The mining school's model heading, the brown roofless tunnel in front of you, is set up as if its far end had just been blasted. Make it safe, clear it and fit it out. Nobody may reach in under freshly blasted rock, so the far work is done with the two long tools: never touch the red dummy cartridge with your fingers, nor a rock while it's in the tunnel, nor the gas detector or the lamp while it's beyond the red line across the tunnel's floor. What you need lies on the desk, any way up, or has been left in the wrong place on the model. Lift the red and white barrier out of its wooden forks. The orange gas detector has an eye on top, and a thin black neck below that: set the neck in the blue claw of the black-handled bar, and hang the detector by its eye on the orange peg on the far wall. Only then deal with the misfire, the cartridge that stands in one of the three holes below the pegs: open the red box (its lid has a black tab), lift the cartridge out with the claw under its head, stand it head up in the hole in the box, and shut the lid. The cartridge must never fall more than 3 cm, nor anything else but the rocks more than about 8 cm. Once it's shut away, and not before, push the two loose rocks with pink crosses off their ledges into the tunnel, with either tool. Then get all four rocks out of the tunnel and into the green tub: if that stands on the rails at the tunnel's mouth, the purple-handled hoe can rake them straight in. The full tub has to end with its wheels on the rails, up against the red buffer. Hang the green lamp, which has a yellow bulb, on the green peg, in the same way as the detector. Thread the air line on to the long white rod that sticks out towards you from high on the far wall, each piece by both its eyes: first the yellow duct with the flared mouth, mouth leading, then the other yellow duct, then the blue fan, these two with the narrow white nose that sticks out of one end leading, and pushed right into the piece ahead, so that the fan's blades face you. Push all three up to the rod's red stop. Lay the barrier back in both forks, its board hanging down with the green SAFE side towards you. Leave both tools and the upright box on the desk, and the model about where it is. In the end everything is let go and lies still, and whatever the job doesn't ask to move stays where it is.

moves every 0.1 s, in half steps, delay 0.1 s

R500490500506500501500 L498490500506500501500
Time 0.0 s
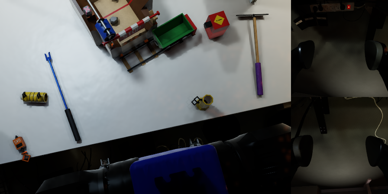C579 R549778239505599491598497519084e547673242 L463778222487599497598513518085e472674221

R495482505512500503500 L496480499512500503500
R497470495517500504500 L497468489517500504500
R497464481517498506500 L496462474516500504500
R502452484516498508500 L496450476515498500500
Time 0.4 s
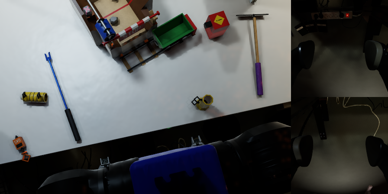C579 R550773242504600503598496519084e551670227 L464773225485599509597513519085e474670208

R505442489515498508500 L494440482513498497500
R512426495516496508500 L494426484512500493500
R517414496518496509500e565440419 L494416482513500489500e478440406
R525398508525494508500e578432427 L487398495518500492500e473432409
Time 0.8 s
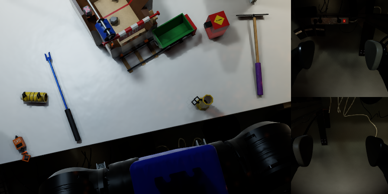C579 R551762242499599514598499520084e556663213 L463762225489598518597507523085e474663194

R527388517527486507500 L484386504522504495500
R519382538529486509500 L481380526529502499500
R509382556528486511500 L473380541533502506500
R505384569531486510500 L464384555535504509500
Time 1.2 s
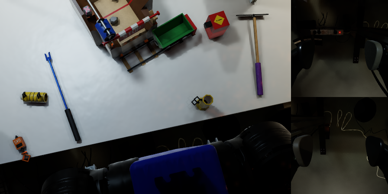C579 R554738251489593535596500528084e570650202 L459737232490592538597500524085e470651179

R504386575531486510500 L459388564535504509500
R497388580524482510500e558464506 L435410581527508507460
R492390589522480510500e559476521 L419430595521512505460
R484394599519476507500 L395452608515514508460
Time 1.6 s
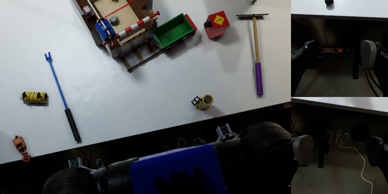C579 R554716267479584549592501538084e580643202 L449720246490583554598498521052e463647177

R478398606517476506500 L387466614511516507467
R466398613516474508500 L384472617509518506480
R459398622519474507500 L382472617507516506492
R441408619519478507500 L380470618509516506500
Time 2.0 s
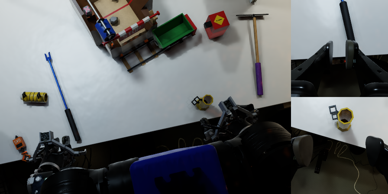C579 R549699284468581550586502552084e588647214 L429716266496581559599497511020e446653189

R425416617517482506500 L377468620508516508500
R405430608515488508475 L381468615506514508500
R392440603516492508475 L387466612507514506500
R370454593514496510486 L415472586507510506500
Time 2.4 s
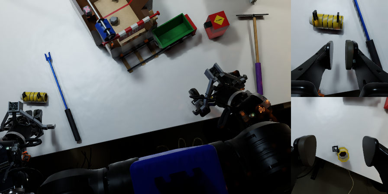C579 R535688303463577551581500558061e583660234 L408712286501579561600498500020e432656207

R355464585512500511500 L439474563507504504500
R342472578508502510500 L473486534
R342474572506502510500 L488492514e479484511
R338474569505500512500 L497496503e482480500
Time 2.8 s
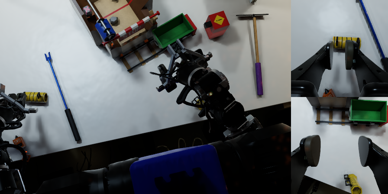C579 R509685317463575556583499556060e561671254 L402709294502577564600499499020e427655217

R343474568506502510500 L495498497
R351476562504502509500e395480589 L496496501
R356476557504500509500e410468589 L498498501
R398478547505500503500
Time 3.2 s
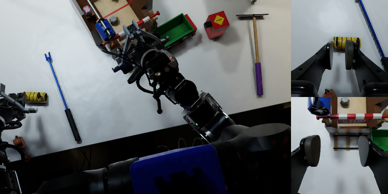C579 R483684328462572558585502553060e541671267 L401709294501577564600500499020e425653217

R428480533
R461486517e480482532 Le488488499
R482488506e498490524 Le488488499
R493490504 L497500497
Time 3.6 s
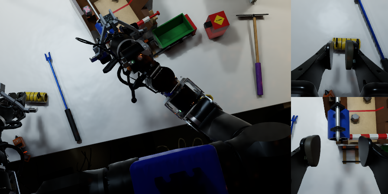C579 R474683332461571559585503553060e534667274 L401709294501577564600500498020e424652217

R497494503
R497494503
R497494503
R498496501
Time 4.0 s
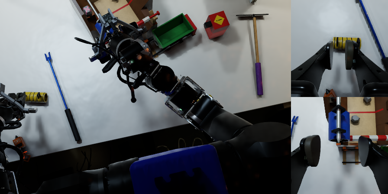C579 R474682332461571559585502553060e534667275 L401709294501577564600500498020e424652217

hold
hold
hold
hold
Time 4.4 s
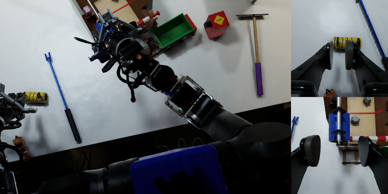C579 R473682333461571559585502553060e534667275 L401709294501577564600500498020e424652218

R493516511500500498500 L499518506498502500500
R484530521 L499534512
R482538524499500496500 L502546517498504500500
R477534525e496482532 L507550522
R480528524e501480537 L507546522
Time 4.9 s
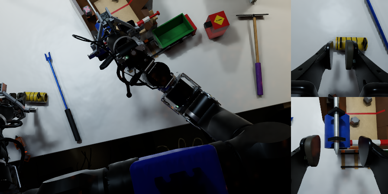C579 R470689336462572558585503553060e533665277 L399717295501578562600502497020e425654222

R489520526 L509540521
R500510518503500497460 L509522515500502498480e500502525
R499502506500500498460 L508508508500502498480e495496511
R496498499502500500460 L503502503500502500492
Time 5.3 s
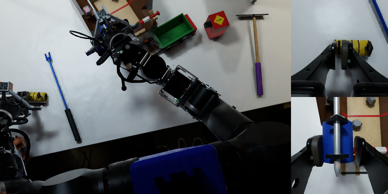C579 R469692340463572559585500552041e532663281 L401722298503578562600500496004e426656228

R496498499502498500460
R497498497500498500460
R496498499500500500460
hold
R496498499
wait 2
R503500495
R508500492
R514502485
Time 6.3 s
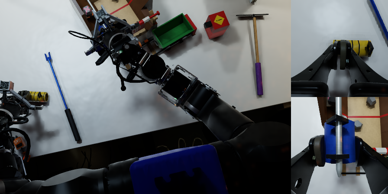C579 R469691339463572559585500553041e533664281 L400722298502578563600501495004e425655228

R518502478e531506501
R519504474e533506500
R520504476
R520504476
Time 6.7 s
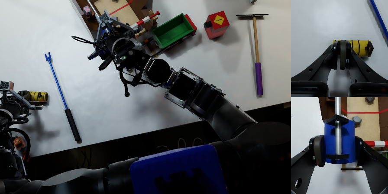C579 R472691336463571560585500552041e537665280 L400722298502578563600501495004e425655228

R519504472
R519504472
R519504474
R519504472
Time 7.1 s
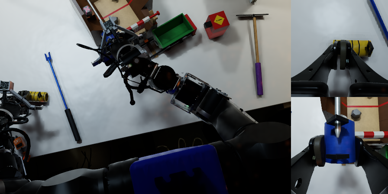C579 R474691332463571560585500553041e540666278 L400722298502578563600501495004e425655228

R519504472
R528510462500498498490
R539516452500496498490
R552550447496484499490e565520446
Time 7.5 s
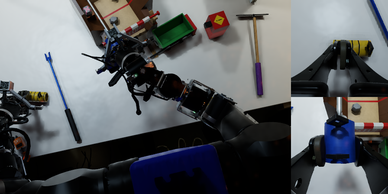C579 R478690326462570560584500554041e545668275 L400722298502578563600501495004e425655228

R562578450492474500490e582516442
R578604445490470498490
R586614443493466496490
R586614443491466496490
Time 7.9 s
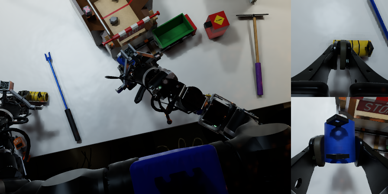C579 R487705315446570548569504573041e561670266 L400722298502578563600501496004e425655228

R585610447491470494490
R560598467495482495490
R536592480495490495490
R515568489497496497490
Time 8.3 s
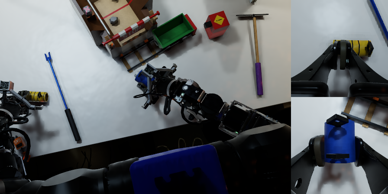C579 R499724309441572537557505582041e570668262 L400722298502578563600501496004e425655228

R504548493
R499524496500500500519
R499510496498500500519
R500500498500500500516
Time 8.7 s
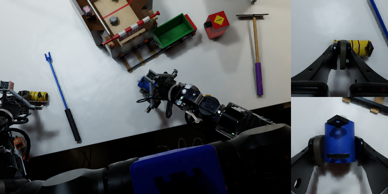C579 R499730307442573536557506582056e568669262 L400722298502578563600501496004e425655228

hold
hold
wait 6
R506488500 L498482500
R512476495 L497466497
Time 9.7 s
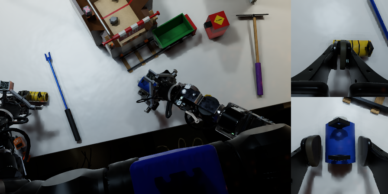C579 R499730307441573536557505582058e569669262 L400722298503578563600500496004e425655227

R518464494500498498500 L511446497
R521460491501498496500 L527436492
R519452497504494493481 L577456490
R516450496507490489481 L613486487
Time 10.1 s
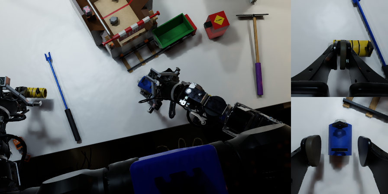C579 R501721306442574535554503584051e574666262 L405709299499577564600502498004e425653220

R512442501513478483489 L648508483497506497496
R509434504518470478500 L665516483497508495496e544530466
R500426523525460473500 L671514485500508494496
R495424538528454470500 L671514485500506494496
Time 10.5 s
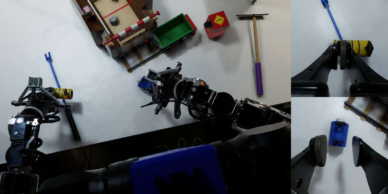C579 R504711305448580531537488592040e577663268 L433710297501578563600503495004e431657214

R491432562529452466500 L647512487500504494496
R486440579529454466500 L630512491500504494496
R483450595529456468500 L580532495
R479458602528458470500 L546552499500502494496
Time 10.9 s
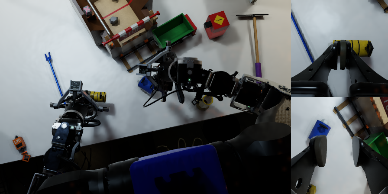C579 R503701317458586530499467594040e573657282 L456713296504577564600501492004e440664213

R477468610528460470500 L515554498
R473476615526462471500 L507544498
R472484613521466474500 L506522500500500500516
R475486609520470476500e440432574 L508508502500500500516
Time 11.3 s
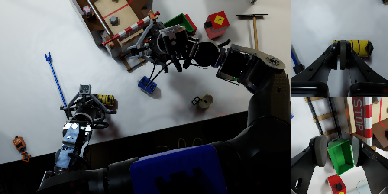C579 R499698337467589533466456583040e564649296 L457721296504578563600501493007e444666213

R480490580515478483500e455438557 L506502501500502498512
R489486561514486487500 L506500500
R494488532508494494500 L504500499
R496496509
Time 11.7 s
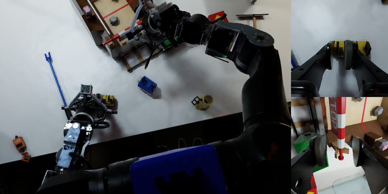C579 R497697348471588537454454576040e557642304 L457721296505577563600501492019e444666214

hold
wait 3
R495512505
R491524510
R491536512
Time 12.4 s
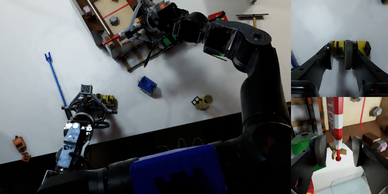C579 R496698349471589537453454575040e555641305 L457721296505577563600501492019e444666214

R486540513
R489536512
R489532510
R493518504500500500460
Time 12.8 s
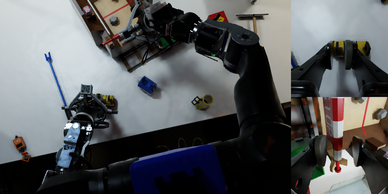C579 R494705353471588537453454575040e550642305 L458721296505577563600501492019e444666214

R496508501500500500460
R498502500500500502475
R500502500500502500486
R500502500500502500486e500510494
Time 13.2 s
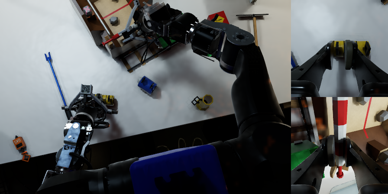C579 R493706353471589536452454575014e548643304 L458721296505577563600501492019e444666214

R500502500500502500486
hold
hold
hold
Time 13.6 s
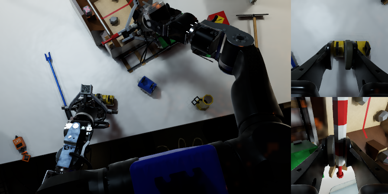C579 R493706353471589536453454575014e548643304 L458721296505577563600501492019e444666213

hold
R502486500 L497488495
R502470500 L495474488498498500500
R508458494500496502490 L485458484494494500500
R516454487498494501490 L474448481489492501500
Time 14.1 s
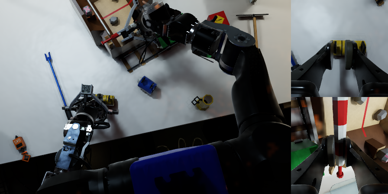C579 R493703351472589536452454575014e551643304 L458717294505579561600499493019e443665213

R532462481500490502490 L456448493477484500507
R540470473502482500490 L439456503465474501507
R559482455500478500490 L424468522458468502500
R568482443502474500490 L421480534455466499500
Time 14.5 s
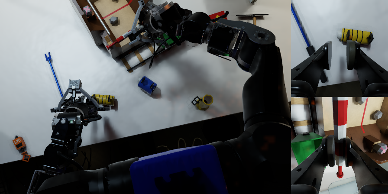C579 R499697345466588533446453570014e563639304 L450711291499592539600497508025e438664219

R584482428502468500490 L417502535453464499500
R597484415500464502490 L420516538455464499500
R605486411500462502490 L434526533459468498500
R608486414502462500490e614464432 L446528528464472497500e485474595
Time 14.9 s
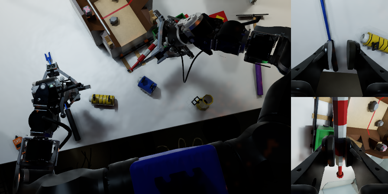C579 R514693331456586526432449553014e582633297 L435715295495600504595503531025e435662237

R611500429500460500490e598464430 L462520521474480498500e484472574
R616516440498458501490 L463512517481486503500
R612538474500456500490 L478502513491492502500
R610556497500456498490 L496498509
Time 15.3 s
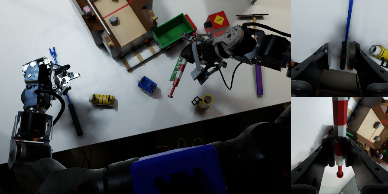C579 R532695319446584510420446526014e596628288 L428719297497599488591508541025e434659248

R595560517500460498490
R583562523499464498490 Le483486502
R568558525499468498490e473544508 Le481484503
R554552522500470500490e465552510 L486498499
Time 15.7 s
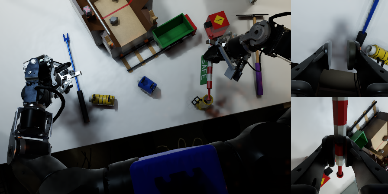C579 R549706323446584495416446501014e595630288 L430719297498599488592506539025e433658250

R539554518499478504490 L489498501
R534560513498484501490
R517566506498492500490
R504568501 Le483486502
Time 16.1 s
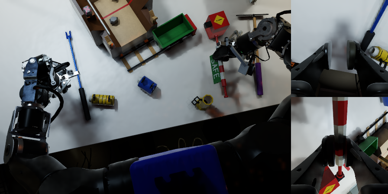C579 R556715327445583490418444490014e588638290 L429719298497599489592507540025e432657250

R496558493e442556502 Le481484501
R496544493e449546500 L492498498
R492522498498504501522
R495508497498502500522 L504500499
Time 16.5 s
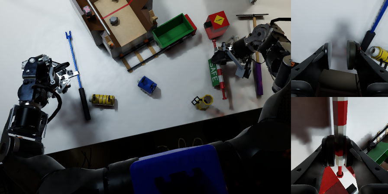C579 R556725326445583489418444489018e578647291 L429719298497599489592507540025e430655251

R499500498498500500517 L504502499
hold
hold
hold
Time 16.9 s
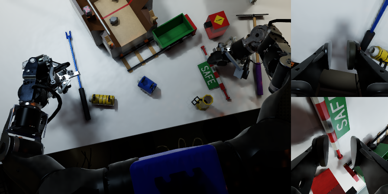C579 R555725326445583488418444489035e577648291 L429719297497599489591507540025e430655251

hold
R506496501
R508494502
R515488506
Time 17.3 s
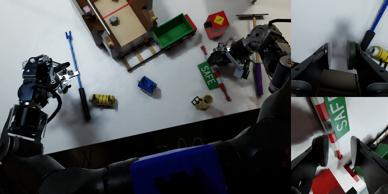C579 R556725326445583488418444490035e578647291 L429719297497599489591507540025e430655251

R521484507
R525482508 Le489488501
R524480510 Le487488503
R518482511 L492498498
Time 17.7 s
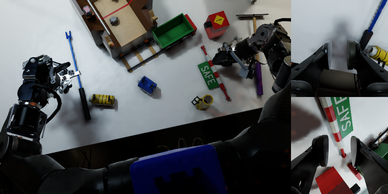C579 R560723325446583486417445490035e579646291 L430719297498599488592507540025e429654251

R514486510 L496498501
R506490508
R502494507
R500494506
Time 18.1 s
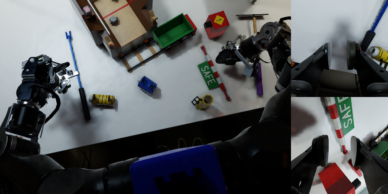C579 R562722326446583487417445490035e580645291 L429719297498599489591507540025e428654251

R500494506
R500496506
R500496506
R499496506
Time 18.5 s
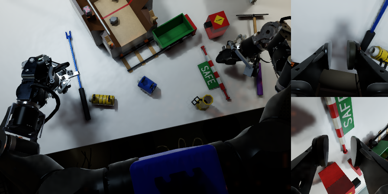C579 R562722326446583487417445490035e580645291 L429719297497599489591507540025e428654251

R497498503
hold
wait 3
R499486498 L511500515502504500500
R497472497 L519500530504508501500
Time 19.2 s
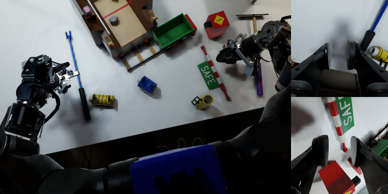C579 R561721327446583487417445490035e582644291 L429719298497599489591507540025e429654253

R494450499495508503493 L545502561508516500500
R494434500493518502493 L567502585511522499500
R479436503486534505495 L565500578511520499500
R468444506482548508500 L549498558509514498500
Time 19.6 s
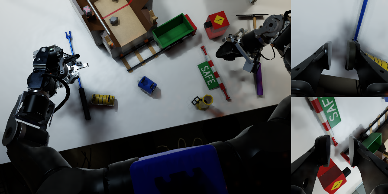C579 R557709328442581491419442505028e590639288 L438720310495600495595506530025e434654259

R456452510477554511500 L526500527502508499500
R453458505475556510500 L512500509
R451466506473560510500 L505500503
R450474504472560512500 L504500501
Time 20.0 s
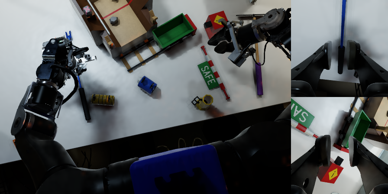C579 R548700332435576503432439541028e595636285 L440719313495600497596505528025e437654263

R448488503470560511500e502526476 L506500501e493492504
R448498501470560511500 L506500500e493492504
R440506500470560511500
R437512497470560513500 L496500501
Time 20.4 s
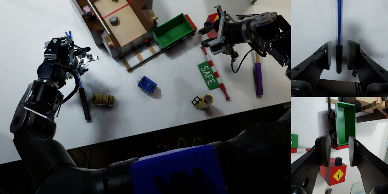C579 R538696337435572524471447580028e594642280 L441720314495600496596506526025e437653264

R435516498470560513500
R435522496469560515500e463546491
R433532498471560516500e457540500
R440540501473558510500
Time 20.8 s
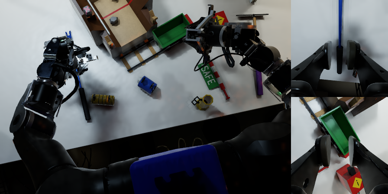C579 R527699340443572539517464592028e586652278 L441719314496600496596505526025e437653264

R435544502472558512500
R432550501473556516500
R436554501474554514500
R440554501474554514500
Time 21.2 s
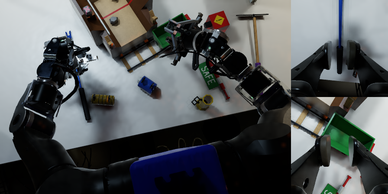C579 R516707343456575549556481581028e574660277 L441719314496600496596505526025e437653264

R453540499481538512500
R466528498486524507500
R484514498493510502500 Le493492502
R493506496 Le493492502
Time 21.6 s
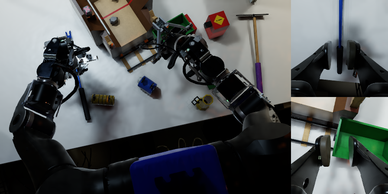C579 R510714343462578549572491569028e564665276 L442720314497600496596504527025e436653264

R496500499 L496498501
hold
hold
hold
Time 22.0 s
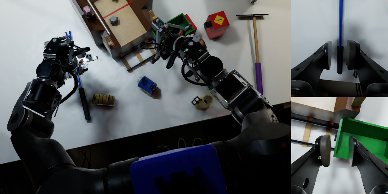C579 R510714343462578549572492569028e563665276 L441719314495600496596506526025e436652265

hold
hold
hold
hold
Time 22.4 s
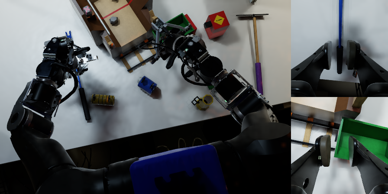C579 R510714342462578549572492569028e563665276 L441719314496600496596505526025e436652265

R498506501 L500516498
R497512503 L501532494500498498500
R492526506 L504548491
R490536508 L511558490
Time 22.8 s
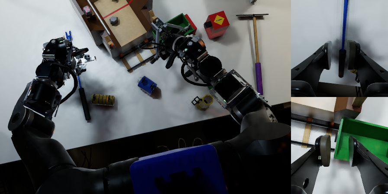C579 R510716344462578550573492568028e561665277 L439724314495600498596506528025e438653265

R490536506 L512550495
R491532504 L511538499
R488518497 L512520503500500498475
R483510487 L512506501500500498475
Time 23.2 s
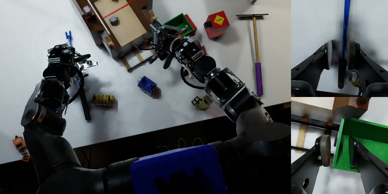C579 R509722345462578550573492568028e558666278 L439731313495600496596506528019e442655267

R475504484 L508500502500500498487
R472504479 L506500501500500498494
R463502474 L506502500500500498494
R455504466 L506502500500500498494
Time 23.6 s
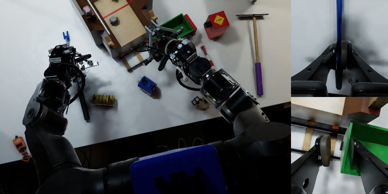C579 R504722343462578550573491568028e555666278 L439732313495600497596506528006e443655267

R448504460 L504500501
R449504458
R449504458
R450504461
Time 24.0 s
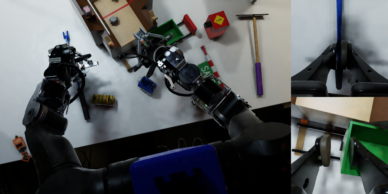C579 R496722338462578551573491568028e551668275 L439732313495600497596505528006e443655267

R450506461
R450506461
R454506462
R457506465
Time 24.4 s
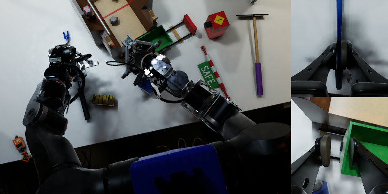C579 R485721332461577551572491569028e545669273 L440732313495600497596505528006e443655267

R470506472
R479506476e495498505
R486506482e500496508
R493504488
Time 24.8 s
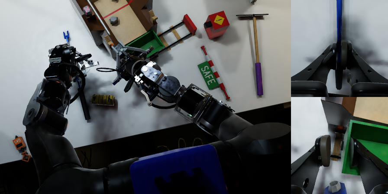C579 R480723326461578548571493570028e542669272 L440732313496600497596505528006e443655267

hold
hold
hold
hold
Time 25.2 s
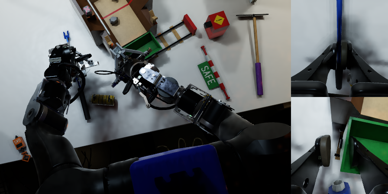C579 R480723326461578549572492569028e543669272 L440732313496600497596505528006e443655267

R505488503
R509476504
R510458500 L499488498
R512450493 L499474498
R510446486508494502511 L494456499
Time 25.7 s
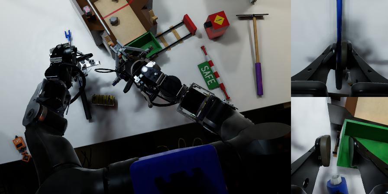C579 R481715327462578549572492569028e546669273 L442729314497600498596504528006e441654266

R509448482514490501511 L486446497
R505460470531474500507e555498495 L489422501504496501494
R500466465546462499500e564498493 L490404506507492498494
R504470460552456497500 L485412519523478489494
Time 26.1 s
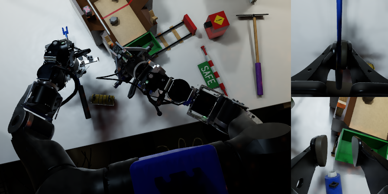C579 R481704324452565559560476576038e554669272 L443716313499600498595502530006e434653261

R502468457554454497500 L481430528537464484494
R501468455556452498500 L476448529546452483494
R503468455556452498500 L479460526547446477494
R502470457555452495500 L486464521548446475494
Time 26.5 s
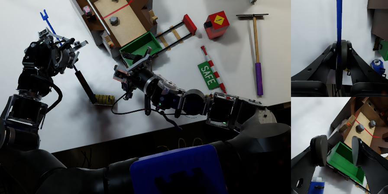C579 R479695317432539562535443574038e565666272 L441702322509595531580475554006e431654252

R501468461555452495500 L492466516548446475494e551566428
R502466466554456497500 L512472501548446473494e591582426
R503462472554458499500e532484506 L537478491549448469495
R501474480539470500500e519492497 L562486468545450468494
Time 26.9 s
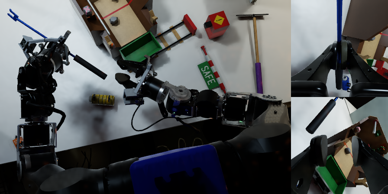C579 R478689309415520549514419558038e572663274 L439694325505578562555446563006e440664241

R505488489523482500500 L571486456543452469494
R503496495511492499500 L581488446540456471494
R504502501 L582490444538458470494e679508419
L565496454527468476494e632494440
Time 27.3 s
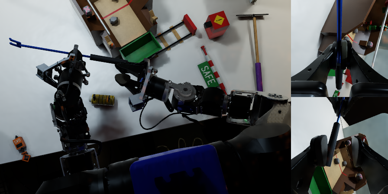C579 R478685307410513541508411546038e574662274 L453688318492550586520416551006e468673225

R502504499e501506486 L548502467516478484494
R502504499e501506486 L522500485508490494494
R502504500 L514502495
R500506494
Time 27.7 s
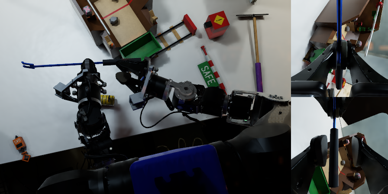C579 R479685308410512542508411545038e574662274 L458689313486546588509412547006e483672218

R499502496
hold
hold
hold
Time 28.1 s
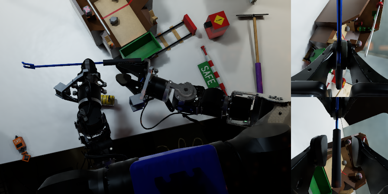C579 R479686307410513541508411545038e574663273 L458689313486546588509412547006e483672218

hold
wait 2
R516496494 L504492501507504506494
R532492485498500501500 L508484502512508509494
R554480481490494508500 L520472503522518518494
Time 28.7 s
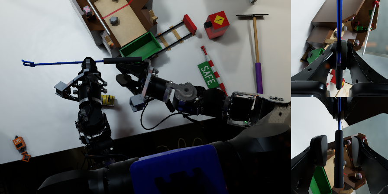C579 R480685306410513541508411546038e577661272 L459687314487540591512410542006e481672217

R569470480480488514500 L528458503535526525494e443498463
R572454493470482521500 L534452502542532531494e426498465
R566442500462476528500 L537454501543534535494
R563436505460472529500 L536450505543534535494
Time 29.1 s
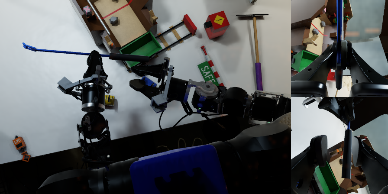C579 R490678301404506528513424563038e587655272 L465676316499512599532406512006e474672213

R562432507459472531500 L537446507545532534494
R562432509461472532500 L535442509545532534494
R562436509462472530500 L535442509545534534494e434500533
R560438509460474529500 L537438501545536534494e430496534
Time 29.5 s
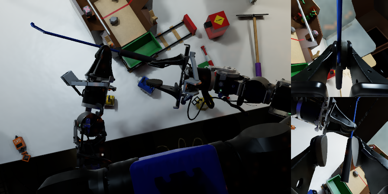C579 R503662299401484504510456589038e595646274 L475662317526479594552421468006e464672216

R560438509457474531500 L541438494543536535494
R558436506457472531500 L546434483537538532494
R558436506457472531500 L548430473536538530494
R554438505460474529500 L550430463532540531494e422478532
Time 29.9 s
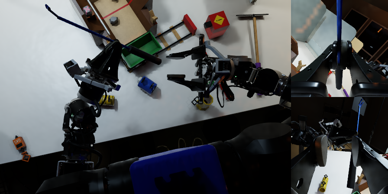C579 R514648299409460492497488599038e598641275 L484650313554463575553445435006e452671222

R552442505460474527500 L552430457530540530494e414470538
R529460501470480521500 L552432455529542532494
R507476498480486516500 L552430455529540532494
R484494492489492510500 L549434459530538530494
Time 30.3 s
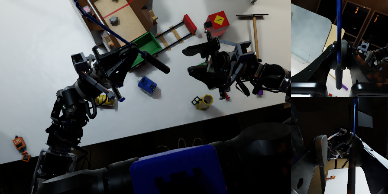C579 R521640299418444491482509598038e598640276 L496636304579464549539468413006e440666230

R467504492495496505500 L548436458530536528494e439456571
R475504494e485506517 L534452471521526522494e448456561
R488498497e494496515 L518468484515516516494
R498496501 L505486497508506510494
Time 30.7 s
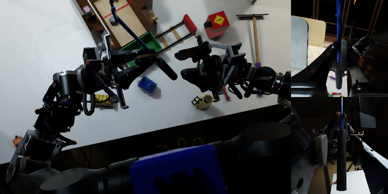C579 R516641298419442491480512597038e596642277 L504626298591469527523486404006e432660240

R501496504
R501498502
L500504502
L500504502
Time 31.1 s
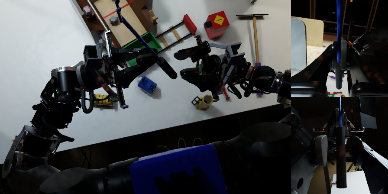C579 R516641298419442490480512597038e596641278 L504625297592470525523488403006e431659242

hold
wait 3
R484496500502502500500
R467492498
R456490493503500503500
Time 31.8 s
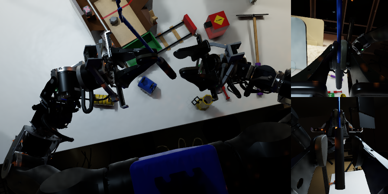C579 R515640298419442492482511598038e595642278 L504626298592471526523488403006e431659242

R453490490
R461492490
R469492492
R483496496500500502461
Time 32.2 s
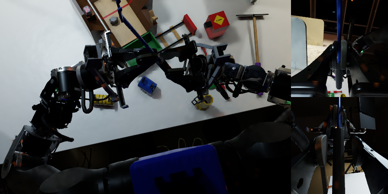C579 R507639297419442491482510598038e592645280 L504626298592471526523488403006e431659242

R491498496500498502461
R497500497500498500476
R497500497500500500484
R497500497500500500484
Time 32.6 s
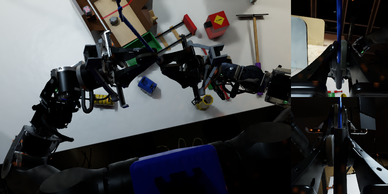C579 R506639297420441491482510598017e591645280 L503626298592471526524488404006e431659242

R497500497500498500484
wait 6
L500500500500500500526
L500500500500500500526
L500500502500500500519
R503498503
hold
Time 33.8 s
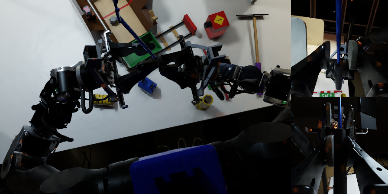C579 R506639297419441491481510598017e591646280 L504626298592471525523488403031e430659241

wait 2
L482506498
L465510493498498500500
L443518490
L433526487498494501500e416418465
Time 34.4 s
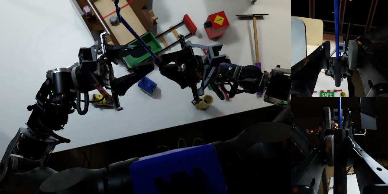C579 R506639297420441491481510598017e591645280 L500626296592470524522489403031e428657239

R502510507496506491490 L440550493497482505528
R505518514494512482490 L449566500495472511528
R511536530488522464490 L457582508494456507517
R515550541482530450490 L458596510495444505500e509504424
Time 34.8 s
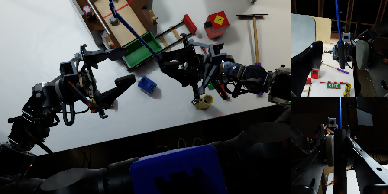C579 R506641301413452499491515598017e594642279 L489637296587473541540492409058e420650228

R520560544480536441490 L459604508493440502500e518508428
R520562544480536439490 L462610503493442504500
R522562545478536439490 L462608505493442502500
R522560545478536439490 L464606505494442500500
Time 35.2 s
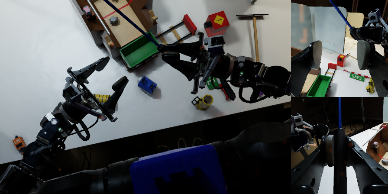C579 R510655311404494529526527593017e601634277 L480656299564477573575495434059e426654216

R519554546480536441490e510486492 L464604505496440501500
R517550546482536442490e498502501 L464604505495440503500
R517548548481536444490 L464604505495440503500
R514552545479534445490 L464602505498438501500
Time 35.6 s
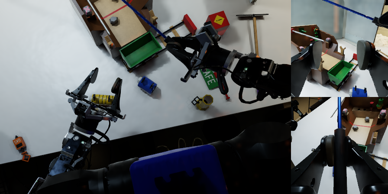C579 R516669320424542550561520577017e601631278 L472676301529479593595497470059e440662210

R508542549484534449490 L465598508500440502500
R506540549484532449490 L467594508500444502500
R487534550489522462490 L476568506500458502500
R473526559494516476490e431542547 L484542506500472502500
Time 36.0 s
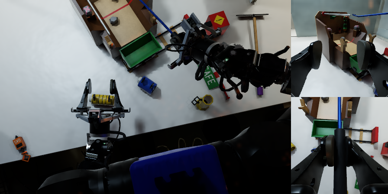C579 R519677328453568556580505560017e594635285 L466693301497480598600500502059e454669211

R464520555499508489490e439544528 L490516506502486500500
R459518548 L495506505500494500500
R464520538 L496498501
R466518539 L494498499
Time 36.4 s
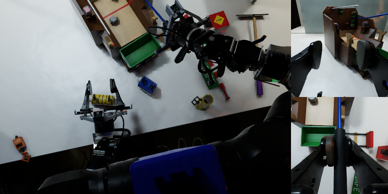C579 R514683339462573557583499556017e583642292 L465696302489480597599500511059e459671214

R468506539 L494500499
R468502535 L494500499
R479498519e474516504
R488498507e486514497
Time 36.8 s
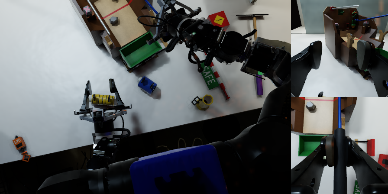C579 R509683346463573558583498556017e578643295 L465696302489480597599500512059e459671214

R494500500
R498510493
R498508493
R497506495
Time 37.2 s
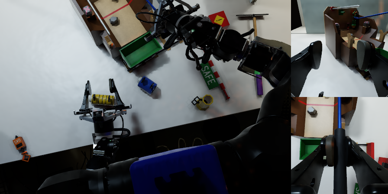C579 R509683347462572558583499556017e577644295 L464696302489480597599500512059e459671214

R499504498
hold
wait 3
R500500502498500501490
R499498506
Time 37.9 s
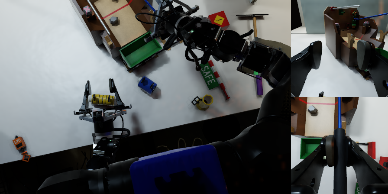C579 R508683346462572558583499556017e576645295 L464696302488480597599500512059e459671214

R500498510495502503490
R499498514492502506490
R496496516495502505490
R496494517
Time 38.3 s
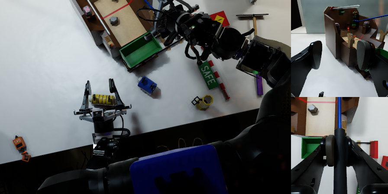C579 R509684348461574555584503555017e576645295 L464696302488480597599500512059e459671214

R490492516
R488494516
R488492516e484506504
R488492516
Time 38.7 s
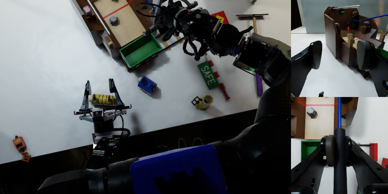C579 R507684350461575554583504555017e574645296 L464696302488480597599500512059e459671214

R488496516
R489498512
R493494513
R493490513
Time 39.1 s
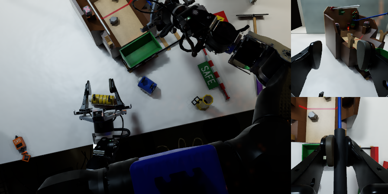C579 R505684352460574554583504555017e571646297 L464696302488480597599500512059e459671214

R496484507
R497480505
R499478506
R499476506
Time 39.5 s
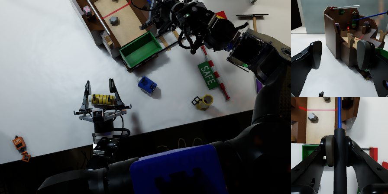C579 R505682353461575554583504555017e571645298 L464696302488480597599500512059e459671214

R499480504
R501484504
R503488505
R503490505
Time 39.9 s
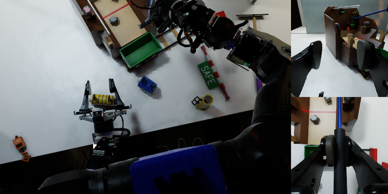C579 R504681353460574554583504555017e570644298 L464696302488480597599500512059e459671214

R503492505
R501492504
R503492505
R503494503
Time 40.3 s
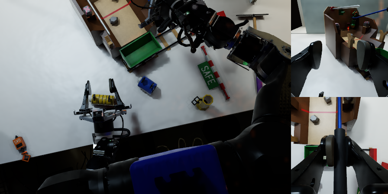C579 R504680353461574554583504555017e571644298 L464696302488480597599500512059e459671214

R501496502
hold
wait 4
R500496498
R499492496
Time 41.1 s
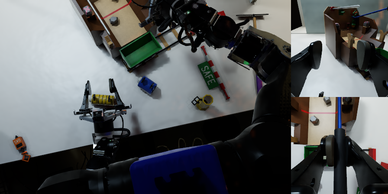C579 R505680353461574554583504555017e571644298 L464696302488480597599500512059e459671214

R502492492
R505494489
R509498488
R510502486
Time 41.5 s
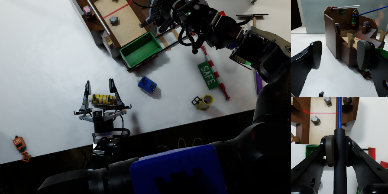C579 R505677352460573555583504555017e572643298 L464696302488480597599500512059e459671214

R510504484
R510504484
R508504484
R508500485
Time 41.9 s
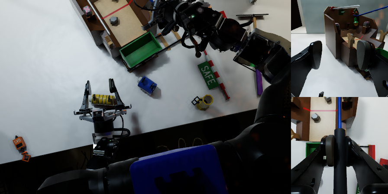C579 R507678350460574555584504555017e574643297 L464696302488480597599500512059e459671214

R511500480
R517504473e516514479
R516508469e514518477
R513512466
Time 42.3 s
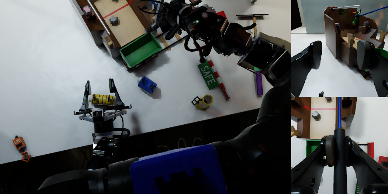C579 R509676347460573556584504555017e577644295 L464696302488480597599500512059e459671214

R497512462
R484510465
R467508465
R454508462
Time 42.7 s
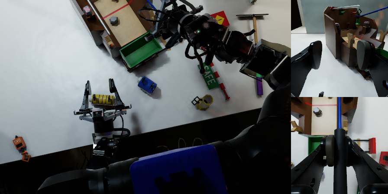C579 R508677342461573556585503553017e576647293 L464696302488480597599500512059e459671214

R450506463e454536493
R448504462e451542488
R447506464
R449510467496496501490
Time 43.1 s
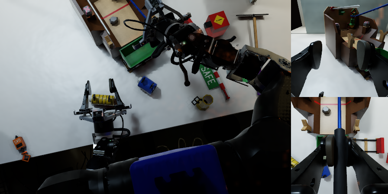C579 R499677336461573556584503554017e569651293 L464696302488480597599500512059e459671214

R460506486
R466506496e456530487
R477500509e459532482
R479502509
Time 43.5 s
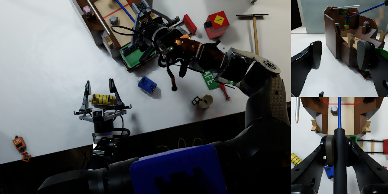C579 R493676336461573556584503555017e563654292 L464696302488480597599500512059e459671214

R488512497
R495508497
R495506495
R495506495
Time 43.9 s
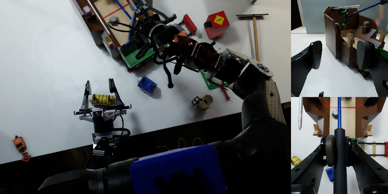C579 R492677336461574555584504555017e561656292 L464696302488480597599500512059e459671214

R497506495
R497506495
R499506496
R499502498
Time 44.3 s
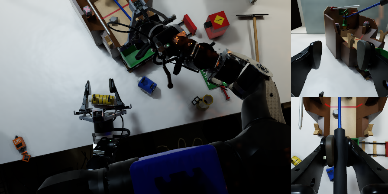C579 R492677336460574555583504555017e560656291 L464696302488480597599500512059e459671214

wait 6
R500498502
R497496503
R496494507
R493492511e482512491
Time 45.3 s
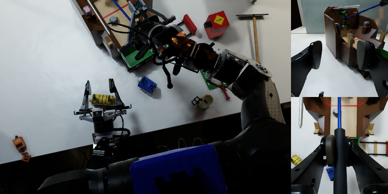C579 R492678336461574554583504555017e560656291 L464696302488480597599500512059e459671214

R493490511e480514491
R492494506
R499504498
R500502498
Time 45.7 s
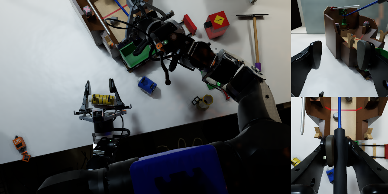C579 R491676338461574555583503555017e557657291 L464696302488480597599500512059e459671214

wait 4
R499500504
R496500507
R494500509
R489498510
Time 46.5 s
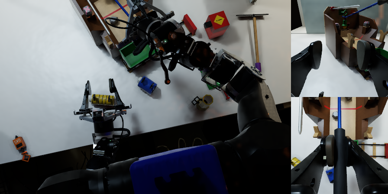C579 R491677338461575554583503555017e557658291 L464696302488480597599500512059e459671214

R491496512e482506498
R490492516e480506497
R488496516
R488502514
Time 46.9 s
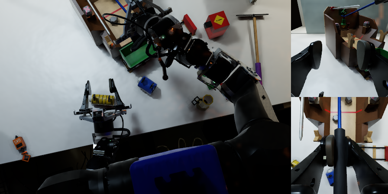C579 R489676341461574554583504555017e554658290 L464696302488480597599500512059e459671214

R488502516
R487500517
R491506512
R494516507
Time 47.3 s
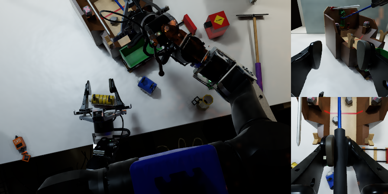C579 R488678343461574554583503555017e552658291 L464696302488480597599500512059e459671214

R498518501
R499516498
R499512496
R499506498
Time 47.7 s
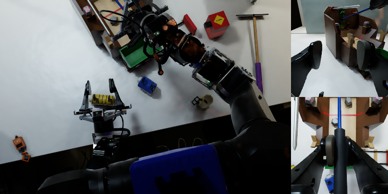C579 R487680344461574555584503555017e551658290 L464696302488480597599500512059e459671214

R499504498
hold
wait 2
L495502495498506508485
R501502496 L488504489494510517485
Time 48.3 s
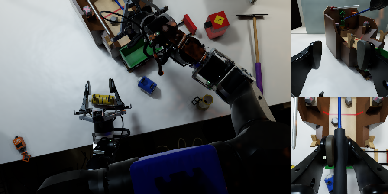C579 R487680344461574555583503555017e552659290 L464696302489480597599501511053e457670213

R503502495 L469512476487520534491
R506504491 L455518466484528549500
R509504490 L438522460481534559500
R513502489 L434520461481534561500
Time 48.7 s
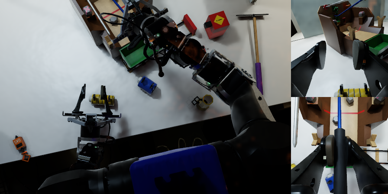C579 R487681342460574554583504556017e552659289 L457699297511489599595531493044e445665211

R515502489 L432520460478534563500
R513502489 L434520459478536563500
R515502489e506510483 L434520459479536561500
R516502487e506512483 L431520462481534561500
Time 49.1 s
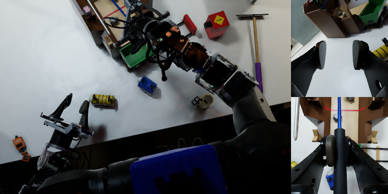C579 R489682340460574554583504556017e554660287 L446703289535514593569564465044e429654209

R512502486 L431520462481534561500
R510502486 L429518462481534561500
R516500485 L427518461479534561500
R520498484 L427516461481532561500
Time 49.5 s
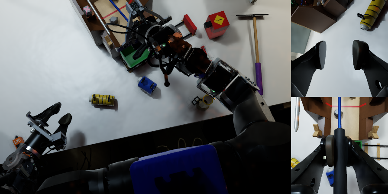C579 R490682337459574554583504556017e555662285 L434708281545543579526578443044e418643211

R523498481 L429516464481532561500
R524496477 L431514462481534561500
R518498484 L431512464481534559500
R512500495e501508486 L431512464481532559500
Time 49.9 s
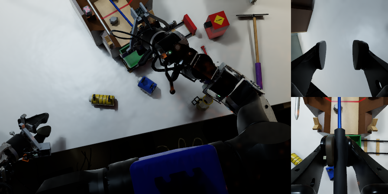C579 R493681333460574554583504556017e558663283 L423712273539568563483572432044e413634212

R508500502e495508488 L430512466481532559500
L435512465481532559500
L435512465481532559500
L437512464482534557500
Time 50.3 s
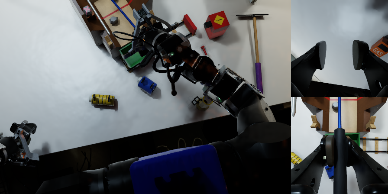C579 R494682333460574554583504555017e558664281 L408716265514590542436541434044e410627214

L438512466482532555500
L440512468483528553500
L460508478489520536500
L479506486492514523500
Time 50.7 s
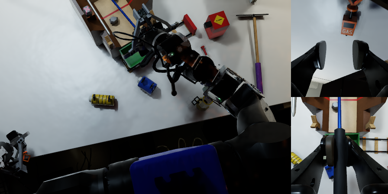C579 R494681333461574555583504555017e558664281 L396718258488594531416507447044e409626214

L491504494495508511500
hold
hold
hold
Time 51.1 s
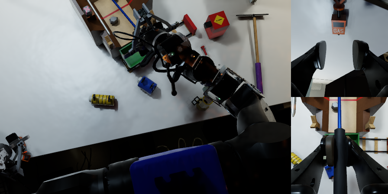C579 R494681333461574555583504555017e558664281 L395719257484594529414501450044e410627215

hold
L499518504
L498534508499502504500
L502546509
L505550512501500502500
L503548511e509536531
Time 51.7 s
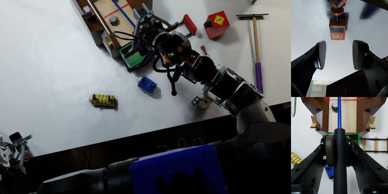C579 R494681333461574555583504555017e558664281 L394725258482594529413499451044e411632216

L504544509e508530535
L500522510500502500460
L499506512502502500460
L500500506500500498470
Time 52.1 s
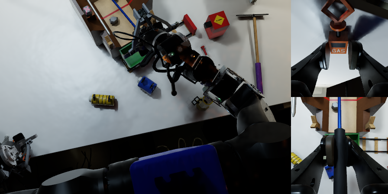C579 R494681333461574555583504555017e558664281 L394731259482594529413498451026e412637220

L501500502500500498475
L502502500500500500475
L502502499500500500475
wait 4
R513498491500496500490 L500484502
R525496484500490502490 L500468502
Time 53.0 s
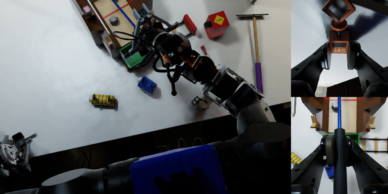C579 R494681333459573554583504556017e561663280 L395731260482594530413499451026e412635220

R561498464498482500490 L504444501499496496490
R591498451500476498490 L504428499496492491490
R610498439501470496490 L527436507491482477490
R618502433500468494490 L547454512485474468490
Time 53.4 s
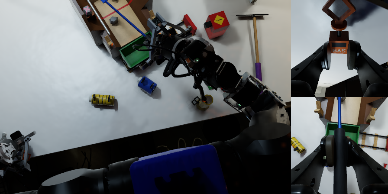C579 R507679323448573545570506571017e576660274 L399721259490596524417505445026e409629219

R612504431500466494490 L566468525486470457490
R604510429500464494490 L575478529485466453490
R589516425498460493490 L577480530483466452490
R578524420496456491490 L585484532484466449490
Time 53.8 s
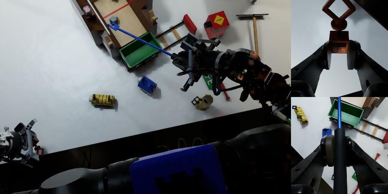C579 R522678311439572533552505586017e596649265 L413717262514598513434519427026e409627220

R561528414496448491490 L583484531486464449490
R549532411496444493490 L581484529483464451490
R538534415495446495490 L582484525482466450490
R532532419493448494490 L585486523482466448490
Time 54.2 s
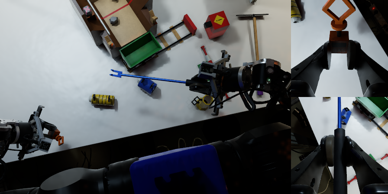C579 R531682292432573504510504599017e607634259 L433713267551586509469528409026e411634223

R523524440495462497490 L585486523482464448490
R516516463497478497490e508470516 L585486521480464448490
R509508482497490497490e507470522 L586488517480466448490
R508504500 L586488519480466448490e519534513
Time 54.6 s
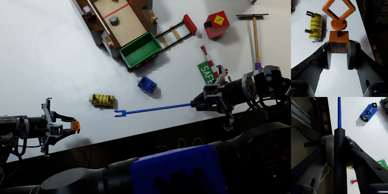C579 R534686281434574487490508599017e609630259 L449710272575564516503521402026e414641225

R503498511 L586488517480466448490e520532511
R502500509 L583492513479468451490
R503500505e504478517 L575492513484476463490
R503500505e503476519 L569498505490486475490
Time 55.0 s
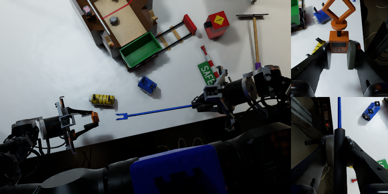C579 R534686283434574488490507599017e609629261 L464707276587541528528505404026e418646227

R506500508 L555498503495492486490
R500498508 L545498503498498493490e501502513
L524496502e494494515
L506498501
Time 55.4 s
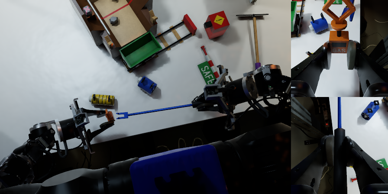C579 R535686283435575489490507599017e609626263 L474708276589534531533498406026e421650226

L496496507
L495498503
L496500501
hold
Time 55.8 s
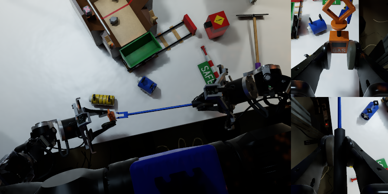C579 R535686283435575489490507599017e609626263 L475707277589534530532498405026e420650228

hold
hold
L508500500
L521502497499500498490
L532502498
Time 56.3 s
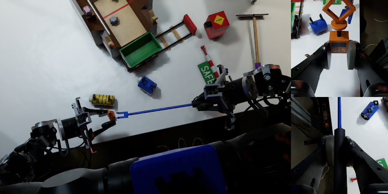C579 R535686283435575489490507599017e609626263 L475707277589534530533499406026e420650228

L535502500
L539500501e506508510
L536500503e505506512
L527508499
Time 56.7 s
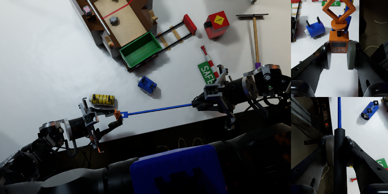C579 R535686283435575489490507599017e609626263 L481708277589534530533497406026e422652228

L516512502
L508510500
L506502500
L504500499
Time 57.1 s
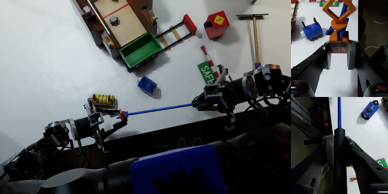C579 R535686283435575489490507599017e609626263 L483709277589533530533497406026e423653229

L504500499
hold
L504500499
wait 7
L500500500500500502529
L500500500500500502529
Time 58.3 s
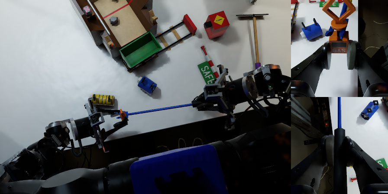C579 R535686283435575489490507599017e609626263 L483710277589533530533498405030e423653230

L498500500500500500524
L498500501500500500506
hold
hold
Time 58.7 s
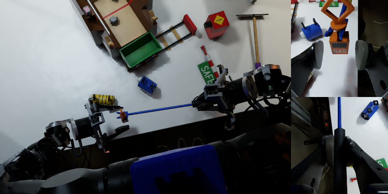C579 R535686283435575489490507599017e609626263 L483709277589533530532498405054e422652229

hold
L479496493
L460492488
L434490485
L421490486
R499498506501504502490e501488511 L436492517501494502500
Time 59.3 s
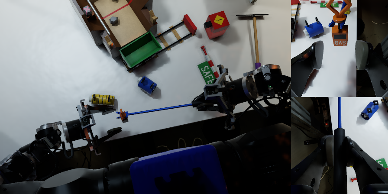C579 R535686283435575489490507599017e609626264 L474707275590532530532498405054e420650229

R495496511501508502490e501488513 L458496545501492502500
R494496523502516500490 L483490551510474494500
R490494533502524500490 L496482550519456488500
R490494541501530502490 L500486535522442487500
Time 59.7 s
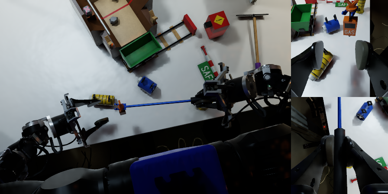C579 R534686287433574497502506600017e609625265 L467704285583527549550504413054e420649227

R486490546503534505490 L503488528522434485500
R487488552503536503490 L505488528523430481500
R489486551503536503490 L507488529523430481500
R491482553503536505490 L509486531525430482500
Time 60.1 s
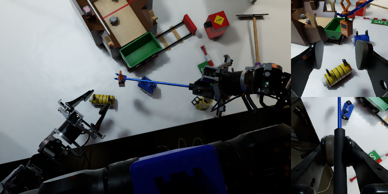C579 R532684296433574512524506597017e609626265 L465702292556510582582511443054e426655220

R493482554503534505490 L506484532526428480500
R488482555503534503490 L506486532526430480500
R484482558503534503490 L506486532526432480500
R473482559503532505490 L506490526518450484500
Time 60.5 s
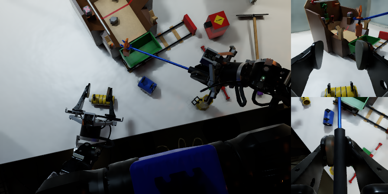C579 R532682308439573531551505586017e606632266 L464697300504485599600506497054e443666216

R465484559503530505490 L507492520513468489500
R454484561503526505490 L501496511507484496500
R448486561503524503490 L499498504502494499500
R441486564505524503490
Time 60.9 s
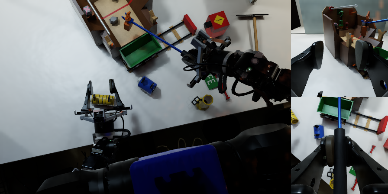C579 R525680319447573543567505574017e598642271 L465696302490480597599501511054e453670217

R436488558503520505490
R434486558503520505490
R434488558503520503490
R435488556503518503490
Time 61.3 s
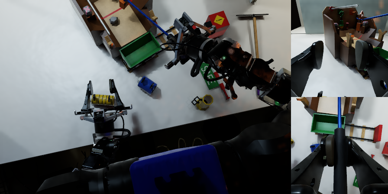C579 R515680330454572552578504563017e585652279 L465696302489480597599501511054e453670217

R435488554501518502490
R450490545501518502490
R462490536501516502490
R476494529502516500490e451520506
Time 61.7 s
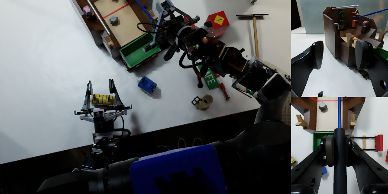C579 R506679339460572557585505552017e573656285 L465696302489480597599501511054e453670217

R483494527502516500490e451522500
R484496516499514504490
R489502510498510501490
R494502507
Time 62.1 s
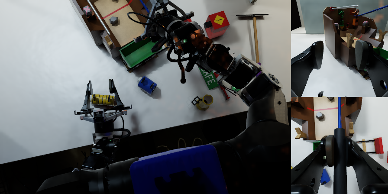C579 R503678342465572561589505545017e566658287 L465696302489480597599501511054e453670217

R497498505e489508495
R500496502e491508494
hold
hold
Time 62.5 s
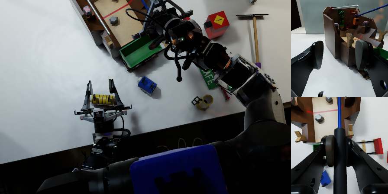C579 R503677343466571562590505543017e564659287 L465696302489480597599501511054e453670217

R499504498
hold
hold
hold
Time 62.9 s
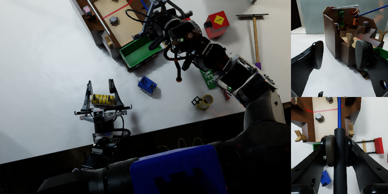C579 R503678343466571561590505544017e564659286 L465696302489480597599501511054e453670217

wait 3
R500498502
R499498504
R498498508
R496500509e483510494
R493500511e477512492
R491500510
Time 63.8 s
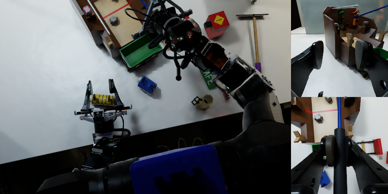C579 R502677345466571562590504544017e562660286 L465696302489480597599501511054e453670217

R492504506
R494500509
R493498513
R490496514
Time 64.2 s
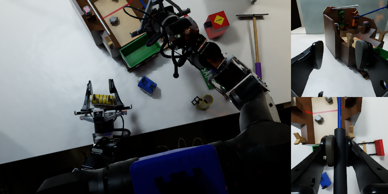C579 R502679346467572561590504544017e559661286 L465696302489480597599501511054e453670217

R490494516e481502501
R488494516e479504501
R490498516
R490504516
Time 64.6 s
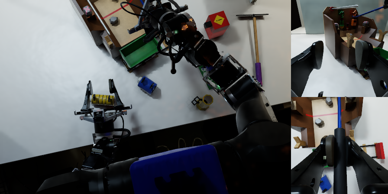C579 R500679348467572561590505544017e557661286 L465696302489480597599501511054e453670217

R492508515
R494514507
R498516501
R498516500
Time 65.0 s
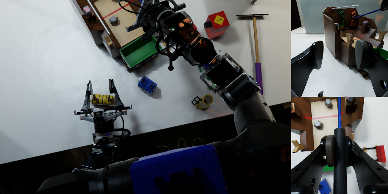C579 R499681350467571562590504544017e555661286 L465696302489480597599501511054e453670217

R500512498
R499506498
hold
hold
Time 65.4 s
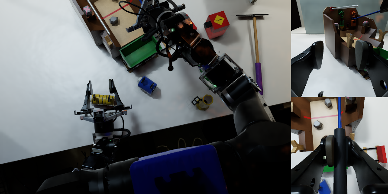C579 R499682350467571562590504544017e555661286 L465696302489480597599501511054e453670217

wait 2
R500500498
R503500497
R506502493
R507504487
R510504486
R512504484
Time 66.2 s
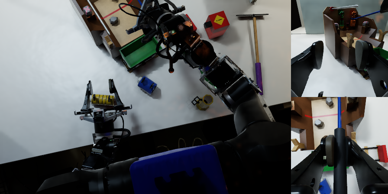C579 R499682349466571562590505544017e556662285 L465696302489480597599501511054e453670217

R514504485
R514504485
R514504487
R512504486
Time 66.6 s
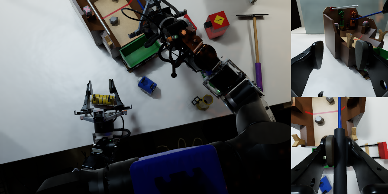C579 R500683346465571561589505544017e558663283 L465696302489480597599501511054e453670217

R514502487
R514502485
R517502480
R519500472
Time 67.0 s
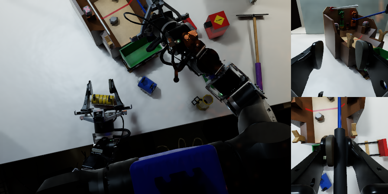C579 R502683344465571561589505544017e560663281 L465696302489480597599501511054e453670217

R524480471502502499490e514508479
R527462474e512504486
R529442476502504500490
R535432476502506500490
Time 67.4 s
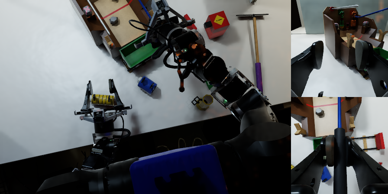C579 R506677337467572561590505544017e564664278 L465696302489480597599501511054e453670217

R554462464502508500490
R571492454504508501490
R588528437500508498490
R592544430497510497490
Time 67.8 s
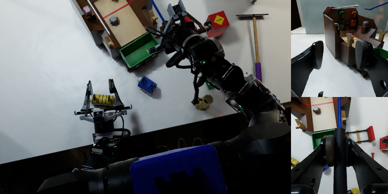C579 R517672329468569565592505540017e572663271 L465696302489480597599501511054e453670217

R597552423495510497490e573496372
R598552419497510497490e571484357
R600556414494510499490
R600558412491510496490
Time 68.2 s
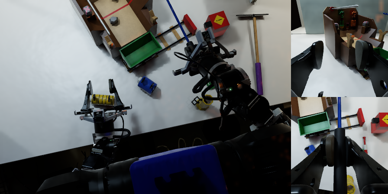C579 R534680317471568568594506533017e586660248 L465696302489480597599501511054e453670217

R604558413491510494490
R603556410493508494490
R603564408491510494490e528416381
R601572408489510493490e512422396
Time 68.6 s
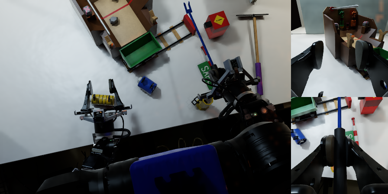C579 R552688303476567570596505528017e595648227 L465696302489480597599501511054e453670217

R576592426491508496490
R555610444491506496490
R529592466494504499490
R513564481
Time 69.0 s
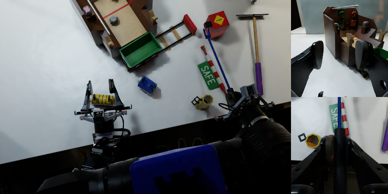C579 R564707291480572567597504524017e594642216 L465696302489480597599501511054e453670217

R502528499
R499508504
R497498505
R497498503
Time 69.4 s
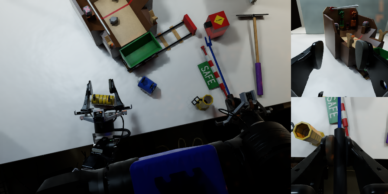C579 R565710291480571567597505524017e593644216 L465696302489480597599501511054e453670217

R497498503
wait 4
R499502512
R498502524
R494500540500502500490
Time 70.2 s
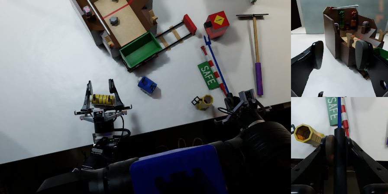C579 R564710293480571568597505524017e592646217 L465696302489480597599501511054e453670217

R492498549
R495492554
R497486553
R508470535
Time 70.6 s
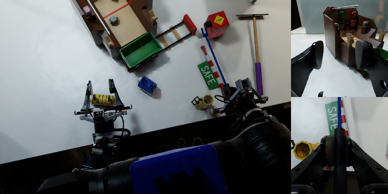C579 R562710300480571567597505524017e592649222 L465696302489480597599501511054e453670217

R515456522
R525450515
R533454510
R541462510
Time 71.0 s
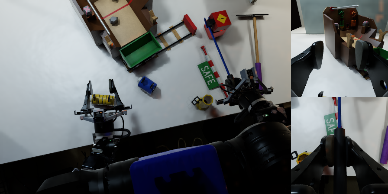C579 R565702305480571568597506523017e596647225 L465696302489480597599501511054e453670217

R545468511
R549478512
R550482515
R556492516
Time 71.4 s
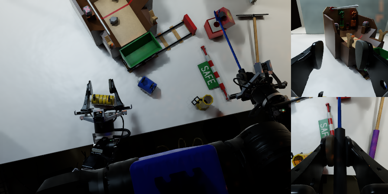C579 R573697308479570568597506524017e600642226 L465696302489480597599501511054e453670217

R556498516
R550504513
R544504513
R527504507
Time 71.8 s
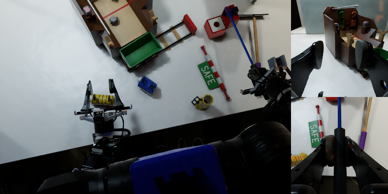C579 R581697311479570568597505524017e602640228 L465696302489480597599501511054e453670217

R514502503
R504500499
R504500499
hold
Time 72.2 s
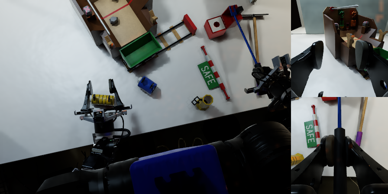C579 R583697311480570568597505523017e603639229 L465696302489480597599501511054e453670217

hold
hold
hold
hold
hold
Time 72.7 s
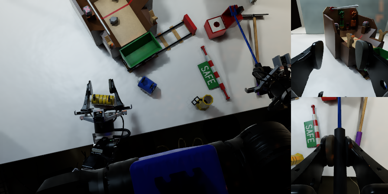C579 R583697311480571568597505523017e603639229 L465696302489480597599501511054e453670217

hold
hold
R487490495
R475480492
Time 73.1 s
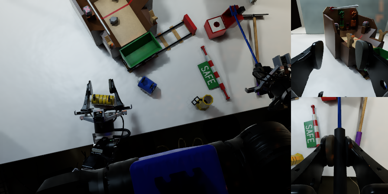C579 R583697311481571567597504523017e603639229 L465696302489480597599501511054e453670217

R443464498500492500490
R420456507500486500490
R393450525502476500490
R377448539502470500490
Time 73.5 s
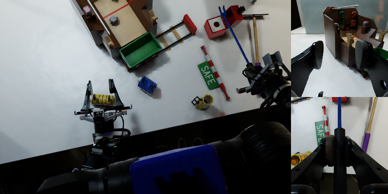C579 R570691310476574563595505530017e603640233 L465696302489480597599501511054e453670217

R372444549504466501490
R373440553508466502490
R380440552508470502490
R382440553508472502490
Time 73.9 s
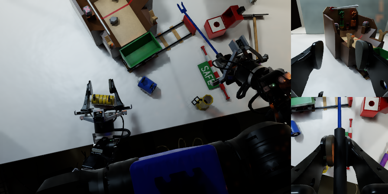C579 R549684316465576555588506548017e602645247 L465696302489480597599501511054e453670217

R384440553509474504490
R382440553509474506490
R399464557507478504490
R412486563507482504490
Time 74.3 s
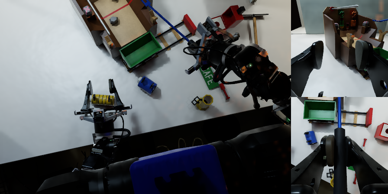C579 R527677325455575548577505564017e591653267 L465696302489480597599501511054e453670217

R439532569503490503490
R454564577503494503490
R462566569
R455548555
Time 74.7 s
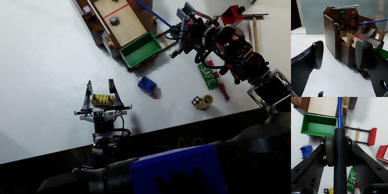C579 R520688338453575547574504567017e580658276 L465696302489480597599501511054e453670217

R449520547
R450506543
R455496538
R461494533
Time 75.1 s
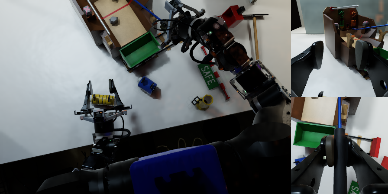C579 R512692346453575546574505567017e572659281 L465696302489480597599501511054e453670217

R472492520
R484490508
R489492503
R491494502
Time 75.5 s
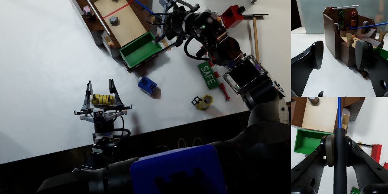C579 R510691348452574547574505567017e568659283 L465696302489480597599501511054e453670217

R491494502
R491494502
R493496502
R496498501
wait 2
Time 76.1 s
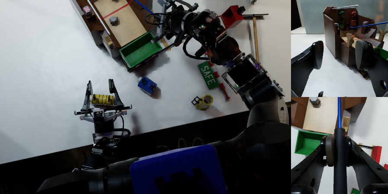C579 R509691348452574547573505568017e568659284 L465696302489480597599501511054e453670217

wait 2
R500498502
R499498504
R496496507
R492494508
R489494510
R489494512
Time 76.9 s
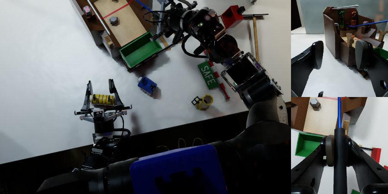C579 R508690349452574547574505568017e567659285 L465696302489480597599501511054e453670217

R491498510
R489498510
R489500510
R489500510
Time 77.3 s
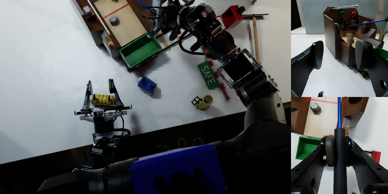C579 R506689352452574547574505568017e565658287 L465696302489480597599501511054e453670217

R489500510
R489500512
R489498512
R491498510
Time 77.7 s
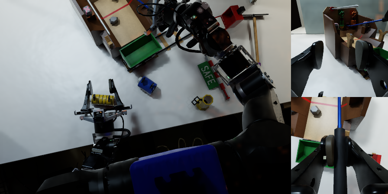C579 R504689354452574547574505568017e562658288 L465696302489480597599501511054e453670217

R494490507
R498484501
R500478500
R500476500
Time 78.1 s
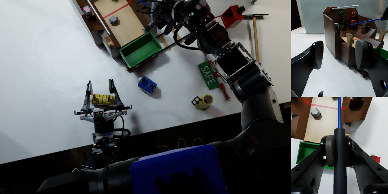C579 R503688354452574547573504568017e561657290 L465696302489480597599501511054e453670217

R501472502
R503468503
R505464505
R507466506
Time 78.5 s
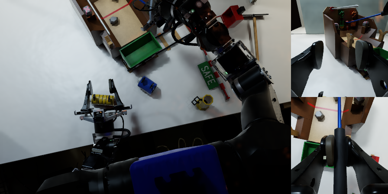C579 R502683354452574546573504569017e561656291 L465696302489480597599501511054e453670217

R507472506
R505478503
R505488503
R505494503
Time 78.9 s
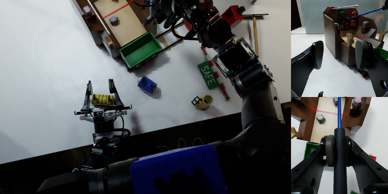C579 R502679354452574547573504569017e561655292 L465696302489480597599501511054e453670217

R506496501
R508498502
R508498502
R506500501
hold
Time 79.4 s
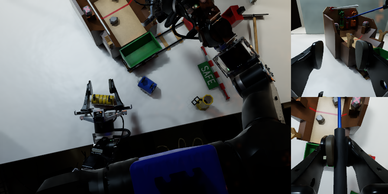C579 R503678355452574547573504568017e562655292 L465696302489480597599501511054e453670217

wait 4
R508500492 L506500500500506500500
R514500485 L510500500500512500500
R527496476 L518500500500518500500
R535500466 L518500500500522502500
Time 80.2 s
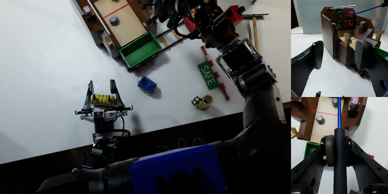C579 R504677353451573548573504568017e564655291 L466696302493480598600500507054e452670217

R551490459498496500490 L520500501500522502500
R563482454499492498490 L518500500500522502500
R565468452501494496490 L516500502500520500500
R558458451500494498490 L512502501498516501500
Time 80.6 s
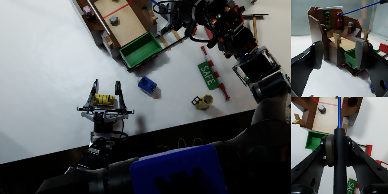C579 R515672344450574545571505571017e574654286 L471696302509479597600500490054e449669218

R540446446 L506502501500508502500
R530438446
R526450447502504499490
R531466452504508499490e556464481
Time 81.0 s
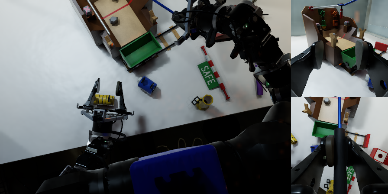C579 R521662335449574544570505571017e583651283 L471696302512480597599501488054e447669219

R544496455500512498490e569464464
R559516461501516494490
R559530463499518496490
R556534467499518498490
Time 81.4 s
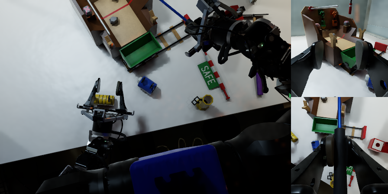C579 R530660326454572551577504563017e595645274 L472696302513480597599501487054e447669219

R553536468497516497490
R551536469497516497490
R547534470497514497490
R545532470497514497490
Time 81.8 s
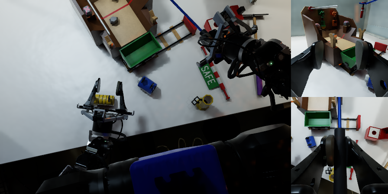C579 R539665322460572556584504554017e601642263 L472696302513480597599501487054e447669219

R542530471497514497490
R542530471497514497490
R542530471497512497490
R542530471496512499490
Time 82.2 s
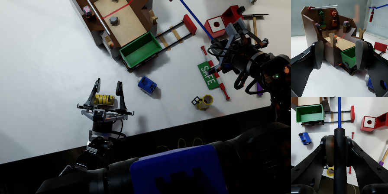C579 R547669317465572560589504546017e605639253 L472696302513480597599501487054e447669219

R545532470497514497490
R545534468497514497490
R548536465494516499490
R553538462496518501490
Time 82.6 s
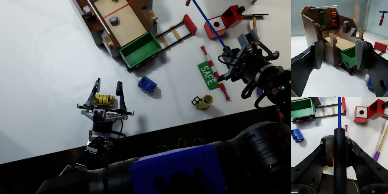C579 R555673313472572563593503538017e607637242 L472696302513480597599501487054e447669219

R560540459496522501490
R567546455494524499490
R562548466496518499490
R557548479496512499490
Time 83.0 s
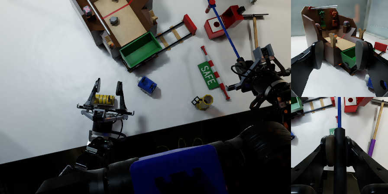C579 R564678308479572566596504527017e605636231 L472696302513480597599501487054e447669219

R543550492496506499490
R531550500
R515544500
R504534499
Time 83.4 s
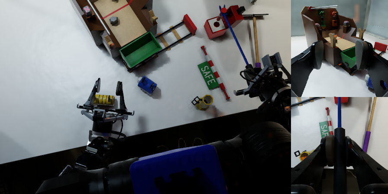C579 R573688307482574565597503523017e604636227 L472696302513480597599501487054e447669219

R498518500
R498508500
hold
hold
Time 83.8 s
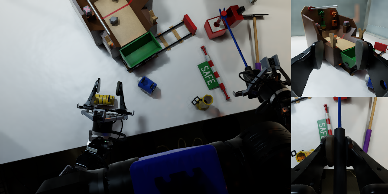C579 R573690307482573565597503523017e603637227 L472696302513480597599501487054e447669219

hold
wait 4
R500502500
R502504500
R502508500
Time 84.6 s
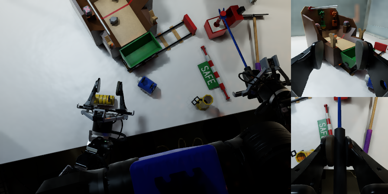C579 R573690307482573565597504523017e603638226 L472696302513480597599501487054e447669219

R502512500
R500514500
R500514500
R500512500
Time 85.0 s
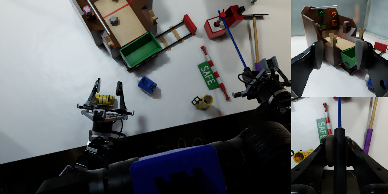C579 R573693307482573565597504523017e602639226 L472696302513480597599501487054e447669219

R500512500
R500510500
R498508501
R500504502
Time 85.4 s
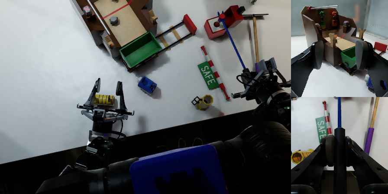C579 R573695307482573565597504523017e602640227 L472696302513480597599501487054e447669219

hold
hold
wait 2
R500508500
R500516500
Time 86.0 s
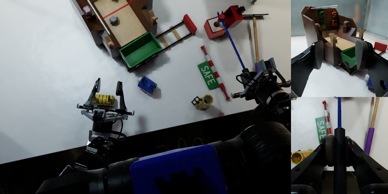C579 R573695307482573566597503523017e601641227 L472696302513480597599501487054e447669219

R499528498
R498534500
R498534500
R500528500
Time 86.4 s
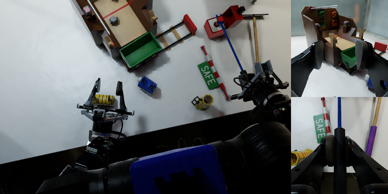C579 R573701307482573565597503523017e600643227 L472696302513480597599501487054e447669219

R500524500
R498520500
R500512494
R503506486
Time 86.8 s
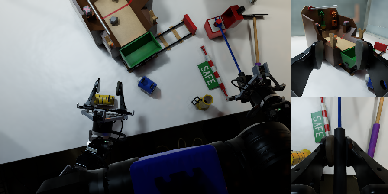C579 R573705307482573566597504523017e598645227 L472696302513480597599501487054e447669219

R505502481
R506504477
R508502477
R506500477
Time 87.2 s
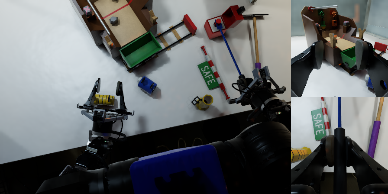C579 R573705304482573566597504523017e598644225 L472696302513480597599501487054e447669219

R506500477
R506502475
R508502467
R511502457
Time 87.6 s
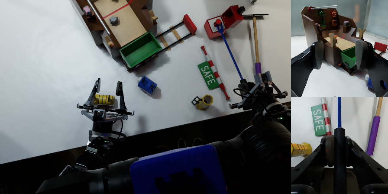C579 R574705301481573566597504523017e599642223 L472696302513480597599501487054e447669219

R525498459
R538496462
R569488495500502500490
R596482522
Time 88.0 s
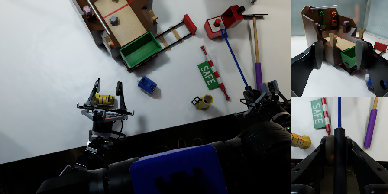C579 R578704295480572567597505524017e600637219 L472696302513480597599501487054e447669219

R596478536501500494490
R578480534503498495490
R556488522
R549490518
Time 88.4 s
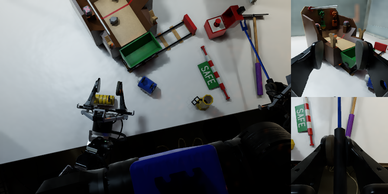C579 R595700301480571568597505524017e604633224 L472696302513480597599501487054e447669219

R528492513
R513494507
hold
hold
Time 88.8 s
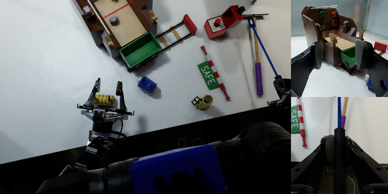C579 R598700303481571568597504524017e605632226 L472696302513480597599501487054e447669219

hold
R497500512
R492502523
R490502539
R490500549
R485494552
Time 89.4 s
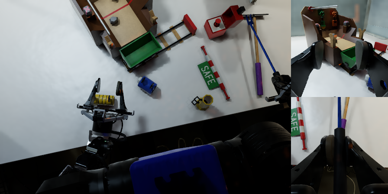C579 R597700308481572567597504524017e606633229 L472696302513480597599501487054e447669219

R482490549
R473480526
R464470503
R457468489
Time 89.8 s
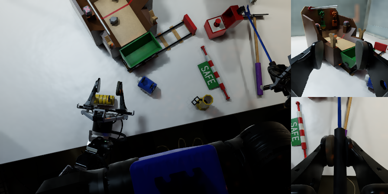C579 R593698314481571567597503523017e606635233 L472696302513480597599501487054e447669219

R461472482
R456482477
R451488475
R444498476
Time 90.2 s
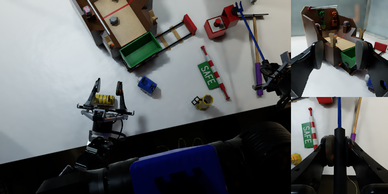C579 R584692312481571568597503523017e606634230 L472696302513480597599501487054e447669219

R440504475
R440518475
R441522479
R447532483
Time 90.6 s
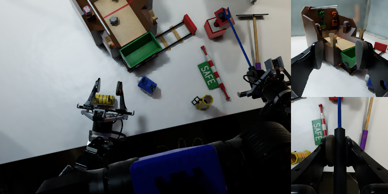C579 R575694307482572567597503524017e603637227 L472696302513480597599501487054e447669219

R452536486
R461538490
R469534492
R483520496
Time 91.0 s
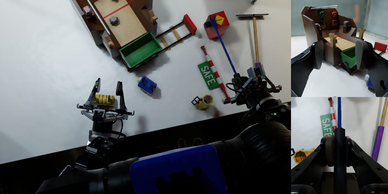C579 R567701304481572567597503525017e599643226 L472696302513480597599501487054e447669219

R492508500
R500504500
R500504498
R500504498
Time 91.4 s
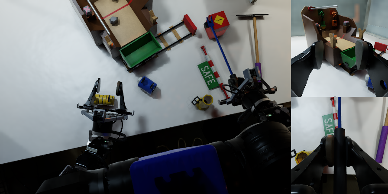C579 R565702304480571568597504524017e598644226 L472696302513480597599501487054e447669219

R500504498
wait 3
R502484500
R501466502500500500490
R512464511506502501490
R521468522514504501490
R538506536520512503490
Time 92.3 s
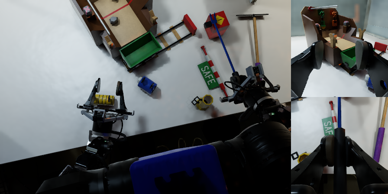C579 R567697306482569570598504521017e598645226 L472696302513480597599501487054e447669219

R549536549524516504490
R548564547522518503490
R536570546522514503490
R516588529513508505490
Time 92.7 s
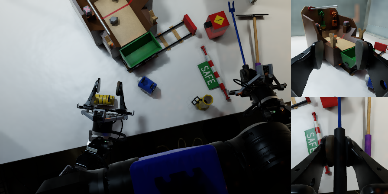C579 R577708314489557581599502511017e593651228 L472696302513480597599501487054e447669219

R502600517505502503490
R493592511
R493576511
R493550513
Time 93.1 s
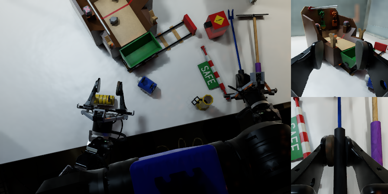C579 R579727315490556582599503510017e586660234 L472696302513480597599501487054e447669219

R493532513
R493510511503500503515
R496498509503500503515
R495498503501498502512
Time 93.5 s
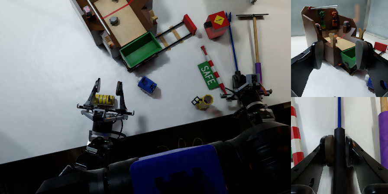C579 R578731316490555583599503510029e582663238 L472696302513480597599501487054e447669219

R498498501
hold
hold
hold
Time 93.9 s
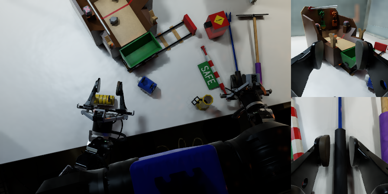C579 R578731316490555583599504510030e582663238 L472696302513480597599501487054e447669219

hold
hold
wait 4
R503486495
R508472485
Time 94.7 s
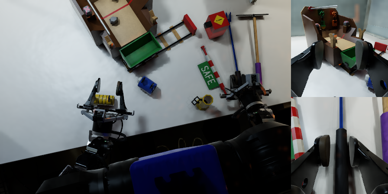C579 R577730316488555583599505511030e583662236 L472696302513480597599501487054e447669219

R519458480500504498500
R533454475501506496500
R563456489504508493507
R594464503504510491507
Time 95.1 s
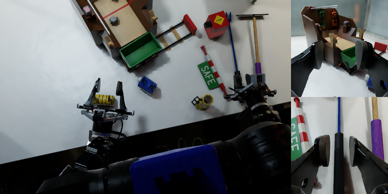C579 R580723314490554584599504509031e587659233 L472696302513480597599501487054e447669219

R591474515504510493500
R570484517504508493500
R536492511503504497500
R515496506
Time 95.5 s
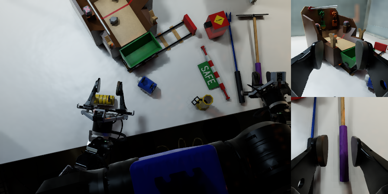C579 R594720315497553585600500504036e591655233 L472696302513480597599501487054e447669219

R505494505
R505494503
R505494503
R503494503
R503496503
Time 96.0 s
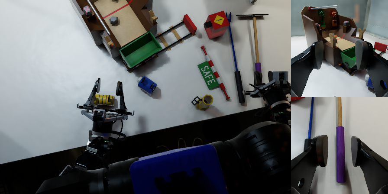C579 R595719316497553585600500503036e591656234 L472696302513480597599501487054e447669219

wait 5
R498516508
R496530517498498500500
R491540527
R488542532
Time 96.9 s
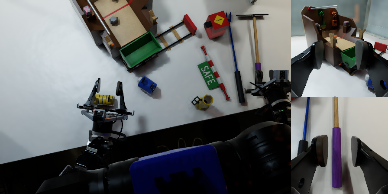C579 R597722318498553585600499503036e590657237 L472696302513480597599501487054e447669219

R488540530
R487538528
R489524518501498502463
R489510510500498502463
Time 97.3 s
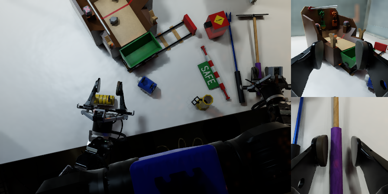C579 R596729323497552585600499504022e586661245 L472696302513480597599501487054e447669219

R491504502500498500478
R492504498498500500484
R492506498498500500484
R492506498498498500484
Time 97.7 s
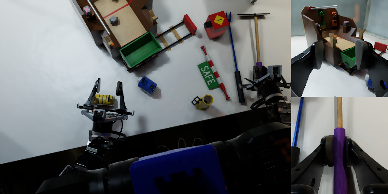C579 R596729323497552585600499504017e585662247 L472696302513480597599501487054e447669219

R495506497
R496504499
R497504497
R497504497
hold
R499502498
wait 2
R500484500500500500490
R502464500
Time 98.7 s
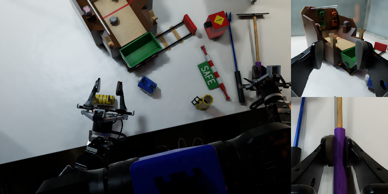C579 R594729324497553585600499504017e586661245 L472696302513480597599501487054e447669219

R499432504
R498406508504498499490
R465388524504488499490
R438386532503482497490
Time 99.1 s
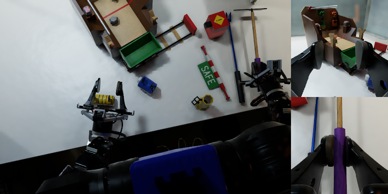C579 R590716324494556583600499508017e591656240 L472696302513480597599501487054e447669219

R413384542502476499490
R403384544502472500490
R394392537502470499490
R385398531502468499490e510494542
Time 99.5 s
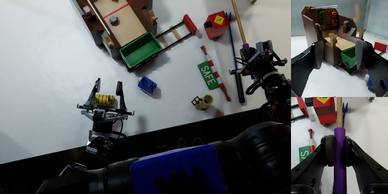C579 R571698330481560578597498525017e596652242 L472696302513480597599501487054e447669219

R375406520502464500490
R373410514504464501490
R371428497504462501490
R368442484502460500490
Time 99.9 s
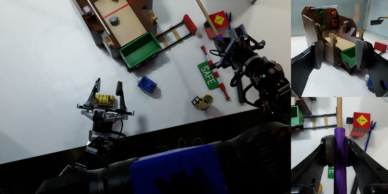C579 R550687329465563569589499545017e596652249 L472696302513480597599501487054e447669219

R373470462500462502490
R377488449501464504490
R393510467499472504490
R408520496499478506490
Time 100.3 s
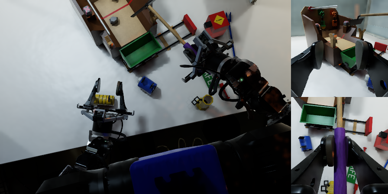C579 R524685320450567555573499568017e590657257 L472696302513480597599501487054e447669219

R435516529501490504490
R456510543503496505490
R475498533505500505490
R489492518
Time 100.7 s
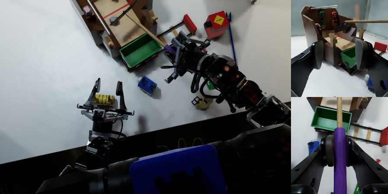C579 R515690324447567552570500572017e583662262 L472696302513480597599501487054e447669219

R496490509
R498490508
R498490508
R500494506
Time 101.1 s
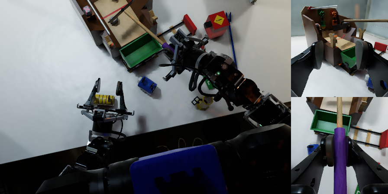C579 R515689325446566553570500572017e582662262 L472696302513480597599501487054e447669219

R501496504
hold
hold
hold
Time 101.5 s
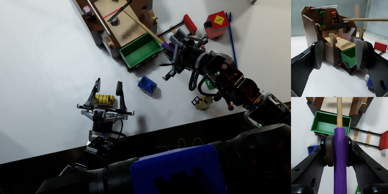C579 R514689325446565553570500572017e581662263 L472696302513480597599501487054e447669219

R488496507500506500490
R474496512499510498490
R456492528500510500490
R447492540500506502490
R449492555
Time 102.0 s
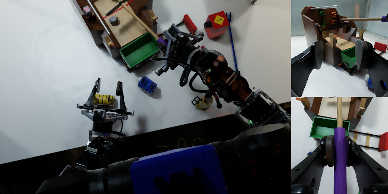C579 R509688330450566556574500567017e574664267 L472696302513480597599501487054e447669219

R453494563
R483494562
R506494557
R533498541
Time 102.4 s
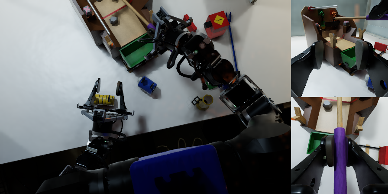C579 R504688340449566556574501567017e568665274 L472696302513480597599501487054e447669219

R552498530
R549500500
R540502479
R529506460
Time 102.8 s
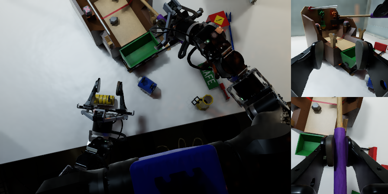C579 R512686344449565557575500567017e573662275 L472696302513480597599501487054e447669219

R530508456
R530508456
R528506455
R503508464
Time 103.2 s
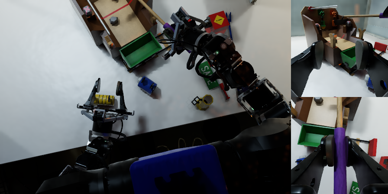C579 R517687336449565557575499567017e577662270 L472696302513480597599501487054e447669219

R480506472
R455506481
R438504483
R436502507
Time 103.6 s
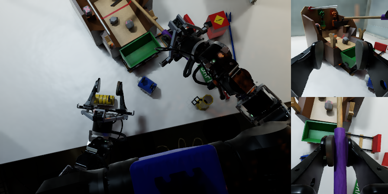C579 R513688333451566557575499566017e576664268 L472696302513480597599501487054e447669219

R442496533
R448496551
R447496555
R443496529
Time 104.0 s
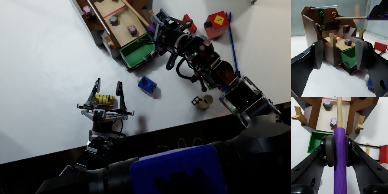C579 R502689340450566556575501566017e565665274 L472696302513480597599501487054e447669219

R439494503
R445496474
R454500460
R484500455
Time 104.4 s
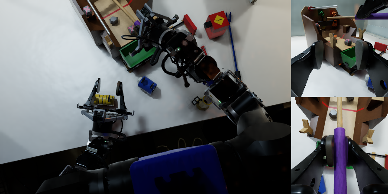C579 R494687340450565557575499566017e559666277 L472696302513480597599501487054e447669219

R504502450
R522508452e521514458
R530510454
R532508456
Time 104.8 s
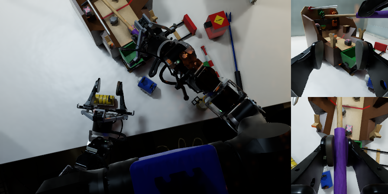C579 R493686332449564557575500567017e560668272 L472696302513480597599501487054e447669219

R533508459
R542508482
R549510502
R548508524499504496490
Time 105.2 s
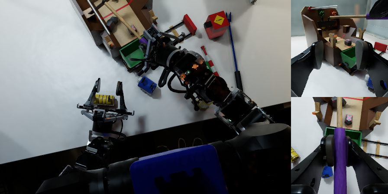C579 R501687328449565557575500567017e566668267 L472696302513480597599501487054e447669219

R541508533
R507510537497504495490
R480508540497508495490
R460504537497508497490
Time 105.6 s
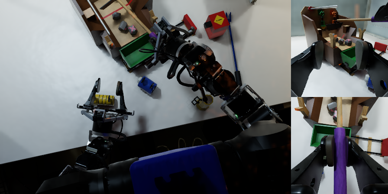C579 R505689335454568557577499563017e566667270 L472696302513480597599501487054e447669219

R453504532495506497490
R457506533495506497490
R456504534497506497490
R464504528497506497490
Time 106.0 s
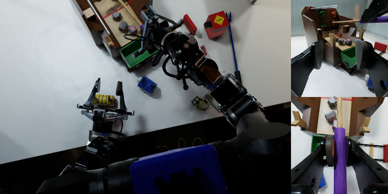C579 R497691341458571557580500559017e557667276 L472696302513480597599501487054e447669219

R468502521
R481500512
R491500504
R496500499
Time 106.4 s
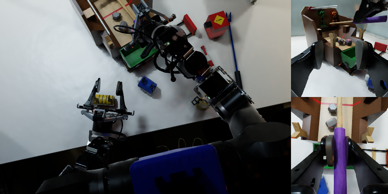C579 R494692344460572557581500558017e552666279 L472696302513480597599501487054e447669219

hold
R497500497
hold
hold
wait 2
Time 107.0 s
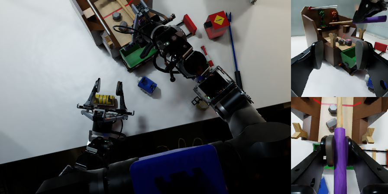C579 R493692344460572557581500558017e552666279 L472696302513480597599501487054e447669219

hold
R498514501
R496528501
R499542496
R502548492
R512540476
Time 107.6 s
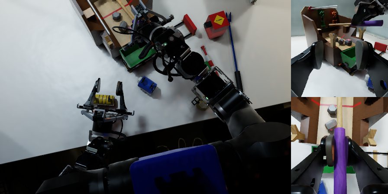C579 R493695345459570558582499558017e552666278 L472696302513480597599501487054e447669219

R519528464
R525512459
R535508459
R537506458
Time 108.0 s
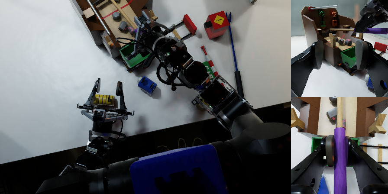C579 R495699339459571557581500559017e555668273 L472696302513480597599501487054e447669219

R536508455
R536508455
R534508455
R536506455
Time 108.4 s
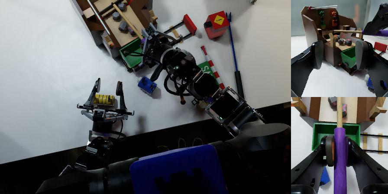C579 R500699331458571557581500559017e561669267 L472696302513480597599501487054e447669219

R536504455
R536506455
R536506455
R536506455
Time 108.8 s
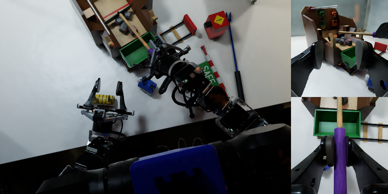C579 R506699322459571557581500559017e568669259 L472696302513480597599501487054e447669219

R536504455
R536504455
R536504455
R534504455
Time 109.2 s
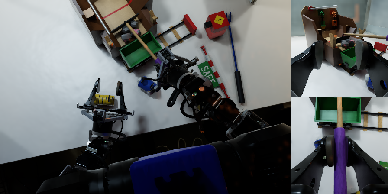C579 R511699314459571557581500559017e574668252 L472696302513480597599501487054e447669219

R534504455
R534504455
R536504455
R530504462
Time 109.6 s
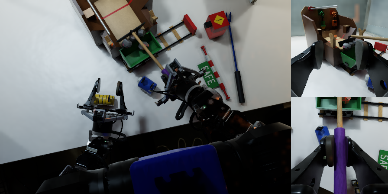C579 R516699306458571557581500559017e580665246 L472696302513480597599501487054e447669219

R527504467
R514486485
R509470498
R503440511
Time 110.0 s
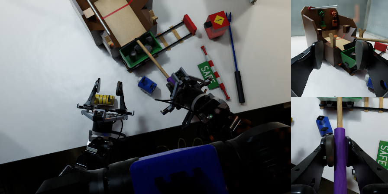C579 R519698301459573555581501559017e583663243 L472696302513480597599501487054e447669219

R502418517502498500490
R499422522505498503490
R499438520507498504490
R501470511
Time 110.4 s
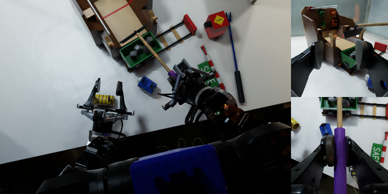C579 R519685303458572555580501560017e584663247 L472696302513480597599501487054e447669219

R502486507
R503496503
R503496503
R501496502
R503496503
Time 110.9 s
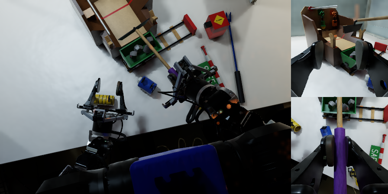C579 R518684304458572556580501560017e584663249 L472696302513480597599501487054e447669219

R501498502
hold
hold
hold
R514490512500504500490 L500502506493500496460
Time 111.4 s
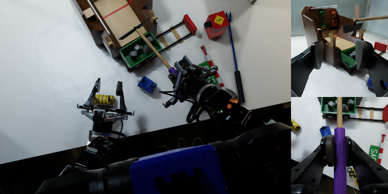C579 R519684304458571556580500560017e585662249 L472696302513480597599501487054e447669219

R527480523502506500490 L501506513485500494460
R559458554508514502490 L502514525466502487465
R583444572510522502490 L502524533451504484484
R611450585515528500490 L504522542445504482500
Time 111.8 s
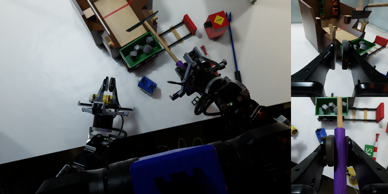C579 R528678312462570560585502552017e589658251 L472701307512503599599489488003e445668220

R620466581515528500490 L503522546443504480500
R635510561511530499490 L502518550443504480500
R640544541508532500490 L499518553443504482500
R640580518502530499490 L498516557447502483500
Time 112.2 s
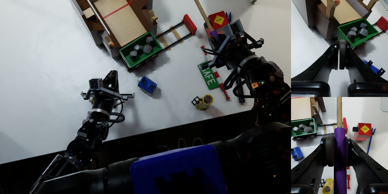C579 R551673327473559576594499535017e596652247 L474709314519545587595469495002e441666227

R634596507500528500490 L498516557451502484500
R622612491500526502490 L504530550466502487500
R612620481501526502490 L508546543479500493500
R598632469499522504490 L513548524489500495500
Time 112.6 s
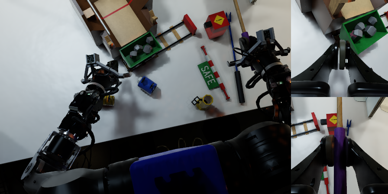C579 R575690330485554583598498519017e596652238 L473716323525565572592461504002e441666238

R589636465499520504490 L516540512
R579628466499518504490 L511520507
R567618469499516504490 L507506504
R543602484500510502490 L505498503
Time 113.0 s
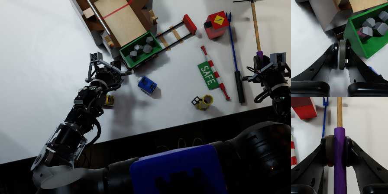C579 R593714324495553585600499507017e590657237 L475721324525567570591460505002e444667242

R519596490498506501490 L505498503
R499570498 L504498501
R493548502 L504498501
R493524502501500504523
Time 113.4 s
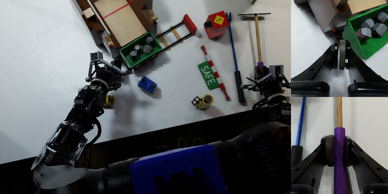C579 R596728322497553585600499504017e585662243 L475721324526566570591460505002e444667242

R491512502500500502523
R492506498500500502518
R491506496
R493506494
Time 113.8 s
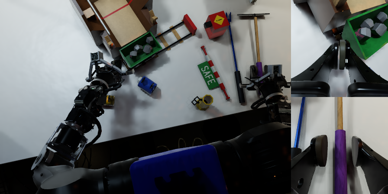C579 R596728323497552585600500504038e584663245 L475721324526566570591459505002e444667242

R493506494
R495506495
R497504495
hold
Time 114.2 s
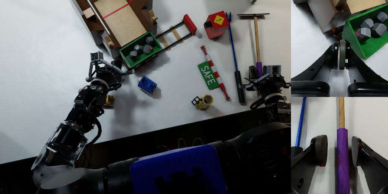C579 R595729323497553585600500504038e584663245 L475721324526566570591459505002e444667242

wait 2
R502486492 L503500503
R505472487 L505500503
R507460479499498498500 L515500508
R509456473497498495500 L518502511
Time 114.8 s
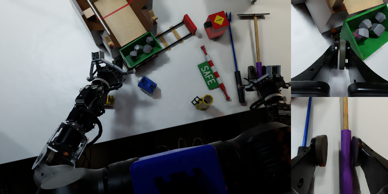C579 R594725321495553585600501505038e586660240 L477721324526566570591459504002e445667243

R496442468492488490513 L521500514
R484434463487480484513 L523498516
R469426466481468477507 L530498520
R457426465474460473500 L535500523
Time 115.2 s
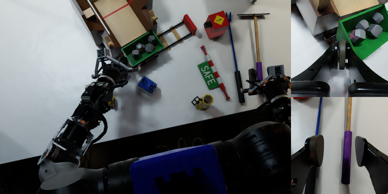C579 R590714315491561579598493517050e594652233 L481721327526566570591459504002e449668246

R445428466472454470500 L543500527
R441434465471450468500 L544498530
R435446465469448468500 L546498530
R434454467469446466500 L546498532
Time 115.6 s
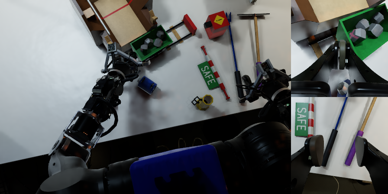C579 R578702309483579559585482549050e604640234 L490721332526566570591459504002e455668251

R432466468469446466500 L546498530
R429474470469444468500 L546498530
R427482478472444470500 L546498530
R428488484474446471500 L544498530
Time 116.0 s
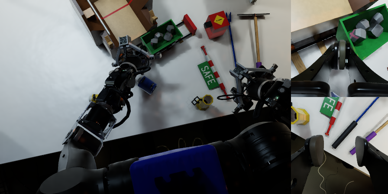C579 R567699300487593533561481577050e607635245 L497722337526566570591459504002e462668256

R427504486474450473500 L537496524
R423516493477452476500 L532496520
R425524494478456480500 L523498516
R430528493480460481500 L517498513
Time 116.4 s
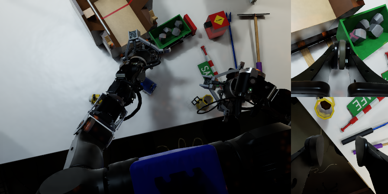C579 R556702293501600509527491596050e600646259 L503722341526566570591459505002e468666261

R448522495487470486500e454522567 L513498507e504490517
R463512499492480492500 L511498507e500490516
R487502509497492495500 L501500504
R497498512
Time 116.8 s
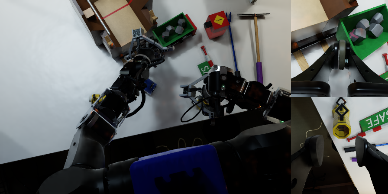C579 R547707291509600499508500600050e592652269 L506722342526566570591460505002e469665264

R500498506
hold
hold
R502512500
R502526499
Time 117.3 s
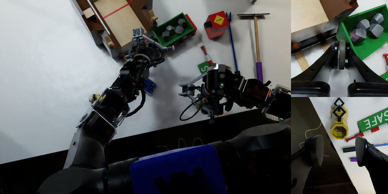C579 R547707292509600499509500600050e591652270 L506722343526566570591460505002e469665264

R503548497
R504562493e494502507
R505562489e494502509
R509554496
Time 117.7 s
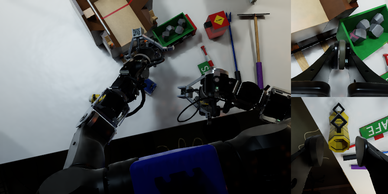C579 R547718290509600498508501600050e590653270 L505722343526566570591460505002e469665264

R506540508
R500536498
R499520496500500500460
R499508496500500498460
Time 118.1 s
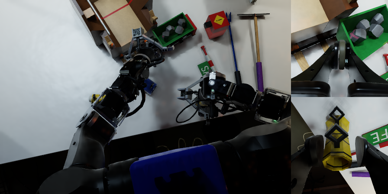C579 R548724292509600500509499600037e588654270 L505722343526566570591460505002e469665264

R501502496500498500463
R501502496500498500469
R501502496500500500469
R501502496500500500469
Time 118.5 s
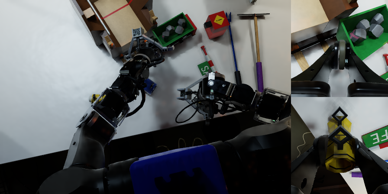C579 R548724292509600501509499600032e588655270 L505722343526566570591460505002e469665264

R501502496
R501502496
R501502496
R501502496
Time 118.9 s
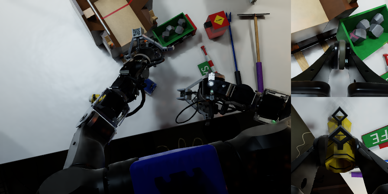C579 R548724292509600501508498600032e588655270 L505722343526566570591460505002e469665264

R501502496
R501502496
R501502496
hold
R501502496
R501502496
R501502496
R501502496
R501502496
R500486498 L489494493
R500468502 L479488484498500500500
R490448506501500513490 L476476482
R484436515503502521490 L471470484
R473446524502502540490 L473466485
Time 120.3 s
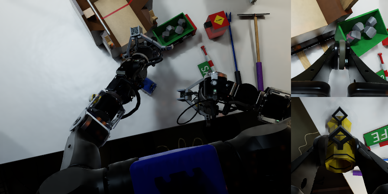C579 R546717291502600499508501600032e591652270 L504715341527566571591458504002e464666262

R459462531503502554490 L473466483499500504500
R458470535505504561490 L473470477501502504540
R458476529502502565490 L470474472503502505540
R463480526501502564490e519476497 L466480463507502506540
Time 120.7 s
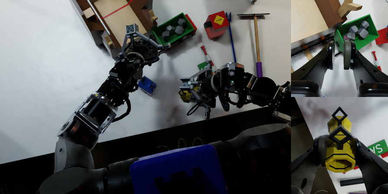C579 R534710296462592501508502600032e596647269 L502708339528564572591459502024e457666259

R460482527501504564490e508488502 L464484454509502506540
R458482529501502564490 L459484442511502507537
R453480532502502566490 L456480437513504507522
R447478530501502568490 L441470421518506509507
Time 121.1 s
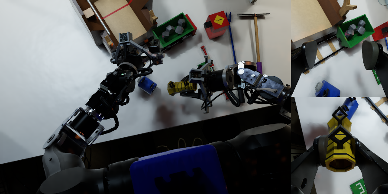C579 R524705301419558502506505600032e596647268 L496700330529557577592461494082e447666248

R443478529500502568490e451540525 L428462410524508510500
R438478532500506568490e437542536 L413466404528510511500
R435476539504506565490 L406470406530512514500
R425470545506518551490 L395476416531512516500e423440394
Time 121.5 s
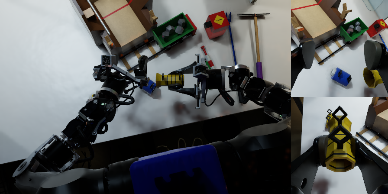C579 R514700305401513504505508600032e587655270 L483690315533538586593469478083e433661232

R416468547507532539490 L391480423533512516500e433432405
R409460543505544522490 L384490438533510516500
R410464539501554504490e468532463 L379498449533512516500
R412460530501556494490e467530459 L377508473533510516500
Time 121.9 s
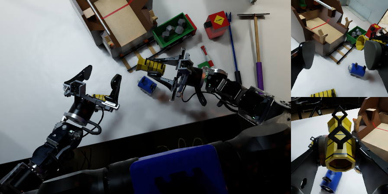C579 R497696315406500534534505594032e576664268 L465683304541514590591484461083e422651220

R415460526500554490490 L383514491531510516500
R426462525498548493490 L411514502521506514500
R436464523499542496490 L436508507514502510500
R457476522499528498490 L468502504509500506500
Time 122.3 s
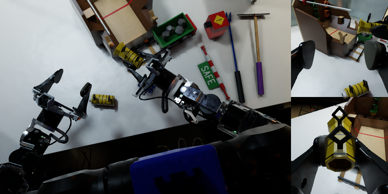C579 R484691321423508564564499577032e567669262 L448685302547502588588498453083e419647219

R470484519498518501490 L484502504
R484492525500514500490 L496500501
R485494525501512502490 L496498501
R488494524500510500490 L496500501
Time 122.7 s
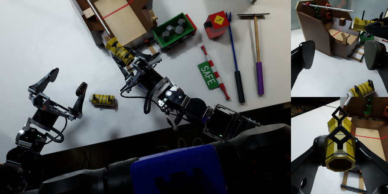C579 R479690323430509571571500571032e560671261 L447685303546501589589499454083e419647220

R490492522500508500490 L496502501
R494490517
R499492514
R501492511
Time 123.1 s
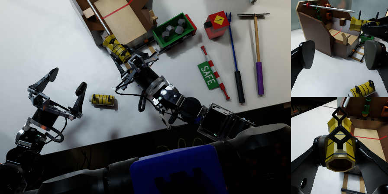C579 R478690324432509572573500569032e558672261 L447685303546501589589500454083e419647220

R501492511
R501494511
R501494511
R500494508
R499496504
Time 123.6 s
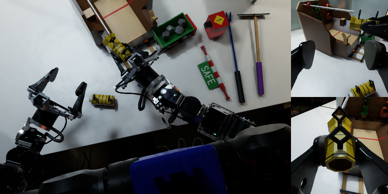C579 R478689325432509573573500568032e558672262 L446685303546501589589500454083e419647220

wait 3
R499500504
R499500506
R496500509
R491500510500500502490
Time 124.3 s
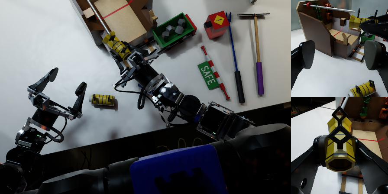C579 R478689326433508573574499568032e557671262 L446685303546501589589500454083e419647220

R491500510
R492498508
R492498508502500500490
R492498508
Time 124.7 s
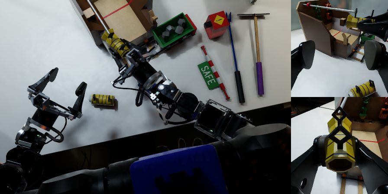C579 R477689329433508574574500567032e555671264 L446685303546501589589500454083e419647220

R492500508500504500490
R491500510500506502490
R489500512500508502490
R488498514500510500490
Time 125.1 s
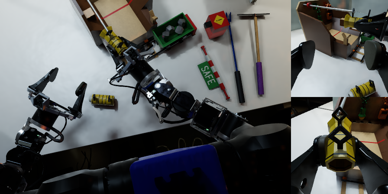C579 R475689330435508576576500565032e553672264 L446685303546501589589500454083e419647220

R488498514500510500490
R489498512500508500490e482496514
R489500512500508500490e484496516
R489500512502508499490
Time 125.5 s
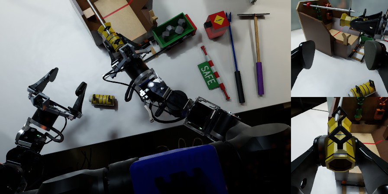C579 R474689333442508581581500559032e548671265 L446685303546501589589500454083e419647220

R488500514502508500490
R488502514500508500490
R489502512
R491500510500504500490
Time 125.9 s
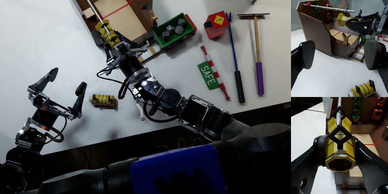C579 R471689336445508583584500555032e544671267 L446685303546501589589500454083e419647220

R496500507
hold
hold
hold
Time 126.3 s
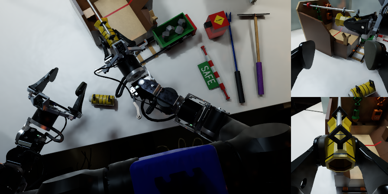C579 R471689337446508584584500554032e543671267 L446685303546501589589500454083e419647220

hold
R500498502
R498498501
R495496505
R492496506
R494496509
R494498509
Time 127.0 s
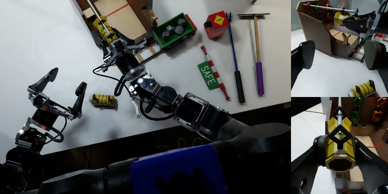C579 R470688338446507584584500554032e542671268 L446685303546501589589500454083e419647220

R494502509
R491502510
R489502512e493492519
R488500514e493492521
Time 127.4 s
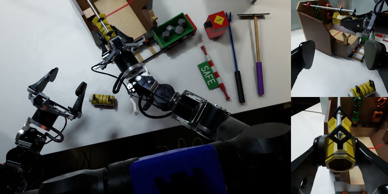C579 R469689340447508585585501553032e540670270 L446685303546501589589500454083e419647220

R490500514
R490500514
R491502512
R491502510
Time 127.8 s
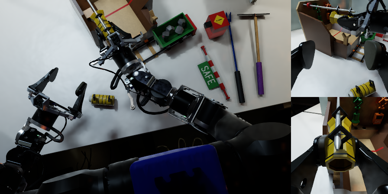C579 R468689343447508585585499553032e538669272 L446685303546501589589500454083e419647220

R495500505
hold
hold
hold
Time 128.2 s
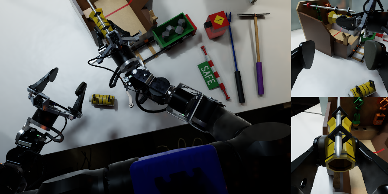C579 R467689344447508584585499553032e537668273 L446685303546501589589500454083e419647220

R499502498498500500534
R499502498498500500534
R499500498500500500528
R498500500500500500509
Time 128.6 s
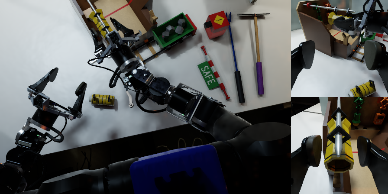C579 R467689343447508584585499553060e537668273 L446685303546501589589500454083e419647220

hold
hold
hold
R507498489500496500500
R513496481502492500500
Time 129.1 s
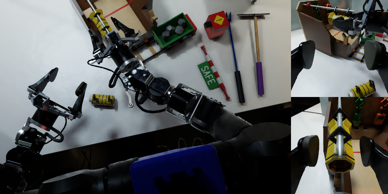C579 R466688343447508584584500554064e539668273 L446685303546501589589500454083e419647220

R524498471502488499500
R528510462499486496500
R529508458499484498500
R529506458499482498500
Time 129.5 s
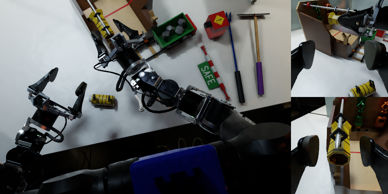C579 R470686338439506579579500561064e546669272 L446685303546501589589500454083e419647220

R529506458499476498500e570496501
R530504456499470498500e573490506
R530504456500466494500
R530504456500466494500
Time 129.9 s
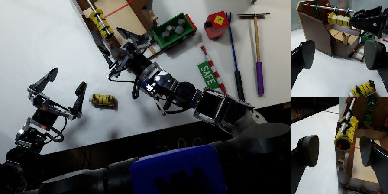C579 R473684330425506566566500575064e557668273 L446685303546501589589500454083e419647220

R515526448494468482487
R502546443489470470487
R487558429485466461492
R480560423484464457500
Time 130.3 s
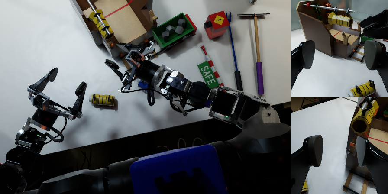C579 R474693318415526546547498588052e564666275 L446685303546501589589500454083e419647220

R478558424484464455500
R476556424484462457500
R473554425485462459500
R473554427485464459500
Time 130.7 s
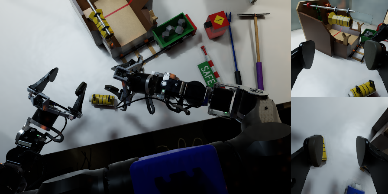C579 R470705302420557520522498597052e561665278 L446685303546501589589500454083e419647220

R478554447489474468500e451510498
R483550463493480480500e456514485
R492552482494492490500
R501556486495498495500
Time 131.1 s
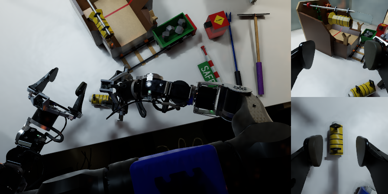C579 R466715295428569505508501600052e554665280 L446685303546501589589500454083e419647220

R504538491
R502518490
R500506490
R502504492
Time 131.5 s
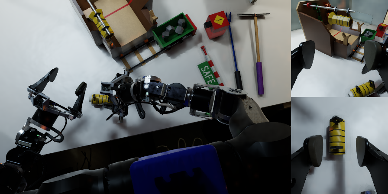C579 R467719295429570505509501600052e552666278 L446685303546501589589500454083e419647220

R504506493
R504506493
R501504494
R502502499
R502502499
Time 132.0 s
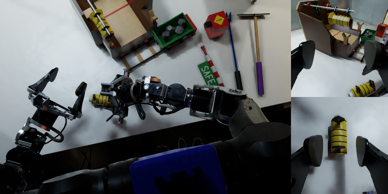C579 R467719294429570505508502600052e552666278 L446685303546501589589500454083e419647220

hold
R494516499
R488530499
R484540498
R478542499
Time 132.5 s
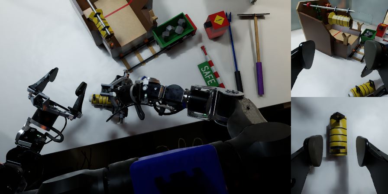C579 R466724294429570505508501600052e548667277 L446685303546501589589500454083e419647220

R480540499
R480534499e457506483
R485518500502500500460e473504485
R490502500500502502460
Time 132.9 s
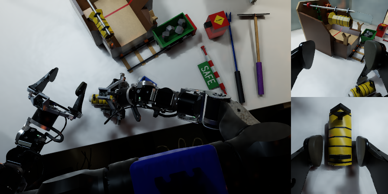C579 R463731294430571505507501600038e542668276 L446685303546501589589500454083e419647220

R496498499500500500462
R497498503500502500469
R497498503500502500469
R497498503500500500469
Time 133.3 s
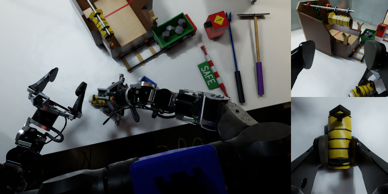C579 R462731294429571504507501600032e542668275 L446685303546501589589500454083e419647220

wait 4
R508486500
R515474500
R525454508500506502490
R536444511500512502490
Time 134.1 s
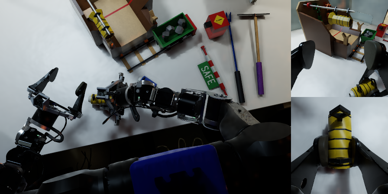C579 R463727294430571504507501600032e544668275 L446685303546501589589500454083e419647220

R540432529500528502490
R541428541500542500490
R539426551502554500490
R537428550501558502490
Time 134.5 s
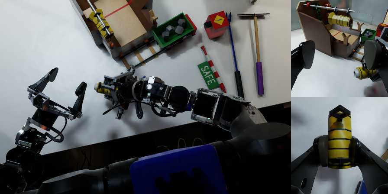C579 R471712302434571524535500594032e554668273 L446685303546501589589500454083e419647220

R535430550501558502490
R533430551501560502490
R529428550501558504490e477508484
R523424547501556504490
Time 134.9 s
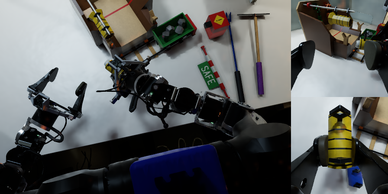C579 R479699314451571550570498571032e554669271 L446685303546501589589500454083e419647220

R513440538501544504490
R502456533500528506490
R492474531501514504490e466502496
R486484532503506503490e466502496
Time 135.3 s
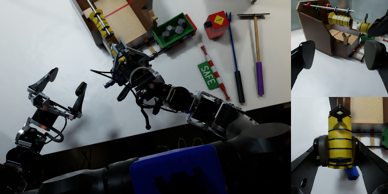C579 R481691320462570560585499553032e548670270 L446685303546501589589500454083e419647220

R483496520
R487500517
R492494515
R496492507
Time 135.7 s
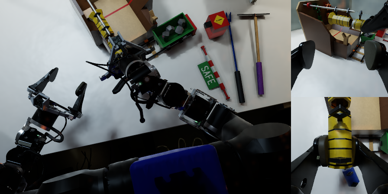C579 R479692323463571560585500552032e545670270 L446685303546501589589500454083e419647220

R497494503
R497496503
R497496503
R497494503
R500496502
hold
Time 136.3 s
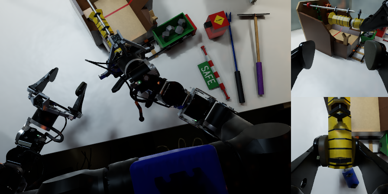C579 R479691324463570561585500553032e544670271 L446685303546501589589500454083e419647220

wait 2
R500498502
R497498503
R494498507
R492498508498500500490
R493498511
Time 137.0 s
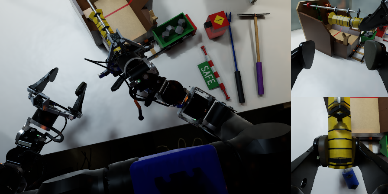C579 R478691325463570561585500553032e544670271 L446685303546501589589500454083e419647220

R493498511
R494498509
R494500509
R491500510
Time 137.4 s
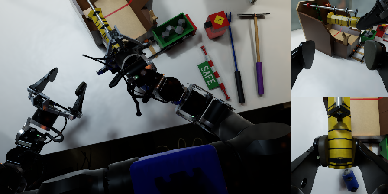C579 R477690326463571560585500553032e542669273 L446685303546501589589500454083e419647220

R490498514
R488498516
R487498519
R487498519
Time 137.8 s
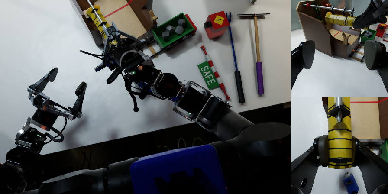C579 R475691329463571560585500553032e540668274 L446685303546501589589500454083e419647220

R487498519
R487498519
R487498517
R488498516e495488521
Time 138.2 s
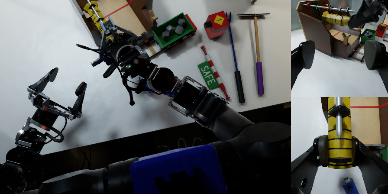C579 R473691333463571560585500553032e538667277 L446685303546501589589500454083e419647220

R491500512e499488520
R496498509
R502500507
R503500503
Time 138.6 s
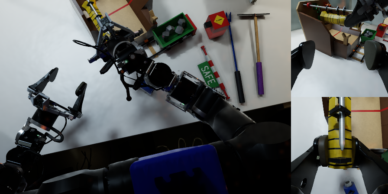C579 R471690335462570560585501553032e537665279 L446685303546501589589500454083e419647220

hold
hold
hold
hold
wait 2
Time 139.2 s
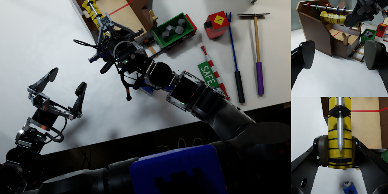C579 R472690335463571560585500553032e537665279 L446685303546501589589500454083e419647220

hold
R500500502
R497500505
R494500509
R492500508
R492500508
R490500506
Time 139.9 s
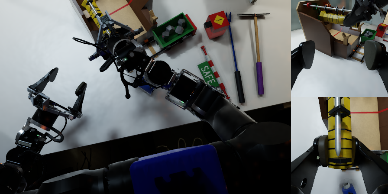C579 R471691336463570561585500552032e536664281 L446685303546501589589500454083e419647220

R490500508e496490516
R489500510e496488517
R492498515
R494500515
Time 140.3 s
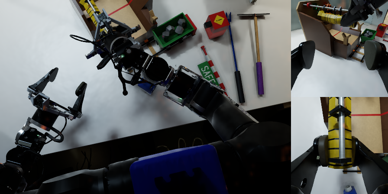C579 R470691338463570560585500552032e535663283 L446685303546501589589500454083e419647220

R490500514
R488500516
R489500512
R491500510
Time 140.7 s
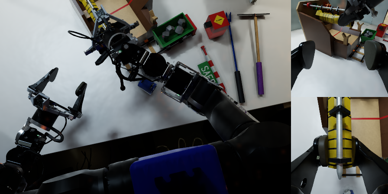C579 R468691341463570561585500552032e534662284 L446685303546501589589500454083e419647220

R495500505
Re500494508
Re502494509
hold
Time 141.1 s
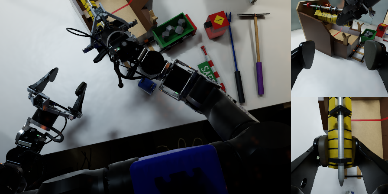C579 R467691341462570560585501553032e533661285 L446685303546501589589500454083e419647220

hold
hold
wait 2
R500500500498500500539
R500500500498500500539
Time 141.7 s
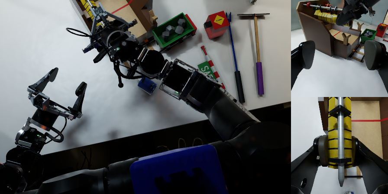C579 R467691342462570560585500553034e533661286 L446685303546501589589500454083e419647220

R500500500498500500533
R500502498498500500513
hold
hold
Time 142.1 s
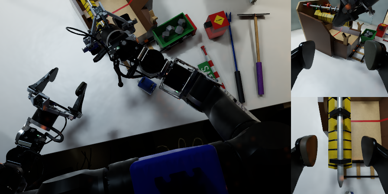C579 R467691342463571560585500553069e534660286 L446685303546501589589500454083e419647220

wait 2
R507490487
R514478477502500500500
R521466464
R531468450
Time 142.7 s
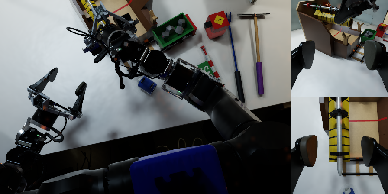C579 R469686339463570561585500552069e536661286 L446685303546501589589500454083e419647220

R537484443500498500489
R538498439500498500489
R545532443498492500494e547536444
R546554450498484500500e556538434
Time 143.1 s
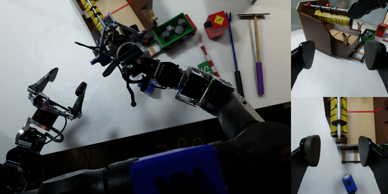C579 R475683330461570560584500554060e544664282 L446685303546501589589500454083e419647220

R565584444496480499500
R578598437497476497500
R590608430495474495500
R589608425495472495500
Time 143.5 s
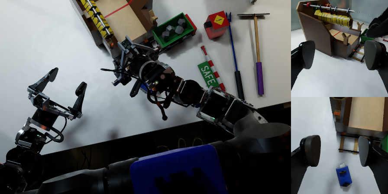C579 R487699318450569553573500569060e560668270 L446685303546501589589500454083e419647220

R586602429495472495500
R583600432496474493500
R565576448496482493500
R545554462495488495500
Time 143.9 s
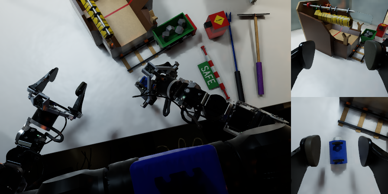C579 R501715308443570543560500580060e574666262 L446685303546501589589500454083e419647220

R519524480498494500500
R509510488
R502504492
R500504492
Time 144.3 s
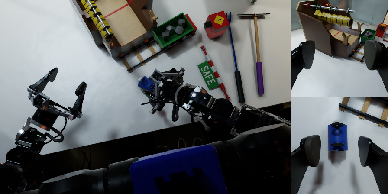C579 R503718306442571541558500581060e577665261 L446685303546501589589500454083e419647220

R500502492
R501502494
R501502494
hold
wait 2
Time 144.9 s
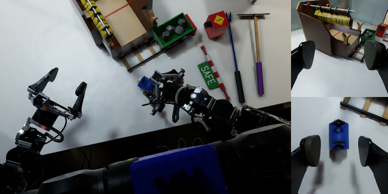C579 R503718305442571541558500582060e577665260 L446685303546501589589500454083e419647220

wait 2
R495514505
R487528509
R483542512
R476540515
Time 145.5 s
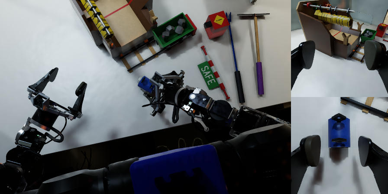C579 R503724305443572540558501582060e575666261 L446685303546501589589500454083e419647220

R478536515
R478532513
R483516510504500501460
R488502507504500501460
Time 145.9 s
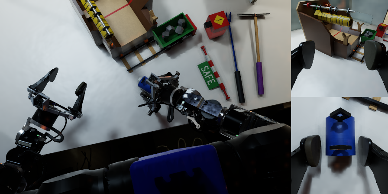C579 R500731306443571540558501582046e570668261 L446685303546501589589500454083e419647220

R492496506501500502460
R494496507502500500461
R494496507502500500461
R495496505502500500461
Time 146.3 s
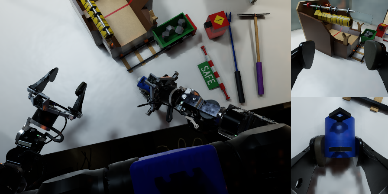C579 R500730306442571540557500582040e569668261 L446685303546501589589500454083e419647220

R497498503
hold
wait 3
R502482500
R502462500498502500490
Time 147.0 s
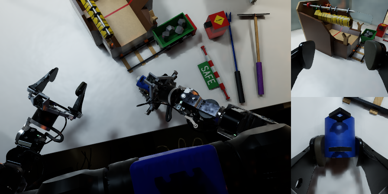C579 R499730307443572540557500582040e570668262 L446685303546501589589500454083e419647220

R489422510500508502490
R484398516501514502490
R459386531503524505490
R442390541503534505490
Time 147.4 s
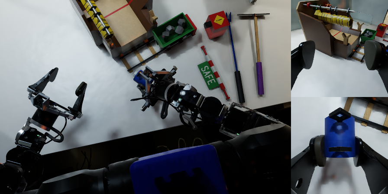C579 R497714309449573545566499575040e568668263 L446685303546501589589500454083e419647220

R425390545504538507490
R417388543504536509490
R431412538502528507490
R444432535502518507490e414502514
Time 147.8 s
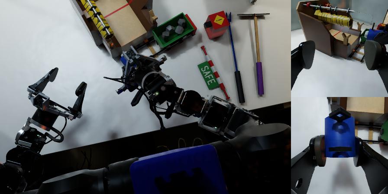C579 R485696318461571559583499556040e554670268 L446685303546501589589500454083e419647220

R462464528501508504490e439500503
R473486524497504503490
R484496521
R488496522
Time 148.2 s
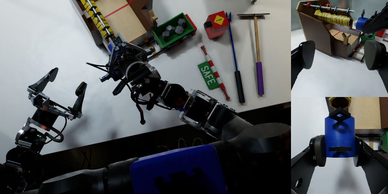C579 R479691323463571560585500552040e545670270 L446685303546501589589500454083e419647220

R493498513
R497498505
hold
hold
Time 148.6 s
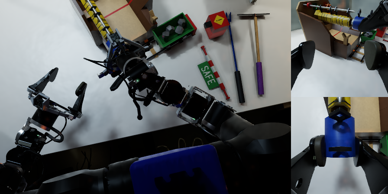C579 R478691324463571560585500552040e543670271 L446685303546501589589500454083e419647220

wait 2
R499500504
R499500506
R496498509
R493498511
R493496511
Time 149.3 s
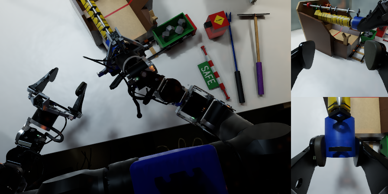C579 R477691326463571560585500553040e543669272 L446685303546501589589500454083e419647220

R493498511
R493498511
R493498511
R492498515
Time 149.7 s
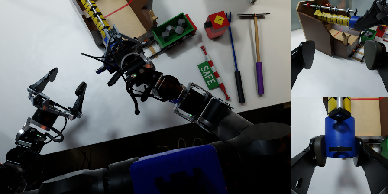C579 R476691327463571560585500552040e541669273 L446685303546501589589500454083e419647220

R490498516
R489498520
R486498521
R489498518
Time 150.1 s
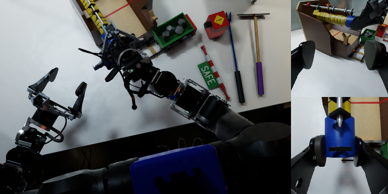C579 R475691330463571560585500553040e539668275 L446685303546501589589500454083e419647220

R492498515
R494498507
R497498503e503496511
Re506496510
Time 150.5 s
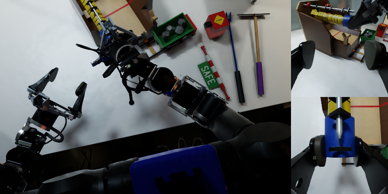C579 R473691332463571560585501552040e538667276 L446685303546501589589500454083e419647220

R501498504
R505500503
R503500503
R504502501
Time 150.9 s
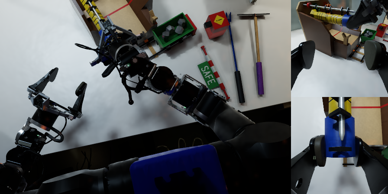C579 R473691332463571560585501553040e538666277 L446685303546501589589500454083e419647220

hold
hold
hold
hold
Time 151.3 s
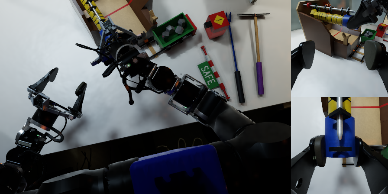C579 R473691333463571560585500552040e538666277 L446685303546501589589500454083e419647220

hold
R498500501
R497498505
R494496507
R492496508
R489498510
R489498510
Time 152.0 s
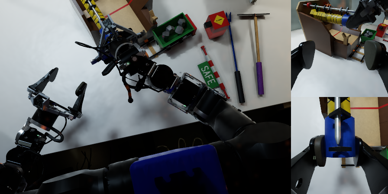C579 R473691334463571560585500552040e538666278 L446685303546501589589500454083e419647220

R489498510
R489496510e494490517
R489498512e493488519
R488496516
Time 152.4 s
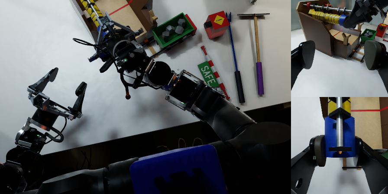C579 R471691335463571560585501552040e536665280 L446685303546501589589500454083e419647220

R491498518
R487498517
R486500515
R488498516
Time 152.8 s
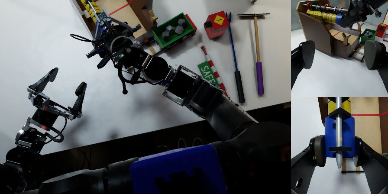C579 R470692339463571560585500552040e535663282 L446685303546501589589500454083e419647220

R491498512
R494498509e498488516
R495498503e500490515
R499496504
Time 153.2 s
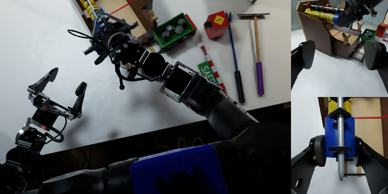C579 R468691340463571560585501552040e534662284 L446685303546501589589500454083e419647220

R499498504
hold
hold
hold
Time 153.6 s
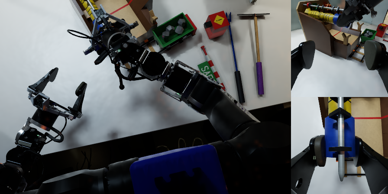C579 R468691340463571560585501552040e534661285 L446685303546501589589500454083e419647220

R500498502498500500539
R500498502500500500539
R500498502500500500533
R499502496498500500513
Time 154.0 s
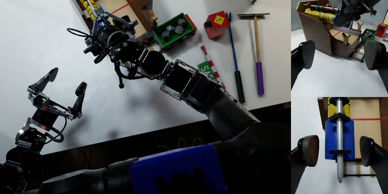C579 R468691341463571560585501552076e534661285 L446685303546501589589500454083e419647220

R499504496
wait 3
R508490485
R515478473
R524466461
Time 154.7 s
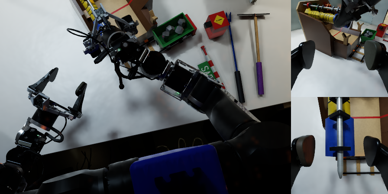C579 R469688339463571560585501552077e536661285 L446685303546501589589500454083e419647220

R535470449
R547486437500500500460
R554500431499500498460
R578528443486502490462e552530449
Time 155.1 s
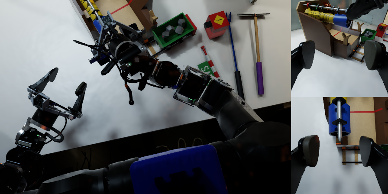C579 R476684328464571560586500552044e543664282 L446685303546501589589500454083e419647220

R592540461479504486481e549526451
R614550471473510483493
R625554471470510478500
R630554473471508476500
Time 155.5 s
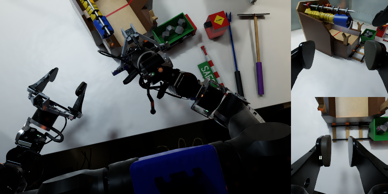C579 R493691322472582550587499549026e553667276 L446685303546501589589500454083e419647220

R630552475471508476500e573498473
R632552473471510476500e571494470
R629554470470510478500
R631554471471510476500
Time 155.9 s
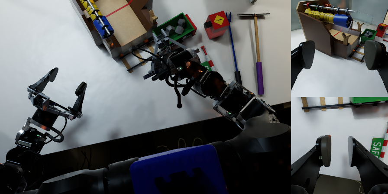C579 R519702316489595530589496545026e568666272 L446685303546501589589500454083e419647220

R635552472469510474500
R635552470469510474500
R635550472471510474500e572458499
R629550470471510476500e565456506
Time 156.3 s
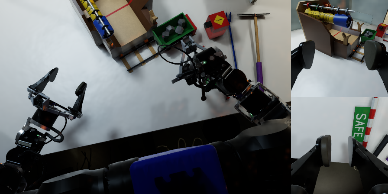C579 R543712310505599509591492541026e580661269 L446685303546501589589500454083e419647220

R630544477473508475500
R597530485482506481500
R565520487487504486500
R529512491493502494500e514484510
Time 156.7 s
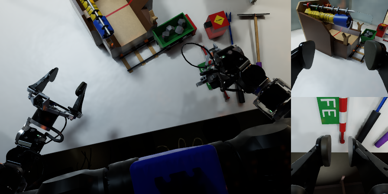C579 R562718306518598495591485538026e587656270 L446685303546501589589500454083e419647220

R511504497e510486509
R508498502
R504496507
R503498505
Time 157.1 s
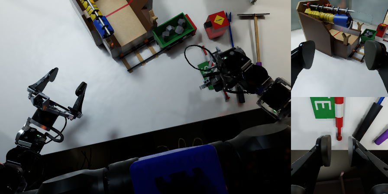C579 R563719305519598492591485539026e588654270 L446685303546501589589500454083e419647220

R501498504
R501498504
hold
hold
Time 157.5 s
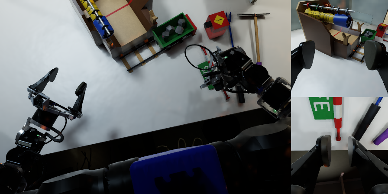C579 R564719305519598493591485538026e588654270 L446685303546501589589500454083e419647220

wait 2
R502516499
R504530499500498500500
R504548493
R500560490
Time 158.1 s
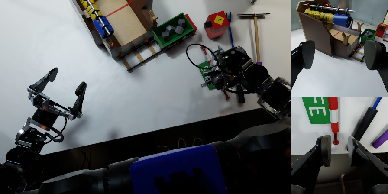C579 R565723307519598495591484538026e588655270 L446685303546501589589500454083e419647220

R499552489e484510504
R499542487e488506505
R498522491498496501473
R496508501500498502473
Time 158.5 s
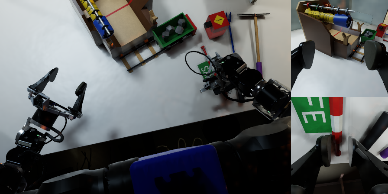C579 R566731305519598494591484539014e585657271 L446685303546501589589500454083e419647220

R494502499498498501486
R497502497498498500487
R495502497500498500487
R495502497
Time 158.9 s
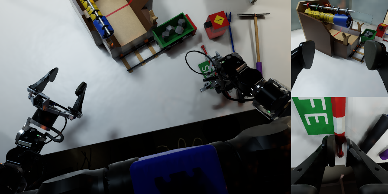C579 R566731306519598494591485539014e585657271 L446685303546501589589500454083e419647220

R495502497
R495502497
R497502497
R497502497
R497502497
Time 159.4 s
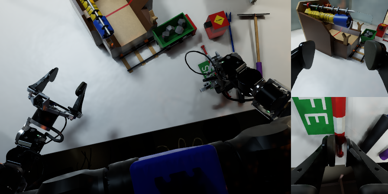C579 R566731305520598494591484539014e585657271 L446685303546501589589500454083e419647220

hold
R498486500
R500470502
R502434507
R512406511505500495490
R498408524518488494490
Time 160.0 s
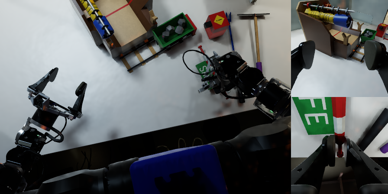C579 R563722304519598492590486541014e588654272 L446685303546501589589500454083e419647220

R483420535527476492490
R461444540533462490490e504476532
R446464544540454487490e491488537
R438470549543450486490
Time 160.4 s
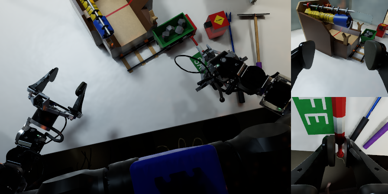C579 R556711310524595519577469556014e589651275 L446685303546501589589500454083e419647220

R430472549542450490490
R427474546542448490490
R429476544542448488490
R430478542540450487490
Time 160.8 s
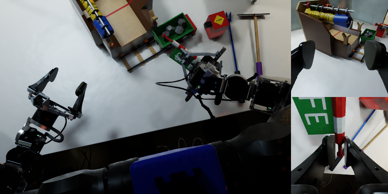C579 R543706320519582554550444567014e584653279 L446685303546501589589500454083e419647220

R432480541540450487490
R435478544540450487490e478522490
R438478542541452485490e481522485
R441482539540456487490
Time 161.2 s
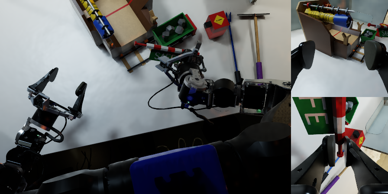C579 R527700329499560580520422559014e579656280 L446685303546501589589500454083e419647220

R442490533539454485490
R441486537539452483490e486510497
R439478545541452485490e484510496
R448486553533466490490
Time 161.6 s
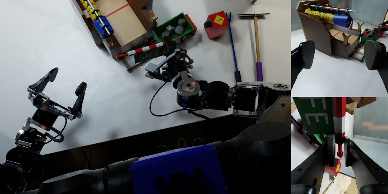C579 R512697335471536589494407536014e575658280 L446685303546501589589500454083e419647220

R454496559523476489490
R464490561516488494490
R473484559510498500490e466512506
R489488536e481512493
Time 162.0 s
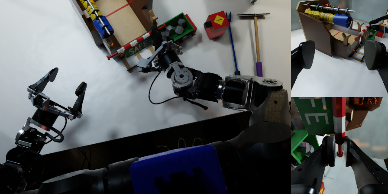C579 R503697344461529587485404526014e570660282 L446685303546501589589500454083e419647220

R506496518
R512506503
R512504503
R510500502
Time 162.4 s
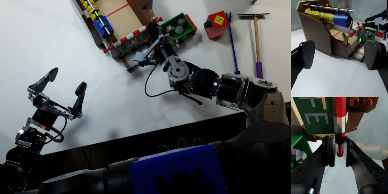C579 R503696346462528588487404525014e567661282 L446685303546501589589500454083e419647220

R510500502
R509500504
R507500504
R505498503
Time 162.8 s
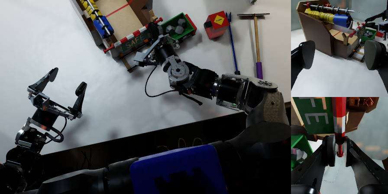C579 R503697346462528588487404525014e567661282 L446685303546501589589500454083e419647220

R506500501
hold
hold
hold
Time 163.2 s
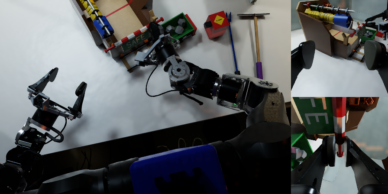C579 R504697346463528588487404525013e567661282 L446685303546501589589500454083e419647220

hold
R498500508
R496500516500498500490
R490500524
R484498529
R478496530
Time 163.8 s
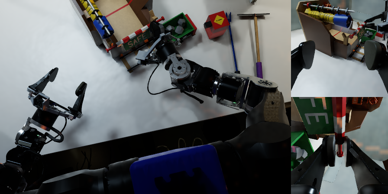C579 R504699349463530588485405526013e566661283 L446685303546501589589500454083e419647220

R477498527e470506505
R481504520e471508499
R484514513
R489520501
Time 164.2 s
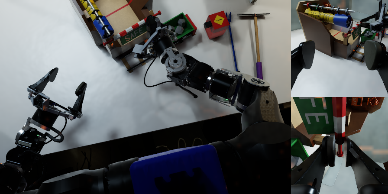C579 R502701353463529588485404526013e562661283 L446685303546501589589500454083e419647220

R490514500
R490506498
R490502498
R492500498
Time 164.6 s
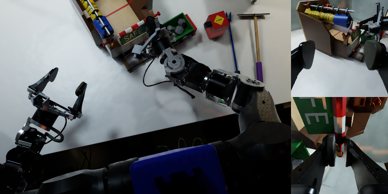C579 R501702354463529588486404525013e560662283 L446685303546501589589500454083e419647220

R492500498
R492500498
R492500498
R492498498
R496498499
hold
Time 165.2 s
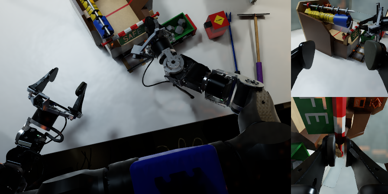C579 R501702353462528588486404525013e560662283 L446685303546501589589500454083e419647220

hold
R500500500500498500515
R500500500500498500515
R502500500500500500512
hold
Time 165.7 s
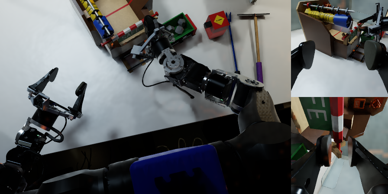C579 R500702353462528588486404525026e560662283 L446685303546501589589500454083e419647220

hold
hold
hold
R506498491
R511494480
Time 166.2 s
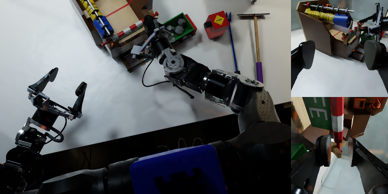C579 R500701353462528588487404525027e561662283 L446685303546501589589500454083e419647220

R516492469
R520496462
R539484450
R556470440
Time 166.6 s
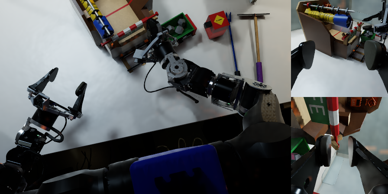C579 R504698347462527588488404525027e567661280 L446685303546501589589500454083e419647220

R559474447
R548482456
R527492476
R511500488
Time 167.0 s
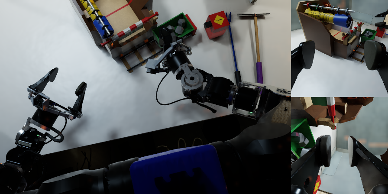C579 R512693339461528588488404525027e577659277 L446685303546501589589500454083e419647220

R503502497
hold
hold
hold
hold
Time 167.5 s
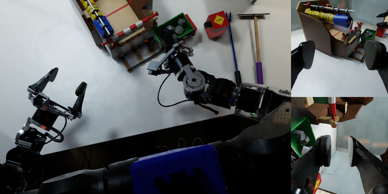C579 R512693339461528588487404525027e578659276 L446685303546501589589500454083e419647220

hold
hold
hold
hold
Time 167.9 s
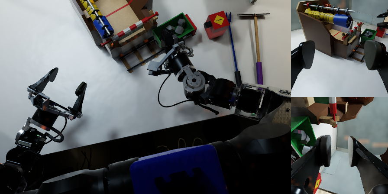C579 R512693338462528588487404525027e578659276 L446685303546501589589500454083e419647220

hold
hold
hold
hold
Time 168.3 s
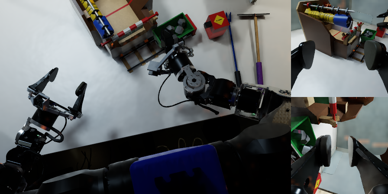C579 R512693338462528588487404525027e578659276 L446685303546501589589500454083e419647220

done
